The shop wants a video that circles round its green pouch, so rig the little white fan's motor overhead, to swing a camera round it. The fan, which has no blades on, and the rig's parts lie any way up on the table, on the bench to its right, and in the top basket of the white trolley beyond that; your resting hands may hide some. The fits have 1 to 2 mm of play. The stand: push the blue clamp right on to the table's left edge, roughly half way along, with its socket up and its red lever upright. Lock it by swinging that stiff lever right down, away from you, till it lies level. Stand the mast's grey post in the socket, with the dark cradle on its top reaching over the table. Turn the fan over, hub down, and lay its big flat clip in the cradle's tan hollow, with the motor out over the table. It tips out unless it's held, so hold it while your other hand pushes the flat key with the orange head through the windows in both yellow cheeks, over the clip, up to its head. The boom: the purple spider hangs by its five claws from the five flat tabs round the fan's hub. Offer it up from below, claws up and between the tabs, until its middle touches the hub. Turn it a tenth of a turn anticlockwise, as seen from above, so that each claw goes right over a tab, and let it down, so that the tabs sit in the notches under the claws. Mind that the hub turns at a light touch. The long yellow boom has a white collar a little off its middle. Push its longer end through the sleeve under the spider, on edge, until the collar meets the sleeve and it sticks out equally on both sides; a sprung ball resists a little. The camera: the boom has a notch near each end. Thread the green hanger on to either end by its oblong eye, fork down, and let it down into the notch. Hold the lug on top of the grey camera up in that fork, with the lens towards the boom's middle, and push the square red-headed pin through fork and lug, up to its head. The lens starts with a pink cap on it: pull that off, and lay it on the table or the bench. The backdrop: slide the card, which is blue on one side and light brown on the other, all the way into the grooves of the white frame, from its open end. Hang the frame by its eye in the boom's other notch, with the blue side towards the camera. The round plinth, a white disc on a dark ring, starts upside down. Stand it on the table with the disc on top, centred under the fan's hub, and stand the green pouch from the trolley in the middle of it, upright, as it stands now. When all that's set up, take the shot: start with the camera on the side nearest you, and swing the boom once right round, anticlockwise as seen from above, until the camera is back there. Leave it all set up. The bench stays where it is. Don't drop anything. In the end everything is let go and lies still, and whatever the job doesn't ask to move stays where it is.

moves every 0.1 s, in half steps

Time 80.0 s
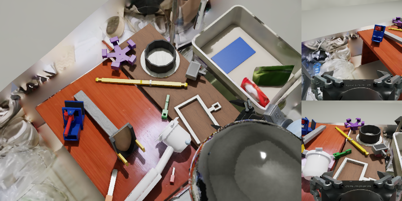C567 R549809373436561547561502579104e637727264 L421804280474558577595500532104e497725161

L504508524496506514460
L509514548489514528460
L518516576487522538460
L520518591486524544473
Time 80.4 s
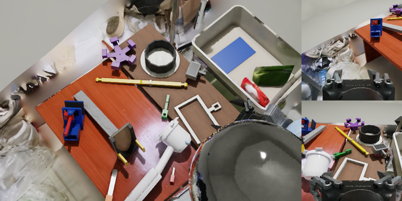C567 R549809373436561547561502579104e637727264 L421807290468558575595525521060e493729164

L524522597485526546486
L525526595485526546494
L523526594485526546500
L523530594483526547500
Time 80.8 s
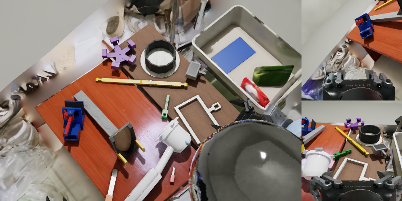C567 R549809373436561547561502579104e637727264 L425812309461554574581559499050e484740173

L521528593483526547500
L521528593485526546500
L519528592485526548500
L520530591483524547500
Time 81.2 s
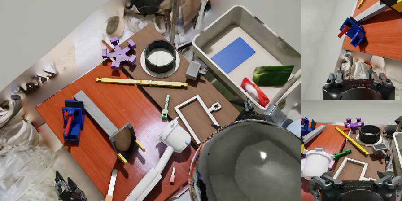C567 R549809373436561547561502579104e637727264 L428817327456549575553582478050e475749186

L521530593483524547500
L521530593483526547500
L519530588484524545500
L517528583484522545500e499534579
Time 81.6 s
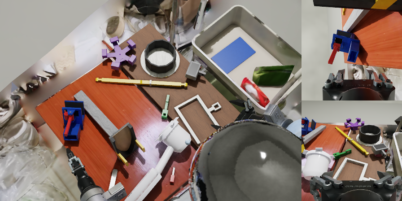C567 R549809373436561547561502579104e637727264 L432822345453542578516591461050e469757201

L516526567486518535500e512528565
L511524552488514525500
L502514525493508515500
L500506509
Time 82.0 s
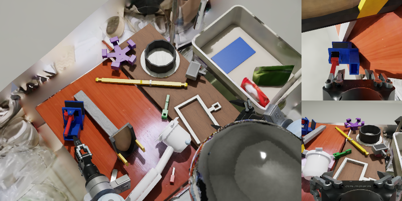C567 R549809373436561547561502579104e637727264 L434825354453539579498589455050e469760211

hold
hold
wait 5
L493506519
L489512533503502499500
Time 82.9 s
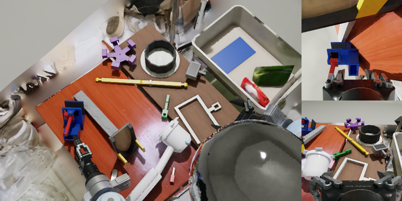C567 R549809373436561547561502579104e637727264 L433826355453539579498589454050e469761212

L489510533
L486514520
L486510520e510508522
L487508518e510506520
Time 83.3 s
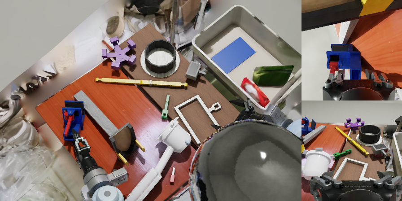C567 R549809373436561547561502579104e637727264 L431828361454539580498590456050e470762218

L488508512
L490506508
L491506509
L492506512
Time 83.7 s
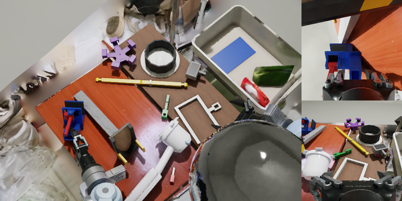C567 R549809373436561547561502579104e637727264 L430829364454539580498590456050e470763220

L492506512
L492504507
L495502502500500500460
L498500499500500500460
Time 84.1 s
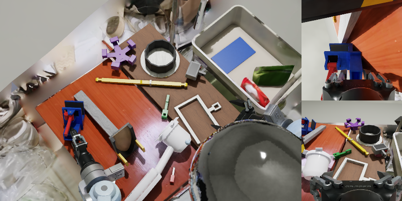C567 R549809373436561547561502579104e637727264 L429830365454539580498590456034e470763222

L500500500500500500461
L500498500500500500473
L500498500500500500473
L500498500500500500473
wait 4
L498476499
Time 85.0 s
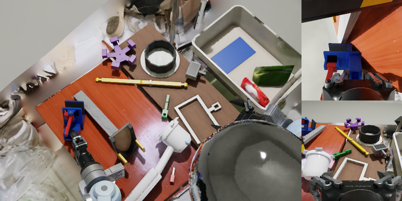C567 R549809373436561547561502579104e637727264 L429830364454539580498589455028e469762221

L498452499
L494442484487512509490
L492450465473522516490
L482456448464528521490
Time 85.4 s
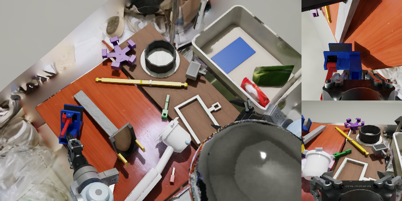C567 R549809373436561547561502579104e637727264 L427823357459549577487580441028e459758213

L487458448461534522490
L485456447461534522490
L483458446460534524490
L485458447460534524490
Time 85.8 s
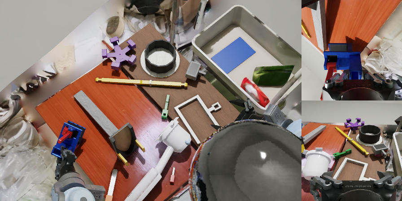C567 R549809373436561547561502579104e637727264 L424819343468567567459554426028e441746205

L481460445460532524490
L481462445460532524490
L481464445459532523490
L481468445459532523490
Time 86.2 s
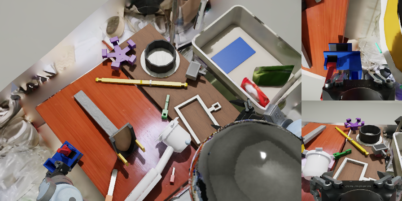C567 R549809373436561547561502579104e637727264 L420814329470582549435520427028e430736204

L480472447459532523490
L484528462471522515490
L489578482485514509490
L495598482489506504490
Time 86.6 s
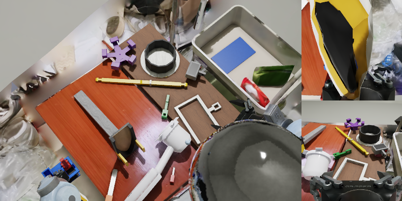C567 R549809373436561547561502579104e637727264 L418821323468586539423501436028e426733206

L495582491e522528510
L496542498
L495516496
L493500501
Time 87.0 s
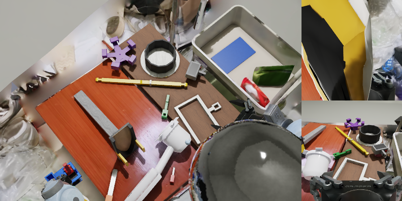C567 R549809373436561547561502579104e637727264 L419829322468587538423500436028e429737208

L493500501
L495500502
L495498502
L497498501
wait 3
L503500503
L507498508
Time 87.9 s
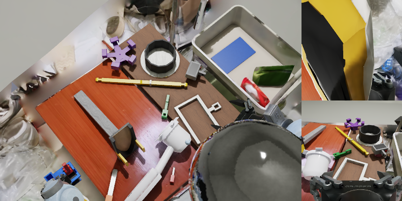C567 R549809373436561547561502579104e637727264 L418829322467587538424499435028e429737208

L508498510
L510500511
L513500510
L510502507
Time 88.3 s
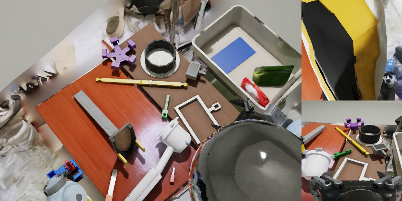C567 R549809373436561547561502579104e637727264 L420829324467587538424500435028e430738209

L508500506
L510500507
L513500510
L515502511
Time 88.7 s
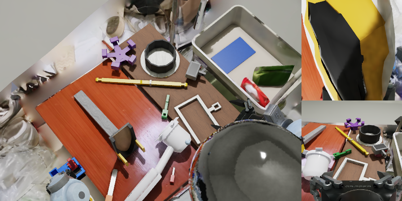C567 R549809373436561547561502579104e637727264 L422829326467587538424500435028e431740211

L513502510
L512502508
L512500508
L511500509
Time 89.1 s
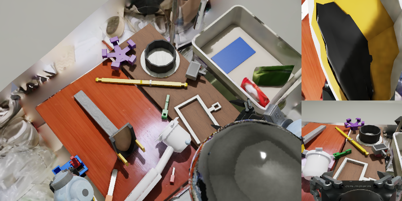C567 R549809373436561547561502579104e637727264 L424829328467587538424500435028e432741213

L510500507
L510502507
L512502508
L511500509
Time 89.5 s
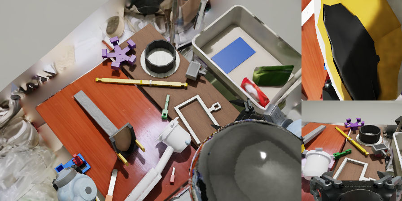C567 R549809373436561547561502579104e637727264 L426829329468587538424500435028e432743214

L509500509
L509502509
L512502508
L510500507
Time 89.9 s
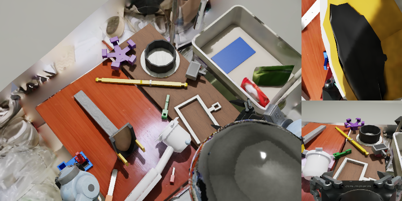C567 R549809373436561547561502579104e637727264 L428829331468587538424500435028e433744216

L512500508
L512502508
L512502508
L509502509
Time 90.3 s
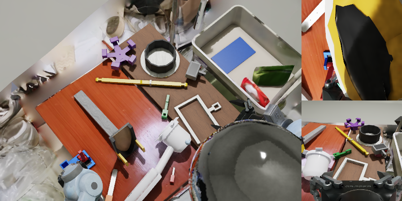C567 R549809373436561547561502579104e637727264 L430829332468587538424500435028e434745217

L509500509
L510500507
L512500508
L510502507
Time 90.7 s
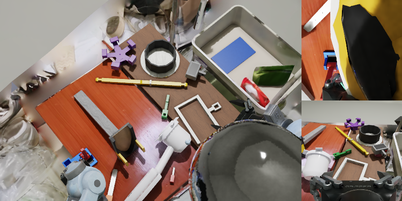C567 R549809373436561547561502579104e637727264 L432829334468587538424500435028e435746219

L508502506
L506502505
L510500507
L508500506
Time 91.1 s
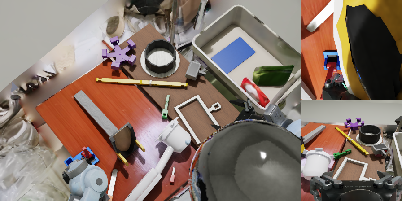C567 R549809373436561547561502579104e637727264 L433829335467587538424499435028e436747220

L506500505
L505500504
L505500503
L505500503
L507500503
L505500503
L505500503
L505500503
L505500503501500498522
L505500503501500498522
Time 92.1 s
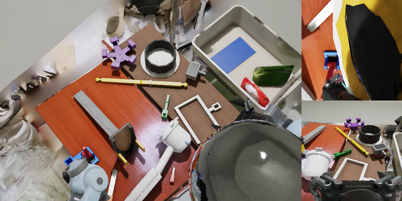C567 R549809373436561547561502579104e637727264 L433829336468587538424500435036e436747220

L504500502501500498519
L496502494499500502506
L494504493
L496504494
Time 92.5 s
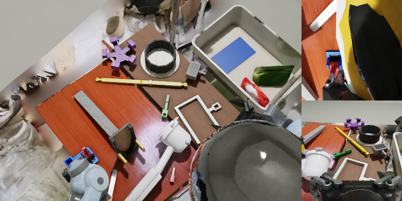C567 R549809373436561547561502579104e637727264 L434828336468586539423500436048e436747220

L497502497
L506482487
L515462478
L529444480
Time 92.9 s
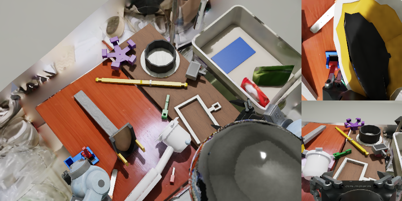C567 R549809373436561547561502579104e637727264 L435824333467587537424499435048e436746218

L534440483503500499500
L559438492509498504500
L581440500511496509500
L581454524518502513500
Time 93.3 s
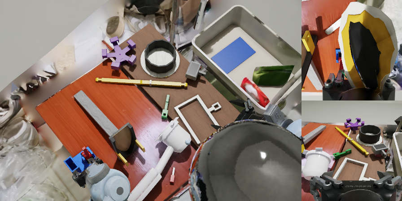C567 R549809373436561547561502579104e637727264 L445811332460582542426498433048e439748216

L553462547525504518500
L519486531516504514485
L504504515506504505485e518510495
L487508509503500503489e516506490
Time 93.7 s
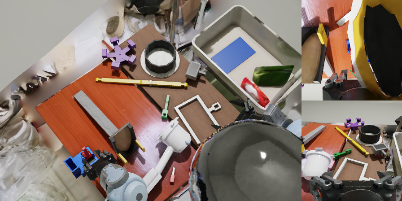C567 R549809373436561547561502579104e637727264 L449808338455573551424499435036e443751217

L490508508504500502500
L489504510
L488506508504500502500
L489502510
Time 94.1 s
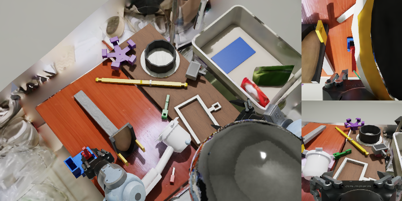C567 R549809373436561547561502579104e637727264 L447809340455572553424501435034e443751217

L492502503
L497500503e509504495
Le509504495
hold
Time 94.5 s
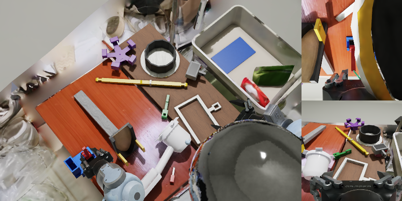C567 R549809373436561547561502579104e637727264 L446809340455571554424500435034e444752217

hold
hold
L497512512500502500500
L494522523500504500500
L485522522
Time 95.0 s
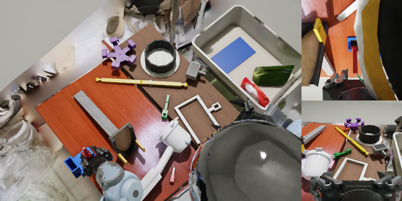C567 R549809373436561547561502579104e637727264 L446812343456571554423501436034e444752218

L485518517
L491510509502500501466
L496502505502500501467
L500500500500500500478
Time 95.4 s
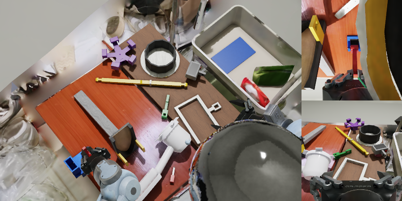C567 R549809373436561547561502579104e637727264 L444813344455571555423501436012e444752219

L502500501500502500489
L502500501500502500489
L502500501500500500489
L497502507494500495490
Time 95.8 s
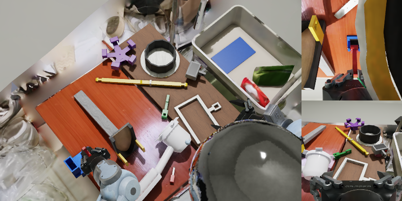C567 R549809373436561547561502579104e637727264 L444814344456571554423500437012e444752220

L491502514489500491490
L486504520486500487490
L482508525484500486490
L480512528483500485490
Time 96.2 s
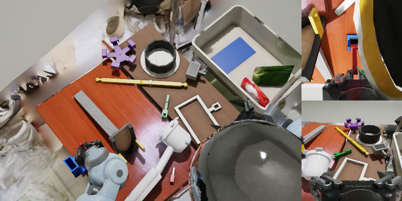C567 R549809373436561547561502579104e637727264 L441814348463581546423500437012e442752227

L478514529482500483490
L478518529480500482490
L478522529478500481490
L480526528478498481490e463472575
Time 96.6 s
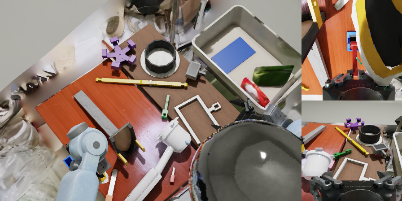C567 R549809373436561547561502579104e637727264 L437818353474591532422500437012e441751239

L482528525480498482490e454460576
L486534520477502483490
L487538518477500483490
L491540516478498481490e483466571
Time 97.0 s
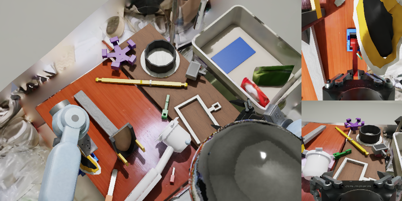C567 R549809373436561547561502579104e637727264 L434823357485597519422500437012e436746252

L495538511480498482490e477458569
L497528507487500490490
L500524504489500491490
L502524501487500490490e489472539
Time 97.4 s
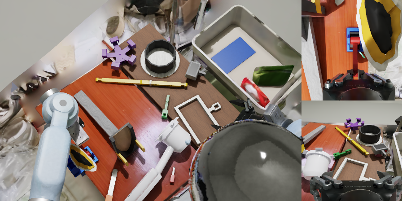C567 R549809373436561547561502579104e637727264 L433829358495600507422500437012e433740263

L502524501489498491490e483464541
L502522501490498493490
L504516500495498496490
L505514498497500497490e486476516
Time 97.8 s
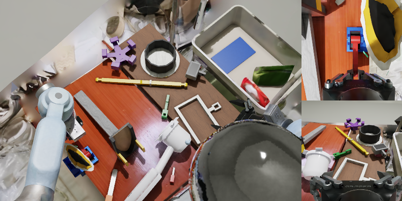C567 R549809373436561547561502579104e637727264 L432831359498600502422500437012e431735269

L505518498e485470519
L505520498495500496490
L506516496
L506510496
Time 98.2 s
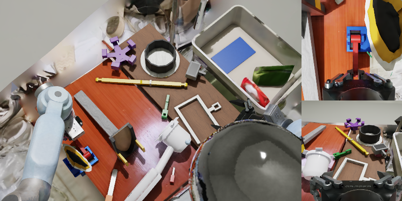C567 R549809373436561547561502579104e637727264 L432834359500600500422500437012e429731272

L506506496e494488504
L506506496e494488504
L506506496
L506506496
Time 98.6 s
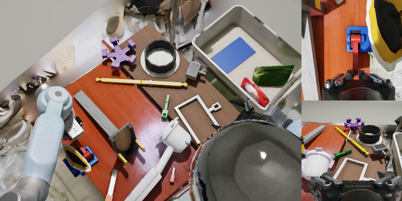C567 R549809373436561547561502579104e637727264 L432834359500600500422500437012e428729273

L506506496
L506506496
L506506496
L508508497
L508510497
L506512496
L506512496e488476512
L508514497e485470513
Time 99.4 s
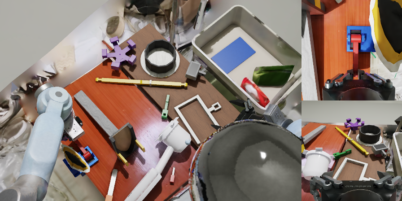C567 R549809373436561547561502579104e637727264 L432835359501600500423501436012e427727274

L506512496
L506510496
L508510497
L508512497e495482511
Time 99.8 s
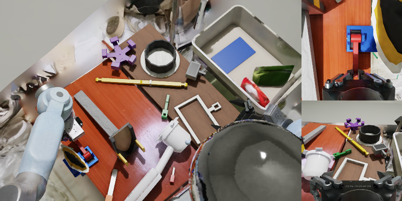C567 R549809373436561547561502579104e637727264 L432836359500600500423501437012e426725276

L508512497e492478512
L506510496
L500500500
hold
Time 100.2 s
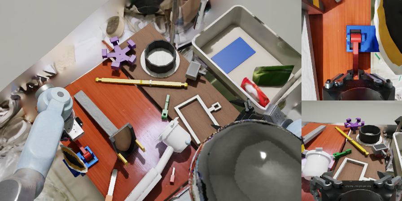C567 R549809373436561547561502579104e637727264 L432836359501600500422501437012e425722277

L500500500
hold
hold
R483496499507486494460 L501500498500500500516
R467494496511472490460 L500500500500500500516
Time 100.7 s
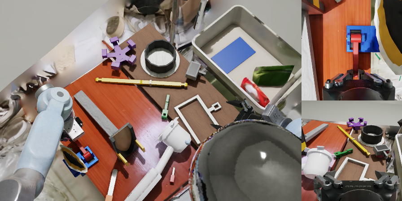C567 R549809373436561546558499582094e638727266 L432836359501600500422501437013e425722277

R447488495516460485464 L500478500500500500514
R436486495521452483483 L500456500500500500505e475464497
R430482494521450483494 L497446505e470456497
R433484493521450483500 L492448503
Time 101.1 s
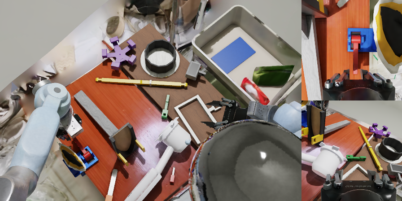C567 R536807372431565531523480595059e644726285 L432829359501600500423501437027e422717277

R433482493521448483500 L497470501
R434484494521450483500 L499490502
R434484496522450481500
R433484493522450481500 Le494478508
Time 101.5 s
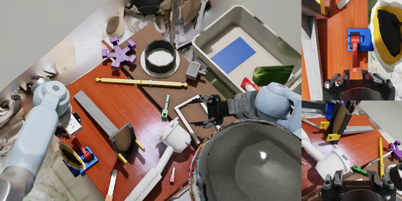C567 R524805370432572515484465592059e645725307 L433827359502600500423501437027e421715277

R432480495521448483500 Le493474510
R434482494521448483500 L493496501
R436484499522450481500 L504498502
R435486497522450481500
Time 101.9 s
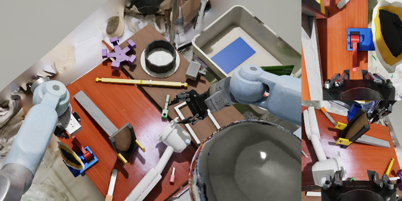C567 R511803368439580502446457573059e637727328 L432826359501600500422501437027e420712278

R434484500521450483500
R434484500521452483500 Le497476512
R434484500523452484500 Le496474514
R433484498521450483500 L493498501
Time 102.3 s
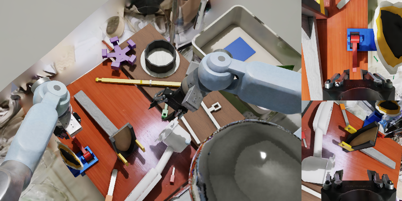C567 R499800367452587494419458541059e621733344 L432826359501600500422501437027e419710279

R435484499522450481500
R433484502522450481500
R436484499522450481500
R436486501522452481500e395478570 Le498480510
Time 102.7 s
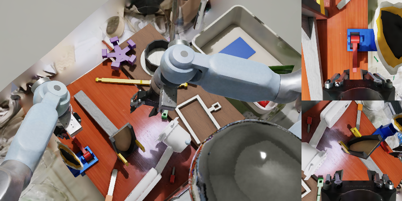C567 R488798366465593493406465506059e602737354 L432826359501600500422501437027e419710279

R436496499522452481500e395466570 Le497478512
R438506505522450481500 L494498499
R440536501522450481500
R439558503522452481500e392476529
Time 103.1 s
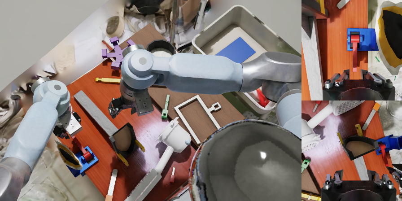C567 R473801365480598499409481462059e577733365 L432826359501600500422501437027e419707280

R448584498518456480500e397472523
R452592509520458481500
R467584505516468483500 Le499482511
R472568503512476488500 Le499480511
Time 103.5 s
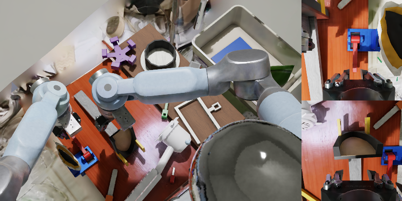C567 R464816365490599506421496438059e560731366 L432826359502600500423501436027e419706281

R486534507505488494500e461478508
R498510504e484474515 L504500500
R502496514 L504502500
hold
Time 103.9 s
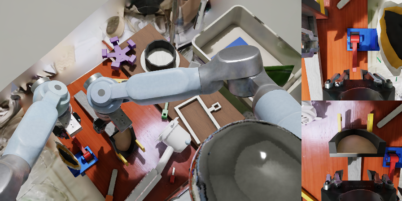C567 R462821365493599508425500434059e555728367 L432826359501600500422501437027e419705282

hold
hold
hold
hold
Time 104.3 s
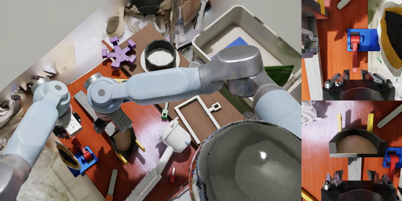C567 R462821365493599508425500434059e555728367 L432826359501600500422501437027e419705282

hold
R499520502
R498536504
R504538502500500496500e483488503
R504532500e481480509
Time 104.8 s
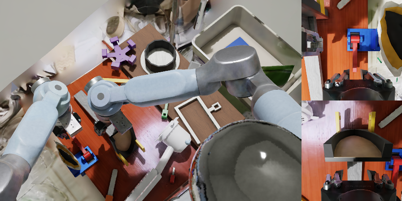C567 R462827365493599508425500434059e553728367 L432826359501600500422501437027e419705282

R498520508
R500520504
R499518502
R501516498e491490505
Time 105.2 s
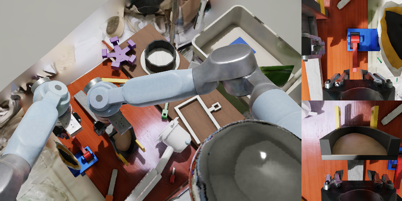C567 R462830366494599508425501434059e551727367 L432826359501600500422501437027e419705282

R503516499e490486507
R500512504
R499514502
R498510499
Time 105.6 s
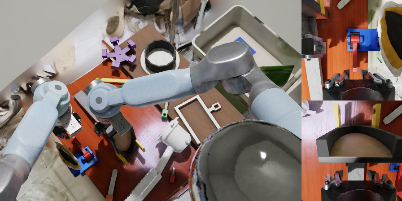C567 R462832367494599509425501434059e550725367 L432826359501600500422501437027e419705282

R501506498500500500460
R501504498500500500460e498492504
R503504497500500500460e498492504
R503502499500500500465
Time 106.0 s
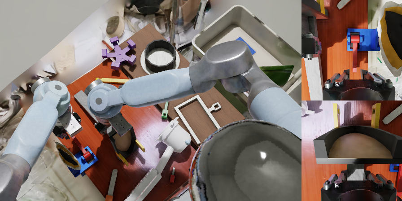C567 R461833367493599508424501434036e549724368 L432826359501600500422501437027e419705282

R503502499500500500465
R503502499500500500465
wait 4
R501478498 L484488482504486495500
R501454498 L469476462508472488500
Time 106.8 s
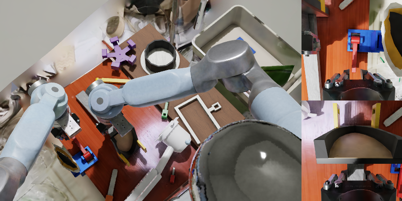C567 R463831366495600508424501435036e550724368 L430825357504600502427504432027e416704277

R481428489486512502490 L449464439510460483500
R464418477471524506490 L450458433513454477500
R457416478464534507490 L446456427514452475500
R460420477458538505490e498472514 L445456428513452477500
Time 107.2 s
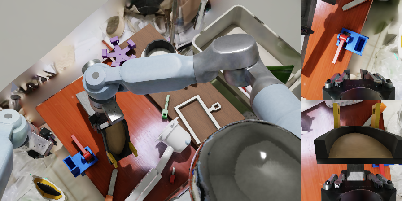C567 R458817359492599486414486451036e551721371 L418817343516598515457520412027e406699252

R458420476457540507490e498472514 L448460426513452477500
R459420483460540506490 L450460426513450477500
R462422478458538505490 L464492430526468496500
R458422472457538507490 L481524441540486518500e513506361
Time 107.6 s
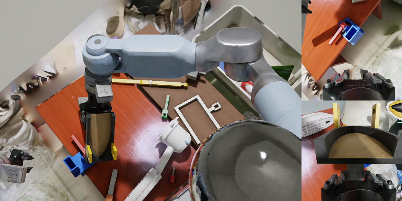C567 R452803353483591462406474480036e552718372 L406811332517593533485536408027e403696229

R461424471455540506490 L518548438539498525500e522516380
R463426470454540505490e522502504 L522554442539500529500
R463424470455538506490e527504504 L522556446540502532500
R464424473458538505490 L521564439539502531500
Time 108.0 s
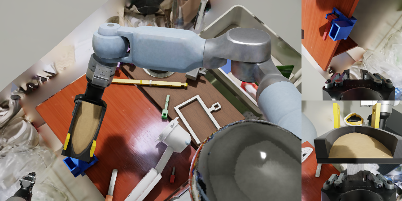C567 R445788346466574442406471518036e557719373 L405819324495578562474559424027e407699209

R461420465455538506490 L518564438537502530500
R462420463455538506490 L511564439532500530500
R462428463455538508490 L508556449524500524500
R463434461455536508490 L508548458520502518500
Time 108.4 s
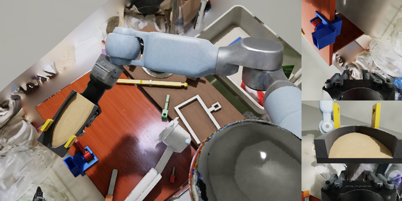C567 R437773339445552434417480552036e565726370 L407829315481556580460570441027e411709207

R467470463457536507490 L500526476511500509500e520538490
R468500465459534508490 L499518484e514516484
R477520468465526504490
R480520476472522503490
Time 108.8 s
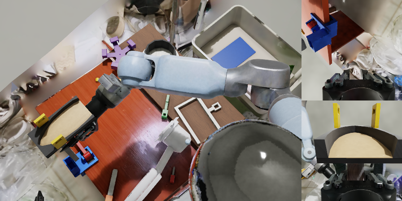C567 R430773332427530438435497576036e573738361 L407832312478551583457571445027e414714206

R485502489485512504490 L500502496
R494494495 L500502496
R493486501
R494488504
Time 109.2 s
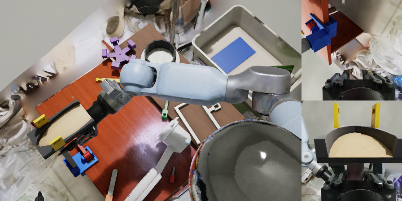C567 R430775330425527439437500578036e573740358 L407832312478551583457571445027e414714206

R494488504
R495488502
R497490503
R497492501
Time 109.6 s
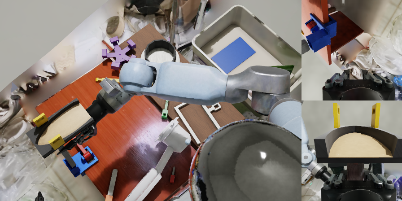C567 R429774331425526439437500578036e573740359 L407832312478551583457571445027e414714206

R498494499
hold
hold
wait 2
R497504501
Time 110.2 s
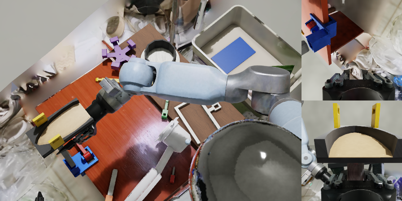C567 R429773330425526439437500578036e573740359 L407832312478551583457571445027e414714206

R495508502497502501490
R497514503
R501520503
R502516501
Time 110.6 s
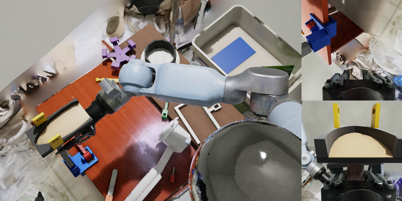C567 R428774331424524440438500578036e572741358 L407832312478551583457571445027e414714206

R502518501
R503520499
R504518500
R504520500
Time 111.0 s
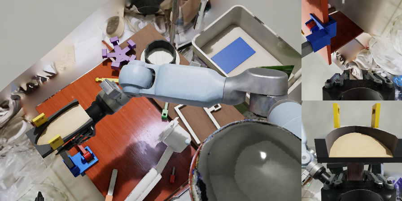C567 R428775331424524439438500578036e572741357 L407832312478551583457571445027e414714206

R504524500
R504526500
R500500500500500500490
R500500500
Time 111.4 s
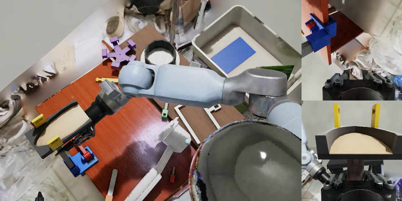C567 R427775330424523439437499578036e572742357 L407832312478551583457571445027e414714206

hold
hold
R500494500
R500486500
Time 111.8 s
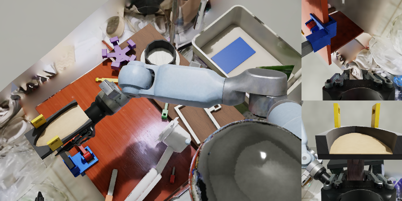C567 R428775330424524439437500578036e572742357 L407832312478551583457571445027e414714206

R501488503
R501494503
hold
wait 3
R506504501
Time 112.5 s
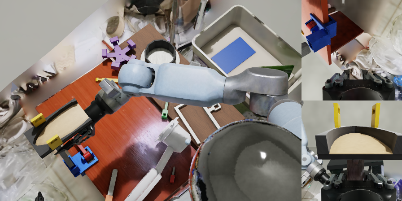C567 R428773330424524439437499578036e572741358 L407832312478551583457571445027e414714206

R512504499498500499490
R510504498
R506508496
R503512497
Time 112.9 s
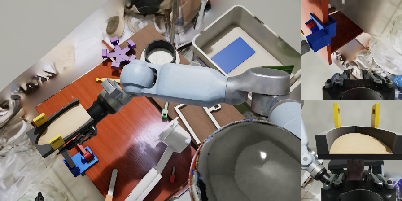C567 R429774331424523439438500578036e573741358 L407832312478551583457571445027e414714206

R503512497
R503516497
R502518496
R502516496
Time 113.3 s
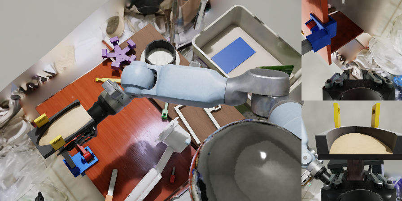C567 R429775331424523439438500578036e573742357 L407832312478551583457571445027e414714206

R503516497
R503520497
R503520497
R503520497
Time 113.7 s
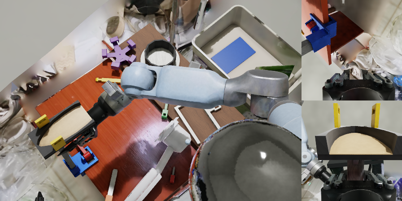C567 R429777331424523439438500578036e573742357 L407832312478551583457571445027e414714206

R503522497
R504524495
R504522495
R504522495
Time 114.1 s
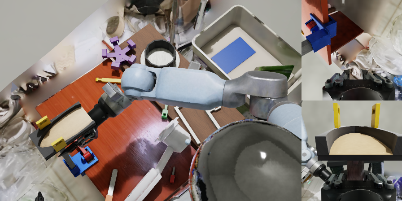C567 R429780331424523439438499578036e572743356 L407832312478551583457571445027e414714206

R504522495
R504522495
R504522495
R504522495
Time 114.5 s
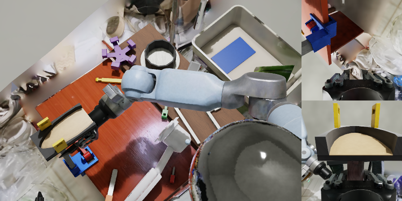C567 R429782331424523439438499578036e571743356 L407832312478551583457571445027e414714206

R504522495
R504524495
R504522495
R504522495
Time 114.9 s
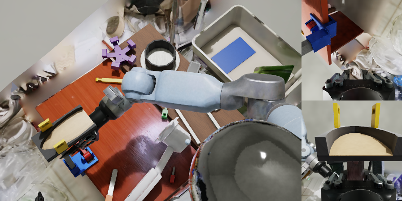C567 R429785331424523439438500578036e571744355 L407832312478551583457571445027e414714206

R504522495
R504522495
R504520495
R504514495
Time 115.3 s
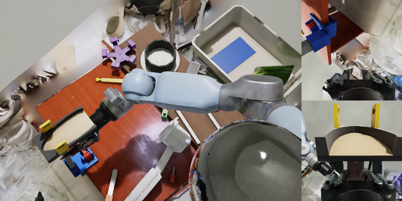C567 R429787331424523439438500578036e570744354 L407832312478551583457571445027e414714206

R504510495
R504508495
R504508495
R504510495
R504508495
R504506495
R504506495
R503506497
R502506496
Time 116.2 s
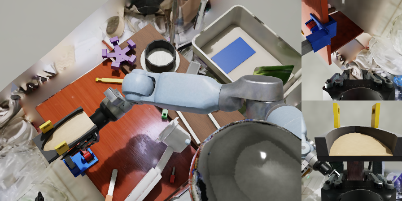C567 R429787331424523439438500578036e570744354 L407832312478551583457571445027e414714206

R502504496499500497522 L520498500489512504516
R503504497499500497522 L538494500481524509516
R522494515500500500519 L555484505475534511512
R536480541501502503507 L566484504468540512500
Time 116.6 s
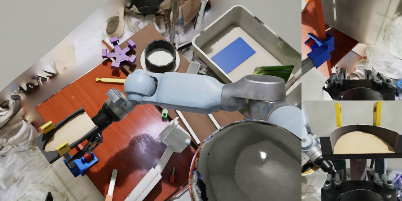C567 R433788331425524439437501578056e572744355 L415832310490564576441557443042e411708206

R542480548 L569478508467542514500
R537480539 L570476510470544513500
R519484522 L573478509470544513500e492480507
R502490510 L569478508469542514500e492490516
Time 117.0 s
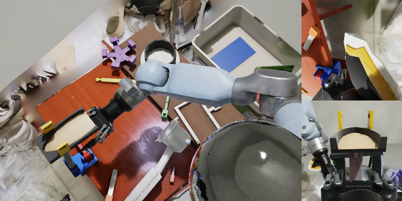C567 R439786337424524439437501578057e578742357 L429831308504582557419536453043e408702208

R495492502 L570476510470542513500
R496494505 L573476514470544513500
R496494505 L572480511467544514500
R496494505 L575480510468544512500
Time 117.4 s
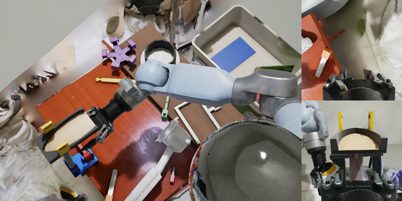C567 R439786337424523439437501578057e578742357 L443828308509594532405518474043e406702219

R497496503 L575480510470544513500
R497496503 L572482507469544514500
L569482508470542513500
L565484508471540511500
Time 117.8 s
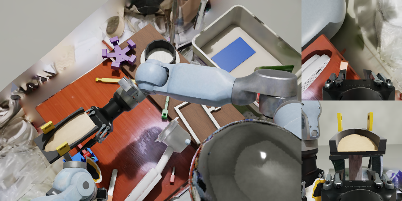C567 R439785338424523439438500578057e578742357 L455825307506599509400506499043e405705237

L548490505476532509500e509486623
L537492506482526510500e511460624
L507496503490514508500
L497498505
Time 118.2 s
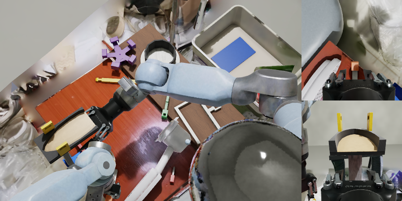C567 R439785338424523439438500578057e578742357 L463823308501600494401502516043e407702258

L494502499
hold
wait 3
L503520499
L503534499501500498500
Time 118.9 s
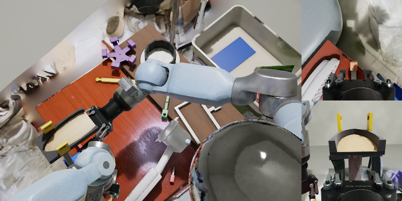C567 R439785338424523439438500578057e578742357 L463825308500600494401501516043e407702259

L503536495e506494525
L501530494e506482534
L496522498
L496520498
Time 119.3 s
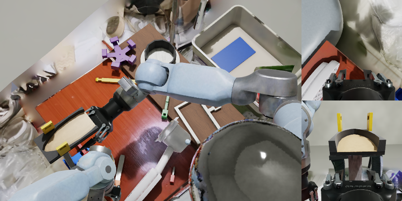C567 R439785338424523439438500578057e578742357 L464831308501600494401502516043e409701264

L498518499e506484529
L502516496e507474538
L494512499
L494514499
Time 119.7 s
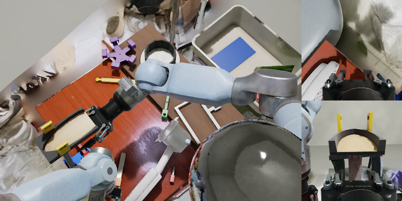C567 R439785338424523439438500578057e578742357 L464834308501600494401502516043e410699269

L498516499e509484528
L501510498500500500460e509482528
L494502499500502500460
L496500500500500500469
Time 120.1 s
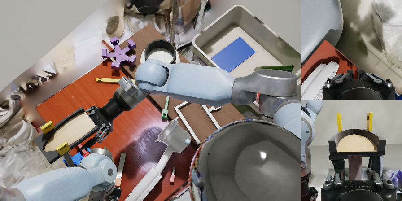C567 R439785338424523439438500578057e578742357 L464836307502600494401503517006e411697272

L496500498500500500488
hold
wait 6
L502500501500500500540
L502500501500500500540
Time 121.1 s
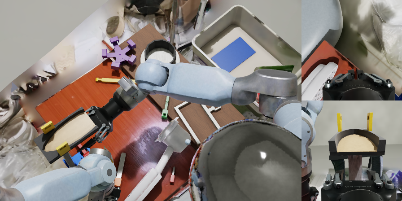C567 R439785338424523439438500578057e578742357 L464836307502600494401503516017e411697272

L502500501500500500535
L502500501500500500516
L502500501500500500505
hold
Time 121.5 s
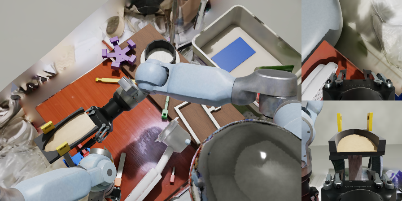C567 R439785338424523439438500578057e578742357 L464836307502600494401503517042e411696272

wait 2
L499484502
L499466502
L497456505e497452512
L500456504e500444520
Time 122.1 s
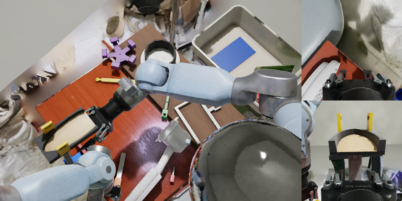C567 R439785338424523439438500578057e578742357 L464830308502600494401503516042e410691273

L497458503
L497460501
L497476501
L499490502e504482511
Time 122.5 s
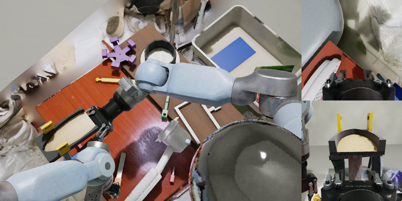C567 R439785338424523439438500578057e578742357 L464824308502600494401503516042e410685274

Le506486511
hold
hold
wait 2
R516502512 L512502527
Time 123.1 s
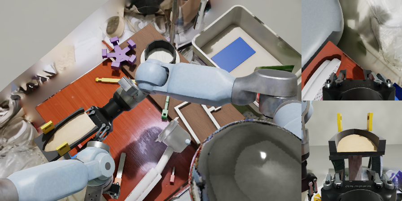C567 R439785338424523439438500578057e579742357 L464823308502600494401503516042e411684276

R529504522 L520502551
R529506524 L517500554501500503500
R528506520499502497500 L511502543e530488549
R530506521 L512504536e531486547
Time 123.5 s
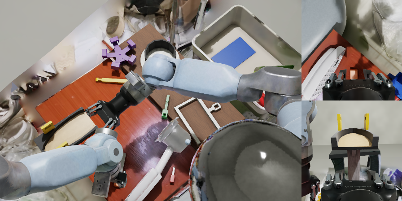C567 R444785343424524440438501579057e582740358 L469824317502600494401503516042e416684284

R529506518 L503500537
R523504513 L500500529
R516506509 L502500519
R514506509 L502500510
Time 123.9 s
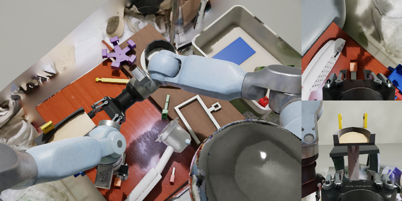C567 R448786346424524440438501579057e584739358 L469823322501600494401502516042e419683288

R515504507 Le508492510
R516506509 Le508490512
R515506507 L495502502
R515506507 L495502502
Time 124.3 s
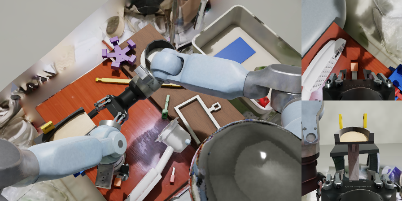C567 R450786347424524440438501579057e586739358 L470824322501600494401502516042e420682289

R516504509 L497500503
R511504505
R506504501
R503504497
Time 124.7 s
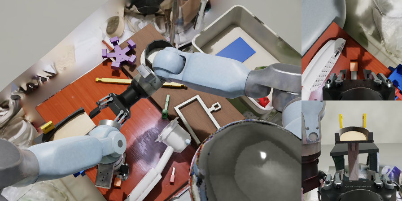C567 R451786348424524440438501579057e586739359 L470824322501600494401502516042e420682289

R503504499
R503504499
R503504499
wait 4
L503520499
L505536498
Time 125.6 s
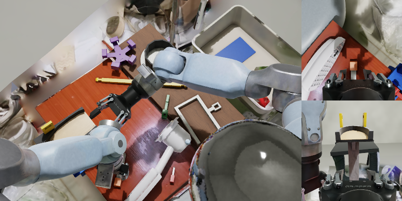C567 R451786348424524440438501579057e586739359 L470826323501600494401502516042e420683290

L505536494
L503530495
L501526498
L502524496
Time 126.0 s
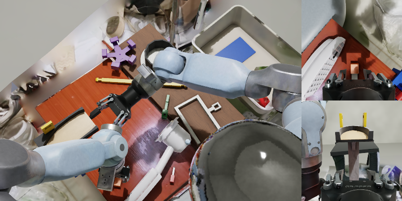C567 R451786348424524440438501579057e586739359 L470831322501600494401502516042e421687291

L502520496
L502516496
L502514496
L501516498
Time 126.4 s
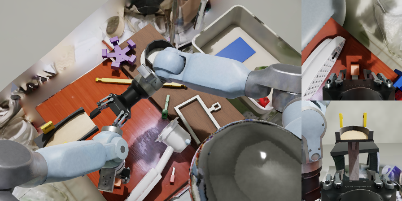C567 R451786348424524440438501579057e586739359 L470834322501600494401502516042e422690291

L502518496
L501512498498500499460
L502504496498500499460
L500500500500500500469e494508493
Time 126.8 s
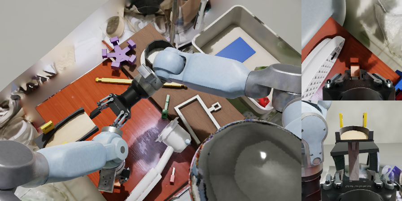C567 R451786348424524440438501579057e586739359 L470836322501600494401502516022e423691291

L501500498500500500479e494508493
L503502497501500498479
L503502497500500500479
L502500496
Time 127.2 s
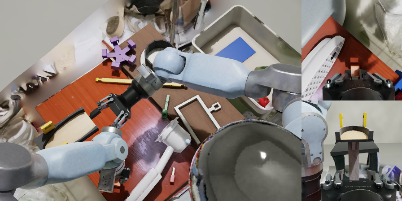C567 R451786348424524440438501579057e586739359 L470836322501600494401502516022e422692291

L502500496
hold
hold
hold
hold
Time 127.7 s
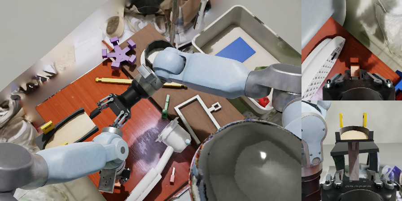C567 R451786348424524440438501579057e588738358 L470836322501600494401502516022e422691290

R527510495515504505489 L501478498
R554520492531506510489 L501456498
R582528480542504513492 L501426494499492497490
R589526475551504519500 L500408485499484497490
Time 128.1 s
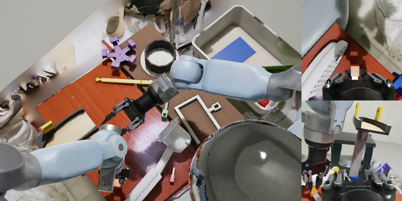C567 R464793348419532451443475578047e603735356 L470826319502600492401503511022e419685287

R597526470553504520500 L501392474499476497490
R596526467551504519500 L506384468498472495490
R594524468551506519500 L500380467499470497490
R595526471551506519500e591460445 L492378470500468500490
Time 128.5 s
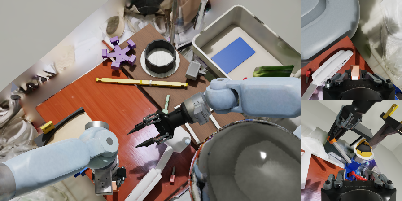C567 R484801345412537470452438562047e625726348 L470803311506599490401505489022e412669275

R597528470549506518500e581460445 L486378474501466503490
R598530475549508518500 L478380477504466506490e476432410
R599532475552506517500 L473380481506464507490e478440400
R599534477552506517500 L474380486507460508490
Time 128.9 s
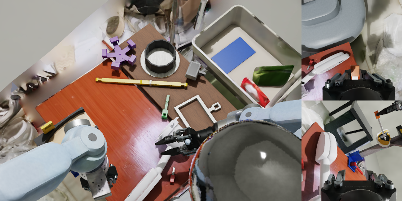C567 R504807340406533488465412533047e637719338 L465779305505600492408501462022e407656258

R583554483542506513500 L466384493509462509490
R572578487533506509500 L464390497510464511490
R539578496517504506500 L469410501508468510490e499474425
R517576501 L478428501507476508490e500486438
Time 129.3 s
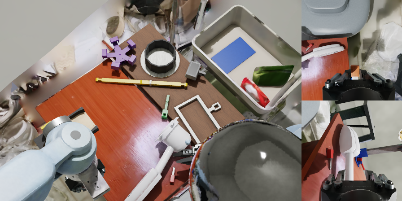C567 R515821337404528496471406516047e638723332 L459760303499600497420498440022e407647242

R502538510 L488462503505488503490
R501512512 L496486505
R498498508
R497496505
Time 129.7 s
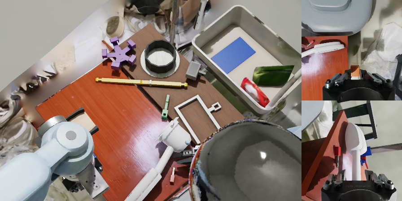C567 R515824338404529497471406516047e637727331 L458757303498600499422498438022e407646239

R497496503
R497496503
R497496503
R497498501
R499498502
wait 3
R478504499
R462508496
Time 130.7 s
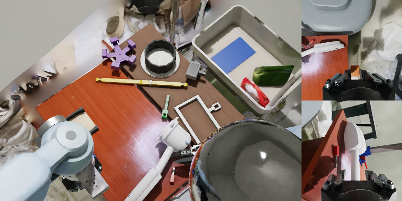C567 R512824338404528497472405516047e636728331 L458756304498600499422498438022e407646239

R465508495
R477510498
R479510502
R482510501
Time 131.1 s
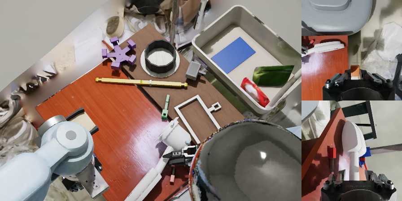C567 R507825338404528497472405516047e633731330 L458756304498600499422498438022e407646239

R487510500
R489510499
R489508499
R489508499
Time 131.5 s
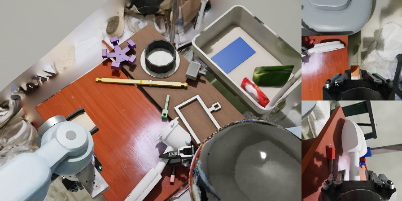C567 R504826338404528497472405516047e631734330 L458756304498600499422498438022e407646239

R489508499
R494506499
R498506499501500498460
R501506498501500498460
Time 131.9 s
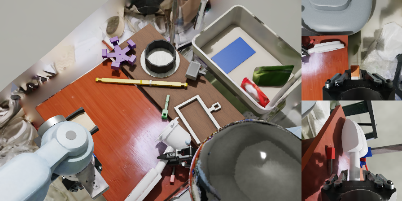C567 R502827338404528497472405516030e631735329 L458756304498600499422498438022e407646239

R501504498498500499465
R501502498498500499477
R500502500500500500477
R500502500500500500477
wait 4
R502478501
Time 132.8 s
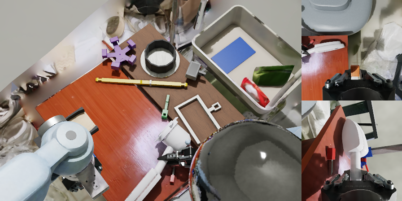C567 R502827338404529497471406516024e631734330 L458756304498600499422498438022e407646239

R502454501
R489420506485500495490
R471396511470500488490
R457370517462500487490
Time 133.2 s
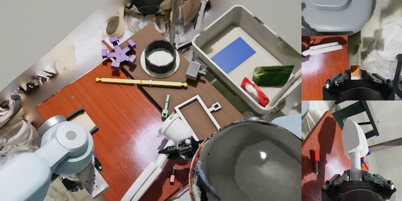C567 R502815340408538493462413531024e636723336 L458756304498600499422498438022e407646239

R450360519455500484490
R449356520453498483490
R451356521453498483490
R452360522453498483490e489474534
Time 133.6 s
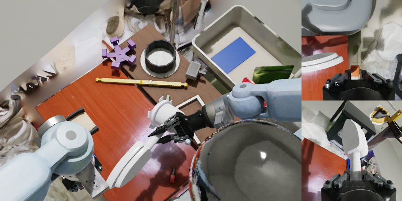C567 R495791345415548478449439561024e637712345 L458756304498600499422498438022e407646239

R453362525456498482490e479494530
R454364529456500482490
R454364529454500481490
R457368531455500479490
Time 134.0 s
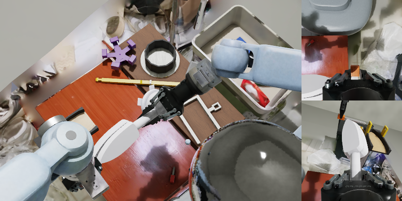C567 R488768348423551461442471576024e631713352 L458756304498600499422498438022e407646239

R458372538455502479490
R461396542459502474490
R466420541461502469490
R474466543467502461490e407498558
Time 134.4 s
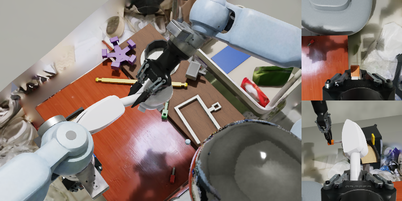C567 R481748355437552443441515579024e612717364 L458756304498600499422498438022e407646239

R481502542473500454490
R488536541481498451490
R491552540484498453490
R494548532487500461490e431436550
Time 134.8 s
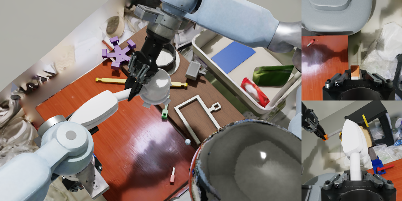C567 R479756361457562434450545574024e595713374 L458756304498600499422498438022e407646239

R497536530492500470490
R499516522499500484490
R498500508
R498494499
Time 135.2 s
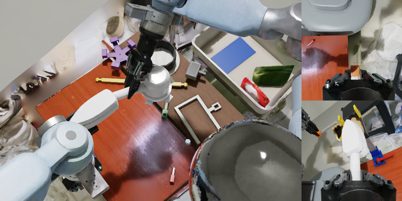C567 R479760364464565433456552573024e589705379 L458756304498600499422498438022e407646239

R498494499
R498494499
R498494499
R498496499
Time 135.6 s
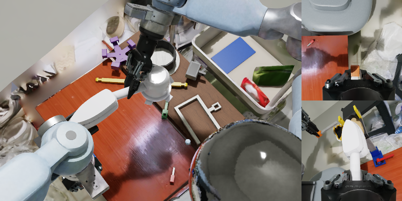C567 R479760364464564433456552573024e589704379 L458756304498600499422498438022e407646239

hold
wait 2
R490494489
R479492479501502503490
R472498474
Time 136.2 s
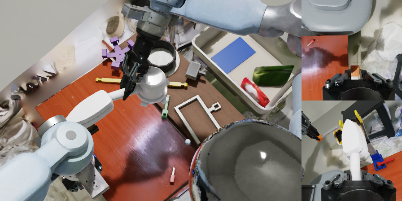C567 R476758363462564433456551574024e588702380 L458756304498600499422498438022e407646239

R471506471
R481506480
R485506484
R481506485e484480506
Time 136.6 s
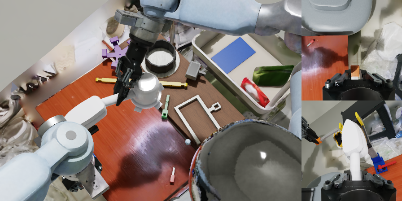C567 R471759358462564433456551574024e585699381 L458756304498600499422498438022e407646239

R481504480e481478507
R490504489
R491506491
R489504491
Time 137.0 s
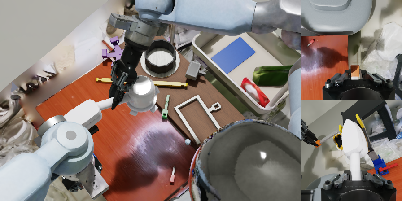C567 R469759356462564433456551574024e583697382 L458756304498600499422498438022e407646239

R490504489e486470507
R490504489e487462509
R492506494
R491506491
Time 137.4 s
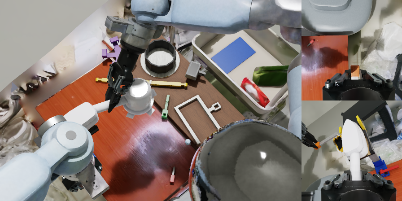C567 R466759354462564433456551574024e581692383 L458756304498600499422498438022e407646239

R494504493
R499504497e497486503
R501504498e497486503
R502504501
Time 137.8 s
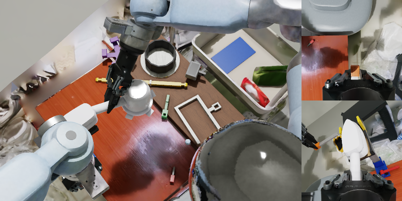C567 R466760353462564433456551574024e580691383 L458756304498600499422498438022e407646239

hold
hold
R498508499
R498514499
R500514500
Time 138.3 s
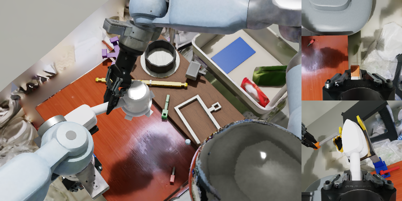C567 R465760353463564433455551574024e579690383 L458756304498600499422498438022e407646239

R501516503500500500490e489476504
R499516502e487470505
R500514504
R500516504
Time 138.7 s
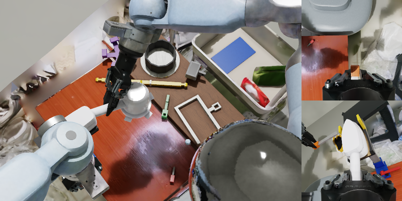C567 R465762352462563432454551573024e578687384 L458756304498600499422498438022e407646239

R500520504
R500500500500500500490
R500500500
R498496499
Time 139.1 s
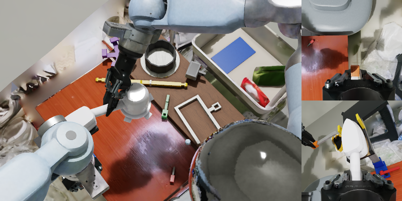C567 R465762353462563433454551573024e577687384 L458756304498600499422498438022e407646239

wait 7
R502488501
R502478501
R508476506
R516482509e510464502
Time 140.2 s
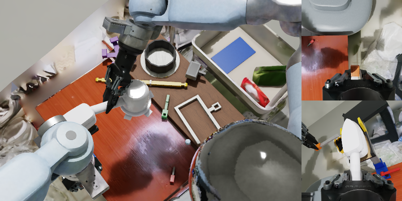C567 R465758353462563432454551573024e578685384 L458756304498600499422498438022e407646239

R526492521503500499490e514460502
R535504529
R525506518
R520506514503502499490
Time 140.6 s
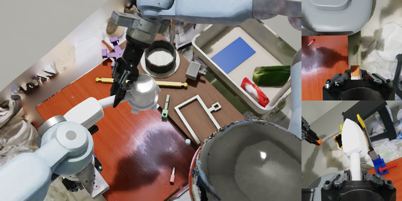C567 R470758357462564433454550574024e581680384 L458756304498600499422498438022e407646239

R521504516e512476499
R523504517e507472499
R515504511
R513502510
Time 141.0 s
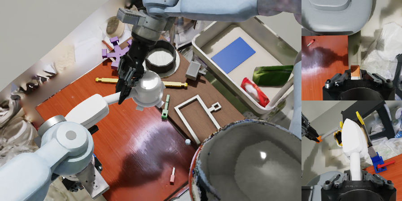C567 R473758360462565434455549574024e583677384 L458756304498600499422498438022e407646239

R513502510503500499490
R514504513
R511504509e500482500
R512504508e498480499
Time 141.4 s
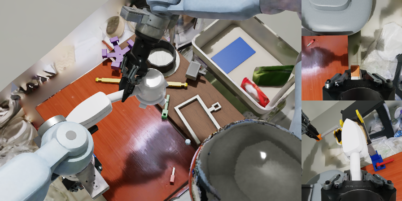C567 R476759362462565434455549575024e584675384 L458756304498600499422498438022e407646239

R513504510
R507502508
R505502504
hold
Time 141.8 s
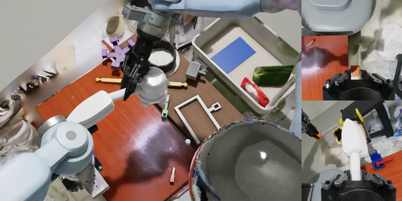C567 R477759363462565435455549575024e583674384 L458756304498600499422498438022e407646239

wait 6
R487500494
R475502488499500497490
R468502479
R469504477
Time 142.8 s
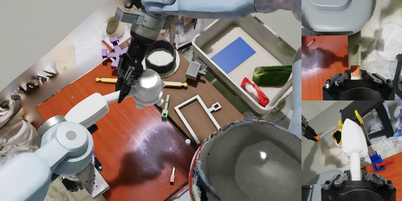C567 R472759361463566435456549575024e580674384 L458756304498600499422498438022e407646239

R483504484
R484502482e479488502
R482504483e476484500
R483502484
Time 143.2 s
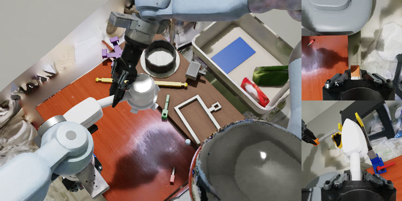C567 R469760358463566434455549575024e576673384 L458756304498600499422498438022e407646239

R490502489
R492502490
R491502487
R487502485e480486500
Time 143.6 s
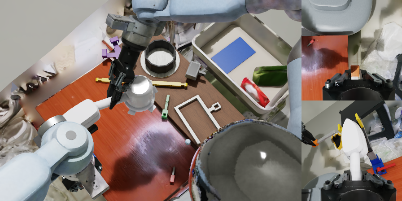C567 R467760356463566435456549575024e575672384 L458756304498600499422498438022e407646239

R487502485e478484499
R490502489
R494502493
R496500494
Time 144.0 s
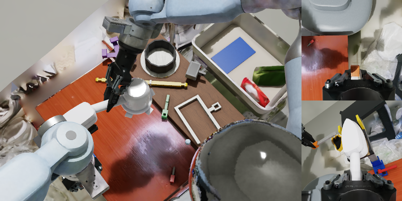C567 R465760355463566434455549575024e572671384 L458756304498600499422498438022e407646239

R497500497
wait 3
R499506497
R499512497
R499512497
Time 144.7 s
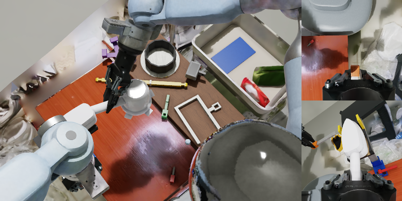C567 R465761354463566434455549575024e572671384 L458756304498600499422498438022e407646239

R499512497
R498514499e485494500
R499514497e485492500
R501512503
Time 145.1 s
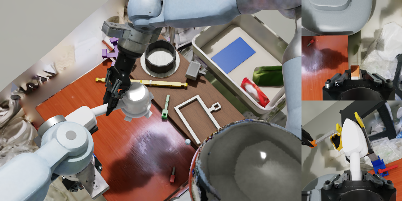C567 R465763353463566434455550574024e570671384 L458756304498600499422498438022e407646239

R498510504
R499510502
R501512498
R500512500
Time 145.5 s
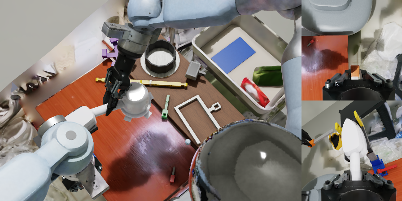C567 R464765354463566434455549575024e569671384 L458756304498600499422498438022e407646239

R500512500
R502514501
R502510501e489496499
R502508501e489494499
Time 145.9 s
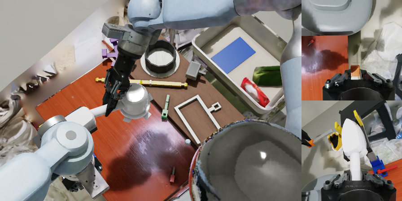C567 R464765353462565434455550574024e568671384 L458756304498600499422498438022e407646239

R504508502
R504508500
R504508500
R504508500
R500500500
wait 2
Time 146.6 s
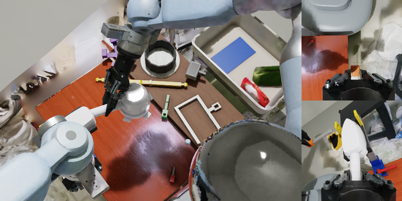C567 R464765354463566434455549575024e568670384 L458756304498600499422498438022e407646239

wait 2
L496500505
L494498508499500497490
L491496511
L490496513500500496490
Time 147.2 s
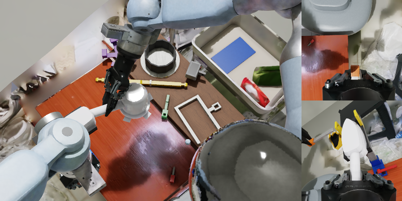C567 R464765354463566434455549575024e568670384 L457756305499600499421499438022e407646239

L490498513
L490498513
L491500514e505488504
L491500514e506488507
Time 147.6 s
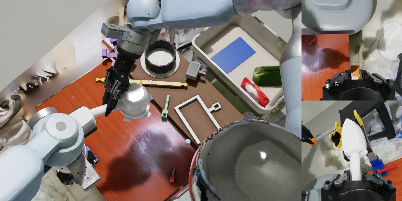C567 R464765354463566434455549575024e568670384 L455756307501600499421500438022e407646239

L488500512
L490500513
L490500513
L491500511
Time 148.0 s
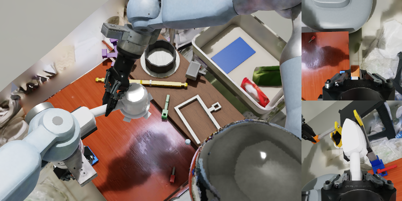C567 R464765354463566434455549575024e568670384 L453756310501600499421500438022e407645240

L492500507
L493500510
L491502511
L492502512
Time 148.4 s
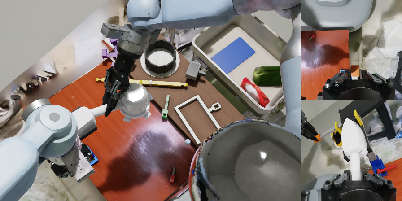C567 R464765354463566434455549575024e568670384 L452756311501600499421500438022e408645241

L491500511
L491500511
L492500512
L492500512
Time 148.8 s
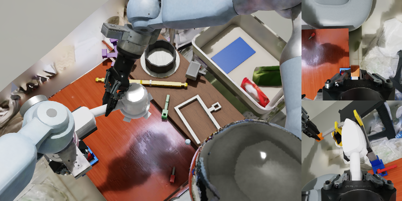C567 R464765354463566434455549575024e568670384 L450756313501600499421500438022e408645242

L490500513
L491500511
L492500512
L491500514
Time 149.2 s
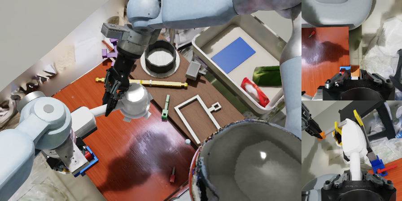C567 R464765354463566434455549575024e568670384 L449756315501600499421500438022e408645243

L490502513
L491502511
L491500511
L492500512
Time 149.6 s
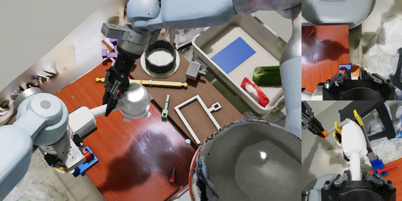C567 R464765354463566434455549575024e568670384 L447756317501600499421500438022e408645244

L491500514
L490500513
L491500511
L492500512
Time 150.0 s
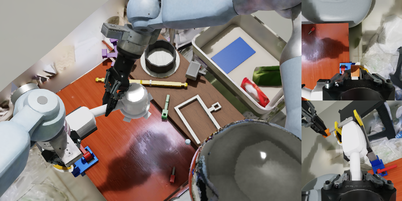C567 R464765354463566434455549575024e568670384 L446756319501600499422500438022e408645245

L491500514
L491500511
L491500511
L490502513
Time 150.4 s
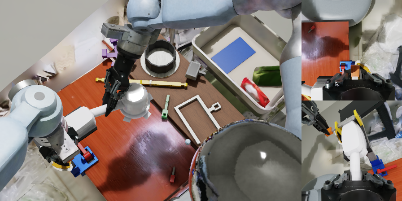C567 R464765354463566434455549575024e568670384 L444756321501600499421500438022e408646246

L492502512
L491500511
L491500511
L491500511
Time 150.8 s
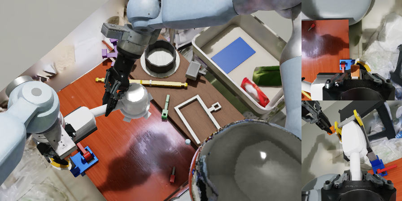C567 R464766354463566434455549575024e568670384 L442756323501600499421500438022e408646248

L492500512
L492500512
L492500512
L491502511
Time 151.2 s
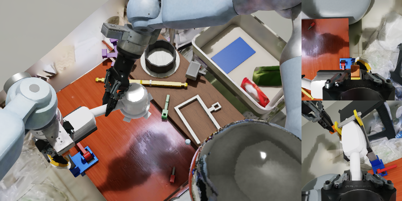C567 R464766354463566434455549575024e568670384 L441756325501600498421500438022e408646249

L494500508
L500500500
hold
hold
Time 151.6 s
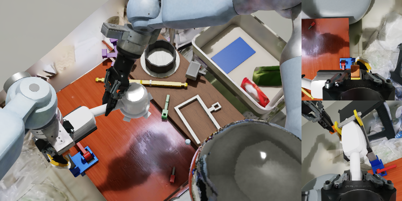C567 R464766354463566435455549575024e568670384 L441756325501600499421500438022e408646249

hold
hold
R501500498499500502523 L499500502500502500522
R501500498499500502523 L499500502500502500522
R501500498497500501520 L499500502500500500519
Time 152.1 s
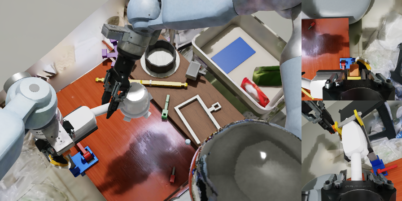C567 R464766353463565434455549574042e568670384 L441756325501600499421500439039e408646249

R498498504500500500507 L499500502500500500507
R498498504
hold
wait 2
R510480520 L500474500
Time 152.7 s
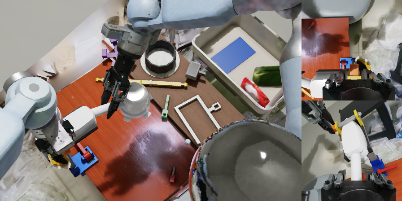C567 R465765354463565434455550574046e568670384 L441755325501600498421500439043e408645249

R520464538 L500446500
R523452559503506499500 L497434505
R525448565505510498500 L496438505
R525464584515526496500 L497464503
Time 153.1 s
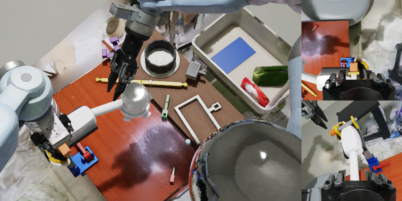C567 R469756366459568439461547579046e575665384 L441744325501600498421500439043e410641246

R523482599521540492500 L496486505
R525532584519538493506
R522574572518532495506 Le510482502
R525600565515532491500 Le512478503
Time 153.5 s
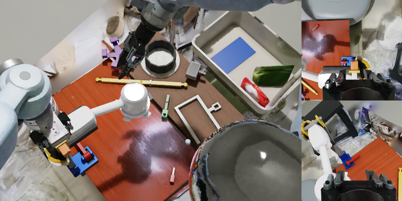C567 R473765386449578463487535593051e586665382 L441744326501600499421500439043e411639246

R524598566515532491500 L496498498
R523596565515530491500e503526503
R522598567515532491500e498528504
R523598570517532492500
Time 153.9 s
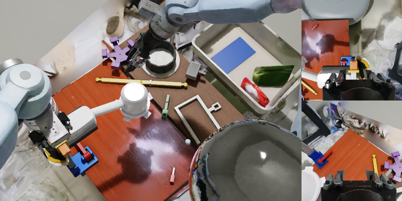C567 R477784401447584486511523597052e587671383 L441743326501600499421500439043e411638246

R525598571516532494500
R524598573514532493500
R521598574515532491500 Le507486503
R518592570517532492500 Le507486503
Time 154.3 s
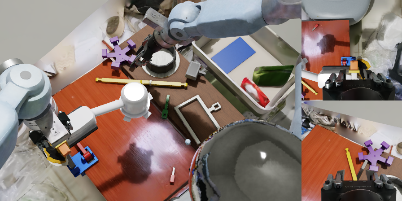C567 R481803417451587509535510593052e584680384 L441743326501600499421500439043e412637246

R520590566516530494500
R518574552511524494500
R515558544509520495500e485552495
R504528524505510498500e495534496
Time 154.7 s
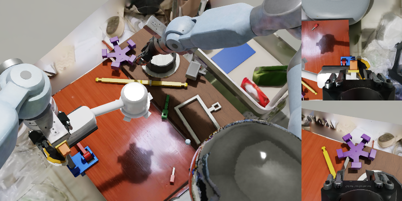C567 R484816427456587524550501587052e580689384 L441743326501600499421500439043e412636246

R504512506
hold
hold
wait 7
R491518505
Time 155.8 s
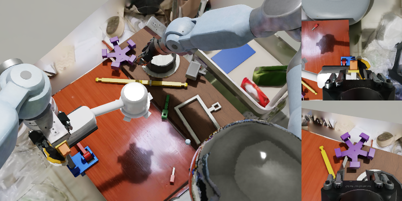C567 R484818428457587524550501586052e579691383 L441743326501600499421500439043e412636246

R483530508
R488530508
R492522512
R493518510
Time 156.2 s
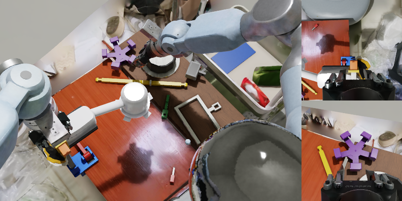C567 R481823429457587524550501587052e575695383 L441743326501600499421500439043e412636246

R492516507
R493514506
R495510506
R495510506
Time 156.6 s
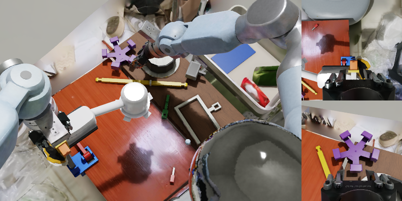C567 R480826430457587524550501587052e572697382 L441743326501600499421500439043e412636246

R493510506
R494512504
R497506503e502512496
R501502503499502502460e505508498
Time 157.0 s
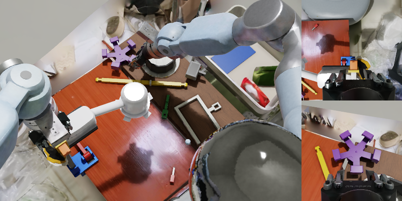C567 R479828430456587524550501587046e571699382 L441743326501600499421500439043e412636246

R501500503499502502460
R503500503500500500460
R504500502500500500470
R502500501500500500470
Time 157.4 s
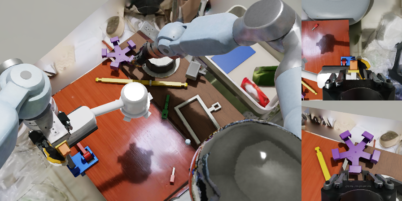C567 R479828431456587524550502586031e571699382 L441743326501600499421500439043e412636246

R502500501500500500470
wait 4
R503476499 L525510518507490494460
R501452498 L549520536515482487460
R512436470500496500490 L577532549522476481469
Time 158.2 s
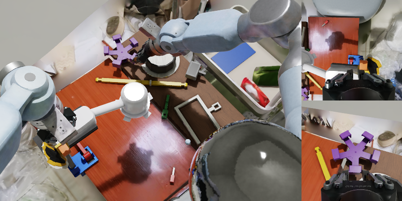C567 R481822430457587524551501586031e576695383 L448746332507599508428510431006e411639248

R523436436499490502490 L588540558527470479488
R540442404496486500490e593462494 L593552556525470479500e475564521
R545442388496486498490e598468488 L592558553524472480500e473576529
R540438384496486500490 L593566552523472478500
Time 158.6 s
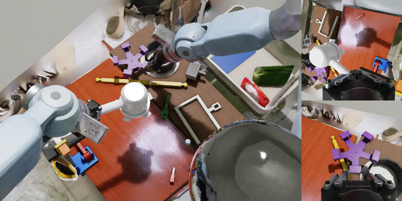C567 R492811414457588520544501590031e593687381 L465755346516594531449535421000e408650252

R537438382495484502490 L591570546523474480500
R539438386497482501490 L575570539518480484500
R540438384497482501490 L566568533513486486500e495580548
R530434382497482503490 L540558527505492494500e500568542
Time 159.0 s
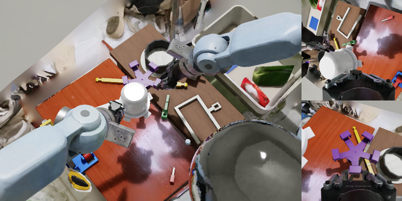C567 R501801394456589514535503593031e609681377 L478767355520587545464549421000e406662261

R526434382497480501490 L523552522
R506438386499476502490 L508526517
R487440390502474505490e532494479 L499510506
R466456416504474506490 L497502501
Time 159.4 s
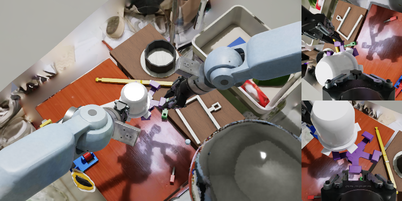C567 R504789370454588506518503598031e619678371 L481773358520587545465549420000e407668266

R451470440504476506490
R467486472501486503490
R486492491
R495494502
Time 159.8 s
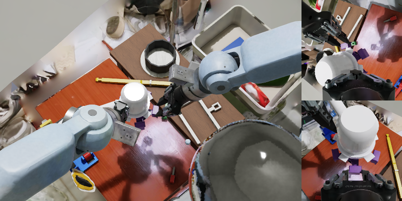C567 R500787364452588502510503599031e616678373 L481773358520587545465549420000e407668266

R494494504
R494494504
R496496500
hold
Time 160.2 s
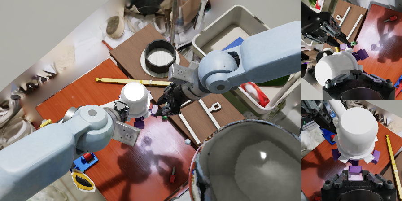C567 R499786365452588502510503599031e616677373 L481773358520587545465549420000e407668266

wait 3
R499498502501498503490 L501504503501500498500
R497494501501496503490 L502506505
R499494502501496503490 L500510504502500496500
R498494504501494503490 L502510505
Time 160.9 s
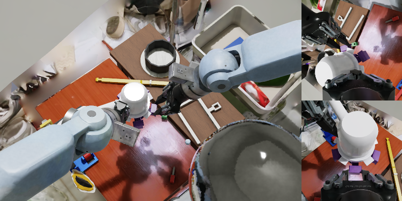C567 R498784365450587502507502600031e616677373 L481774359522586546466551421000e407669266

R499494502499494502490e497478501 L499508502
R500494504501496503490e495476502
R500490504
R502490501
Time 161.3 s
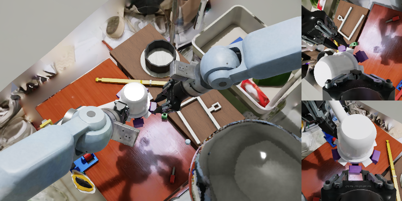C567 R498783366449586501505502600031e616674373 L481775359522586546466551421000e407670266

R501488498
R501486498
R498484499e498478499
R499484497e496474500
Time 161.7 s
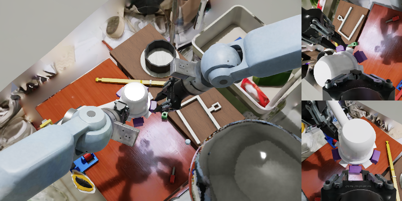C567 R498780365449586501505502600031e617672372 L481775359522586546466551421000e407670266

R501490498
R501492498
R501490498
R501492498
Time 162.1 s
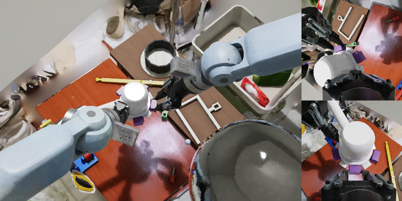C567 R498778366449586501505502600031e617670372 L481775359522586546466551421000e407670266

R499496497e496488500
Re495488502
hold
hold
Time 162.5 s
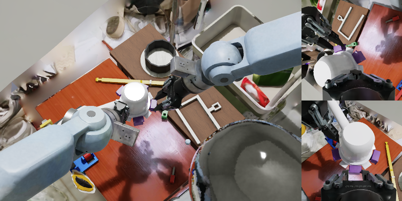C567 R498778366449586501505502600031e616668372 L481775359522586546466551421000e407670266

hold
R501502498 L498504499
R501506498 L500506500
R502506496 L500508500
R501504498e489482504 L500508500
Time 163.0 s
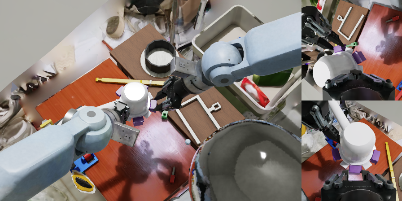C567 R498778365449586501505502600031e616668372 L481776359522586546466551421000e407670266

Re489482504 L498506499
L499506497
L499506497
L497506497
L497506497
L497506497
L497504497
L497504497
R501502507498488499490 L497504497
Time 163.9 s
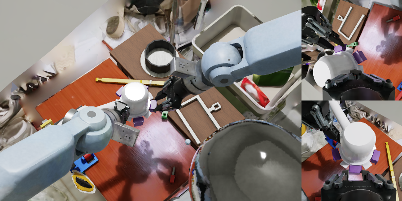C567 R498779365449586501505502600031e615667373 L481776359522586547466552421000e407670266

R502502514497476501490 L497504497
R501502518499472502490 L497504497
R498500519500472500490 L497504497
R498500519502472501490e473478510 L497504497
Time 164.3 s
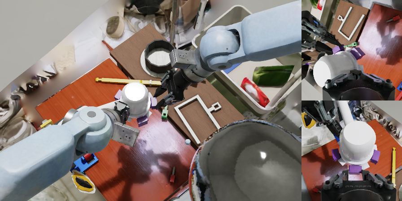C567 R498779368450586488482503598031e612664374 L481776359522586547466552421000e407670266

R495500520502472501490 L497504497
R498500519500472500490 L497506497
R495500520502472501490 L497504497
R493500519502472501490 L497504497
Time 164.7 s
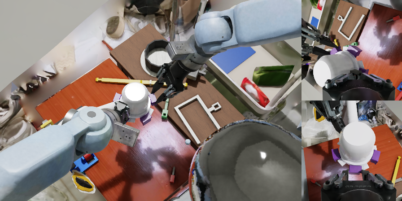C567 R498779371453585478461502592031e606661376 L481776359522586547466552421000e407670266

R493500519502472501490 L497504497
R493500519501472503490e470504513 L497504497
R492502518499472502490e467508514 L497504497
R490502517500472500490 L497504497
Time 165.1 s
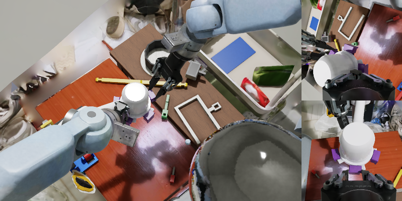C567 R497779374458585468442502582031e598660379 L481776359522586546466552421000e407670266

R490500517502472501490 L497504497
R488500516502472501490 L497504497
R488498516502472501490 L497504497
R486498516501474503490 L497504497
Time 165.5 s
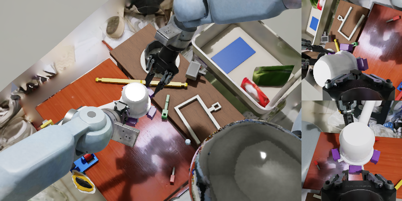C567 R495779376465585462428501569031e590660381 L481776359522586546466552421000e407670266

R485500513501476503490e467516509 L497504497
R489500510502486501490 L497504497
R493500506 L497498497
R497500503 L497492497
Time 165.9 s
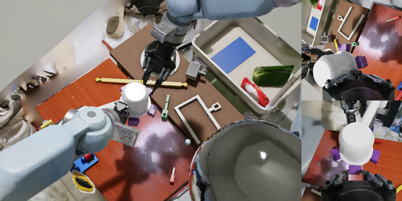C567 R494778377469585458420501560031e586662382 L481776359522586546466551421000e407670266

R497500503 L499488497
R497500503 L502490501
L503490503
L501492503
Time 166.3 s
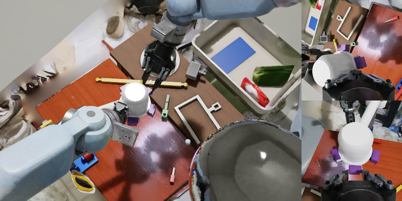C567 R494778378469585458420500560031e586662382 L481775358522586546466550421000e407670266

L501492503
L503494503
L503494503
L502494501
L502496501
hold
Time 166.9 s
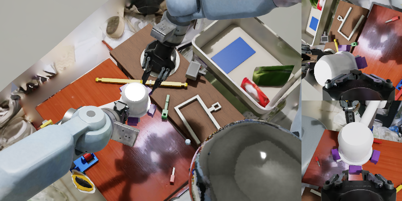C567 R494778378469585458420500561031e586662382 L481774359522586546466551421000e407669266

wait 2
R500504500
R500506500
R500500500
R500500500
R500498500
R503496499
R504496500
R503496499
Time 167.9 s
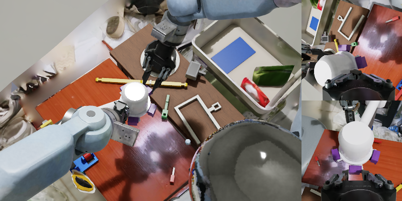C567 R494779378468585458421500561031e586662382 L481774359522586546466551421000e407669266

R503496499
hold
hold
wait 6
R498502499 L501506503502500501500
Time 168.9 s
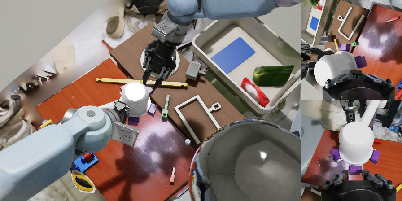C567 R494778378469585458420500561031e586662382 L481774359522586546466551421000e407670266

R499504497 L502510505
R499504497499500497490 L504512502
R499504497 L500510500
R498504499 L498512499
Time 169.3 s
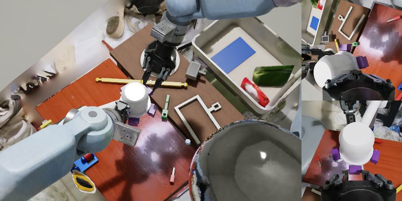C567 R494778378470586458420501560031e585661382 L482776360522586547466552421000e407670267

R499504502 L498510499
L499508497
L497506497
L497506497
L497506497
L497506497
L497506497
L497506497
R495502502499488502490 L497506497
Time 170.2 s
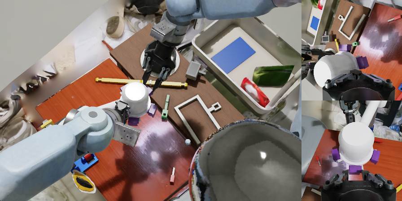C567 R494779378470585457419501559031e584662382 L482776360522585547466552422000e407671267

R490502507499476502490 L497506497
R487502509500472500490 L497506497
R487502509500472500490 L497506497
R485500509500472500490 L497506497
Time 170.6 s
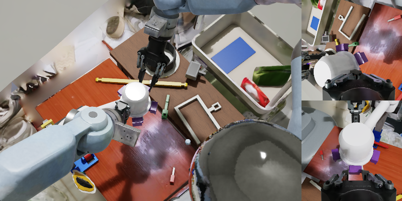C567 R492779379479585452409501542031e575664383 L482776360522585547466552422000e407671267

R485498509500472500490 L497504497
R483498508501472503490e459522503 L497504497
R484498506501472503490e460524501 L497506497
R485498504500474500490 L497504497
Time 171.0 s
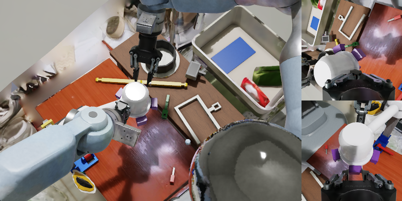C567 R489779381489585449402500522031e566667384 L482776360522585547466552422000e407671267

R485498504500476500490 L497504497
R490498502499486502490 L497504497
R495498502 L497500497
L497494497
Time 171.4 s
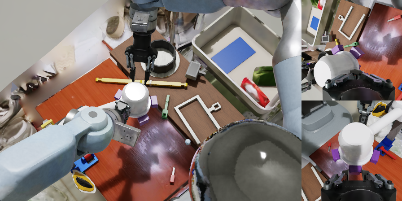C567 R488779381493585448401500513031e561669383 L481776360522585547466552422000e407671267

L497490497
L501490498
L504492500
L504492502
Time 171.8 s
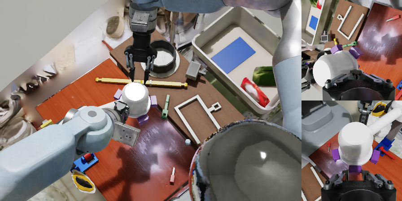C567 R488778381493585448401500513031e561669383 L481776359521586546466551421000e407670267

L504492502
L504492502
L504494502
L502496501
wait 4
R500504500
R500506500
R500510500
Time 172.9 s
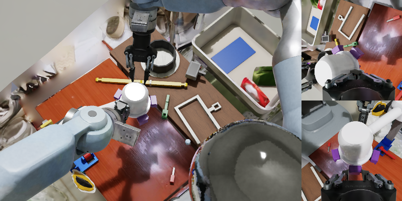C567 R488778381493585448401500513031e561669383 L481775359522586547466551421000e407670267

R501512498
R500500500
R500500500
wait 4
R500500500
R500500500500500500514
R500500500500500500508
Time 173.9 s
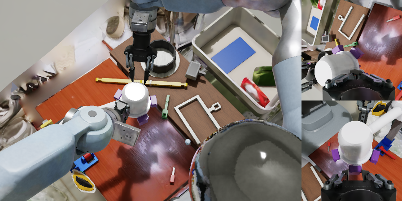C567 R488779381493585448401500513035e561669383 L481775359522586547466551421000e407670267

R500500500500500500506
hold
hold
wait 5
R500500500500500500462
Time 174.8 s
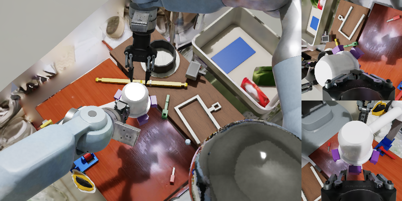C567 R487779381493585448401500513035e561669383 L481775359522586547466551421000e407670267

R500500500500500500462
R500498500500500500470
R500500500500500500470
R500500500500500500470
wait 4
L501504498499500502500
R501498498501500503490 L502506496497500505500
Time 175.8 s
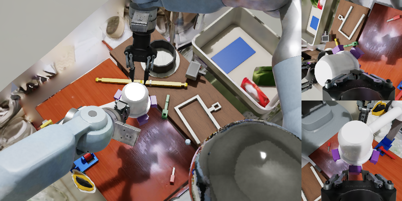C567 R487779381492585448401499513031e561669383 L481775359521586547466551421000e407670267

L502510496
R501500498501500503490 L502510496
L498508499
L498506499
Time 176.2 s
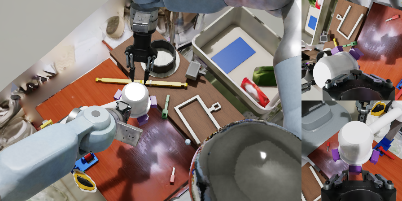C567 R487779381491585448401498513031e562669384 L482776359520586546465550421000e408670268

L499506497
L498506499
L498506499
L499506497
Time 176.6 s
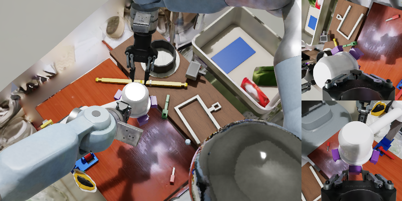C567 R488779381491585448401498513031e562669384 L482776359520586546465550421000e408670268

L499506497
L497504497
R498498499500496500490 L497504497
R497496501501494498490 L497504497
R495498502501488498490 L497504497
R490498502500484500490 L497504497
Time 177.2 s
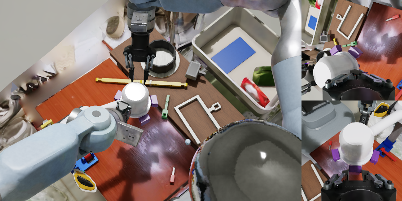C567 R487778381495585448400498507031e559669383 L482776359520586546465550421000e408670268

R490502502500484500490 L497504497
R490502502500484500490 L497504497
R490502502500484500490 L497504497
R490502502500484500490 L497504497
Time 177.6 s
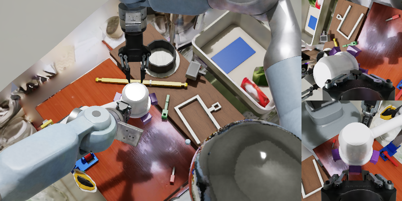C567 R485778381501585448400498495031e553671382 L482776359520586546465550421000e408670268

R490500502500484500490 L497504497
R491502500500484500490 L497504497
R496502500500490500490e488516497 L497504497
L497504497
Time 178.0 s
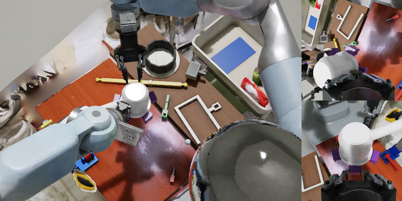C567 R484778381506586449401498486031e549673381 L482776359520586546465550421000e408670268

L497504497
L497504497
L497504497
L497504497
L497504497
L497504497
L497498497
R500502500 L497494497
L499488497
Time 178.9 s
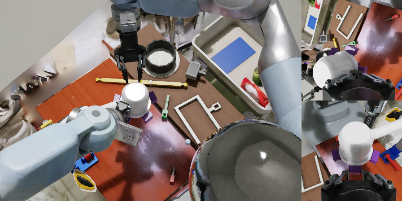C567 R484778381506585448401498486031e549674381 L481776359520587546465550421000e408669268

R500504500 L500486500
L501488503
L502492501
L502494501
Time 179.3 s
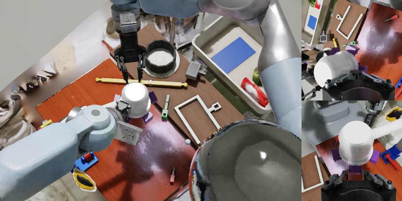C567 R484779381506585448401498486031e549674381 L481775359519587546465550421000e408669268

L502494501
L501494503
L501494503
hold
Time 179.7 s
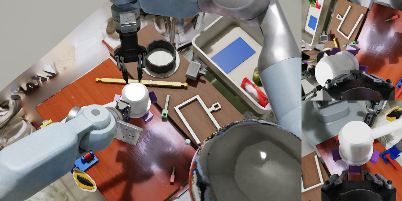C567 R484779381506585448401498486031e549674381 L481774359520587546465550421000e408669268

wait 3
R500504500
R500508500
R500506500
R500500500
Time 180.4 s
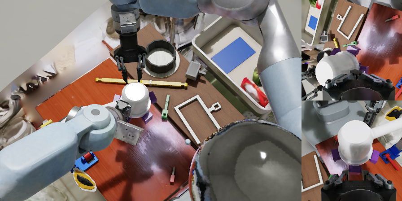C567 R484779381506585448401498486031e549674382 L481774359520587546465550421000e408669268

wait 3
R506500501500512500490
R513500501500522500490
R516500499500526500490
R516500499500526500490
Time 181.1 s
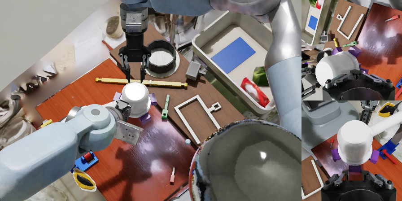C567 R486779382498585448400498502031e556672383 L481774359520587546465550421000e408669268

R517500497500528500490
R517500497500528500490
R518500495498526499490
R518500495498526499490
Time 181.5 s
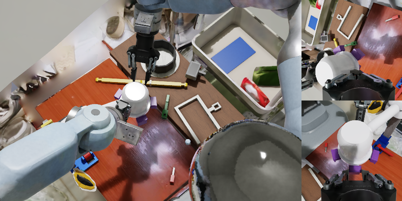C567 R488780381488585449402498520031e565670384 L481774359520587546465550421000e408669268

R518500495501528498490
R517498492501528498490
R517498492500528500490e563500498
R516498490500526500490e563504496
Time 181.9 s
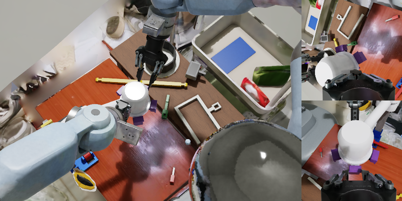C567 R491779381477586454410499543031e578668384 L481774359520587546465550421000e408669268

R509500491500514500490
R509500489500512500490
R510498492500520500490
R510498492498516499490
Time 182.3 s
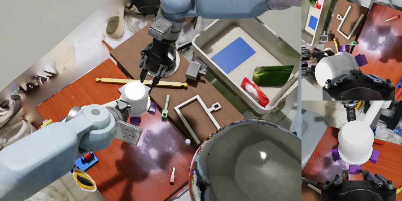C567 R493779380472586457416499554031e586668383 L481774359520587546465550421000e408669268

R511498490498516499490
R511500490500522500490
R510500492500514500490
R505498494
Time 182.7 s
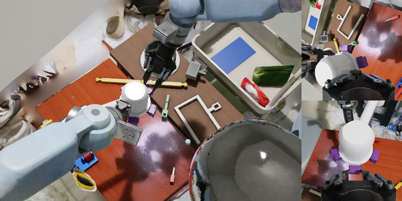C567 R494779378467585460422499563031e591668382 L481774359520587546465550421000e408668268

R502498496
hold
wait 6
R502500501500500500514 L496482489
R502500501500500500514 L492464479
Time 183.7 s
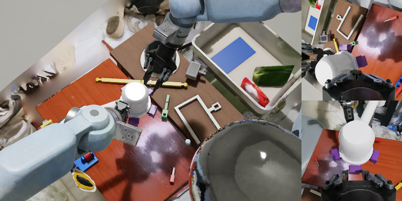C567 R495779378467586460422500563036e592667382 L481772357520587545465549421000e407667266

R510476511500500500512 L490456478
R516452523 L491458481
R520486542499516506500 L496474489
R523532550498532508500 L501490498
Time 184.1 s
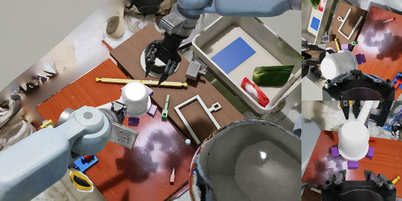C567 R498776384462585462427498568044e597667380 L479765354520587546465550421000e406664260

R536582552495544506500
R532602550493548510500e551568486
R538614551493550510492e547574484
R536612552493552510492
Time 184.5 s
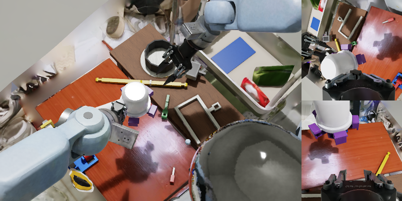C567 R503793393447580473451497587042e606678378 L479765354520587546465550421000e406664260

R534610551496550509494
R537612552496550509500
R536608550494548508500
R536606550495546506500e501572487
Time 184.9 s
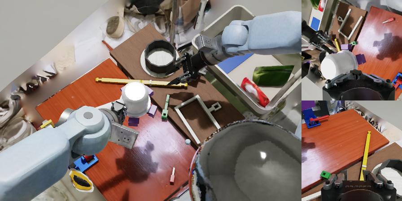C567 R510816405433574494489498599036e608690376 L479765354520587546465550421000e406664260

R527584541497538505500e501564487
R525568531497530505500
R511534518499514502500
R507514508
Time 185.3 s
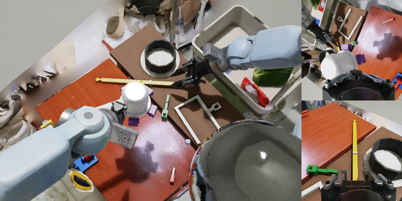C567 R513827410431573504506500600036e607699374 L480765354520587546465550421000e406664261

R499500506
R497500505
R497500505
R497498505
hold
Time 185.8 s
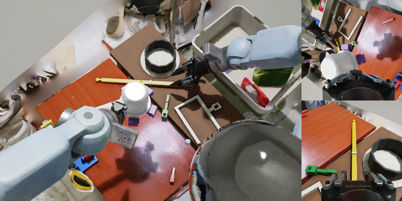C567 R513827410432573505506499600036e607699375 L480765354520587546465550421000e406664261

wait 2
R487514500501500503500
R474524499
R478526494
R485520500
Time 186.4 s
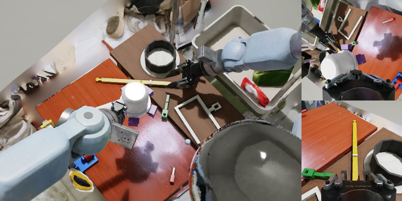C567 R509830410431572505506499600036e603702375 L480765354520587546465550421000e406664261

R488520503
R487518500
R491514500
R494512499
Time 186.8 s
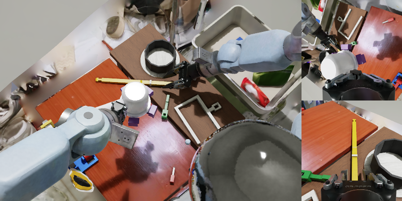C567 R506834411431572505506499600036e600705376 L480765354520587546465550421000e406664261

R494512499
R492512498
R492512498
R495508497
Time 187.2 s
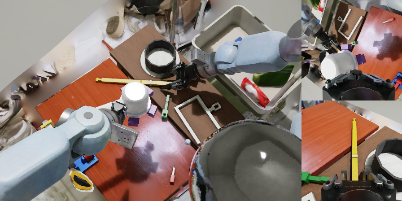C567 R504835411431572505506499600036e598707376 L480765354520587546465550421000e406664261

R499504497500502500464
R501502498500502500464
R501502494497500501476
R502504496497500501487
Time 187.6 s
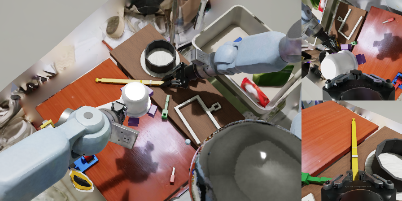C567 R504835411430572505506499600014e598707376 L480765354520587546465550421000e406664261

R503504499498500499487
R501502498500500500487
hold
R502502496
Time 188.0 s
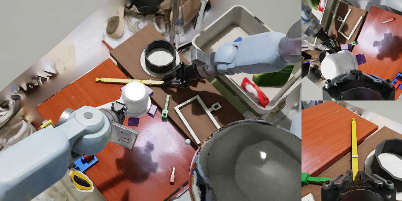C567 R504836411430571505507499600014e598706376 L480765354520587546465550421000e406664260

R502502496
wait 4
R501480498 L502526477500492496500
R503458499 L505550452500484491500
R495422506505500503490 L509580418495480487500
R486400507510498502490 L513590409494478484500
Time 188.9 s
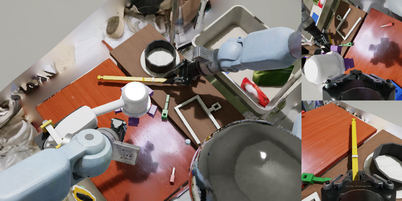C567 R506827410432573507506497600014e605700375 L480776345519585549478552417000e403672254

R484382501514498504490 L513594405494476484500
R484370501517496506490e575448475 L514590407494476484500e490586436
R502376490527494508490e590454458 L514572423495482487500e495572443
R518380484540494509490 L512558440496486489500
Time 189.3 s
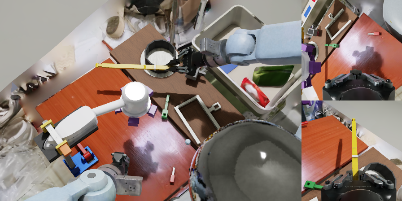C567 R509805411430569518504479598014e620690369 L482792329520585549496551414000e402686244

R544424463545492508490 L507530470498492495500
R553456456550490510490 L502512486
R569488450549490507490
R575496453548490507490
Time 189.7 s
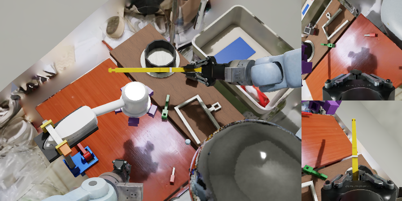C567 R522796404425555537499443582014e633684360 L482795326520585549499550414000e402689242

R576498456549492507490
R581502458550492506490
R582504456548492505490
R586504467551494504490
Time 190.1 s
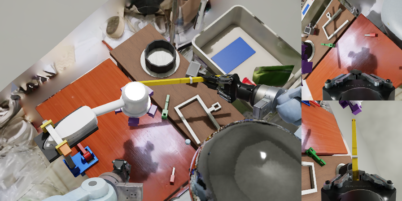C567 R538795395419533549498416554014e635687358 L482795326520585549499550414000e402689242

R585506464551492504490e490544502
R585508464551492504490e489556499
R573498474551494504490
R558486480549492503490
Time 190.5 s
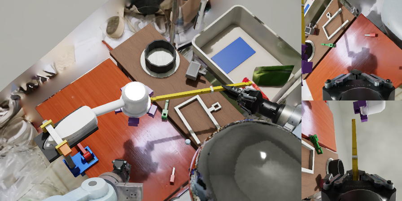C567 R552793388416510553500402519014e632696358 L482795326520585549499550414000e402689242

R531470495539494502490
R513462501530496501490
R499470506517498501490e515498487
R500490509e511498490
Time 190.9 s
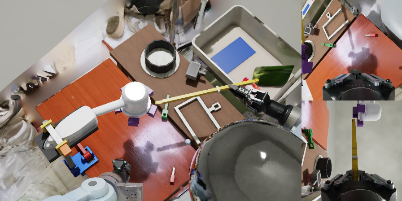C567 R555788387414501551500400502014e633698357 L482795326520585549499550414000e402689242

R501496507
R497496505
R497496505
R497496505
R498496504
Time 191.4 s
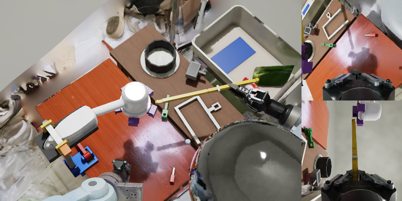C567 R555788387414501551500400502014e633698356 L482795326520585549499550414000e402689242

R498498504
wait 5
R493498497
R486498491
R483496490
R490498493
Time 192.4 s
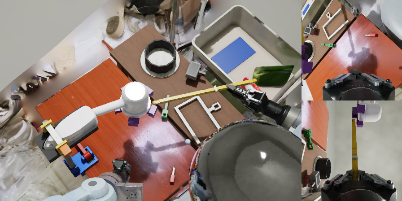C567 R553788387414501551500400501014e633698357 L482795326520585549499550414000e402689242

R491498496499500502490
R488498492e512502488
R486496491e514502484
R492498490497500501490
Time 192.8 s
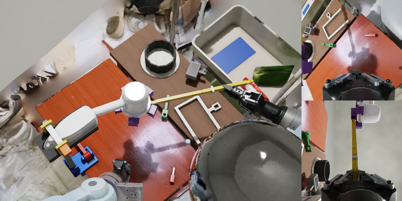C567 R551787386414500551501400502014e635698355 L482795326520585549499550414000e402689242

R495500491
R496500494
R500500496
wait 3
R497502497
R493502497
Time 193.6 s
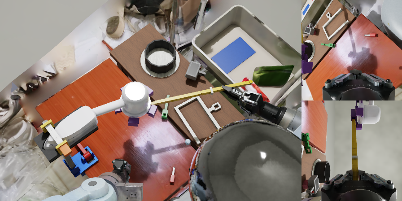C567 R550787385414501551501400503014e635698355 L482795326520585549499550414000e402689242

R491500496
R488500497498500499490
R488500497
R487496499
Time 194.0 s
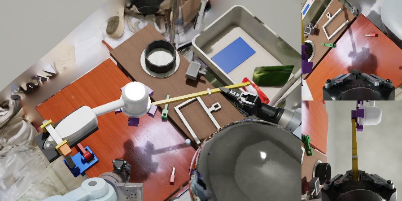C567 R548787384414502551500400504014e635698355 L482795326520585549499550414000e402689242

R487496499e509504489
R485498500e509504489
R490500498
R489500495
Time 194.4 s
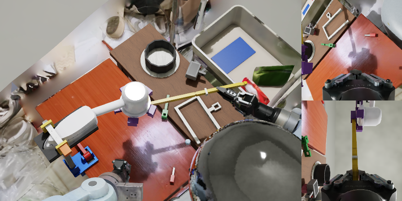C567 R545787384414501551500400503014e636699354 L482795326520585549499550414000e402689242

R485500493
R485500495
R486502496
R486500498
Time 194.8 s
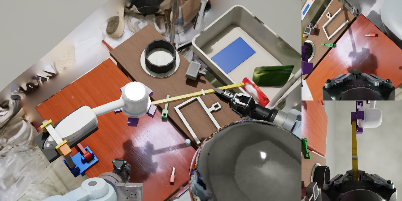C567 R543787383414501551500400503014e635700353 L482795326520585549499550414000e402689242

R486500498e506506492
R486500498e507506490
R489500495
R487500494
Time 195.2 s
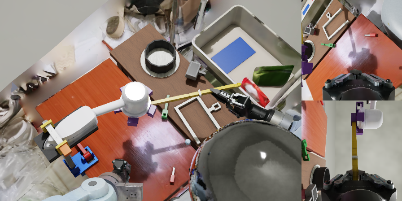C567 R540787383414501551500400503014e636701352 L482795326520585549499550414000e402689242

R486502496
R486502496
R485500495
R485500495
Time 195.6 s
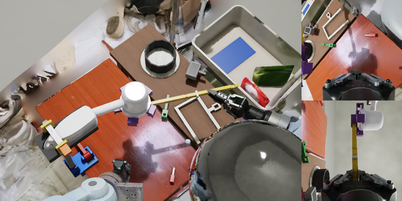C567 R538787382414501551500400503014e636701353 L482795326520585549499550414000e402689242

R500500500
R500500500
hold
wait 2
R482500496
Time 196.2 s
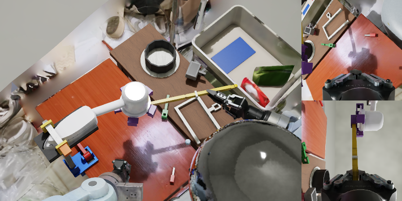C567 R538787382414501551500400503014e636702353 L482795326520585549499550414000e402689242

R467500491
R457500489
R457500489
R458500492
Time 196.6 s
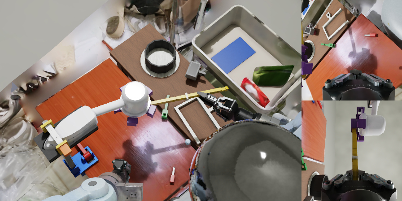C567 R530787380414501551500400503014e634705353 L482795326520585549499550414000e402689242

R458498492
R459498490e497522492
R457500489502500501490e498526490
R461500489
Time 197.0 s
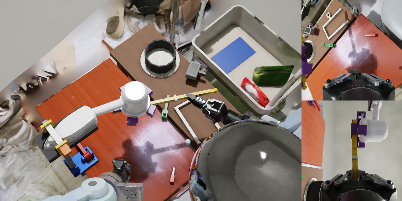C567 R521786378414501551500400502014e633709352 L482795326520585549499550414000e402689242

R459502488
R459500490
R457500489
R475500493
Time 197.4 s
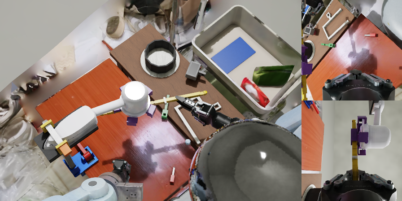C567 R514786376414501551500400502014e631712352 L482795326520585549499550414000e402689242

R478500494
R477502494
R473502492
R485502495
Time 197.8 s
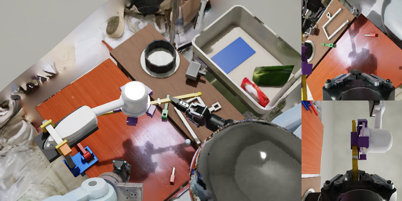C567 R510786375414500551501400502014e629715353 L482795326520585549499550414000e402689242

R488502497e502510490
R486502496e502512490
R486502496
R486502496
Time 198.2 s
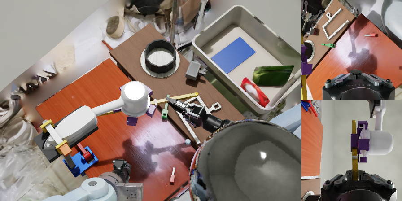C567 R507786375414500551501400502014e629717352 L482795326520585549499550414000e402689242

R485502495
R486502496
R493502497
hold
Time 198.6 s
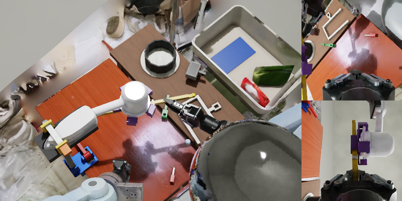C567 R505786374414500551501400502014e628718352 L482795326520585549499550414000e402689242

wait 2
R493502497
R488502497
R488502497
R488502497
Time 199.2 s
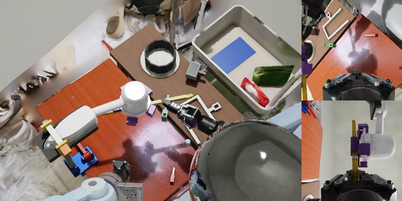C567 R503786374414500551501400502014e627719352 L482795326520585549499550414000e402689242

R486500496
R489500495
R491502496
R488502497e501512489
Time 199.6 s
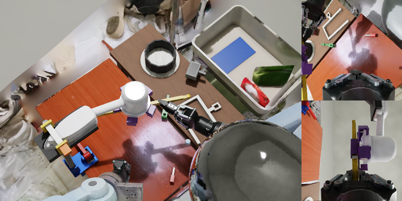C567 R500786373414500551501400502014e626720352 L482795326520585549499550414000e402689242

R488502497e501514487
R493502497
R493502497
R489502495
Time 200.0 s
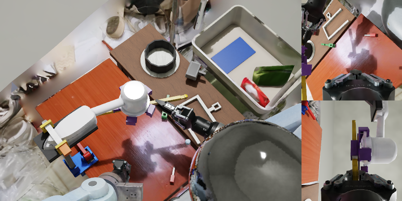C567 R499786373414500552501400501014e626721350 L482795326520585549499550414000e402689242

R485502493
R500500500500500500490
R500500500
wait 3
R503500499 L484508488502494496500
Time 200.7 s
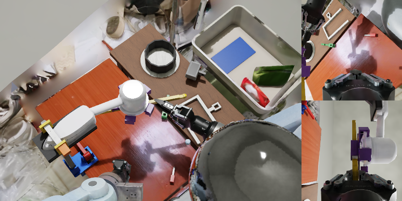C567 R498785373414500552501400501014e626722350 L482794326520584550500551414000e402689240

R506500501 L467514476503488493500
R506500501500500500523 L454526461502484490500
R504500500500500500523 L450528460502482490500
R526500486502500501519 L451528462500482491500
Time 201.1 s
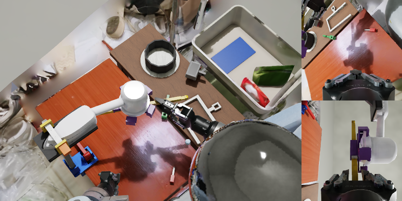C567 R499785373414500552501400501033e627720350 L473798320521581555513553416000e402689226

R551500471502500501505 L461522469502486492500
R557486467504494491500e543454487 L477514483500492496500
R551464471508488484500e550424497 L491510491
R528434493516478474500
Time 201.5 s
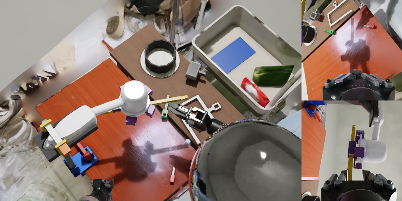C567 R509782367411506545491400496035e635709349 L469800317520580556518553417000e403689220

R505420498522468466500 Le503508495
R495430511527466466495 Le503508495
R495460506525466465495
R498484510526466463500
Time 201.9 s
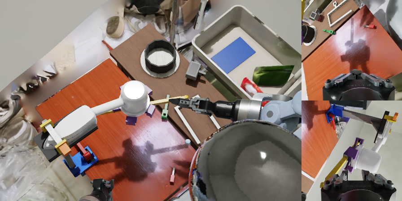C567 R510773367406526524468409473031e641685351 L469800317520581556519553417000e403689220

R497492512527466464500
R496498514527466464500
R496498514527466464500
R496498514527466464500
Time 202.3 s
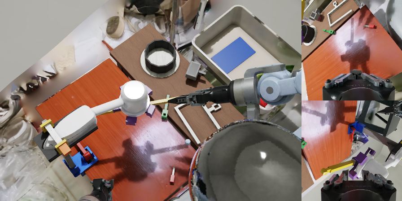C567 R510775368413550507455428447031e642678349 L469800317520581556519553417000e403689219

R496498514526466463500
R495498515526466463500
R493496515527466464500
R492496512527466464500
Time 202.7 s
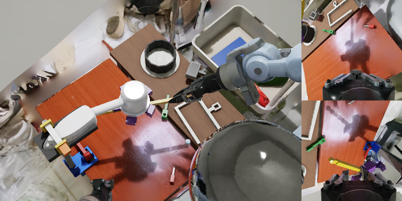C567 R511777371432573498454455424031e640681351 L469800317520581556519553417000e403690219

R491498509527466466500
R491498509525464465500
R493500510526464463500
R491498516527468466500
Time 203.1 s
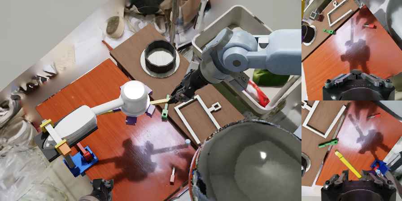C567 R510778371451587497466478409031e631686360 L469800317520581556519553417000e403690219

R503504517527464460500e385374597
R510504522528466458500e375356590
R522502534530468459500e374352574
R527498541525480470500e415388540
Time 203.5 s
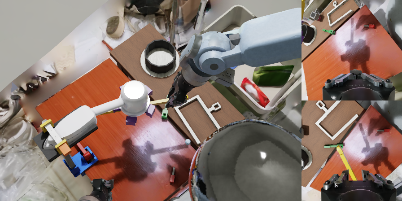C567 R509780371470595501482496402031e615671373 L469800317520581556519553417000e403690219

R517494534512494488500e469446510
R507500510
hold
hold
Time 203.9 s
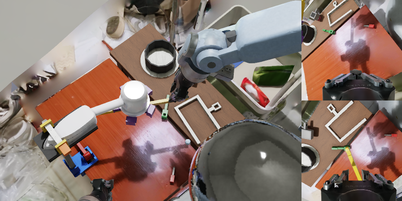C567 R511779373473596504483499401031e610665375 L469800317520581556518553417000e403690219

hold
R493518501500506500500
R486540502501512498500
R490548498499508497500e446490521
R494540499e450482517
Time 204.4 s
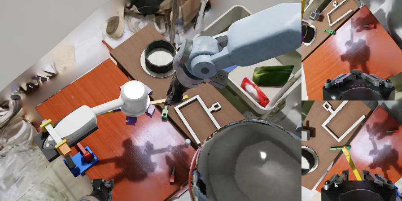C567 R508786374473596506478499402031e604665377 L469800317520581556518553417000e403690219

R499524497499506497488
R501512487499512497488
R503506479500514500492
R502504472498514499500e479484503
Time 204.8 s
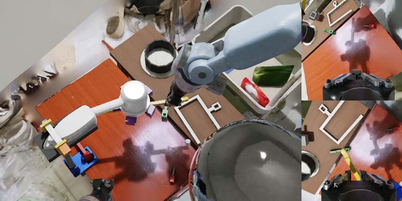C567 R508788373474596508470500405020e601664379 L469800317520581556518553417000e403690219

R501502465498518499500e472482507
R501498470500520500500
R500500458498522499500
R495502454498526499500
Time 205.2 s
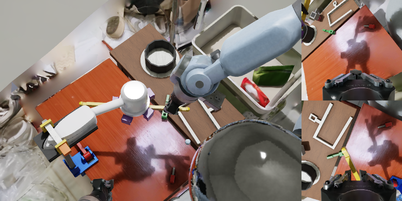C567 R508788367476596512455500411020e596662380 L469800317520581556518553417000e403690219

R488502446498532499500
R485502442498536499500
R478500443498534499500
R476502447497532501500
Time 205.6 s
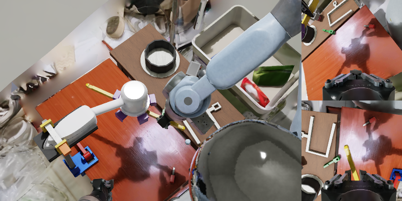C567 R504788357481596518430500428020e583666383 L469800317520581556518553417000e403690219

R475502458499528502500e449536510
R478502461498526499500e453536507
R477502468498522499500
R477502478498518499500
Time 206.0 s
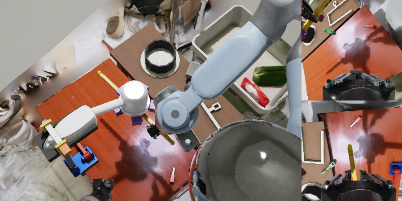C567 R500788351485597521418500442020e573672384 L469800317520581556518553417000e403690219

R488502488498510499500
R488500492500510500500
R489502491500512500500
R489502491499508502500
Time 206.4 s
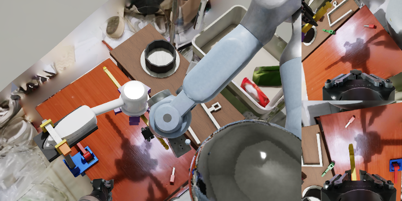C567 R497788349486596522414500449020e568674384 L469800317520581556518553417000e403690219

R493502492498508499500
R491502491498510499500
R490500493
R493502492500506500500
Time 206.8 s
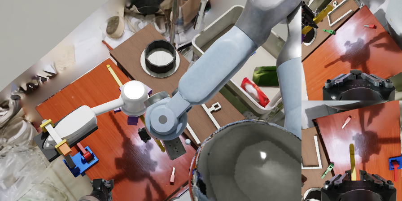C567 R496788348487596523411499454020e566675384 L469800317520581556518553417000e403690219

R491502491500508500500
R493502492498506499500
R497500497
hold
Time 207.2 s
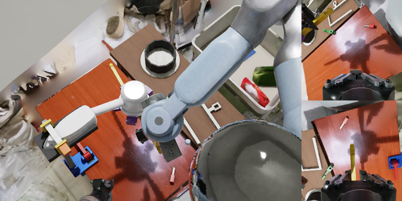C567 R495788347488597523410499457020e564676384 L469800317520581556518553417000e403690219

hold
hold
R499502497500500500507
R501502498500500500507
R500502500500500500505
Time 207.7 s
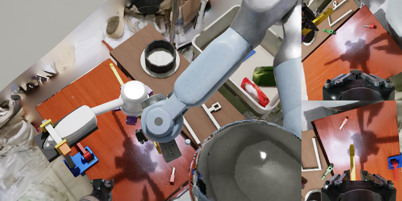C567 R495788347488597523410499457025e564676384 L469800317520581556518553417000e403690219

hold
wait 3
R503478495
R507454490
R526442501495506496500
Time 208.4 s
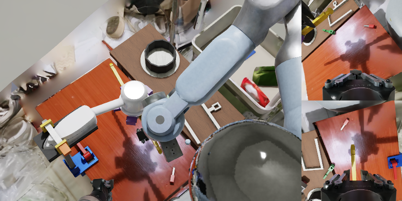C567 R497783346490597522409500458026e567673384 L469800317520581556518553417000e403690219

R549446518492510490500
R570460543485518484500
R585474555481524480500e596466492
R577510573475534482500e591488489
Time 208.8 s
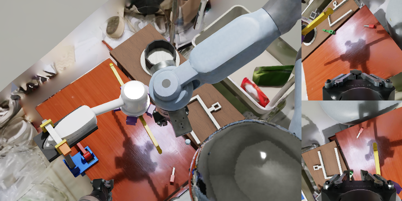C567 R512777353505599509405508470026e582669383 L469800317520581556518553417000e403690219

R564540580471538487500
R540570585470540493500
R519584584473538496500
R500590581479534502500
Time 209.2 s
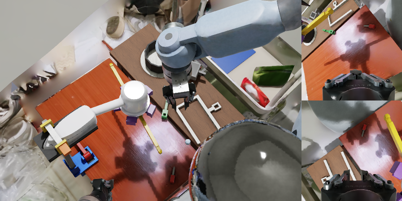C567 R519791369509599486401508493026e592675382 L469800317520581556518553417000e403690219

R489592581485532504500
R480594572489526506500
R474596570493522506500
R475592563495518506500
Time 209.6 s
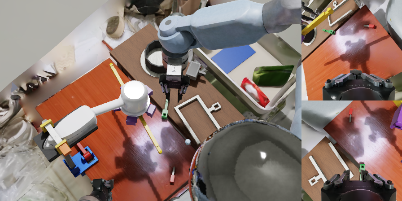C567 R514810382501597477400503509026e586685383 L469800317520581556518553417000e403690219

R475588559495516506500e466570498
R482570549496514505500e472562494
R484556539498512504500
R489528524499508502500
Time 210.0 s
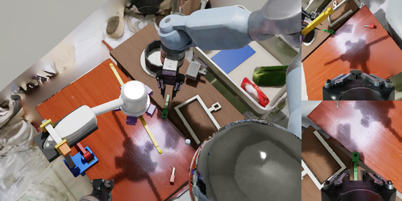C567 R511823390496597475402501517026e580695383 L469800317520581556518553417000e403690219

R494508508
R497498503
hold
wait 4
R497518492
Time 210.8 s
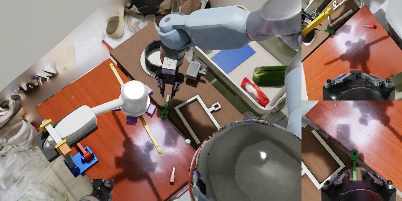C567 R510824391495597475402500519026e579696382 L469800317520581556518553417000e403690219

R498534486500498500500
R502536486
R506530492
R502524496
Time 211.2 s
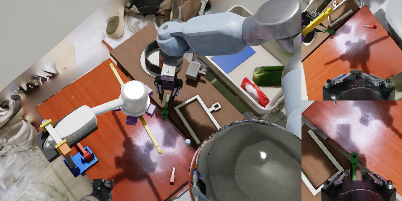C567 R510830388496597474402500518026e577699382 L469800317520581556518553417000e403690219

R502522496
R503520499
R504518500
R505516498
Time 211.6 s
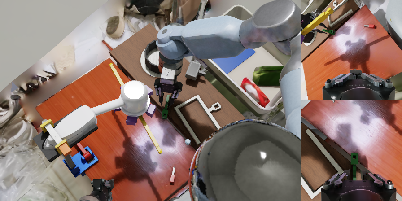C567 R510833388496597474402500518026e576701381 L469800317520581556518553417000e403690219

R503516497
R503516497
R503512499
R502506501500500500475
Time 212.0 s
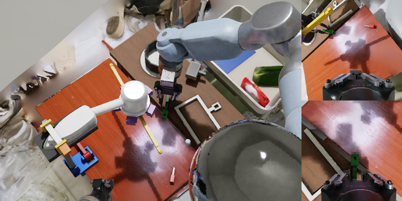C567 R510835387496597474402500518021e575702381 L469800317520581556518553417000e403690219

R502504501500500500475
R504504502500500500485
R502504501500500500492
R502504501500500500492
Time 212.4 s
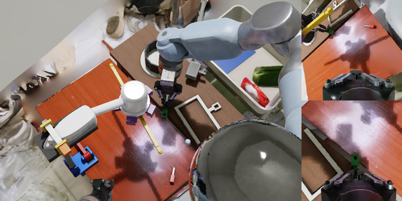C567 R510835387496596474401500517009e575702381 L469800317520581556518553417000e403689219

R502504501500500500492
R502504501
R502504501
R502504501
R502504501
R502504501
R502504501
R502504501
R504504502
R504480500 L518490495491502487500
R503456499 L534480489482502472500
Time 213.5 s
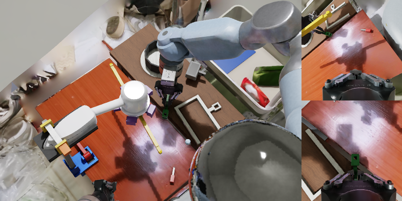C567 R511833387496596474402501518009e578701381 L473800315527582551522546414000e403689219

R505432485509486513493 L539466496477502463500
R506422468517474525493 L543466493474502457500
R513420442521466532493 L533468500481502465500
R510420430523460535493 L524478500485502475500
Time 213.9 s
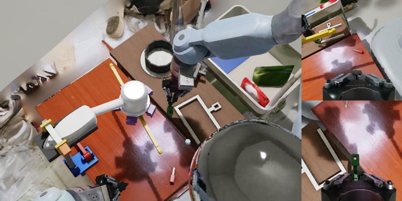C567 R513819383482598487402482498009e597690380 L482794312550579536530523407000e402687220

R513418424521458536493e627468457 L513488501491502487500
R512418426523458537493e626476446 L501496507e501510498
R511420428523460537493 L500498504e502510492
R514422423521458536493
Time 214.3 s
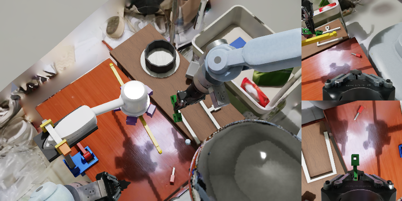C567 R516803372460591496415461463009e621684369 L483793313553578534530520407000e402688220

R512428431523460537493
R511436437523462537493
R510454436522460534493
R510468441522462534493
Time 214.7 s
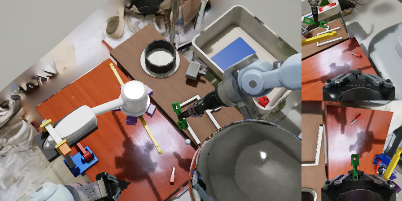C567 R517791361437578497443452433009e638679355 L483793313553578534530519407000e402688220

R506484443523462535493
R506496448524462533493
R505504452523462532493
R507510457523464532493
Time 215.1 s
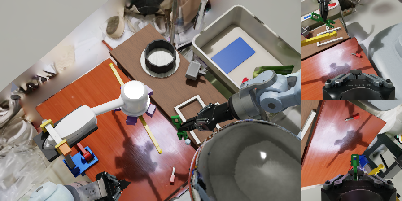C567 R517788351422562491475455414009e641678351 L483793313553578534530520407000e402688220

R507514457524464533493
R508514458524462533493
R508514459523462531493
R507514461525462531493
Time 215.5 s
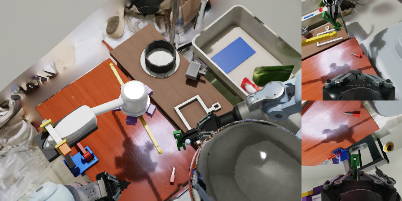C567 R516788341412540474516474405009e635683357 L483793313553578534530520407000e402688220

R505514460524462533493e471544524
R507516461524462533493e474550519
R480522458521470527493
R455526450517476521493
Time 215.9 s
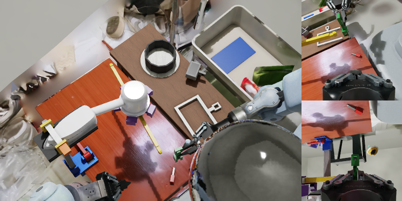C567 R513791331414526457544496410009e629694362 L483793313553578534530520407000e402688220

R440518457508490512493
R445520472
R470510484
R492500494
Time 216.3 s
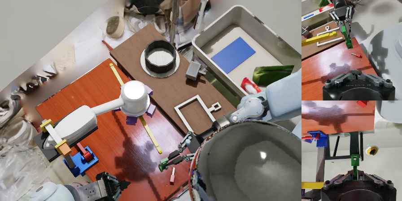C567 R504793325414524455546499411009e625703362 L483793313553578534530520407000e402688220

R502502501
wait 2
R497500505501498498493
R497498512
R496496514
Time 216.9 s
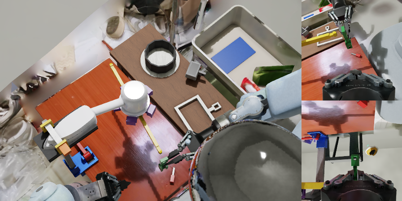C567 R504793326414525454547499412009e625703362 L483793313553578534530520407000e402688220

R496500514500496500493
R498500514
R495498515e509508491
R498498508e510508487
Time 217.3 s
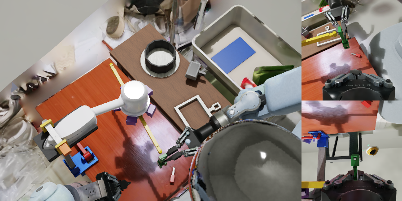C567 R503793328415524453548499412009e625704362 L483793313553578534530520407000e402688220

hold
hold
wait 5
R497500503
R495500506
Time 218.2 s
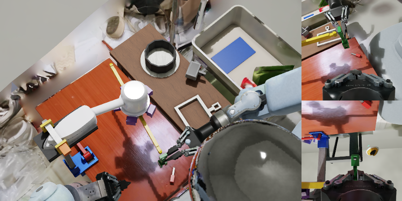C567 R504793329415525453548498412009e626704361 L483793313553578534530520407000e402688220

R493498510
R490498513
R490498513
R490498513e504512491
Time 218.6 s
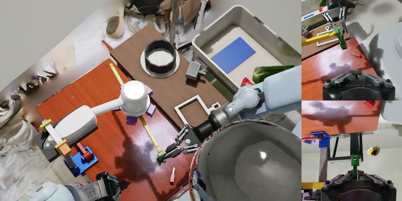C567 R503793330415525453548498412009e625705362 L483793313553578534530520407000e402688220

R491498516e506514487
R491498514
R494500508
R494500508
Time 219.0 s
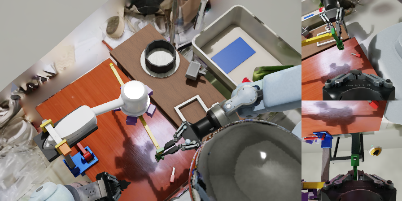C567 R501793333415525453548499412009e626707360 L483793313553578534530520407000e402688220

R491498509
R491498511
R492496507e504510491
R496498505e506510492
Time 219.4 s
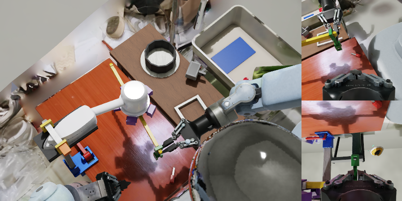C567 R500793334415525453548499412009e626708360 L483793313553578534530520407000e402688220

hold
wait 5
R500502500
R500504500
R502506501
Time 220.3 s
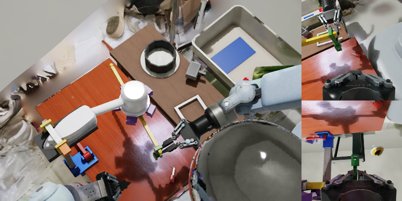C567 R500794334415525453548499412009e626708359 L483793313553578534530520407000e402688220

R502508501
R502506501
Re506506492
Re506504492
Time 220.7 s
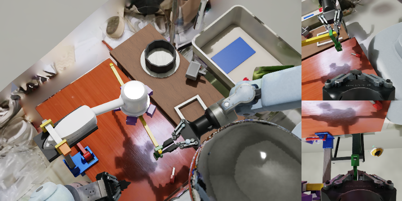C567 R500794335415525453549499413009e626709359 L483793313553578534530520407000e402688220

hold
hold
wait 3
R499500502501500498522
R499500502501500498522
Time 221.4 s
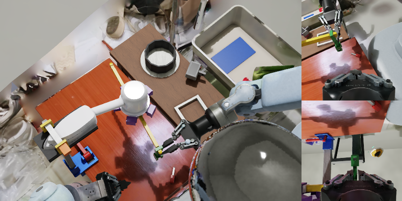C567 R501795335416525453548498412018e626709358 L483793313553578534530520407000e402688220

R498496499500500500518
R498498499500500500506
hold
hold
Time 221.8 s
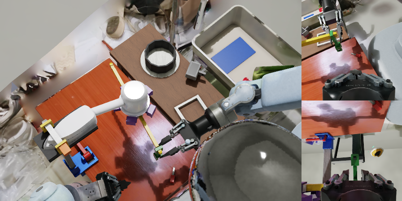C567 R500795334415525453548498412030e626709358 L483793313553578534530520407000e402688220

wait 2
R525492514
R549484527
R553504524510490493500
R542526513517476488500
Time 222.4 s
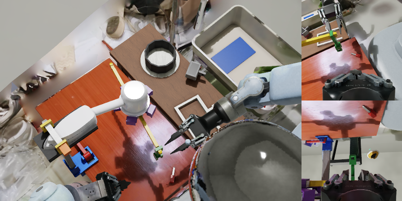C567 R509794337419530449554500416030e628705358 L483793313553578534530520407000e402688220

R523544502525466485500e487516505
R510560493531458481500e473532510
R503562484530456478500
R503560488532456479500
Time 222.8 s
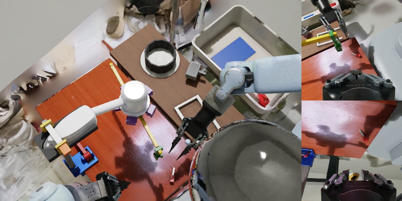C567 R512807335444553437578507437030e622710361 L483793313553578534530520407000e402688220

R503560488531456481500
R506562483530456478500
R506560483530458478500
R503554484528458482500e362426595
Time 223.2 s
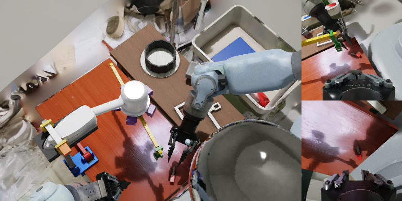C567 R513820331472573437593505465030e607711370 L483793313553578534530520407000e402688220

R510548492525462483500e363422582
R516542499523468484500e378440554
R514524504513484491500
R509508504504496495500
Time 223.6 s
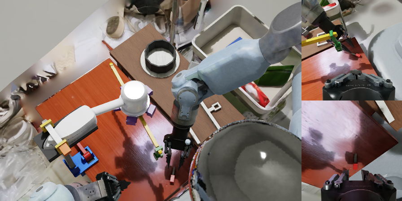C567 R514826330489582443598501482030e588701380 L483793313553578534530520407000e402688220

R505502503
hold
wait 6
R497516488
R494530480499498502500
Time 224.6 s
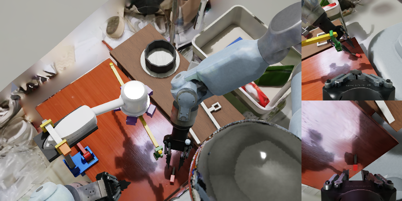C567 R514828329489582444598501482030e586701380 L483793313553578534530520407000e402688220

R499530478
R502526486e462492507
R499522488e456486509
R501518494
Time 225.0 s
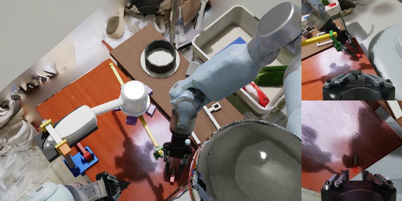C567 R513833325489581443598501483030e579701381 L483793313553578534530520407000e402688220

R500514496
R498512495e467488505
R499514493e457482507
R501512498
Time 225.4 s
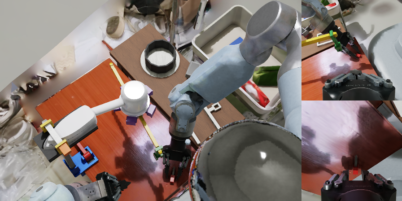C567 R513835324489581443598501483030e573700382 L483793313553578534530520407000e402688220

R501512498
R499508497e465486504
R500506496500502500471e468484503
R500502504502500501471
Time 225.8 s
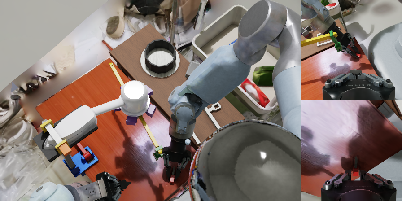C567 R513836323489582443598501482016e569698382 L483793313553578534530520407000e402688220

R502500501500500500481
R500500500500500500489
R500500500500500500489
R500500500500500500489
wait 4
R500478500
R500456500
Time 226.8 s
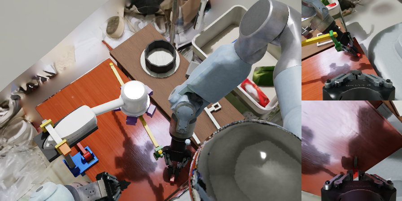C567 R513834324489582443598501482012e570696383 L483793313553578534530520407000e402688220

R504458515499518502490
R510472527499534502490e541458506
R519488540500546500490e554466503
R520494547500552500490
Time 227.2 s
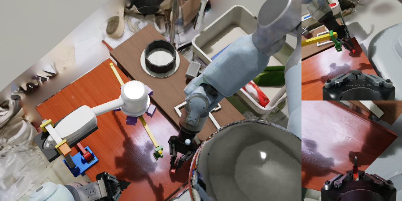C567 R515829331473582449590502456012e580689383 L483793313553578534530520407000e402688220

R527500547498556499490
R525500542498554499490
R523500541498554499490
R522498543498556499490
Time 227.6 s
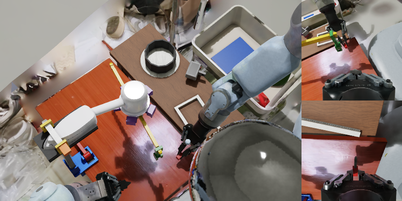C567 R519829342455582464564501424012e598689380 L483793313553578534530520407000e402688220

R521498545497556501490
R520500542497554501490
R522502543500554500490
R522500543500554500490
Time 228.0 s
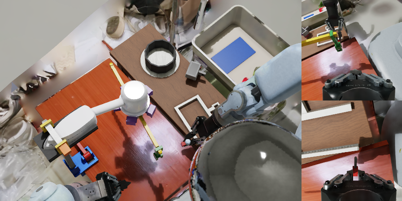C567 R523829352445581482533502406012e610689375 L483793313553578534530520407000e402688220

R522498543497554501490
R519498544497554501490
R519500544499556502490e539512474
R520500542499554502490e533516476
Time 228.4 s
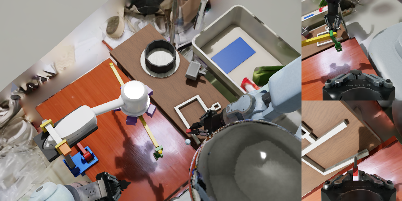C567 R528829365442581509487501401012e619690370 L483793313553578534530520407000e402688220

R523500541498554499490
R519498544498554499490
R517498541499552502490
R517500539499548502490
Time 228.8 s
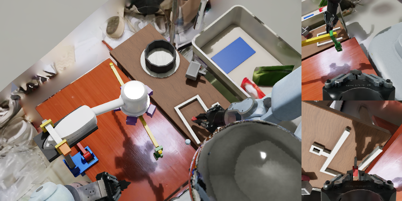C567 R533829374449581528453501412012e621693368 L483793313553578534530520407000e402688220

R513500528497538501490
R509498524499530502490
R504500511500516500490
hold
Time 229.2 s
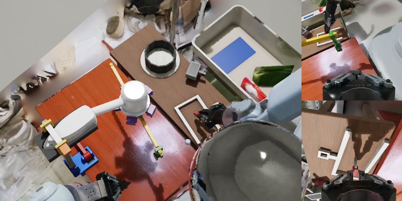C567 R535829380456581538435500424012e620695368 L483793313553578534530520407000e402688220

R497500497e507504494
Re507504494
hold
hold
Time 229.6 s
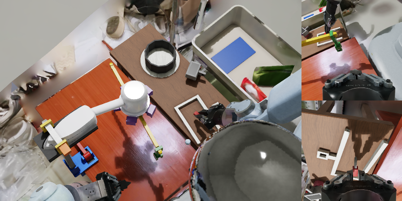C567 R535829379456581538435500424012e621695368 L483793313553578534530520407000e402688220

hold
hold
R500506500
R503512499
R502512501
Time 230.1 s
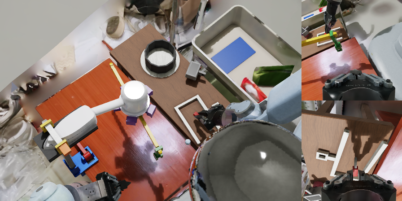C567 R535830379456581538435500424012e620696368 L483793313553578534530520407000e402688220

R501512503
R501514503
R501514503
R503514503498498499490
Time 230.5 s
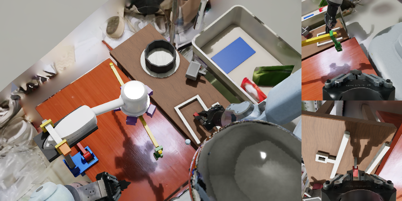C567 R535832379456581538435500424012e619697368 L483793313553578534530520407000e402688220

R502516501
R503514503
R502514501
R502514501
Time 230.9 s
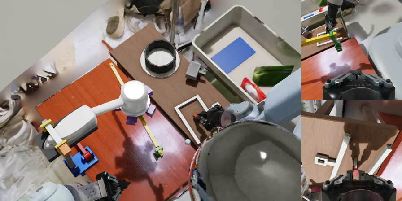C567 R535834379456582537435500424012e618699369 L483793313553578534530520407000e402688220

R502514501
R502512501
R502512501
R500512500
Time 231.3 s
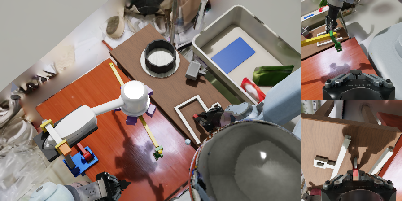C567 R535836379456581537435500424012e617700369 L483793313553578534530520407000e402688220

R500510500
R500500500
R500500500
R500498500
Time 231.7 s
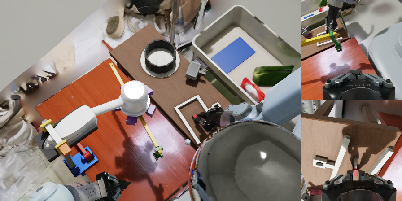C567 R535836380456582537435500424013e617700369 L483793313553578534530520407000e402688220

hold
hold
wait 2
R499500502502500501522
R499500502502500501522
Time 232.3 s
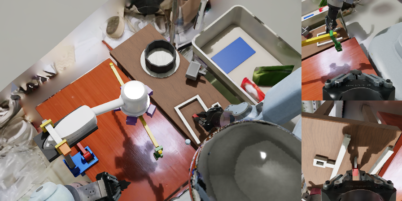C567 R535836380456581538435500424015e617700369 L483793313553578534530520407000e402688220

R501502498500500500518
R501502498500500500505
hold
hold
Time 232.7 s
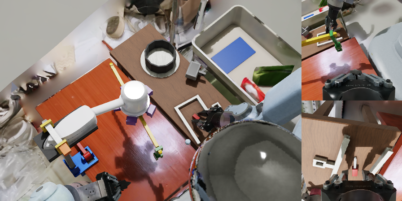C567 R535836379456581538435500424033e617700369 L483793313553578534530520407000e402688220

hold
R513476491
R527452479
R525446485496512500500
R512448499491522500500
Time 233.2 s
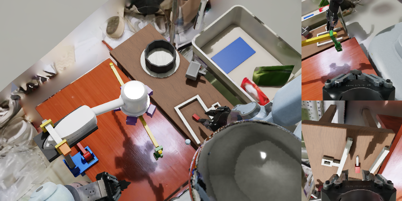C567 R540829378459583539431500428033e622695367 L483793313553578534530520407000e402688220

R491458533487538499500
R480472557486550498500
R466474568487552499529
R472478571486554496529
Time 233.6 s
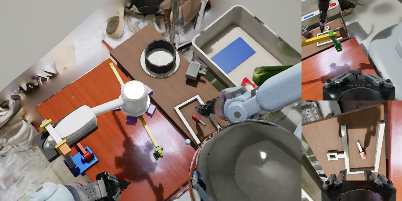C567 R539824386474588541411496454041e621694368 L483793313553578534530520407000e402688220

R474478576486554496520e469520514
R476478577488554497505e467524514
R482482573486556496500
R480482572486556496500
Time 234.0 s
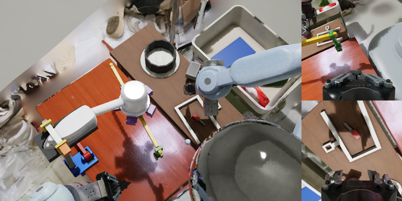C567 R535821400497594535400497499061e612699372 L483793313553578534530520407000e402688220

R478478580488554497500
R482480578488552497500
R488484565491542496500
R488486554495534497500
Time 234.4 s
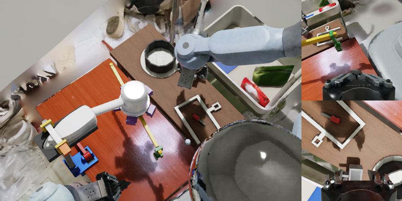C567 R532818412510596525405501532061e602701376 L483793313553578534530520407000e402688220

R495492531498518499500
R500494515
hold
hold
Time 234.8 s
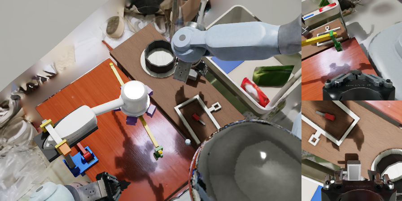C567 R531817414511596524407502537061e600702377 L483793313553578534530520407000e402688220

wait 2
R503518503
R505534504498500499500
R511536501
R510530502
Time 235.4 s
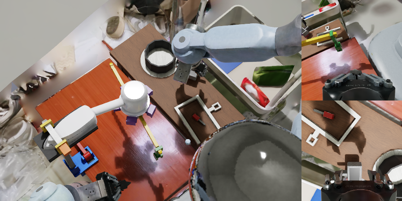C567 R532822415511596524407502537061e598703377 L483793313553578534530520407000e402688220

R505526504
R503524503
R505520503
R505518503
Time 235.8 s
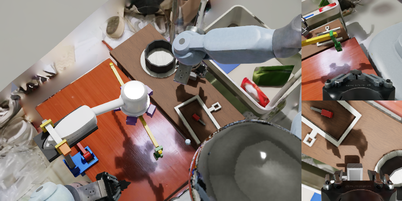C567 R533826416511596524407502537061e597705376 L483793313553578534530520407000e402688220

R504516502
R502516501
R504516502
R504512502
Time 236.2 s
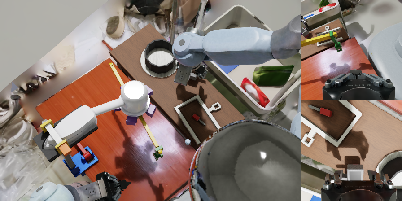C567 R533828416512596524407502537061e597706376 L483793313553578534530520407000e402688220

R502508501498500499460
R500504500500500500460
R501504498500502500460
R501502498500500500461
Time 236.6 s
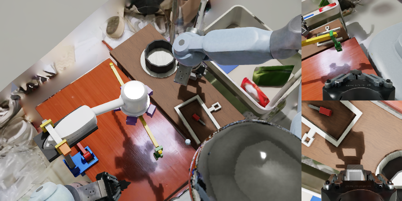C567 R533829417512596523407502537040e596706376 L483793313553578534530520407000e402688220

R501502498500500500461
R501502498500500500461
hold
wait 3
R501478498 L516482523500494496540
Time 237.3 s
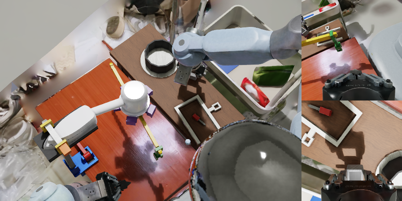C567 R533829416512597523407503537040e597706376 L483792314553578534531519407004e402688221

R501454498499502502490 L533462548500486491540
R489440495493516515490 L552440573499484488540
R479438488489530524490 L562432581498480486521
R481444485487538529490 L567430593500478485508e501536560
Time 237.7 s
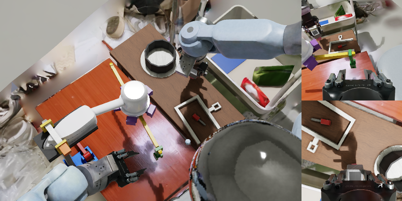C567 R532818413504599515414495551040e604702375 L493781329554574540547514413046e402691231

R478448481484542535490 L570438592500478485500e507546565
R483452479482544534490 L570448592499478484500
R483452479482544534490 L566458590499480484500
R481450478482544534490 L551470576500482487500
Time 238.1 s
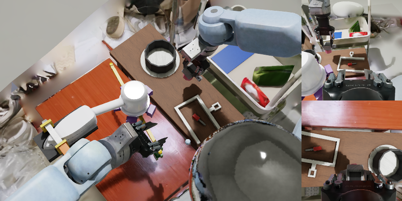C567 R528809408482598504439485578040e617699369 L506771347555568548561507421047e404699245

R484452477482544534490 L541478559500486491500
R484452477482544534490e560490460 L522490530500492496500
R486454474483544532490e559488459 L508496510e499480522
R484454473483544532490 Le494468517
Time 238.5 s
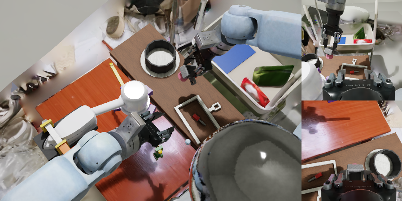C567 R524799403458591501472486595040e628695362 L510769352555566551565504424047e405701251

R484454473482544534490 L497502503
R486454474482544534490
R487454472483542532490
R487460461483542532490 Le498470514
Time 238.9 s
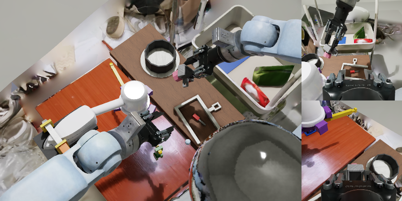C567 R520789399438578508509496600040e637687354 L510769352555566551565504424047e405699252

R490464454482542534490 Le496466518
R499482431480542533490
R503494418481542531490
R504506405476538533490
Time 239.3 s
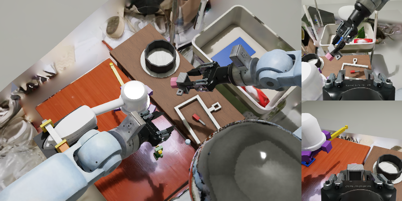C567 R519784388425562522539515591040e642679350 L510769352555566551565505424047e405696254

R504506409473536536490 Le498472514
R509508434466530535490 Le498468514
R505504452464524536490
R505500476463520538490
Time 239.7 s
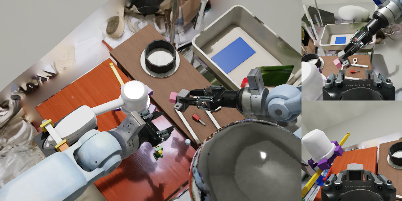C567 R519784375415545526548549573040e642681350 L510769352555566551565505424047e404693255

R507502481462518540490
R509502491465518539490
R508504488463516538490 Le499476513
R507502490463516538490 Le499474513
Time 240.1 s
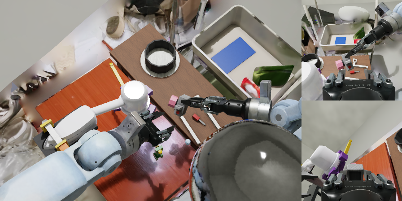C567 R520782372407526528536580548040e641689350 L510769352555566551565504424047e404691256

R508502488462518540490
R507502485462518540490e500562480
R507502485463516538490e504564473
R507500490462518540490
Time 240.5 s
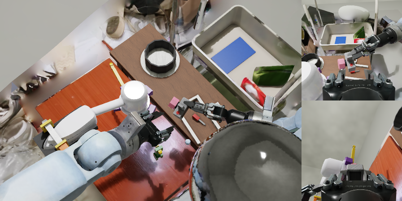C567 R521782370407507535514597518040e640701347 L510769352555566551565505424047e404689257

R507498490462518540490
R505498489462518540490 Le500482509
R505496489464518541490 Le500482509
R503496488465516539490
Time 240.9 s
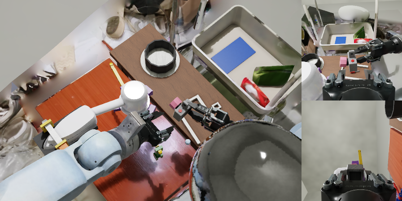C567 R522781367412493546488599493040e639712343 L510769352555566551565505424047e404688258

R505498489465516537490
R503498493472514531490e505548445
R501498494478510525490e510540441
R506500501491508511490
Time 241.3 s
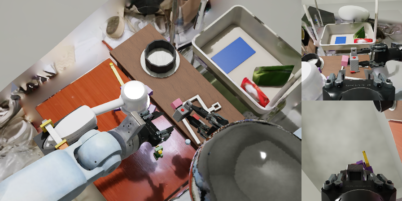C567 R522780365420485557464589474040e639722333 L510769352555566551565505424047e404687258

R503500503
R502498505
R500496504
R501496503
R501496503
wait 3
L512512512
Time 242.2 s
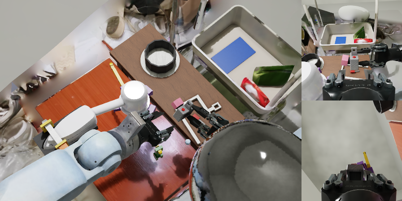C567 R523780365420484558463589474040e639723332 L510769353555566551565505424047e405688259

L523524522499498497500
L522524519
L515520516
L513516515
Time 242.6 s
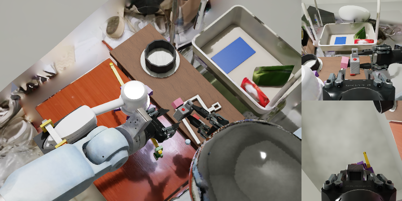C567 R523780365420484558463589474040e639723332 L514773356555566551566504425047e407691264

L512516512
L510514511
L509510509
L507510508
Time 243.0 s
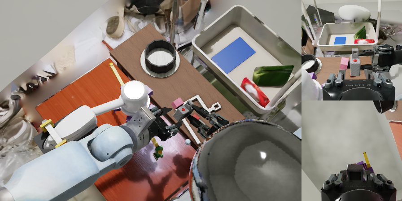C567 R523780365420484558463589474040e639723332 L516776358555566551566504425047e408693267

L507510508
L507510508
L506508505
L503504503503500499460
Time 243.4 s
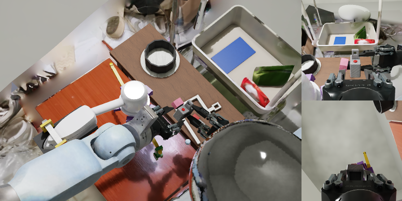C567 R523780365420484558463589474040e639723332 L518777360555566552566504425042e409694269

L501502503503500499460
L498504499500500500465
L496504500499500502475
L496504500499500502475
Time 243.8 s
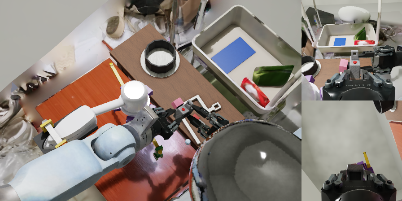C567 R523780365420484558463589474040e639723332 L518777360556565552566504425026e409695269

L496504500499500502475
L496504500
L496502500
L496502498
L498502499
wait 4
R500500500499500502523
R500500500499500502523
R499500502500500500520
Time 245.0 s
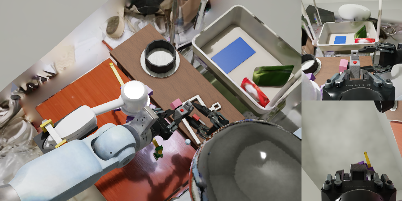C567 R523780365420483558462589474058e639723332 L517778360555566551566504425026e409695269

R500504500499498497506 L504496502
L504494502
L502496501
L502496501
R522506481
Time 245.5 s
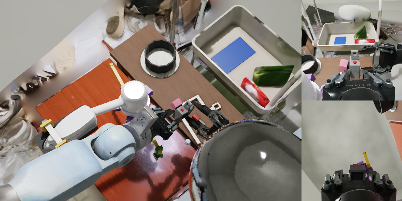C567 R524780365420484558463589474061e639722332 L517778360555566552566504425026e409695269

R545510465
R546510457508494497500e521490470
R535504461517488497500e519492469
R525504485512494497500 L500502471510512498490
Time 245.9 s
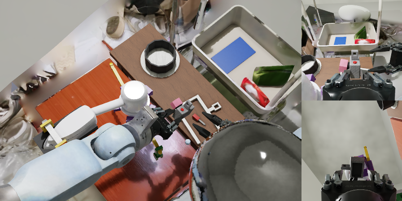C567 R530780358417480553465591478061e642721328 L518777359556564552564506424026e409694268

R512506499 L496506441520526496490
L489518409526536496490
L487516399530542496490
R491488496521484498500e504500491 L477510406529544504490
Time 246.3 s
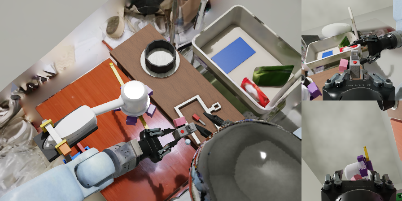C567 R531781358417480552465591479061e642721328 L517777345570553548544520413026e405693257

R477474492539470496500e499498502 L467500423530542512490e485484438
R477476503547470493494 L455482449529542518490e487472448
R474474499549468494494 L451472462527540523490
R473472501548468496495 L441454488527538532490
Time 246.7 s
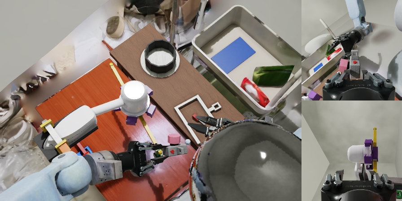C567 R524774354406470519470595504056e641720332 L508774331577555533506545411026e402684246

R473470501548468496500 L437446498523536537490
R471470500548468496500e490492526 L433434516521532540490
R471470500548468496500e491492524 L432432528517528543490
R471470502547468498500 L445440528516522536490e503452497
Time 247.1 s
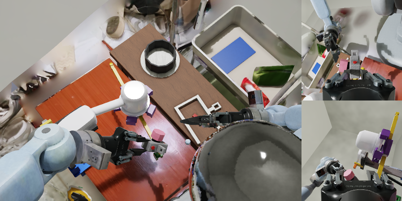C567 R518768351405472484469590529055e639717338 L495762333565572524471552420026e402670245

R471468502547468498500 L459452523513516528490e503470495
R471466502548468496500 L480476510505508513490
R470466499548468496500 L495490506
R468462498549468498500
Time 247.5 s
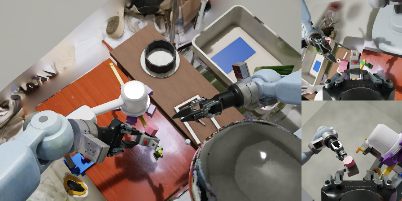C567 R513763349412487454462577550055e635714346 L491758335559577524462553424026e402667244

R469464497547466498500
R470464497545468499500
R470462497544470500500
R476470495536474499500
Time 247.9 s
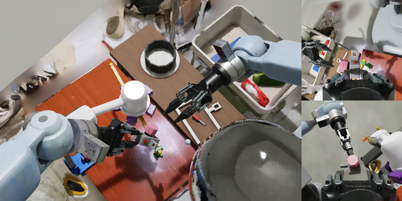C567 R507758348425507434450560562055e631712353 L491758335559577524462552424026e402667244

R479472497529480500500
R488484497515490500500
R496492500
hold
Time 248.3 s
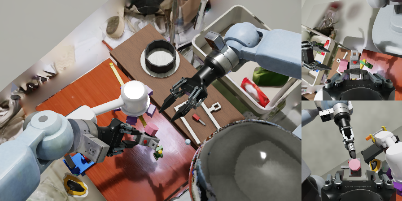C567 R505755348430514430446554565055e628712355 L491758335559577524462552424026e402667244

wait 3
R484502486498500504500
R471504473498500508500
R473504472498500508500
R480504476
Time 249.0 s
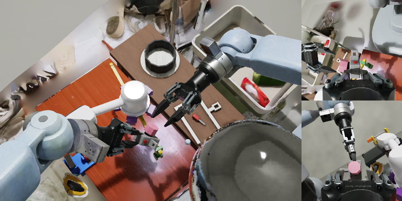C567 R501755344429510430444552564055e627715355 L491758335559577524462552424026e402667244

R481504478
R484504477
R486502483
R489502486
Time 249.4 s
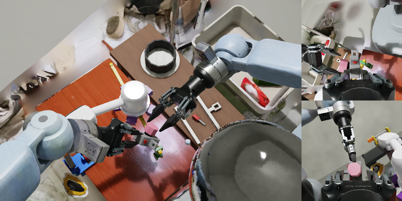C567 R498756341429510430444552564055e626716355 L491758335559577524462552424026e402667244

R493502490
R493502490
R492502490
R491500487
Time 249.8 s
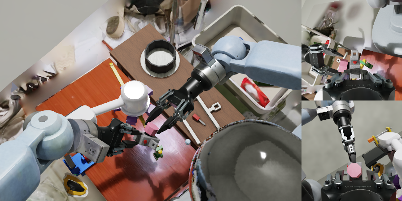C567 R496756339429510430444552564055e625717355 L491758335559577524462552424026e402667244

R492502488
R495502491500500500460
R498502495500500500460
R500500496500500500460
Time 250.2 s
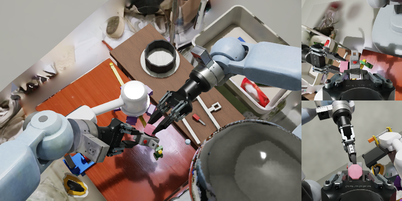C567 R495756338429510430444552564033e625718355 L491758335559577524462552424026e402667244

R502500496500500500468
R502500496500500500468
R501500498500500500468
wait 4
R505496504
R508490512
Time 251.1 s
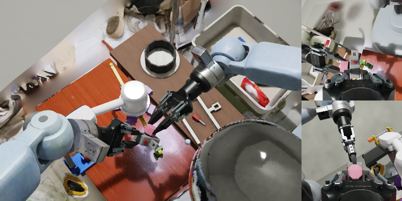C567 R495756338429510430444552565033e625717355 L491758335560577524462553424026e402667244

R510488518
R510488522 L497502501
R512484527 L496504500
R514482533 L496504500
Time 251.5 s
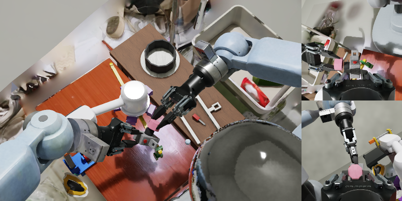C567 R498754341430510430444552564033e626716355 L491758335559577524462552424026e402667245

R506488525
R500496515
R498498508
R498498508
R498498508
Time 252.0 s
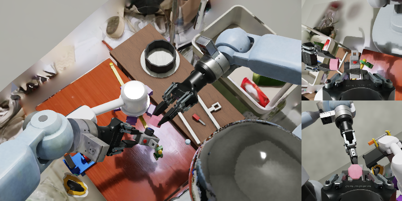C567 R498752343429510430444552564033e626715355 L491758335559577524462552424026e402667245

R498498508
R497500505
hold
hold
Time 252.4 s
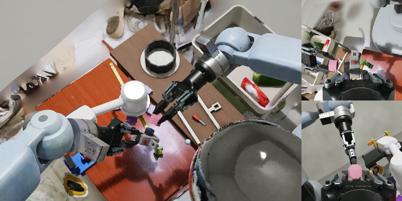C567 R498752344429510430444552565033e626715356 L491758335559577524462552424026e402667245

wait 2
R519514522507496499490
R540530543515494496490
R556546570523494493490
R567554579526492492490
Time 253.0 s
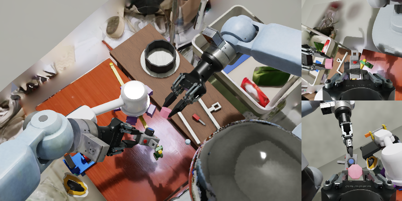C567 R507759353434521428441545567033e625713357 L491758335559577524462552424026e402667245

R567564584529490489490
R567574579534488489490
R558584564537480491490
R552594550540474490490
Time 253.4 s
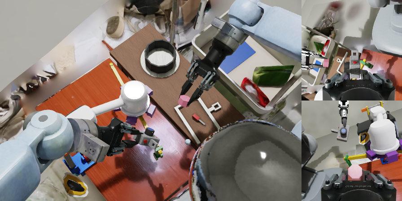C567 R521776367446544429435531569033e621711361 L491758335559577524462552424026e402667245

R538598537542468491490
R532598530543466493490
R517592515538462498490
R510592507538462500490
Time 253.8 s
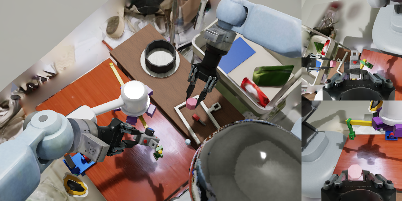C567 R527794372464566434421517559033e615712365 L491758335559577524462552424026e402667245

R493590492534458502490e460506521
R486588478530454503490e454506523
R465582455525454503490
R450578437521456503490
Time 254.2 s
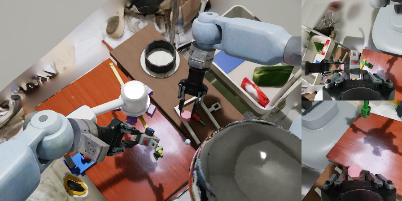C567 R523815368485581444405503530033e604716369 L491758335559577524462552424026e402667245

R439568426516460503490
R438558425512466503490
R451546438508474502490e447518506
R464536448505480503490e455510508
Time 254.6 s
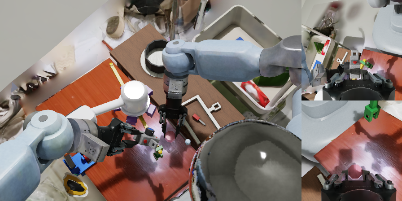C567 R512827355495586449400500509033e593722370 L491758335559577524462552424026e402667245

R484518477504490500490
R496504489
R500500500
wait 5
R503506499
R503512499
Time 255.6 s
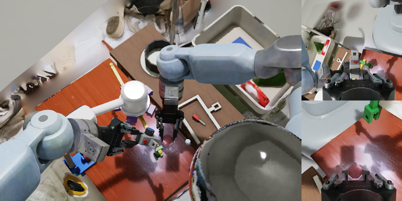C567 R510829354497586450400500506033e590723370 L491758335559577524462552424026e402667245

R502514501
R504514500
R504516500e495492506
R503514499e493492506
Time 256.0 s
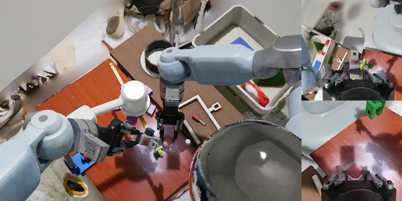C567 R511831353497586450400500506033e589723371 L491758335559577524462552424026e402667245

R503512503
R498512504
R501512503502500501490
R503514499
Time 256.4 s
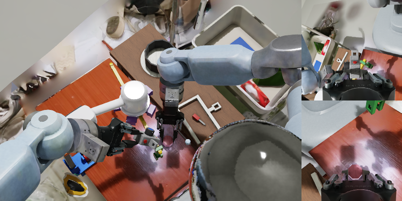C567 R511833354497587450400499506033e588723371 L491758335559577524462552424026e402667245

R502516496
R502514496
R502512496
R503512499e492496503
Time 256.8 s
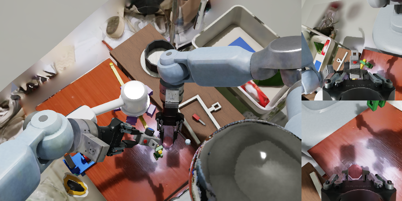C567 R511835354497587450400499505033e587723370 L491758335559577524462552424026e402667245

R500500500
R500500500
hold
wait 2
R500500500500500500523
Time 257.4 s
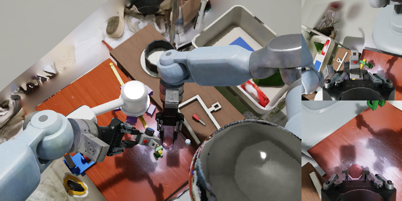C567 R511835354497587450400499506034e587722371 L491758335559577524462552424026e402667245

R500500500500500500523
R500500500500500500520
R500500500500500500506
hold
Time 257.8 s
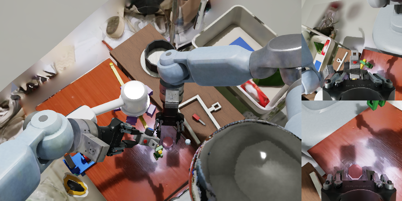C567 R511835354497587450400499506054e587722371 L491758335559577524462552424026e402667245

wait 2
R500476513
R501452527
R505444542503492503500 L505468498
R511448543506484505500 L512436499
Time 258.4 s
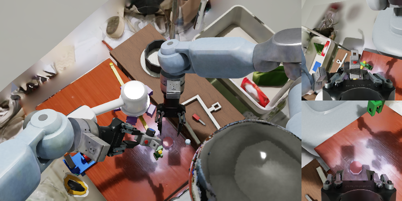C567 R513827360498587451400499502054e589718373 L492754334560577523462552423026e402667244

R527470541513468506500 L523454480499496493490
R539490540518454508500 L530494454493494486490e493526462
R546498534518450508479 L528554434488496483490e492556465
R545498536518450508480e517468510 L523590436488496483490
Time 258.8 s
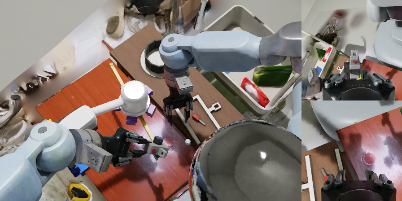C567 R521825369507593464405495469043e591712375 L497756326566572522469552420026e401671238

R542496537518450508486e520466509 L520608432485496484490
R545496536518448508500 L518608433485496484490
R543498531518452508500 L516608437484494482490e502576477
R549494538520452505500 L516610437482492481490e505582476
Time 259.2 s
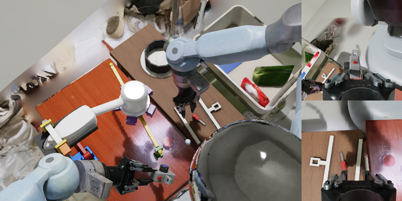C567 R529825377511598481423496437035e592698380 L501777313574565517477547415026e401684235

R539496525514462504500e490428517 L521610439479486475490
R529496518510470502500 L525610441475482469490
R516496509505484503500 L520614452470478464490
R506498496 L515614467467474461490
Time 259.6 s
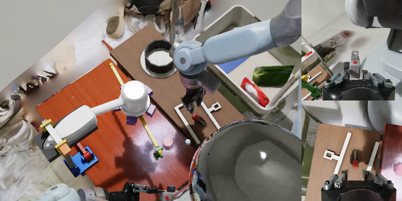C567 R534824381512599489435499424035e592689382 L507797303586547517500535406026e404700235

Re473470510 L500614500470468464490e534606511
Re464464512 L491610520471466467490e543610507
R502498505 L475586559474464470490
L463572584477462474490
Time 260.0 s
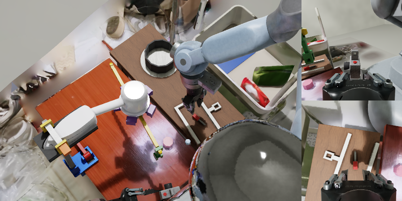C567 R535824381512599489435499424035e588685383 L506814311590529532530512405026e411719239

Re471474506 L456544601483468484490e537564515
R497498503e461464508 L455528598485474489490e534554502
R498496508 L460508592492478490490
L470508570493484492490
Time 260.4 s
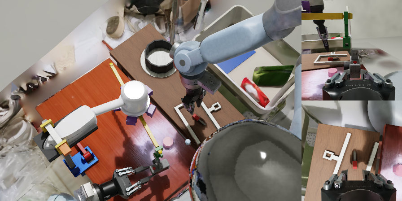C567 R534824381511599489435499424035e585682384 L499818330586523545546500411026e417729243

Re474478504 L482508534495492497490e512520497
Re474480504 L491506509e508512488
R500498504 L496504500
L495504497
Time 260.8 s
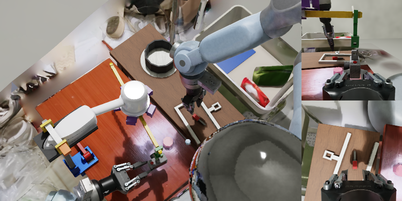C567 R534824381511599489435499424035e583681384 L498818333585523546548498412026e418731242

L494504499
L496504500
L496502498
hold
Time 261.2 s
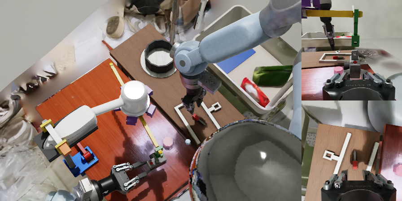C567 R534824381511599489435499424035e583680384 L498819333585524547548498412026e418731242

hold
hold
hold
R502518496
R505534494501500498500
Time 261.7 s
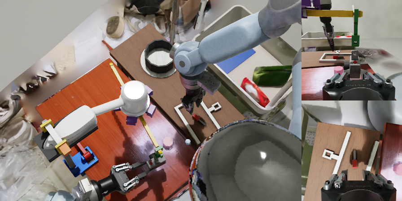C567 R534826381511599489435499424035e581681384 L497819333585524547548498413026e418731242

R510536492e466510502
R510530493e463502503
R507522499
R506520501
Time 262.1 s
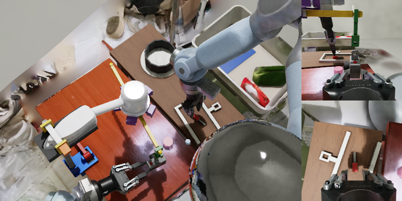C567 R535832380512599490435500424035e576682384 L497819333585524547548498412026e418731242

R506520496
R506516496e473498501
R504514495e469494501
R505512503
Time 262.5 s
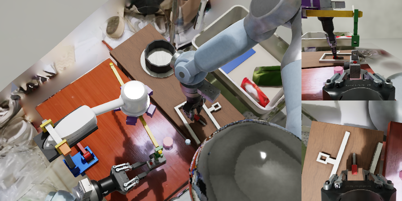C567 R535835379512599489435500424035e572682385 L497819333585524547548498412026e418731242

R505514503
R505512498
R504506495501500498466e482498501
R501502498501500498466e483496499
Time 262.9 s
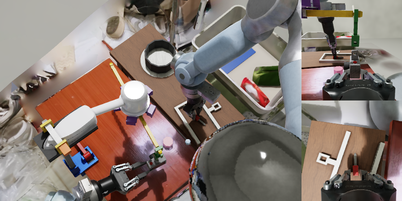C567 R536836379512599490435500424018e570683384 L497819333585524547548498412026e418731242

R500500500500498500478
R503500499498500499489
R503500499498500499489
R500502500500500500489
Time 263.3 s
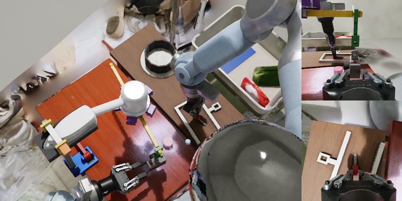C567 R536836379513599490435500424012e570682384 L497819333585524547548498412026e418731242

hold
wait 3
R501478498
R501454498
R490448489499518502490
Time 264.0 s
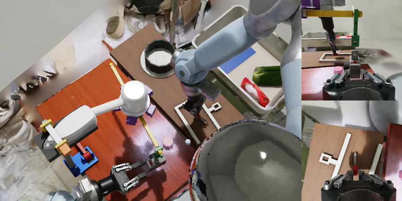C567 R536831379512599489433500426012e572679385 L497819333585524547548498412026e418731242

R485456475497536501490
R483464466497548501490e520478500
R478468466497554501490e525482498
R482470463496554500490
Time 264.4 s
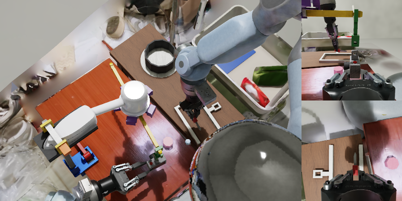C567 R533825373508598484413499451012e576675384 L497819333585524547548498412026e418731242

R480472462496554500490
R478470461497554501490
R478470461497554503490
R479470460495554502490e557508491
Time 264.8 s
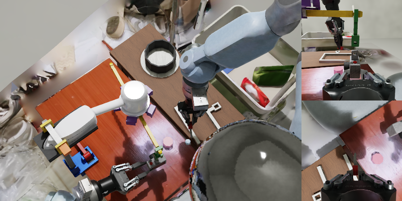C567 R528819364499598480400498495012e585674383 L497819333585524547548498412026e418731242

R479470460496556500490e558512489
R479472455495556502490
R480472453495554502490
R479472455496554500490
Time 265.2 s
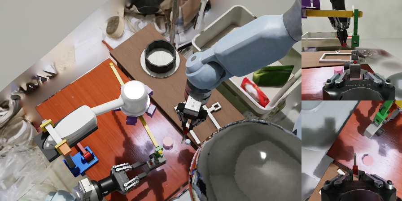C567 R524813357490597480407498538012e596677381 L497819333585524547548498412026e418731242

R480470453495554502490
R480470453495554502490e552524482
R482472454496554500490e548528482
R477472454495552502490
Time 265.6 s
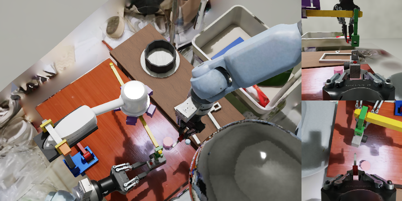C567 R520808349482597483431500572012e605680378 L497819333585524547548498412026e418731242

R481472456495550502490
R485478465497540501490
R489482471497528501490
R495490482497514501490
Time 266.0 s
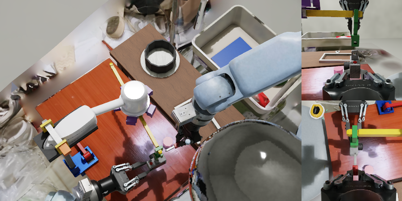C567 R517804343477596486452501588012e608683377 L497819333585524547548498412026e418731242

R499496497
hold
hold
R495500497501500503490 L503492503501500503490
R492502494499498506490 L506486505500500504490
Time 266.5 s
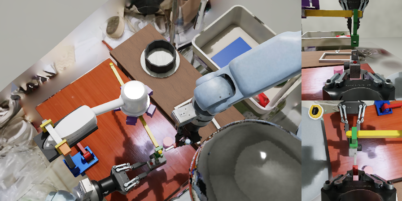C567 R516804343476596487452500588012e607682377 L498818333585525547548498413026e418730241

R495502491 L506476505
R503502495e481476509 L504476502e500502476
Re474470512 L500486500e505508476
R502500505 L500486504
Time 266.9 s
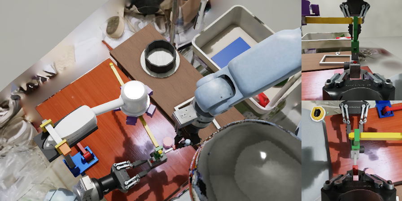C567 R516804342475596486452500588012e605679378 L498815333585526546548499412026e417730238

L502488501
Re481478507 L502488501
Re471470511 L498486504e503504484
R501498507 L498484504e503506479
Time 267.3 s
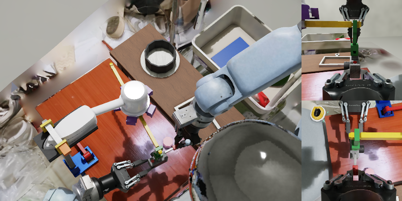C567 R516804342475596486452500587012e602676379 L498813333585526546548499412026e417729236

R501500503 L498486504
L502494501
Re480480506
Re480480506
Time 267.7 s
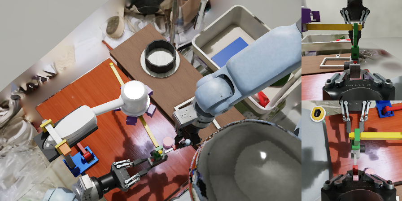C567 R516804342475596486452500588012e601675380 L498811333585525547548499412026e417730235

hold
hold
hold
R496500498
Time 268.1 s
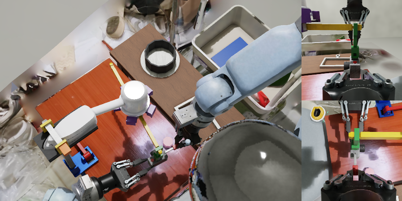C567 R516804342475596486452500588012e600674380 L498811333585525547548499412026e417730235

R492498498
R490498498e467480509
R490500498e460474510
R492500498
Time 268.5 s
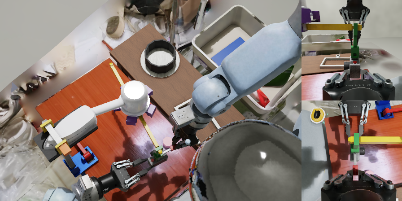C567 R514804341474596485452500588012e595671381 L498811333585525547548499412026e417730235

R491500496 Le507510485
R489500495 Le508510484
R488502492e455478508
R494502495e453470507
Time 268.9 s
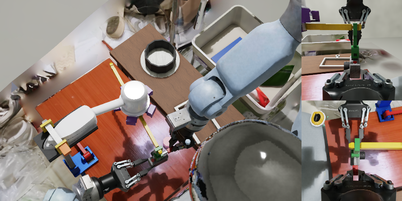C567 R512804339474595485452501588012e590670382 L499812333585525546548499412026e418731233

R495500502
R492500498
R492500498e468482503
R494500495e462478502 Le507510485
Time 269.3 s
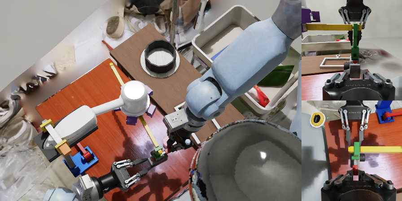C567 R510804339474596485452501588012e584666383 L498811333585525546548499412026e418731233

R492500498 Le509510484
R494500499
R493500497
R491500496e465484499
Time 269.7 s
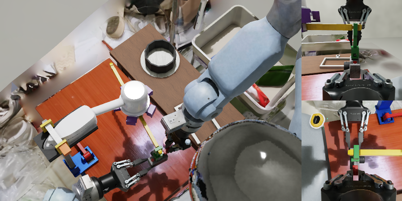C567 R508804338475596486452500588012e580665383 L498811333585525547548499412026e419732232

R489500495e459480499
R494500499
R495500497
R493500497 Le508508488
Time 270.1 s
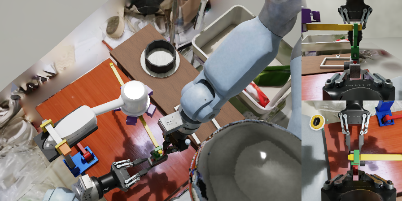C567 R507804337475596486452500588012e575663383 L498811333585526546548499412026e420732231

R495500497e478490499 Le508508488
R496500498e481488498
R500500500 L500500500
hold
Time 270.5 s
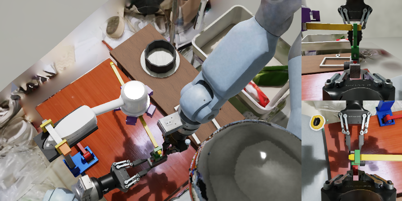C567 R507804337475596486452501588012e573662383 L498812333585526547548499412026e420733230

hold
hold
hold
hold
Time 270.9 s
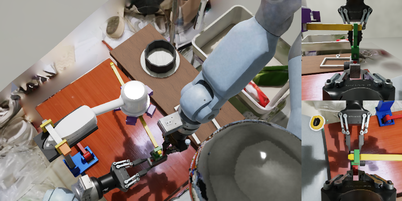C567 R507804337475596486452500588013e573662383 L498812333585525547548499413026e420733230

hold
R501500498500500500522
R501500498500500500522
R501500498501500498518
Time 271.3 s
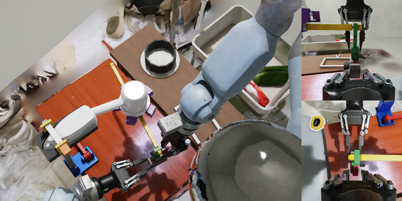C567 R507804337475596486452500588028e573662383 L498812333585525547548499412026e420734230

R500500500501500498506
hold
hold
hold
R506480505
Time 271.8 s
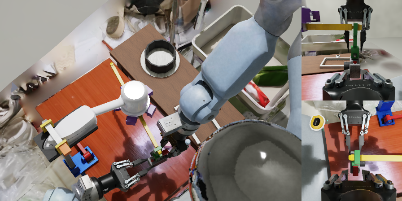C567 R507803337475596486452500588033e573661383 L498812333585525547548499412026e420734230

R512460508
R512452508
R514454504
R508474502e502464490 L500506500
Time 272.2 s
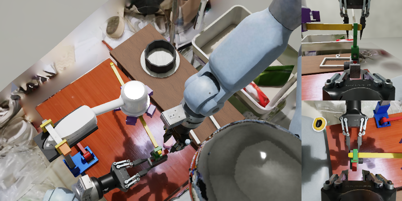C567 R509795338475596486452500588033e578654381 L498812333585525547548499412026e421734230

R504494500e483476494 L500510500
L502510501e511514494
L503510499e514516493
L501506503500498500523
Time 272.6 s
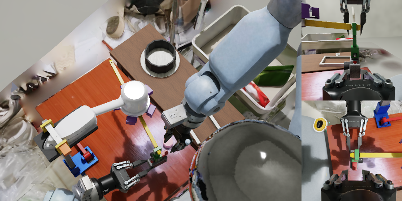C567 R509794338475596486452500588033e577652380 L498814333585526547548499412027e422736230

L502502501500500500523
L502500501500500500520
L502498501500500500506
hold
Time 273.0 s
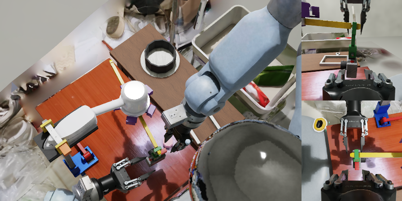C567 R509794338475596486452500588033e577652380 L498814333585526547548499413047e422736229

hold
hold
L484494492
L470490484
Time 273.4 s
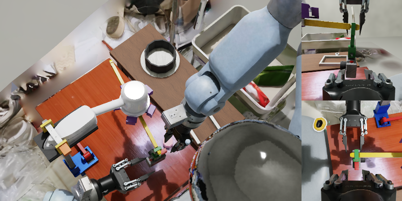C567 R509794338475596486452500588033e576651380 L496814331585526546548499412047e422735229

Re484486497 L463488485
Re482484496 L477490492
L483492494e503502484
L485492493e506504483
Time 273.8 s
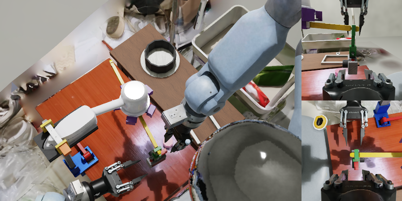C567 R509794338475596486452500588033e575650380 L492812329585526546548499412047e421734226

L484494492
L488496492
L487494494
L487494494
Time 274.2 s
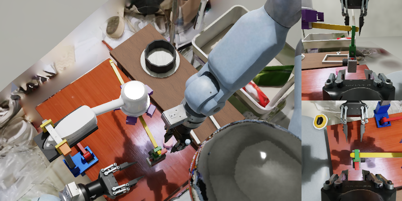C567 R509795338475596486452500588033e574650380 L489811328585526546548499412047e421733224

Re488490497 L487494494
Re488490497 L490494498e508506488
L496496500e509508491
hold
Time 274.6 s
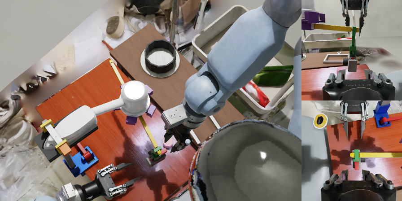C567 R509794338475596486452500588033e573649380 L487811327585526547548499413047e421733222

hold
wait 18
R507510510500516500500
R516522518498532499500
R530536521496546498500
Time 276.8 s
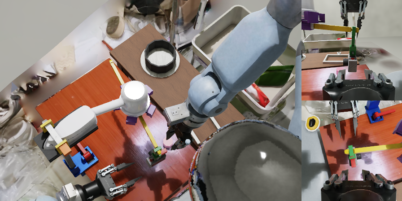C567 R511797342473596491467500594033e577653381 L487811327585526547548499413047e421733222

R534542527499554497500
R537544526499558497500
R532542526498556499500e557568506
R532544526496556498500e556568502
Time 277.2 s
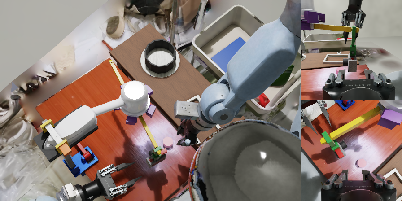C567 R517804348473596501503500600033e586663382 L487811327585526547548499413047e421733222

R532544530498558499500
R531544532501558498500
R534544531499558497500
R531544532498558499500e532558493
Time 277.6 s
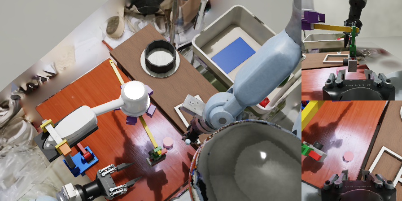C567 R524814355477596513550501587033e593676382 L487811327585526547548499413047e421733222

R532546535499558497500e532560493
R531544532499554497500
R529540533500552500500
R525534527501544498500
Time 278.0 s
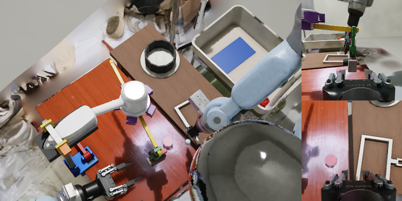C567 R530822362485597520580500560033e597685381 L487811327585526547548499413047e421733222

R521528521501534498500
R508516512500516500500e509520495
R505508504
hold
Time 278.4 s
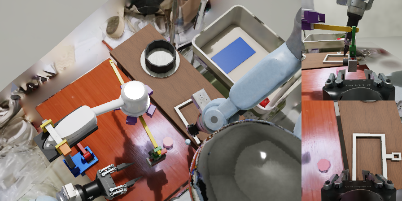C567 R531825364487597522586500552033e598688380 L487811327585526547548499413047e421733222

hold
hold
R501506503
R500512504
R497512503
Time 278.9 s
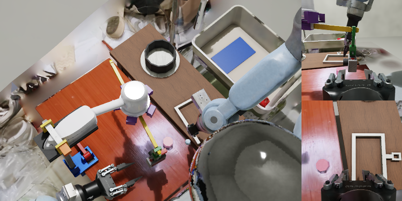C567 R532826364488597522586499551033e598689380 L487811327585526547548499413047e421733222

R495512502
R495512502
R497512501
R497512501
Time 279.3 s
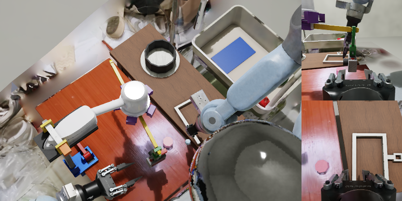C567 R531828365487597522586499552033e596691380 L487811327585526547548499413047e421733222

R497514501
R497512503501502503500
R497512503
R497514501
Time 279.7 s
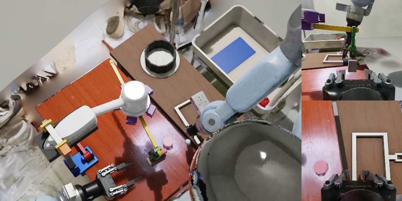C567 R531831365487597522586500551033e595692380 L487811327585526547548499413047e421733222

R495512502
R497512503
R497512503
R497512501
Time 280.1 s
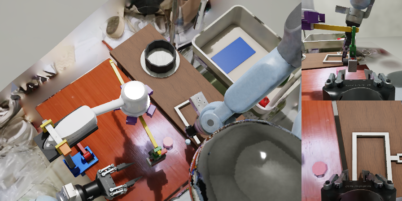C567 R530833366487597522586500551033e594694380 L487811327585526547548499413047e421733222

R497512501
R497514501
R497512503
R497512503
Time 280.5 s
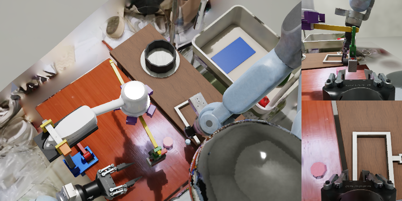C567 R530835366487597522586500551033e593695380 L487811327585526547548499413047e421733222

R497512503e503512497
R497510501e504512495
R499510502
R501506503
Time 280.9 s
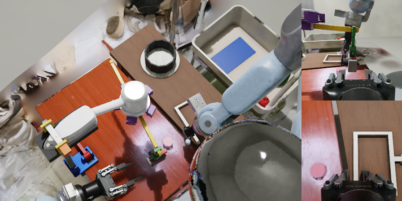C567 R529837366486597522586500551034e593697380 L487811327585526547548499413047e421733222

R500500500
hold
R500498500
R500496500
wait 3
R500498500500500500466
R501498498500500500466
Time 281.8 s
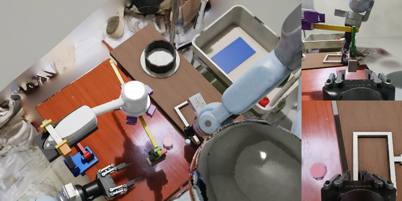C567 R529836367487597522586500551017e593696380 L487811327585526547548499413047e421733222

R501498498500500500478
R500498500500500500491
R499500502500500500490
R500500500500500500490
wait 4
R500476500 L507470510500500500487
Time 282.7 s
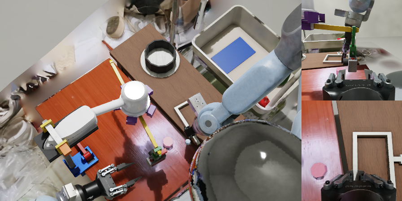C567 R530835366487597522586500551011e594695380 L488810327585526546548499412046e421733221

R500452500 L512440517500498500487
R503420495 L512404532499492502490
R509400486 L512388536496486505500
R511382481e585452473 L511376543492480507500
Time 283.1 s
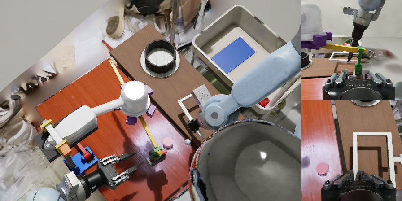C567 R532819366488597523586499550011e603687378 L489793334579531553556496417034e417726216

R512374479502496501490e595458462 L509374544491474509500e489458453
R509374504517488497490 L509372544491472511500e492468459
R508380526528478493490 L509374544489472510500
R510410546536470488490 L509376542491472511500
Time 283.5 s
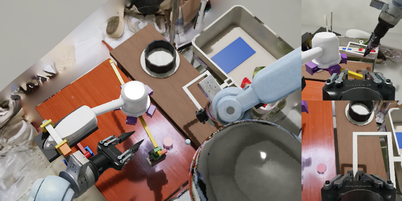C567 R536795370489593536580486559011e616679373 L489771343563543565574494433034e415719211

R512436560542468484490 L506374545491472511500
R513452563544468481490e497504501 L506376545491474511500
R512454565544468481490e501508498 L503376550492474512500
R511460562546474486490 L496392566493484515500
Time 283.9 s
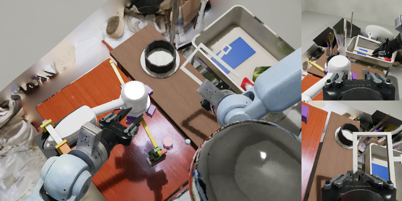C567 R538783386488576564562455565011e616680373 L489748353545554571586493450034e412718221

R511464562552478489490 L487406585495496515500e428370641
R506474558553486494490 L459456604497514521500e447374630
R503480556555492501490 L446492616499528522500
R500488553553498509490 L434526619499532517500
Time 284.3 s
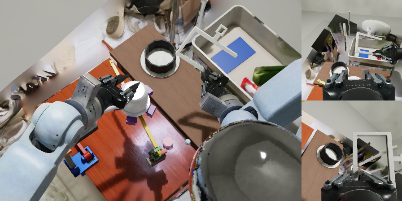C567 R536777395481553583554436554011e616688372 L486740369547560564580501440034e404701243

R511482567566506515490e608698347 L434538615500536513500
R523478579578512516490e578692344 L431546607499534511500e516448609
R536482585585516517490e550686344 L434542604499534511500e529458615
R544490582586516513490e519666359 L440536587501526512500
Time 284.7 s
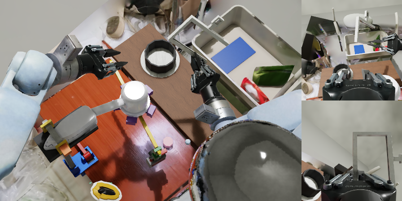C567 R528768407475508596566429523011e625719353 L477748392561564547555508417034e408692267

R541506569576514507490e487634389 L449528571500516509500
R506516553559500486490e471582443 L467516538500508504500
R473508545547492469490 L479504517
R461500533533486456490 L488502503
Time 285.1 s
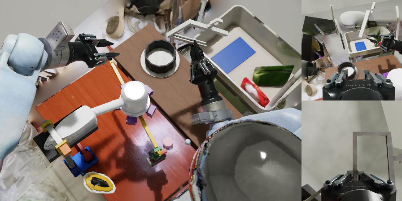C567 R526768416470471591557418493011e622735342 L473751398562565543550509414034e412691276

R450498519522484446490e511482509 L495500502
R449496510517484444490e524470509 L495500502
R455500506512486446490 L495500502
R449494505512484446490
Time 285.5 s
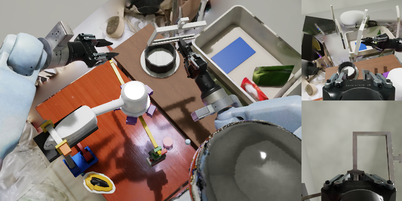C567 R515769418448478583520403487011e625727347 L472751398562565543550510414034e412691276

R444488503514482447490
R446488502514482449490
R448488503513484453490e511448529
R457490502509486462490e510462518
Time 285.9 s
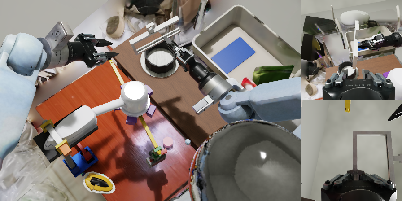C567 R505768419432494573486403479011e626716354 L472751398562565543550510414034e412691276

R468488503507490470490
R483490503505496485490
R493492501
hold
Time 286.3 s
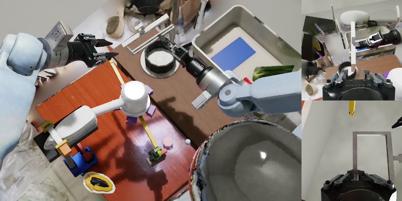C567 R502767419430499571477406476011e627713355 L472751398562565543550510414034e412691276

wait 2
L512514512
L521524521503498499500
L525526518
L519524511
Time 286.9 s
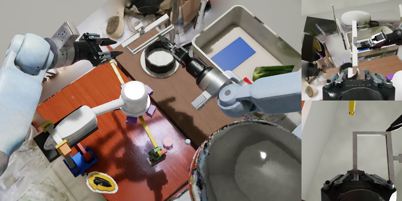C567 R501767419430499571477406476011e627713355 L475754402562565545551511415034e414693279

L518518513
L517518510
L515516507
L510512507
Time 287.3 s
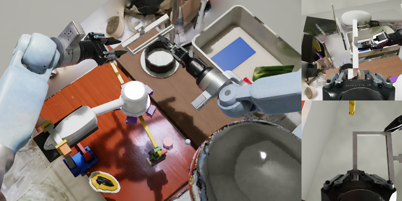C567 R501767419430499571477406476011e627713355 L478757404562565545551511415034e416694281

L511512505
L512512508
L513514506
L509510504
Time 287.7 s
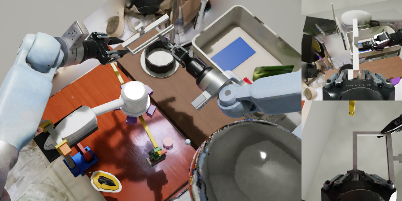C567 R501767419430499571477406476011e627713355 L479759405562565545551511415034e417695283

L504506500500498500466
L502502501500498500466
L505502498498500499477
L500502500500500500488
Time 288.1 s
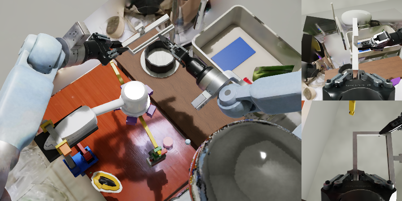C567 R502767419430499571477406476011e627713355 L480759405561565545551511415013e417696283

L500500500500500500488
L500500500500500500488
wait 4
R501500498500500500523
R501500498500500500523
R500500500500500500518
R499496502500500500506
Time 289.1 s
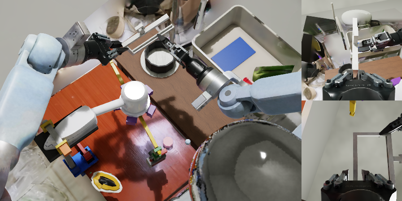C567 R502767419430499571477406476032e628713355 L480759405561565545551511415013e417696283

hold
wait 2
R520500481
R540500461
R559516459490504493500 L498490486489496495490
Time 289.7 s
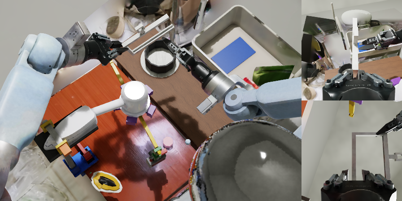C567 R507767415430500572476406477033e632711351 L480759404562565544552508415013e417695283

R563518469483506490500 L494480471476490491490
R563524496470512479500 L492470470476490491490
R564536519458516472500e531422499 L496470474479492493490
R557528529456516471540e523424502 L498484486488496497490
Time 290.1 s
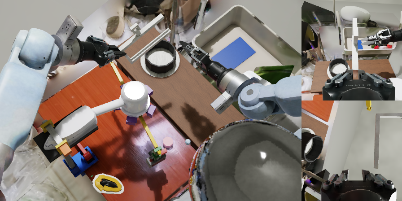C567 R521775416440530575458409503038e639699349 L478756398563569537557491419013e416692282

R558538527456516471540 L502490496
R559546529455514473540 L503496499
R559552534455512473540
R562560542456514471529
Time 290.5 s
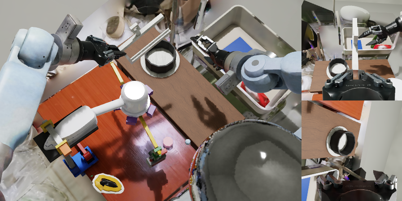C567 R533785420455562564444425534087e641690350 L478755398563569537557491419013e416692282

R565570545456514471516 Le497480501
R564580547455514473500 Le497478501
R570588550455514473500
R568596549454514475500
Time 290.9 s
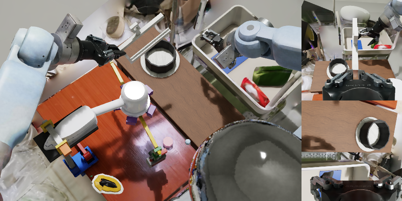C567 R547805426479591536434459563103e633702355 L478755398563569537557491419013e415690282

R569602547456514475500
R566602544460512477500e415588531
R565598541462512478500e398582535
R553580533468512483500 Le499482502
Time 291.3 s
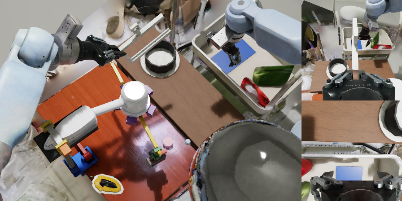C567 R558825432495600508433490574103e617718361 L478755398563568537557491419013e415689282

R546562530475510486500 Le499480502
R529534518486508491500
R516512508497506497500
R508500502
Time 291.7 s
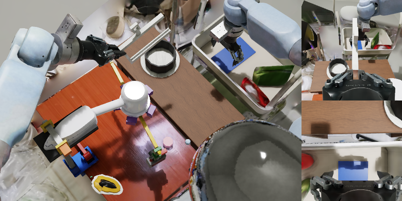C567 R562831435500600500436500577103e607722365 L478755398563569537557491419013e415687282

hold
hold
hold
hold
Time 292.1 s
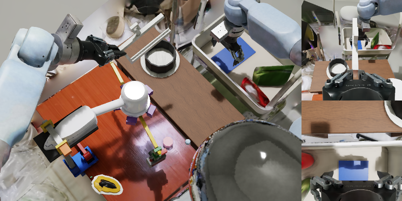C567 R563831435500600501436500577103e607722364 L478755398563569537557491419013e415687282

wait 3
R500506500
R499512497
R502514496
R503514497
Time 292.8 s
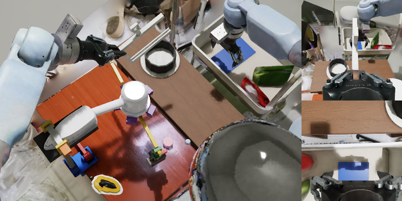C567 R562833435500600501436499577103e606722364 L478755398563569537557491419013e415687282

R503514499
R502516496498502499500
R503516497
R503514497
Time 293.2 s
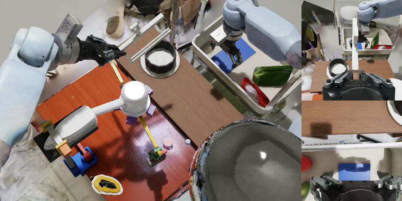C567 R562836434500600500437500578103e605724364 L478755398563569537557491419013e415687282

R503512499
R503514499
R503516499
R504514500
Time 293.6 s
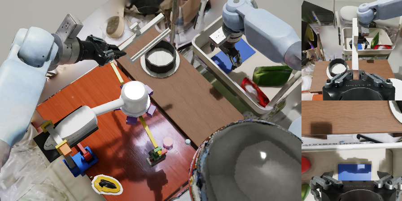C567 R562838434500600500437500578103e604725364 L478755398563569537557491419013e415687282

R503514499
R504516500
R503516499
R504514500
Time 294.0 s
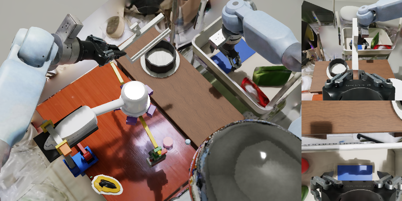C567 R562841434500600500437500578103e602726364 L478755398563569537557491419013e415687282

R503514499
R502514501
R502514501
R502512501
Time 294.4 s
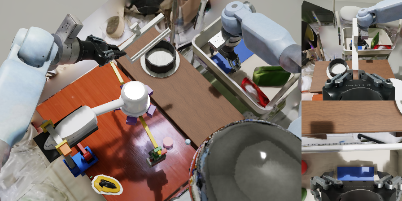C567 R562844434500600500437500578103e601727364 L478755398563569537557491419013e415687282

R501510503
R501508503
R502510501
R500500500
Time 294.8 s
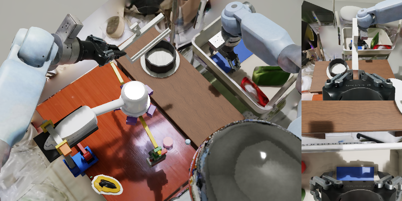C567 R562845435500600500437500578104e600727364 L478755398563569537557491419013e415687282

R500500500
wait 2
R501496498
R501490498
R500490500502500501460
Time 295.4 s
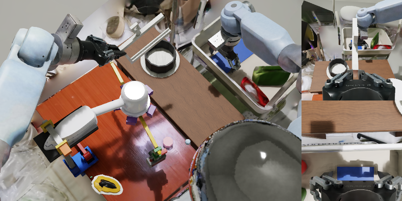C567 R562844434500600500437500578099e600727364 L478755398563569537557491419013e415687282

R500496500502500501460
R500500500499500502460
R501500498497500501460
R502496501500502500460
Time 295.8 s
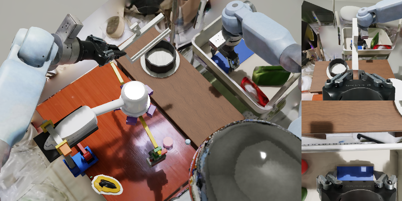C567 R562843434500600500437500578087e601726364 L478755398563569537557491419013e415687282

R499496502500500500460
hold
hold
hold
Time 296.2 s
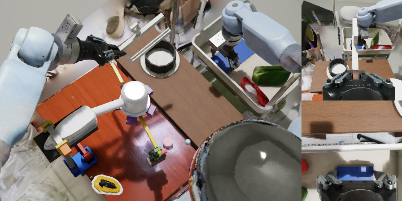C567 R562843434499600500437500577087e602726364 L478755398563569537557491419013e415687282

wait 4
R500478500
R500458500
R497432503
R495418497
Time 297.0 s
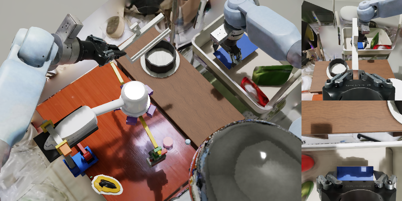C567 R563833434500600499437501578087e606722364 L478755398563569537557491419013e415687282

R494406499
R491402500
R480406504494516517490
R476412504487534529490
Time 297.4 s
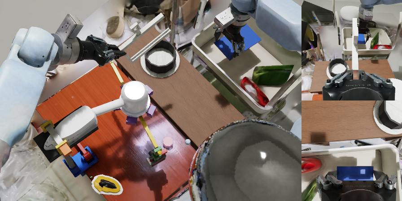C567 R560814434492600496444499583087e614716364 L478755398563569537557491419013e415687282

R489420510483542532490
R487428509482544534490
R490432508480546533490
R490432507480544533490e534472489
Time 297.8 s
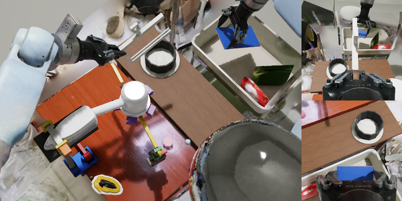C567 R555797435464593489473501596087e619712362 L478755398563569537557491419013e415687282

R490432507481544535490e540470485
R496434509480544533490
R492436507480544533490
R490434508480544533490
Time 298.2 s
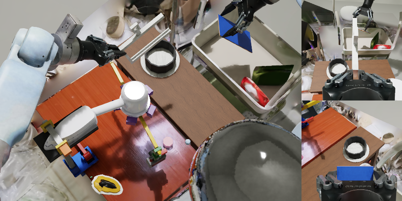C567 R552782437438578493505513599087e627708358 L478755398563569537557491419013e415687282

R489434504480542533490
R486434502480542533490
R487436500481542531490e552464458
R487436499481542531490e553454456
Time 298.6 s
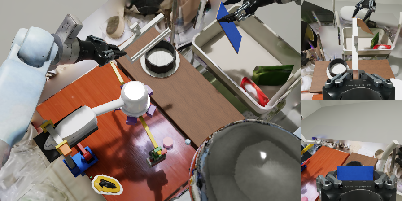C567 R548766440419558508531531590087e637703350 L478755398563569537557491419013e415687282

R487438494479540530490
R484440492479540532490
R484440492480540533490
R483444490479538530490
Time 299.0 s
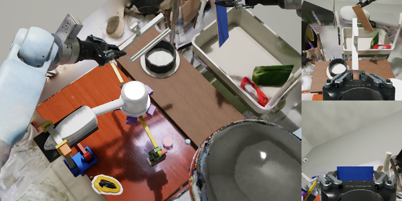C567 R545751442412539528546553571087e646696340 L478755398563569537557491419013e415687282

R480440491479540532490e529542427
R478430494481540535490e520556423
R476430491481538535490
R475432493481540535490
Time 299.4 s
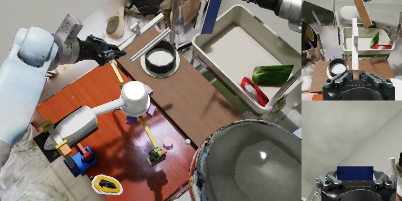C567 R543738443418523552549574545087e649708326 L478755398563569537557491419013e415687282

R474450495481540535490
R471468496483540536490e485562456
R471498496481538535490
R470518493482536534490
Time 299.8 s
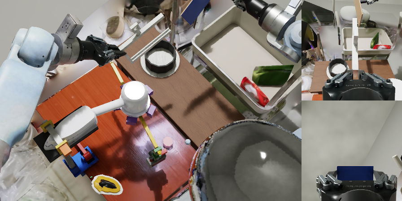C567 R540734445433512574538590520087e645722317 L478755398563569537557491419013e415687282

R477520494486528526490
R477514492488520521490
R486504498494512513490
R487500494
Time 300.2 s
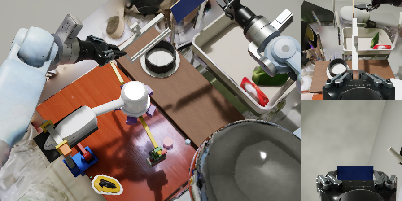C567 R538737445443509581529595510087e640731314 L478755398563569537557491419013e415687282

R496498498
hold
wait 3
R493504492
R490508489
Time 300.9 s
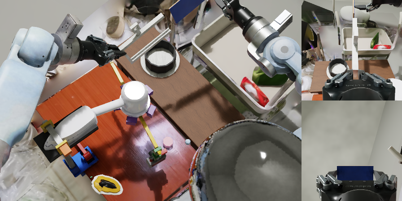C567 R537737444443509581528595510087e640731314 L478755398563569537557491419013e415687282

R493506490
R494504493
R493506492
R492506490502500501490
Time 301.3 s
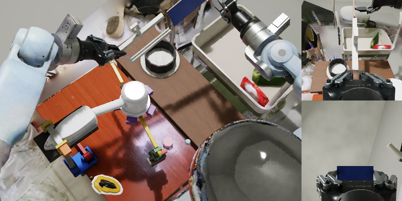C567 R535738442443509581528595510087e639732313 L478755398563569537557491419013e415687282

R491504491
R489504491
R492500494
R495500497
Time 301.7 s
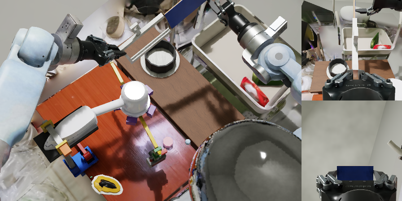C567 R534739441442508581528596510087e639733312 L478755398563569537557491419013e415687282

hold
hold
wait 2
R500502500497500501490
hold
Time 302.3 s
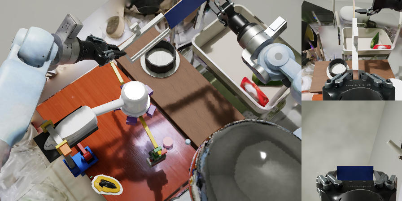C567 R534739441442508581528596510087e639733312 L478755398563569537557491419013e415687282

R497500497497502501490
R494500495
R488502492
R490504493
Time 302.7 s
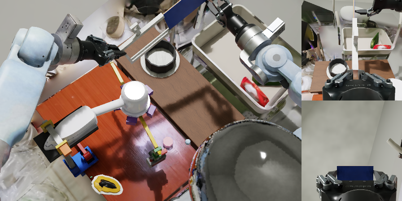C567 R533740440443509582527596509087e638733312 L478755398563569537557491419013e415687282

R491504491
R487506490
R488504492
R492504494
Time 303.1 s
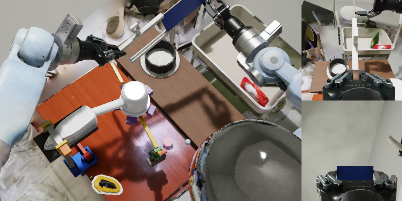C567 R531740439443509582527596509087e638734312 L478755398563569537557491419013e415687282

R490504493
R488504492
R490504493
R491504491
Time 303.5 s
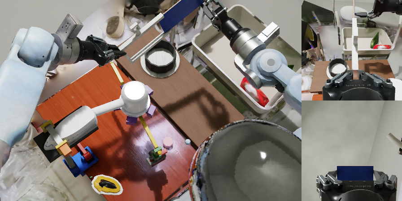C567 R529741438443509582527596509087e637735312 L478755398563569537557491419013e415687282

R489504491
R489504491
R488504492
R488504492
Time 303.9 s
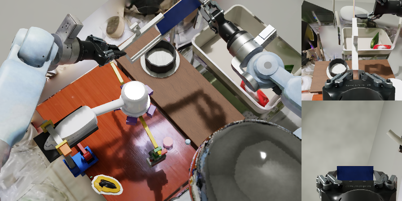C567 R527741436443509582527596509087e636735312 L478755398563569537557491419013e415687282

R488504492
R489506491
R489504491
R489504491
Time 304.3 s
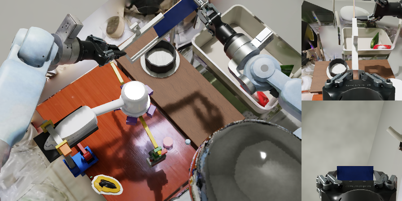C567 R525742434443509582527596509087e636736312 L478755398563569537557491419013e415687282

R488504492
R488506492
R489504491
R489504491
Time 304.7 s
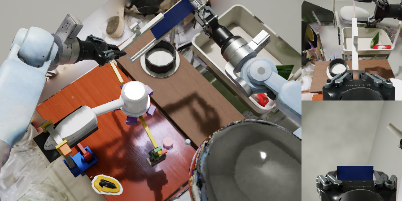C567 R523743433443509582527596509087e635737312 L478755398563569537557491419013e415687282

R488504492
R490504493
R489504491
R489506491
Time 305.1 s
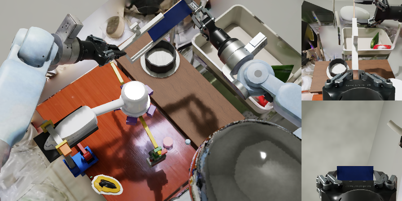C567 R521744431443509582527596509087e634738312 L478755398563569537557491419013e415687282

R489506491
R490504493
R488504492
R488504492
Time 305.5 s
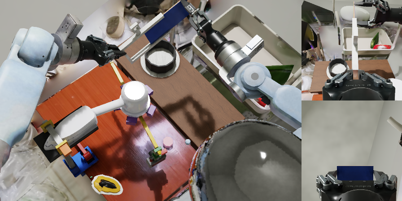C567 R519744430443509582527596509087e633739312 L478755398563569537557491419013e415687282

R489506491
R491504491
R489504491
R488504492
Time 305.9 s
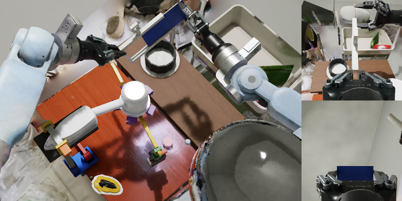C567 R517745428443509582527596509087e632740312 L478755398563569537557491419013e415687282

R488506492
R490504493
R489504491
R489504491
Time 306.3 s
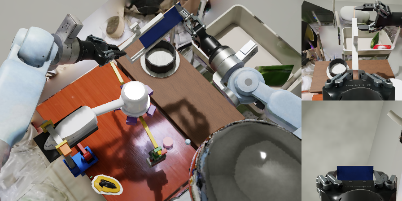C567 R515746427443509582527596509087e631741312 L478755398563569537557491419013e415687282

R489506491
R488506492
R488504492
R490504493
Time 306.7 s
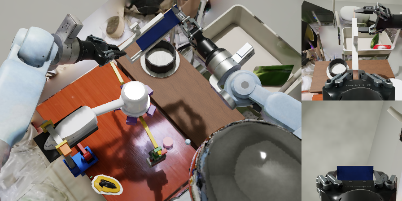C567 R513747425443509582527596509087e630742311 L478755398563569537557491419013e415687282

R491504491
R489506491e491510491
R489506491e489512491
R488506492
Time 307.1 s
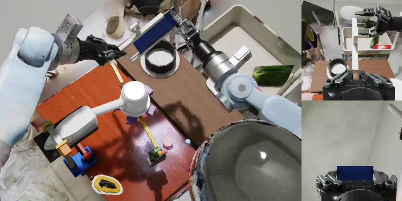C567 R511747424443509582527596509087e628744310 L478755398563569537557491419013e415687282

R488504492
R490504493
R489504491
R489504491
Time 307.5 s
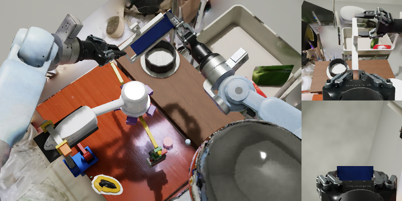C567 R508748422443509582527596509087e627745310 L478755398563569537557491419013e415687282

R494504495
hold
hold
hold
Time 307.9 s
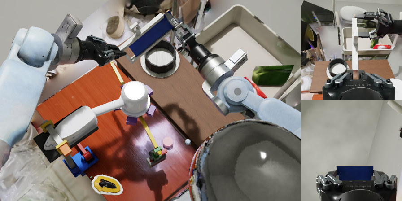C567 R508748422443509582527596509087e627745310 L478755398563569537557491419013e415687282

R500502500498500499517
R500502500498500499517
R498500499500498500515
R500500500500498500505
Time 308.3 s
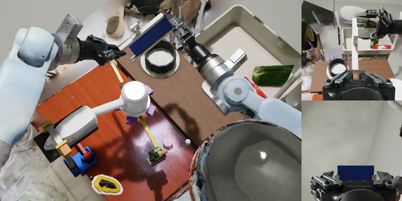C567 R508748422443509581527596508103e627745310 L478755398563569537557491419013e415687282

hold
hold
hold
R508500506
R515498511
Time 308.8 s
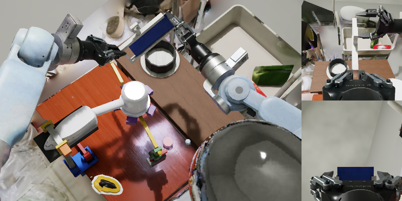C567 R509748423442509581527596508103e627745311 L478755398563569537557491419013e415687282

R516494512
R512496508
R510496507
R509496509502500501500
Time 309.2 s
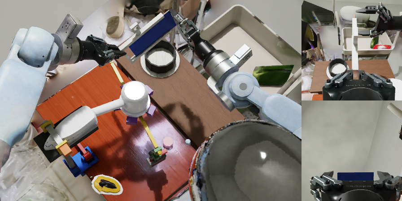C567 R511747424443509581527596509103e629743311 L478755398563569537557491419013e415687282

R511496509504500502500
R511498509
R506500505503498499460
R501500503503498499460
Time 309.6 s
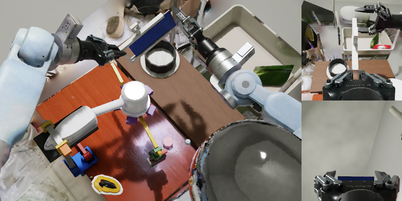C567 R513746426442507581527596511084e630743311 L478755398563569537557491419013e415687282

R502502501500500500469
R500500500500500500488
hold
hold
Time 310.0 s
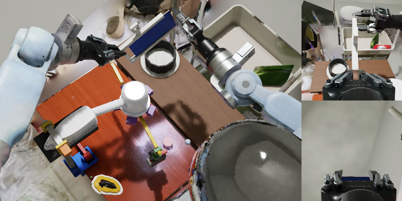C567 R513747426442507581527596511063e630743311 L478755398563569537557491419013e415687282

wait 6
R495500496
R492502494
R490502493
R490502493
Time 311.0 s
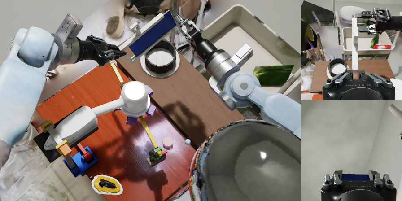C567 R511747425442508581527596511063e629743310 L478755398563569537557491419013e415687282

R488502492
R490502493
R489500495
R489500495
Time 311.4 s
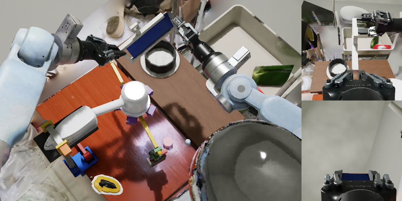C567 R510748423442508581527596511063e628744310 L478755398563569537557491419013e415687282

R490500493
R492500494
R490500493
R491500496
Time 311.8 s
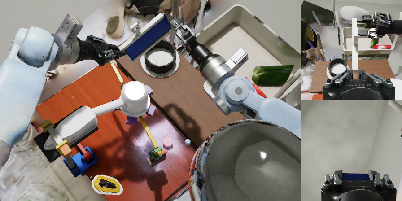C567 R508748422442508581527596511063e627745310 L478755398563569537557491419013e415687282

R491500496
R500500500
hold
hold
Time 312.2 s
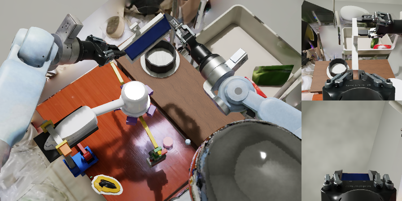C567 R508748422442507581527596511063e627745310 L478755398563569537557491419013e416687283

hold
hold
R517496497 L476498518500502504490
R534492494 L452496537499504511490
R524492496 L454496534499500511490
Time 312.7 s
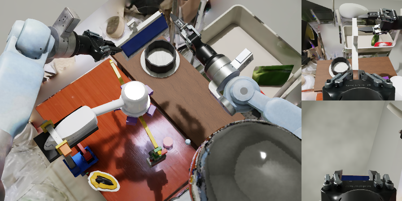C567 R512748422442508581527596510063e630742308 L474754402561571535556493417013e418685287

R518492495 L446508530499500513490
R520492494 L440522530498504514490
R524490496 L429524540499502517490
R517494497 L445516528499500513490
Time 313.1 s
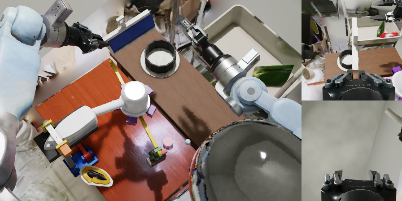C567 R516747421442508581527596510063e633740306 L465758407556577532553497415013e424683294

R505494498 L455532512499500511490
L455552506499502513490
L453568501498502514490
L467548500498502510490e515528511
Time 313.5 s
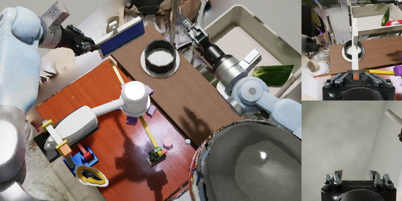C567 R516746421442508581527596511063e634740306 L457767409550581530551501414013e427686297

L471550496498502508490e509532504
L478558496499500506490
L475574488498500508490
L481554489499502506490
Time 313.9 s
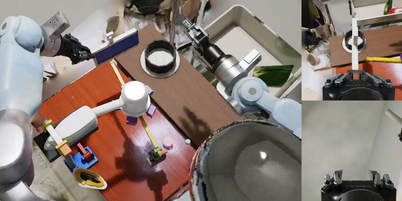C567 R516746421442508581527596511063e634740306 L453777408546584530550503413013e429691298

L481552489497502507490
L479552493498502508490
L481554489498500508490
L478544490497500505490
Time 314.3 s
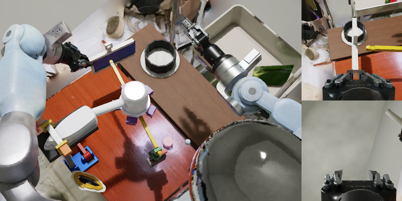C567 R516746421442507581527596511063e634740306 L450787406543586528548505412013e431695299

L485530493
L485526495500500504490e503520497
L487524494e501518494
L495518496
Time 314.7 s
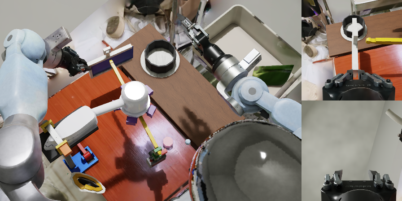C567 R516746421442507581527596511063e634740306 L448792405541587528547506412013e432698299

L493516497499500502490
L490516498
L490516498
L489518495498500504490
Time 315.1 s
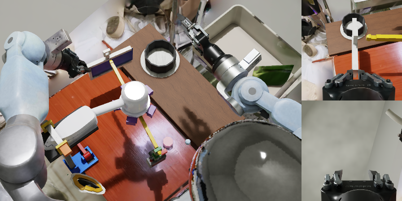C567 R516746421442507581527596511063e634740306 L448795405541587527547506412013e433699299

L491514496
L495508497
L494506499
L494504499
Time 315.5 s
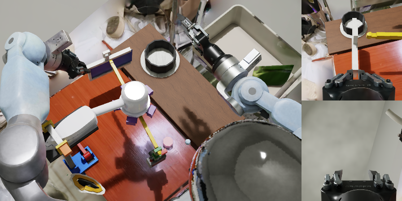C567 R516746421442507581527596511063e634740306 L447796405540587527547506412013e434700300

L495504497
L495504497
L495504497
L496504498
L496502498
hold
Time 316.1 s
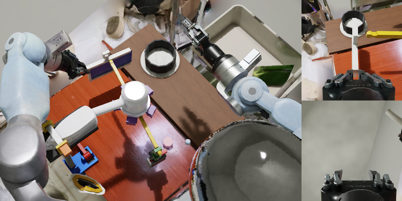C567 R516746421442507581527596511063e634740306 L447796404540588527547506412013e434700300

hold
hold
hold
L506502496
L510502493503500499490
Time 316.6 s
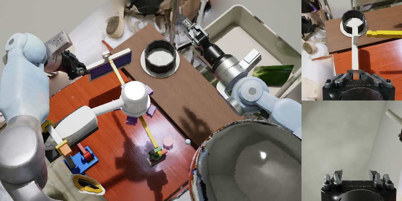C567 R516746421442507581527596511063e634740306 L447796404539588527547506412013e433700299

L511502494
L512502492
L517502492503502499490
L512502492
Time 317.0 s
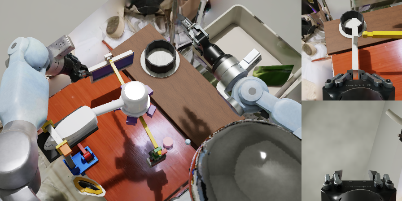C567 R516746421442507581527596511063e634740306 L449797402540587529547508412013e430700296

L509500495
L506500501
hold
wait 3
L501498498
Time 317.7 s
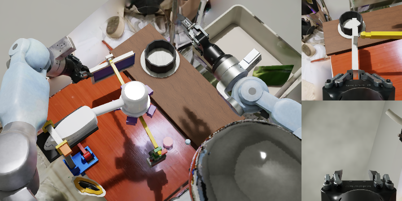C567 R516746421442507581527596511063e634740306 L450797402540587529546508412013e429700296

L503498495501500498490
L505498489
L505500489
L509500489
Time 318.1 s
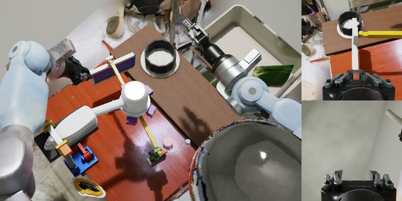C567 R516746421442507581527596511063e634740306 L450797400540587529546508412013e427700294

L509500486
L509500486
L509500486
L508498493
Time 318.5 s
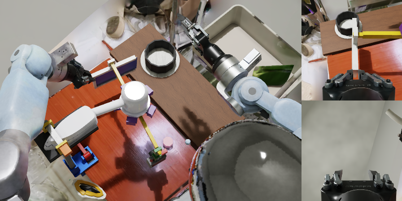C567 R516746421442507581527596511063e634740306 L451798398540587529546508412013e425700291

L506498492
L507498490e488508483
L505498489e488508483
L508500493
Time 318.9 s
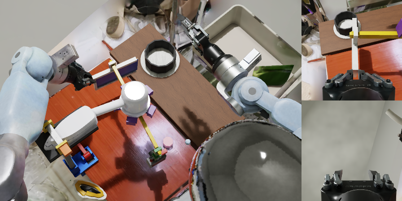C567 R516746421442507581527596511063e634740306 L452798396540587529546508412013e423701289

L503500497
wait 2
L501500498
L499502497
L499508497
L501512498498498499490
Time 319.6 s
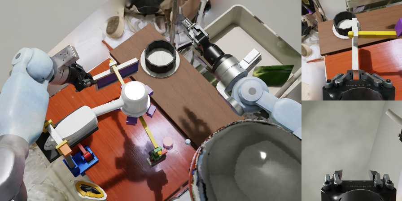C567 R516746421442507581527596511063e634740306 L453798396541587529546508412013e423701289

L501512498496498498490
L503512497495500497490
L502512496494500495490
L499514497493500497490
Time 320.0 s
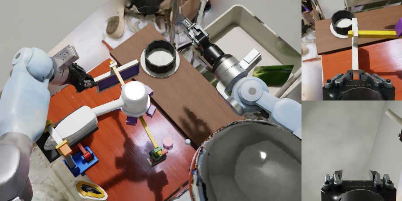C567 R516746421442507581527596511063e634740306 L453800395543587525547503412013e426702291

L496510498
L500504500
hold
hold
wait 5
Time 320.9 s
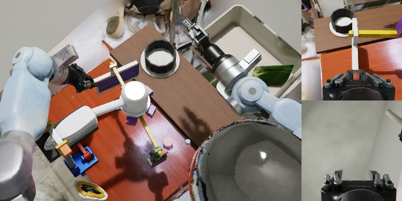C567 R516746421442507581527596511063e634739307 L453801395543587524547502412013e427703292

R500526504496498485464 L500500500500500500522
R500554509493496472464 L500500500500500500522
R500574515492492461474 L489480495500500500518
R502594519487488452492 L479460488500500500506
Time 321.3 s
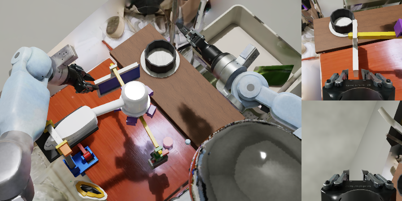C567 R516756422442522578544590507028e636736313 L453801394543587524547501412033e426702292

R505594522486488449500 L472446489
R504594524488490450500e484490568 L478446490
R501594522488490450500e471502564 L491468496
R503596523486490449500 L498488499
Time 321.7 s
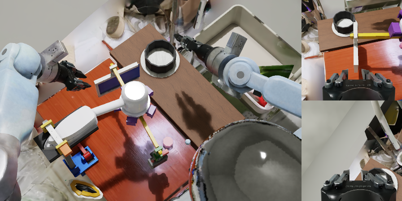C567 R517779426451554568577564504027e632733329 L448792392543587524547502412034e421697288

R504592524486488449500 L503498499
R504594526488488450500
R504594526488490450500
R503596523486490449500
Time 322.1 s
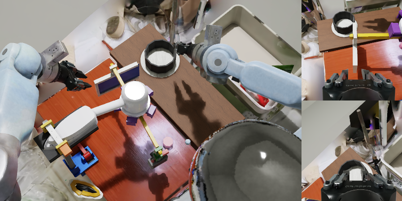C567 R517799429470576558595532507027e620736341 L448792392543587524547502412034e421698288

R500590524487490452500e410534542
R503586523488492455500e409528540 Le498508495
R503572517490494465500 Le498510495
R506556516493496472500
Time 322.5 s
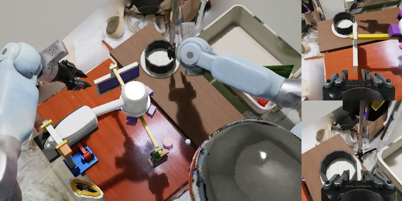C567 R518815433491586551599504512027e604741349 L448791393543587524547502412034e421698288

R505530509496498485500
R503512503e491494511
R503502503
hold
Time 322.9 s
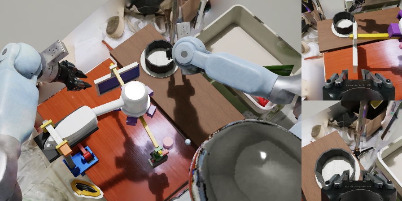C567 R518817434494587550599499513027e601741351 L448792392543587524547502412034e421699287

hold
hold
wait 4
R498518508
R497530516
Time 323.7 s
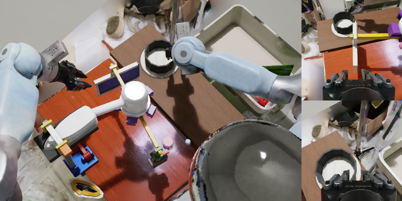C567 R517820435493587550599500513027e600741351 L448792392543587524547502412034e421699287

R502530514
R502524514500500500500e497488516
R500520513e499486517
R507516514
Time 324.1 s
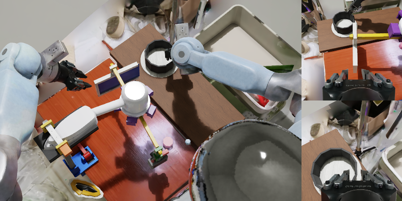C567 R517825437493587549599500513027e598740353 L448792392543587524547502412034e421699287

R504514511
R501512507
R501510507
R501510507e499490513
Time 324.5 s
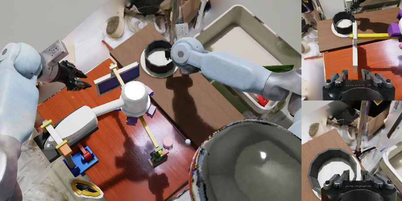C567 R517827438493587549599500513027e597740354 L448792392543587524547502412034e421699287

R501512507e498488514
R503506508
R503502503500500500473
R501500503500500500473
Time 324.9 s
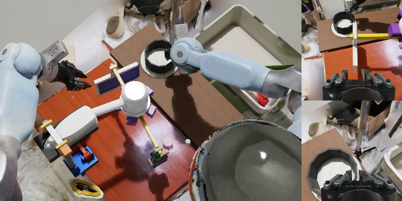C567 R517828439493587549599500513012e597738355 L448792392543587524547502412034e421699287

R503500503500500500484
R504500502500500500494
R502500501500500500494
R502500501500500500494
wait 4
R501478498 L517472492498494495493
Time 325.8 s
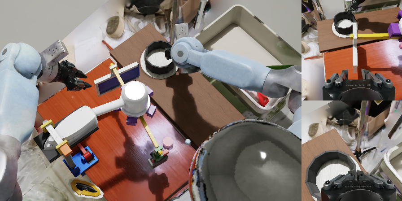C567 R517828439493587549599500513007e599738355 L448791392543587524548501412033e420698286

R501456498 L533446482499488488493
R507434479509492513494 L552414478499486484494
R513426458517484525494 L564402470498484481500
R528430429523476532494 L571392471498484481500
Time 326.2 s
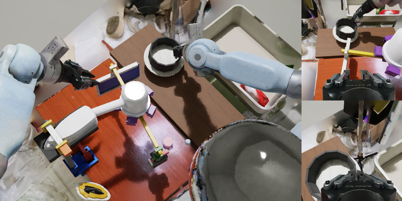C567 R521815435480581556597511520007e614730352 L458776386549582528559492420027e413695277

R522426413525472540494 L570394468498484481500
R526430406525472542494 L574398468498482479500
R519430405525472542494 L579404462497480479500
R518432405525474540494 L590420453496478474500
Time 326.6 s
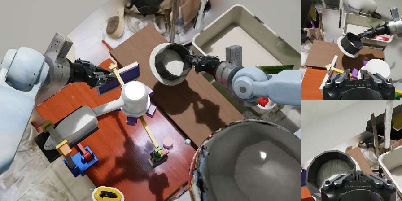C567 R526799419446556563584534543007e639711344 L473755380558574535569478431027e408692266

R518434405526476539494 L593436446494476475500
R514432403530476536494e534448474 L591460441491476476500e481460451
R514430403532476535494e528474469 L594470440493476477500
R512428402533482528494 L581478449494480480500
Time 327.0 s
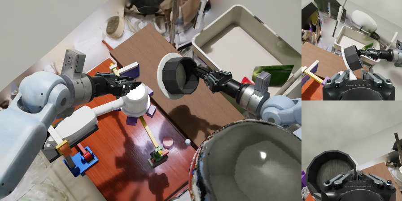C567 R528782400424522561564541565007e646701336 L490747370562565543576462447027e404685257

R511430408536486521494 L570480457496486480500
R495428410537494515494e538556365 L538488480499492488500e495478491
R498432422536508508494e528562348 L513498491e497456503
R493438439529512504494
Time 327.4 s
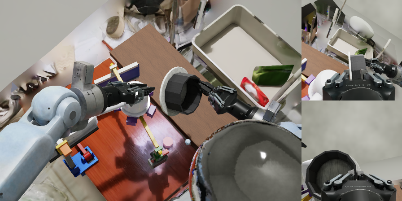C567 R527770383420501560558527577007e652709317 L497745366565561546576456452027e403684254

R489448453522512504494
R491470476512506503494e497528430 Le501474507
R498488495e499514460 L504498502e501474507
R504494506
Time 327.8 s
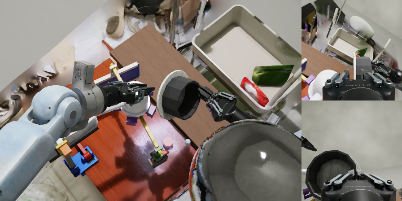C567 R526764377423494563561520576007e652714304 L497745366564561545576456451027e403681255

R500494500
R498496499
R498496499
hold
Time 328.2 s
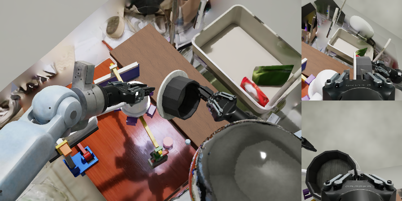C567 R526764377423494564561521576007e652714303 L497745366564562545576456452027e403680255

hold
hold
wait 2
L513518501507498499500
L523532502512494497500
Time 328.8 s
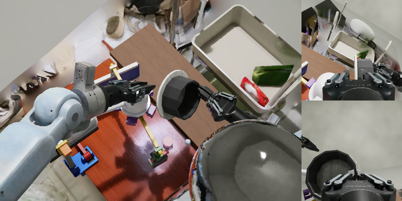C567 R525763377423494564561521576007e652714303 L498746368564559549577458451027e403681255

L525538489507496494500
L521528497e502504510
L517520506e504494520
L516516509502500501500
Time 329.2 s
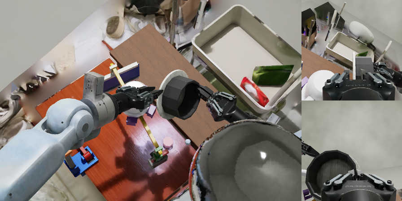C567 R525763377423494564561521576007e652714303 L502751368565556551576458451027e404684257

L508514510
L508516506
L508514506
L507512508
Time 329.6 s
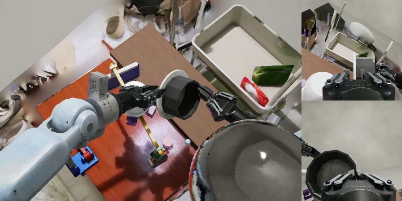C567 R525763377423494564561521576007e652714303 L505753369565556552576458451027e404685259

L507512508
L504510506
L501506503500498500474e501492507
L499504502500498500474e501490503
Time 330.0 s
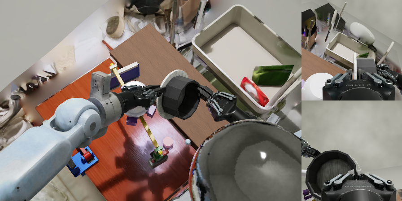C567 R525763377423494564561521576007e652714303 L505754370564556552576458451012e405685261

L499502497499500502484
L499502497500500500495
L498502499500500500495
L498502499500500500495
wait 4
R502500501500500500521
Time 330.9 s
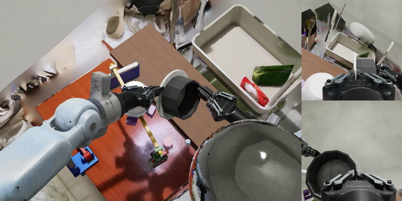C567 R525763377423494564561521576008e652714303 L505754370564556552576458451006e405685261

R502500501500500500521
R500502500500500500517
R501504498498500499505 L501496503
L501496503
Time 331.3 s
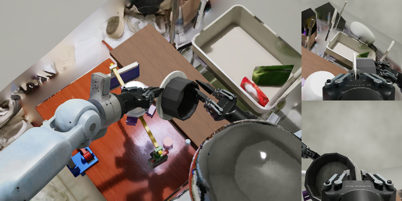C567 R526763377423494564561521576026e652714303 L505755370564556552576458451006e405685261

L501496503
L501496503
R519502482
R540504466
R547508460e507484409 L480490476501502503495
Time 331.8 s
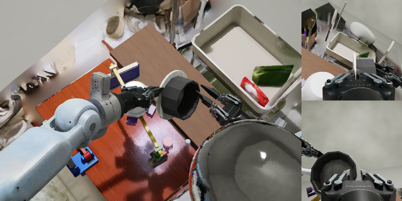C567 R530763372423494563561521577026e653711299 L504754369564556552576458451006e404684259

R547506464e498492389 L458482452504502506495
R534506485 L435476426505504509495
R516506499 L430472408505506509495
R504500502e487514457 L423472405507506510495
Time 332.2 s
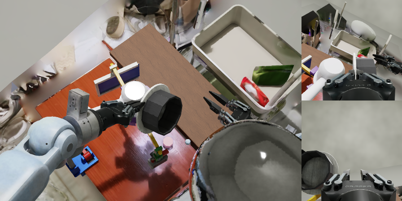C567 R535764369423494563561521576026e653710286 L490749355562558553577465447006e401679239

Re481520441 L425476404508506510495
R505500504 L430492404524504515495e516506342
R503500503 L435504402535506519495e533520328
Re476520447 L459526406539506520495
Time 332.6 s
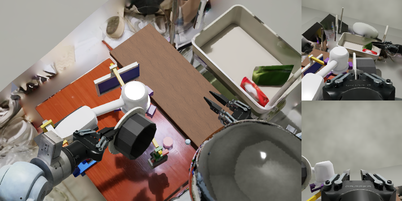C567 R535764369423494563561521576026e651712280 L475748337557554563578489439006e405679209

Re469528429 L469540424545506523495
R504498506 L487564432540508527495
L489580447538506533495
Re467524443 L502586457534508536495
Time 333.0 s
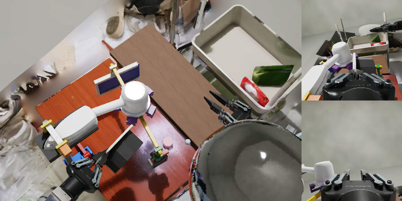C567 R535764369423494564561521576026e648715273 L470759326549543576572529437006e411681195

Re459528431 L502596463530508540495
R504500502 L505602480528508539495
L510608492528508539495
Re466520454 L520608524527506537495e479586583
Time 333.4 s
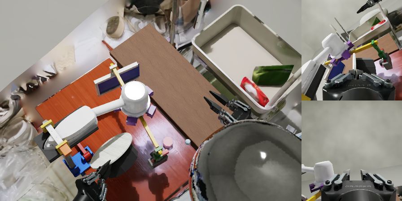C567 R535764369423494564561521576026e644717267 L470778325540538583554564445006e408690204

Re460524444 L529608553525504531495e488608598
R503500503 L539594573531506532495
L543590575536510536495
Re473516468 L543584575538510537495
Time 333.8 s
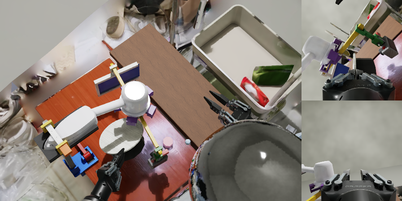C567 R535764369423494564562521576026e641719262 L477794339537527589535585460006e407709224

Re468516463 L540584576538510537495
L538584566538510537495e562608575
L530584558536508536495e572602564
L514578533529504529495
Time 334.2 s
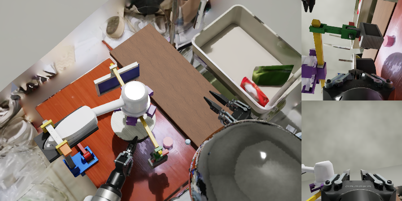C567 R535764369423494564562521576026e638721259 L486808353539510592508599486006e419731241

L508568512522504523495
Re487508485 L500544500511502514495
Re488506488 L499520497
hold
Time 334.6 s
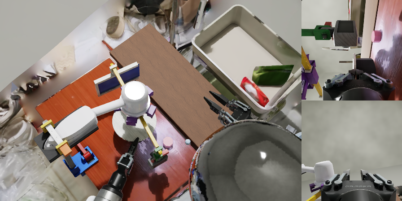C567 R535764369423494564562521576026e636722257 L487817355540505592498600495006e426739246

hold
L505498498
L505498498
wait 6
L502506501
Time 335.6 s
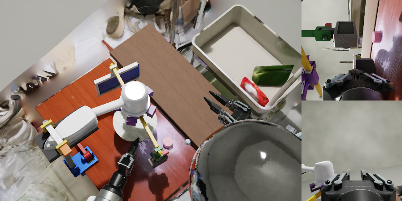C567 R535764369423494564561521576026e636722256 L488817355540505592498600496006e426739246

L504512502498500499495
L502512501
L499514502
L499516502
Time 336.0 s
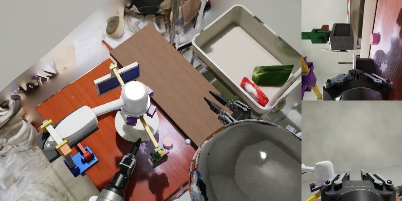C567 R535764369423494564561521576026e636722256 L489819355540505591498600495006e427740247

L499512502
L496510500
L495510502
L495512502
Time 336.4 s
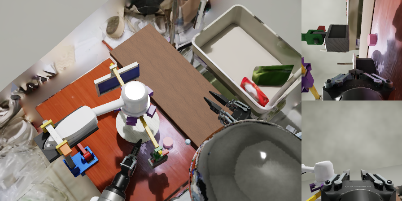C567 R535764369423494564561521576026e636722256 L489821355540505591498600495006e429741247

L495510502
L495510502
L495510502
L495510502
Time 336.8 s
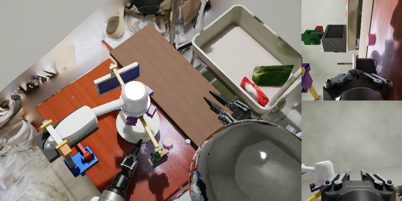C567 R535764369423494564561521576026e636722256 L490821355540505591498600496006e430742248

L493508501
L500500500500500500495
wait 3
L500506500500500500514
L500510500500500500510
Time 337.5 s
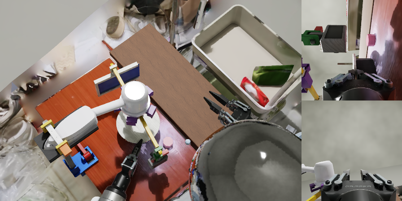C567 R535764369423494564561521576026e636722256 L490822355541504591499600496011e430742248

L497510501500500500508
L496506500
L496504500
L496504500
L496504500
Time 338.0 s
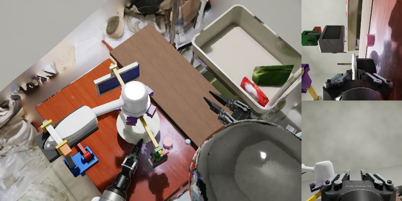C567 R535764369423494564561521576026e636722256 L490822355541504591499600496015e431743248

L496504500
hold
hold
hold
R509474519503486493521 L500500500500500500505
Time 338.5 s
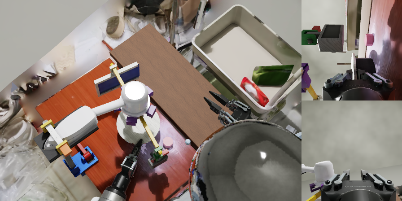C567 R535764370422495562560521577030e638721259 L490823355541504591499600496015e431743248

R517448539505470485521 L500500500500500500505
R527418561509458476514 L491498481
R529410566511452472500e578426633 L483498461
R540424571511450467500e558428637 L479500451
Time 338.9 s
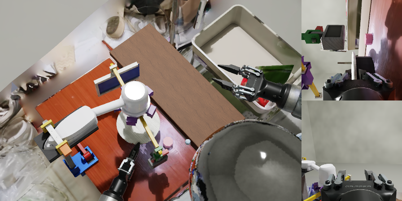C567 R540749381406507535535508593046e652709282 L487822351540504591499600496019e429742246

R554450573508454464500 L484500453
R574488578505460460500 L493498472
R587514580504462458500 L500500491
R598538583501470454500 L503498499
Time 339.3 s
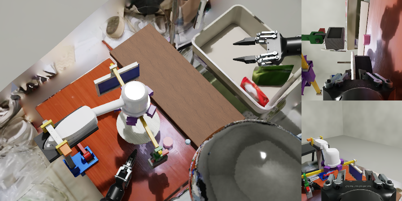C567 R555747394406534504504499600046e656696310 L485823346540504591499600496019e428741243

R603550583499476453500
R603564574496482456500
R601570568495486458500
R599578559494490460500
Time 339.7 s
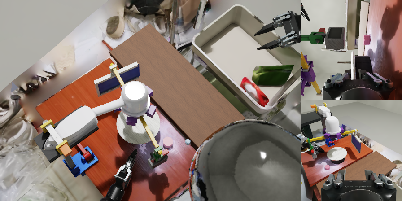C567 R574759408421561491490502599046e652686332 L485823346540504591499600496019e428741243

R598582556494494460500
R595590546493496462500
R592594540493498464500
R587604531494502466500
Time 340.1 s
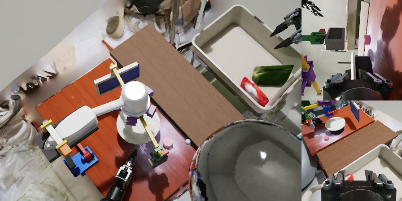C567 R592777418440579486488509599046e643678349 L486822346541504591499600496019e428741243

R582610522495506467500
R579616510495506469500
R573616505494506471500
R570616501494506471500
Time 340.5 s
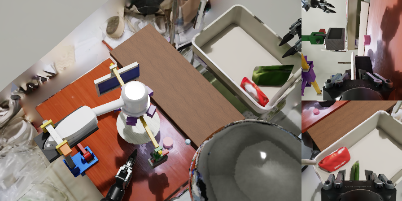C567 R605799422456589486495514599046e630677362 L486822346541504591499600496019e428741243

R571612500496506472500
R560590499497506479500
R547572498497504483500
R529538500499502488500
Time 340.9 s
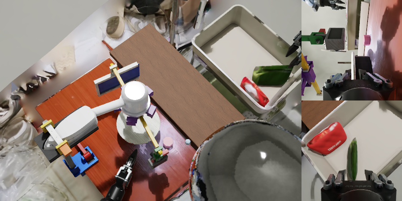C567 R615816422468594485500516599046e621684370 L486822346541504591499600496019e428741243

R509512500
hold
hold
hold
R497522492
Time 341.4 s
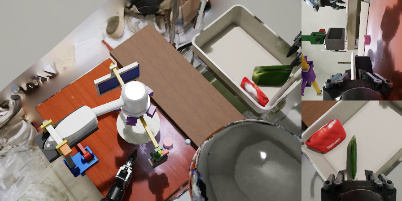C567 R615817422469594485501516599046e620685370 L486822346541504591499600496019e428741243

R494538489500502500500
R495536487500504500500
R497528492
R494526493e474516514
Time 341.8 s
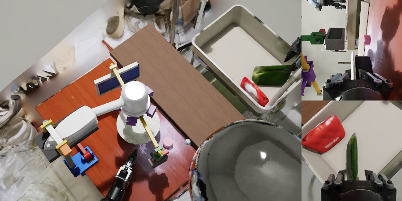C567 R614823420468594487503515599046e618688371 L486822346541504591499600496019e428741243

R492524494e467516518
R503518495
R501514498
R499514497
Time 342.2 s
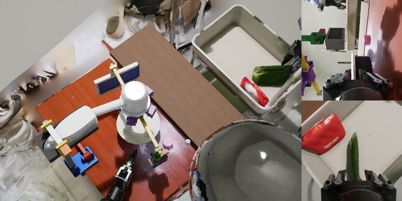C567 R613827420469594486503516599046e614690373 L486822346541504591499600496019e428741243

R496514498
R496514498e479514508
R496512498e478512510
R503506497498498499460
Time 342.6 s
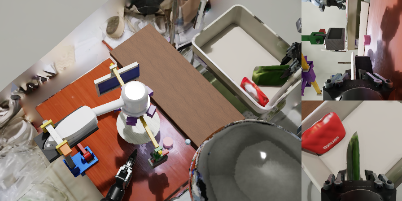C567 R612829419468594486503516599041e611692374 L486822346541504591499600496019e428741243

R501500503500500500460
R503502499500500500466
R500502500500500500480
R500502500500500500481
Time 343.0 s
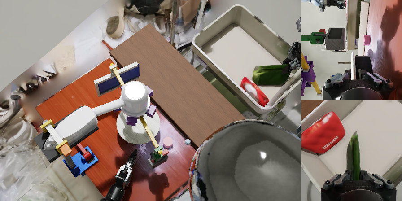C567 R612829419468594486503516599020e611691374 L486822346541504591499600496019e428741243

R500500500500500500481
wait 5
R500480500
R500460500
R495432502
R491416500
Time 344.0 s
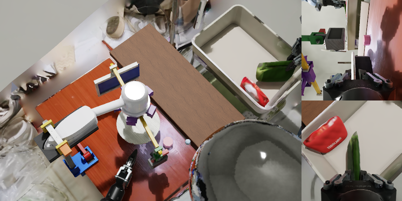C567 R614820419470594486503516599020e616682372 L486822346541504591499600496019e428741243

R488406503
R485404500
R448424483499498506490
R410444465499496511490
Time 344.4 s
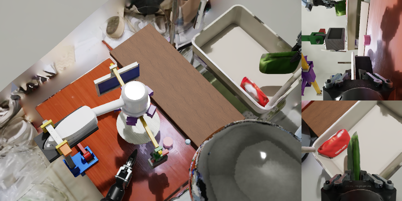C567 R613805418470594486503516599020e625670366 L486822346541504591499600496019e428741243

R378460448500494515490
R372472443500494515490
R368476437498492514490
R372478439498492514490
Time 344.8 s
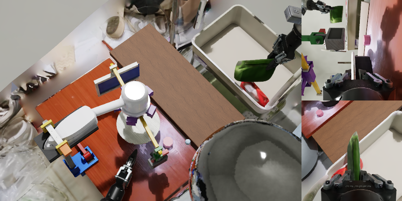C567 R586798406462591484498516599020e632664359 L486822346541504591499600496019e428741243

R375484438497492512490e511500490
R377490437497494512490e510510493
R373496437498494514490
R378504435498492514490
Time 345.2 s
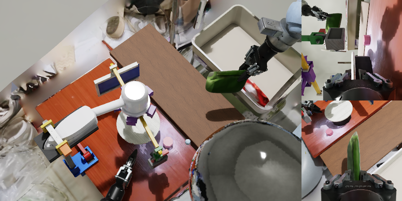C567 R562797395455588482493517598020e631664360 L486822346541504591499600496019e428741243

R381514432497492512490
R383522433495492511490
R384526431495492511490
R389528431498492510490e436516548
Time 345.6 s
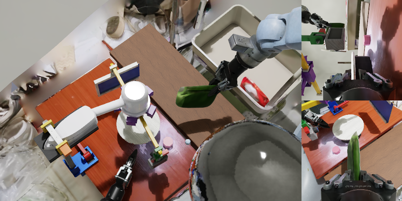C567 R538802384449584479487517598020e620665369 L486822346541504591499600496019e428741243

R392526433498494510490e436522543
R391522436496494509490
R406516456497494505490
R418508473
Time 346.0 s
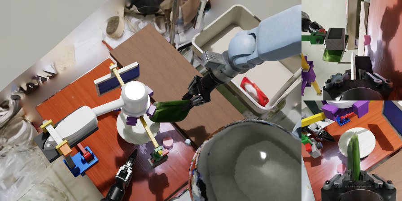C567 R518806374446581476484517597020e606669377 L486822346541504591499600496019e428741243

R430504485
R433502489
R433502493
R433502493
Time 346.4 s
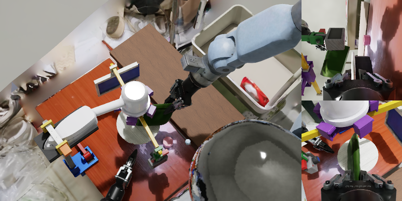C567 R504806371446581476483518597020e596671381 L486822346541504591499600496019e428741243

R436502495e461518513
R439504494e463518509
R462502496
R487498499
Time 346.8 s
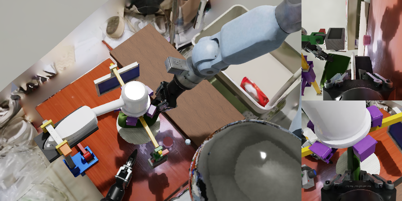C567 R494807370446581476483518597020e589673383 L486822346541504591499600496019e428741243

hold
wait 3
R503502503497502501490
R507506508
R508508506
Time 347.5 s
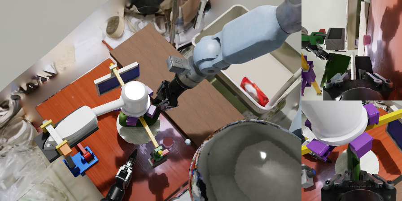C567 R495808371446580476484518597020e590674383 L486822346541504591499600496019e428741243

R499506502
R495506497499500502490
R500500500
R500500500
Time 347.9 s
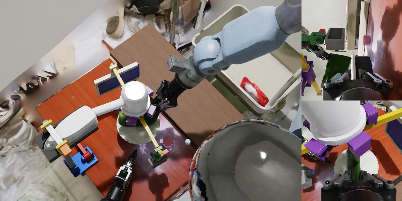C567 R495808371445580476484519597020e589674383 L486822346541504591499600496019e428741243

hold
hold
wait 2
R496502498500500500514
R493504497500500500507
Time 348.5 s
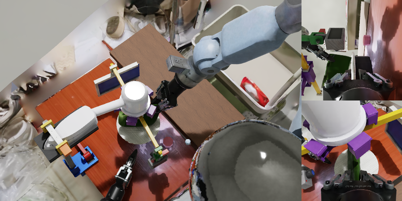C567 R494808371445580475484519597025e589674383 L486822346541504591499600496019e428741243

R493506497
R495508497
R497506501
hold
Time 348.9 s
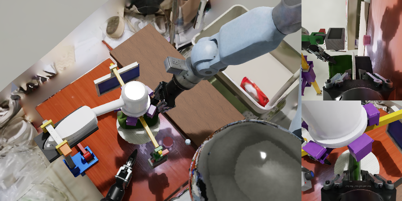C567 R493809371445580475484519597027e588675383 L486822346541504591499600496019e427741243

hold
hold
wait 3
R500500500500500500520 L485476475499498497500
R500500500500500500520 L469454453496496494500
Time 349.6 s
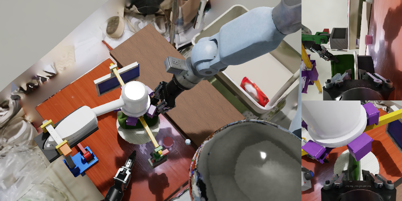C567 R493809371445580475484519597032e588675383 L485821344540504592500600496019e426740241

R515478505500500500515 L455436431495494491500
R532458512500500500505 L455420422498494490500
R542444515500502500500 L454418419498494490500
R545442512499504502500 L455420422496494489500e468428408
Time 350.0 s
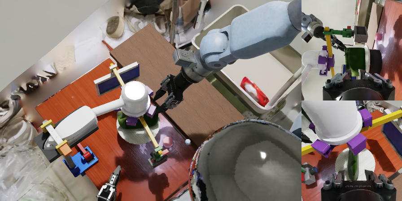C567 R500801374445580476485519597047e599670379 L473805326536505593506600493019e415725224

R556444493497524507500 L465432438498494490500e480440420
R566448476496544509500 L472446452500494491500
R569452446492550507500 L491470476
R554448439493552506500 L499492493
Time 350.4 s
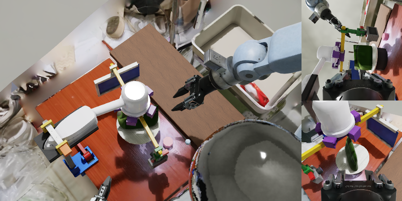C567 R514792372437577495517520597047e624669367 L467797318533504594511599492019e412716214

R530456430492550494483 L504498502
R508464420490546482483
R468460412494534471488
R441460409495526463500
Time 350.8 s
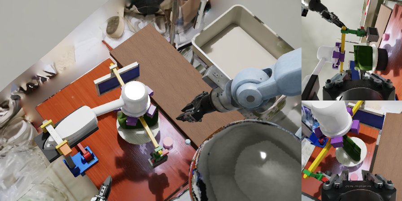C567 R517787362450586510550519584032e630670362 L468797318533504594511599492019e412716214

R418460411499512464500
R413468420501506465500
R421472446501502474500
R434478465502502481500e364492519
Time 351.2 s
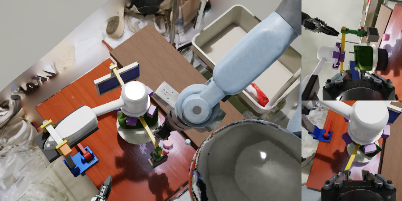C567 R500780345476596513561504579031e583660382 L468797318533504594511599492019e412716214

R466488489502502490500
R484494497
hold
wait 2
R495522502
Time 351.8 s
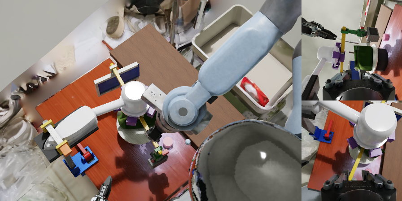C567 R497779344478597514561502579031e576661383 L468797318533504594511599492019e412716214

R489542506501502503500
R491546505
R495540502
R499524506500494500488
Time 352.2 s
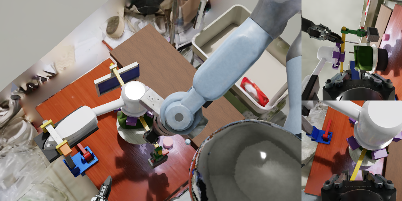C567 R495787346477596514561503579029e572665384 L468797318533504594511599492019e412716214

R509514509500488500488
R515506511500486500491
R516502514500484500500
R519500515500482500500
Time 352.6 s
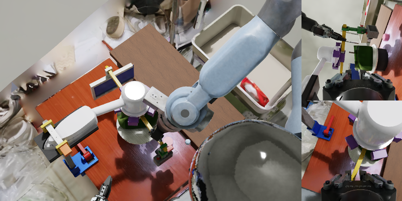C567 R498789348476596511552503586019e577664383 L468797318533504594511599492019e412716214

R521498516500480500500
R522498519502474501500
R523500522502472501500
R527500528500470500500
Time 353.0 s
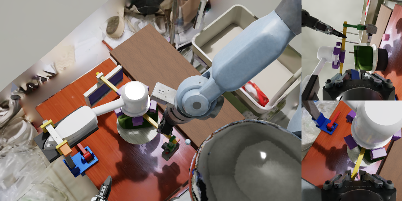C567 R502789351473596507533503594019e587661382 L468797318533504594511599492019e412716214

R526500539500466500500
R523500550502462501500
R521500554502460501500
R517500559503460499500e500452487
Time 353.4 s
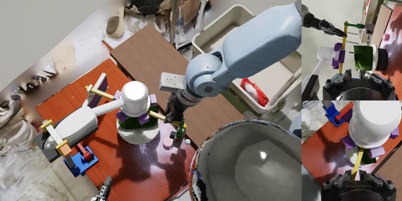C567 R507789359472596498503503600019e595657379 L468797318533504594511599492019e412716214

R514500561504460500500e476442489
R507498567504458500500
R503500565502458501500
R493500567504458502500
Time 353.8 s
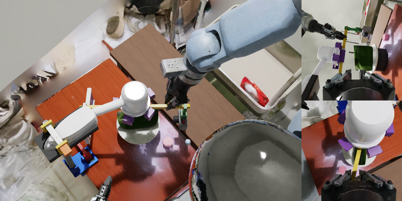C567 R508789368473596491475502597019e591650378 L468797318533504594511599492019e412716214

R490500564504460500500e448478503
R481498560504458500500e441484504
R477498560504456500500
R472502555502458501500
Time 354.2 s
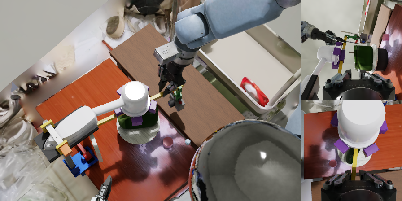C567 R504789380477596483441500581019e578647379 L468797318533504594511599492019e412716214

R468502551502458501500
R462500549504458502500
R457498542504458502500
R453500536503456499500
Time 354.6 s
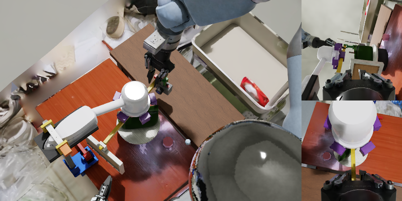C567 R496789387483596477419499558019e566650380 L468797318533504594511599492019e412716214

R450500532503456499500
R448500527504458502500
R449498520504458502500
R448498511502458501500
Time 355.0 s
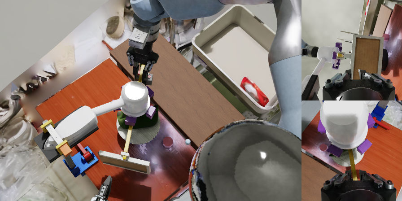C567 R486789391490596473404498529019e552655379 L468797318533504594511599492019e412716214

R448498507502460501500
R454500503502464501500
R459500499502468501500e470534497
R467500496502472501500e484534501
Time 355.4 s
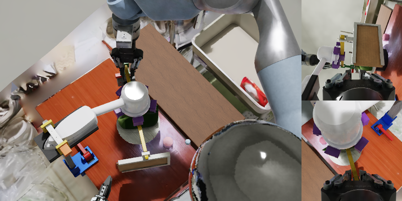C567 R478789391497596473400498503019e542661378 L468797318533504594511599492019e412716214

R468498492499476502500
R474498490500478500500
R477498492502480501500
R482500492502482501500e498528504
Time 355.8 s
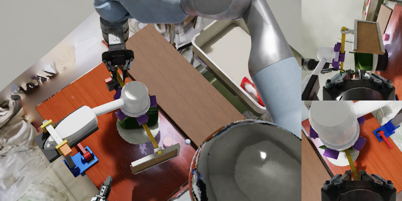C567 R473788389501596473401497487019e538664377 L468797318533504594511599492019e412716214

R485500493502486501500e506534507
R484500488499490502500
R486498491500488500500
R488500492501488498500
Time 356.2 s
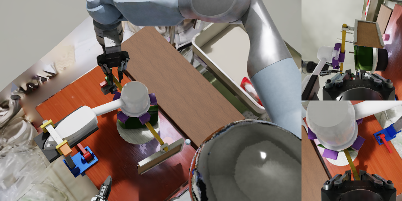C567 R470788387503596473402497478019e538668377 L468797318533504594511599492019e412716214

R490500493500488500500e501528503
R495500497500494500500e510526507
R495500496
hold
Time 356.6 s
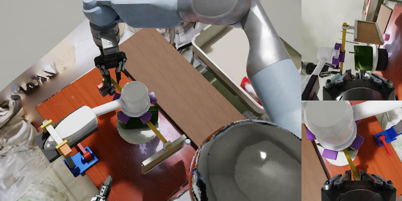C567 R469788387504596473403497475019e538671378 L468797318533504594511599492019e412716214

hold
hold
hold
hold
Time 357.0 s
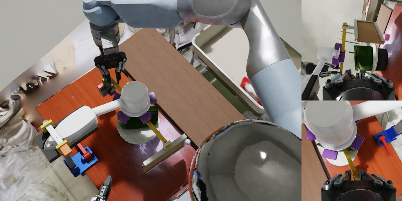C567 R469788387504596473403497475019e538671378 L468797318533504594511599492019e412716214

hold
hold
hold
hold
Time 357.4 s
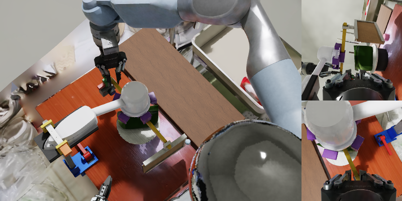C567 R469788387504596474403497475019e538671378 L468797318533504594511599492019e412716214

hold
hold
hold
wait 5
R500500500500498500508
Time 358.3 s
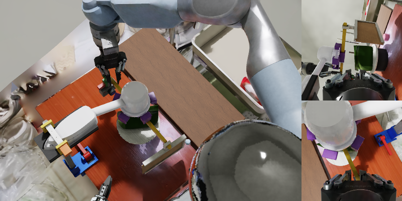C567 R469788387504596473403497475020e538671378 L468797318533504594511599492019e412716214

R500500500500498500508
R501500503500500500505
hold
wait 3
R499478506
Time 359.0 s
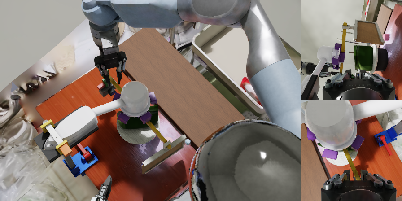C567 R469788387504596474403497474026e538671377 L468797318533504594511599492019e412716214

R499456513
R498426510504498502500
R504412502505494503500e538456509
R511398481505490504500e553442509
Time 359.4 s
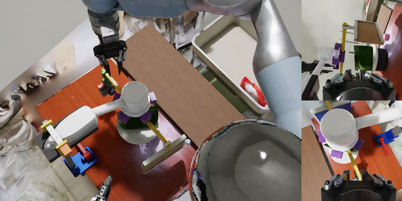C567 R470773388504597476404497472026e544663378 L468797318533504594511599492019e412716214

R515392467505488504500
R531400448509484504505
R543416432511482505505
R550454424509482504500
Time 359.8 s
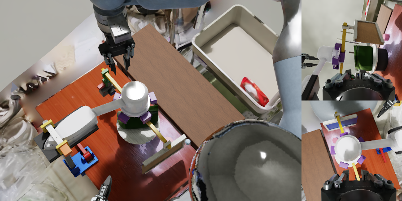C567 R477755379503598483407496463030e557649378 L468797318533504594511599492019e412716214

R546482429507484503500
R548496430505486503500
R533496452504490502500
R533500452504490502500
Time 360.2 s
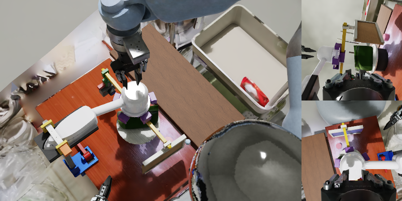C567 R485753368502599487410496456030e566644377 L468797318533504594511599492019e412716214

R539506448505490503500
R547508436505486503500
R533506453504490502500
R527522460504492502500
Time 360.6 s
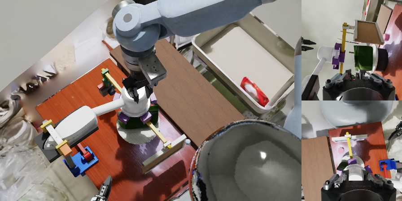C567 R491755359501600491414496450030e571642377 L468797318533504594511599492019e412716214

R531542461507490503500
R539552450506488501500
R529536461501492498500
R519540473500492500500
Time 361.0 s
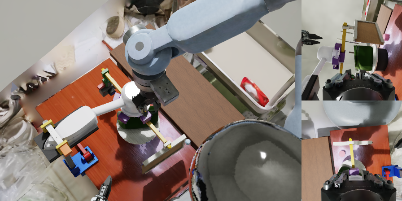C567 R496763353500600496417497444030e572644378 L468797318533504594511599492019e412716214

R512548484504494502500
R517550477502494501500
R513540482
R511528485
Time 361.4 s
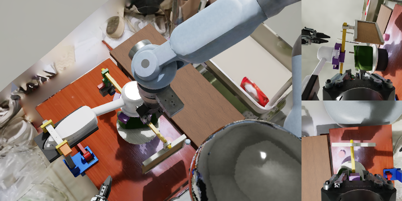C567 R498771351499600498419497442030e571648379 L468797318533504594511599492019e412716214

R508524488501496498500
R504522491
R507520490
R506516492500498500500
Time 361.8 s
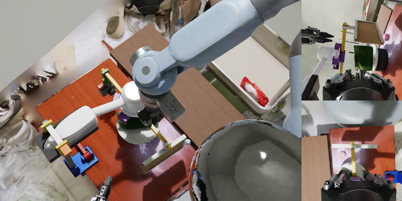C567 R499775350499600498420498440030e569650380 L468797318533504594511599492019e412716214

R506516492
R506516492
R506514492500498500500
R503512493
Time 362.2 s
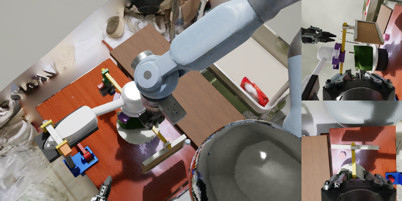C567 R500778349499600499420498440030e568651380 L468797318533504594511599492019e412716214

R503508493
R503504495
hold
hold
hold
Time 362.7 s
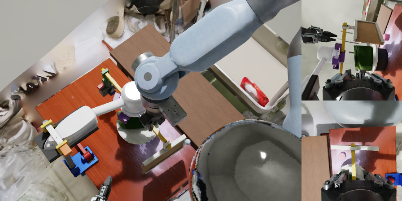C567 R500778349499600499420498439030e568651380 L468797318533504594511599492019e412716214

hold
hold
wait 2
R503522503500496500500
R505544504500492500500
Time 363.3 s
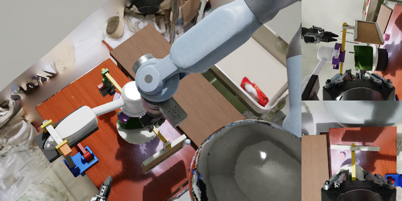C567 R500781349498600499422498437030e567653381 L468797318533504594511599492019e412716214

R507548503
R503540503
R503528508502494501488
R507518510502490501488
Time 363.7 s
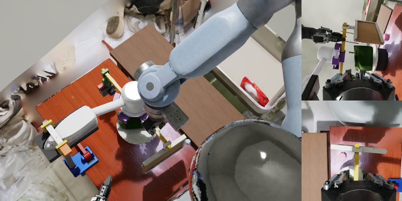C567 R501789349498600499425498434024e565657382 L468797318533504594511599492019e412716214

R510508511500486500492
R514502513500484500500
R513498519500484500500
R513498519500480500500
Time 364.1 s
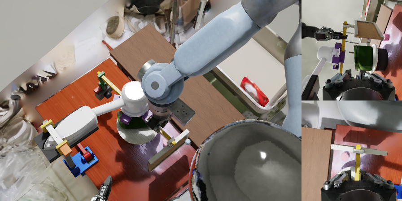C567 R504789351499600498434498424019e568656382 L468797318533504594511599492019e412716214

R515498525502476501500
R515498529502476501500
R515498534500472500500
R516498538500466500500
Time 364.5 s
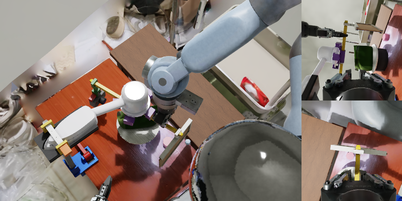C567 R507790356499600498453498412019e572655382 L468797318533504594511599492019e412716214

R514498546502462501500
R512498550502460501500e506474492
R508498554502458501500e495466491
R506496562504454500500
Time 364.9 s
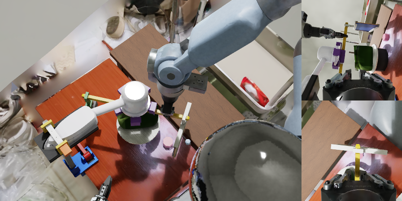C567 R509790365499600498485498401019e574652381 L468797318533504594511599492019e412716214

R500496562503456499500
R495498559502456501500e478472490
R488498560502454501500e457458484
R485494561504454500500
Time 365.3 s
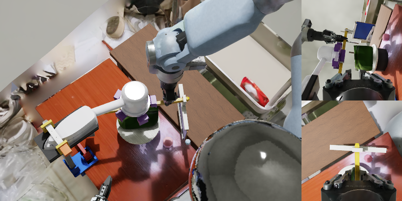C567 R508790375499600497521498402019e569647379 L468797318533504594511599492019e412716214

R479494561504456502500
R474496556502456501500e433462478
R469496554504454502500e426466475
R467494557506452501500
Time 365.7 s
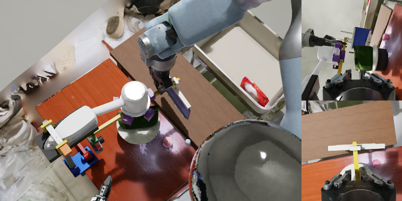C567 R502790384499600498554499416019e557642375 L468797318533504594511599492019e412716214

R462496549504454502500
R457496542502456501500
R455498535502456501500
R450498532504454502500
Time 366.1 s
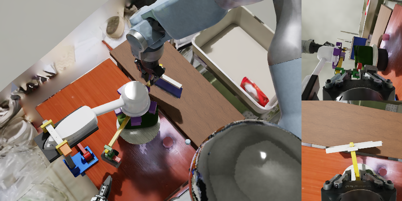C567 R494790390499600498580499440019e548643373 L468797318533504594511599492019e412716214

R449498525502454501500
R449498520502454501500
R447496515503454503500e481522502
R446496508501454503500e487524505
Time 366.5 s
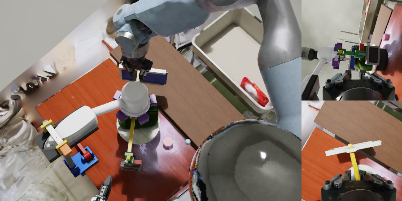C567 R484790393500600498596500472019e541645372 L468797318533504594511599492019e412716214

R447498500499458502500
R450498499501460503500
R456496495501466503500
R461496493501470503500e492516503
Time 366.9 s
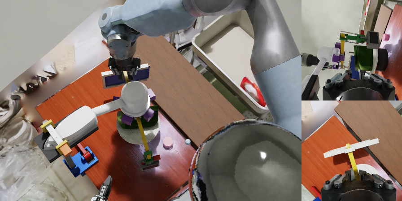C567 R477790391500600498600500498019e536648371 L468797318533504594511599492019e412716214

R466496493501474503500e497516505
R472498489499478502500
R474498490501478503500
R473498492501480503500
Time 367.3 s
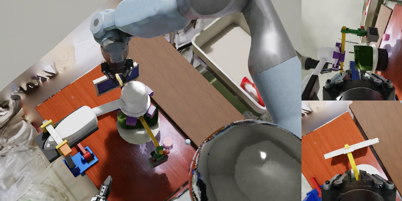C567 R471790389500600499598501519019e534650371 L468797318533504594511599492019e412716214

R479498493499484502500
R481496493499486502500
R483496494501488503500
R481498493501488503500
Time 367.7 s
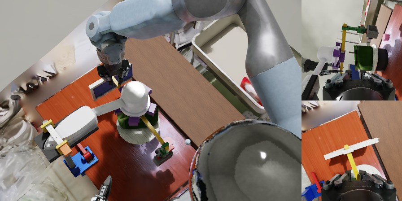C567 R469790387500600499596501529019e532650370 L468797318533504594511599492019e412716214

R484498491499488502500
R484496492499490502500
R488496497
R489498499
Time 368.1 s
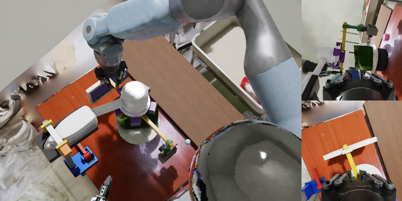C567 R467789386500600498594501535019e531650369 L468797318533504594511599492019e412716214

R493498501
R493498501
R495498502
R495498502
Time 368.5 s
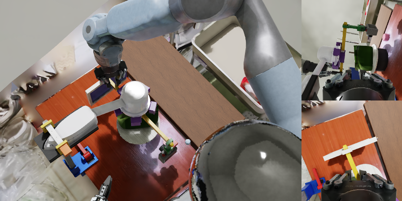C567 R467789386499600498594501535019e531651369 L468797318533504594511599492019e412716214

R495498502
R497498503
hold
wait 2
R500500500500500500507
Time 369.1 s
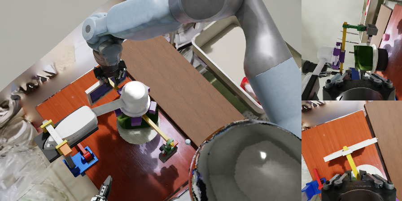C567 R467789386499600498594502535019e531651369 L468797318533504594511599492019e412716214

R500500500500500500507
R500500500500500500505
hold
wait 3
R500478500
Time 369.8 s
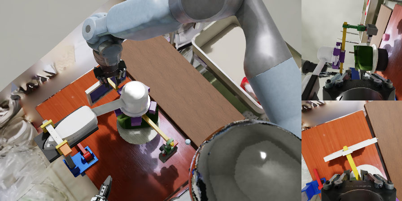C567 R467789386499600498594502535025e531651369 L468797318533504594511599492019e412716214

R500458500
R499442502
R502440501
R503444499
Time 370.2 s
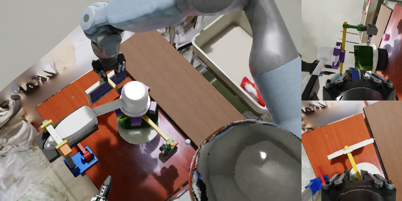C567 R467778386499600498594502534025e534644368 L468797318533504594511599492019e412716214

R501446498
R501468498
R500488500e509498504
R503500497e508506506
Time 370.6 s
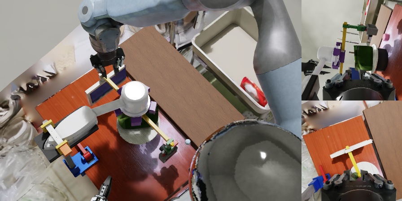C567 R466773386499600498594502534025e536640368 L468797318533504594511599492019e412716214

R503502497
R503502497
R503502497
hold
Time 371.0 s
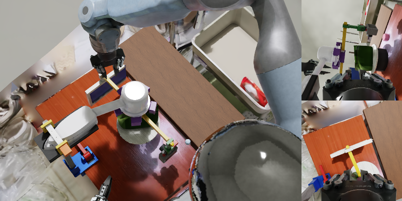C567 R466773386499600498594502534025e537641368 L468797318533504594511599492019e412716214

hold
hold
hold
hold
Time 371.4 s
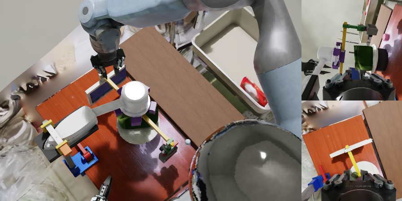C567 R467773386499600498594502534025e537641368 L468797318533504594511599492019e412716214

hold
hold
hold
hold
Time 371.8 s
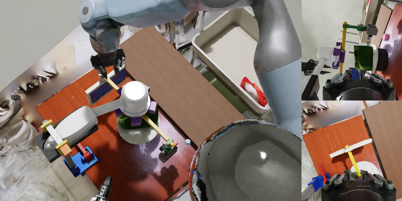C567 R467773386499600498594502534025e537641368 L468797318533504594511599492019e412716214

hold
hold
hold
hold
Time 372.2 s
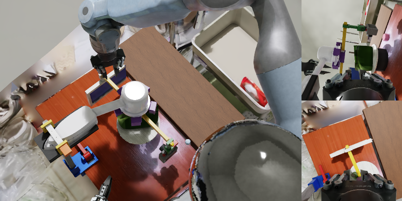C567 R467773386499600498594502534025e537641368 L468797318533504594511599492019e412716214

done
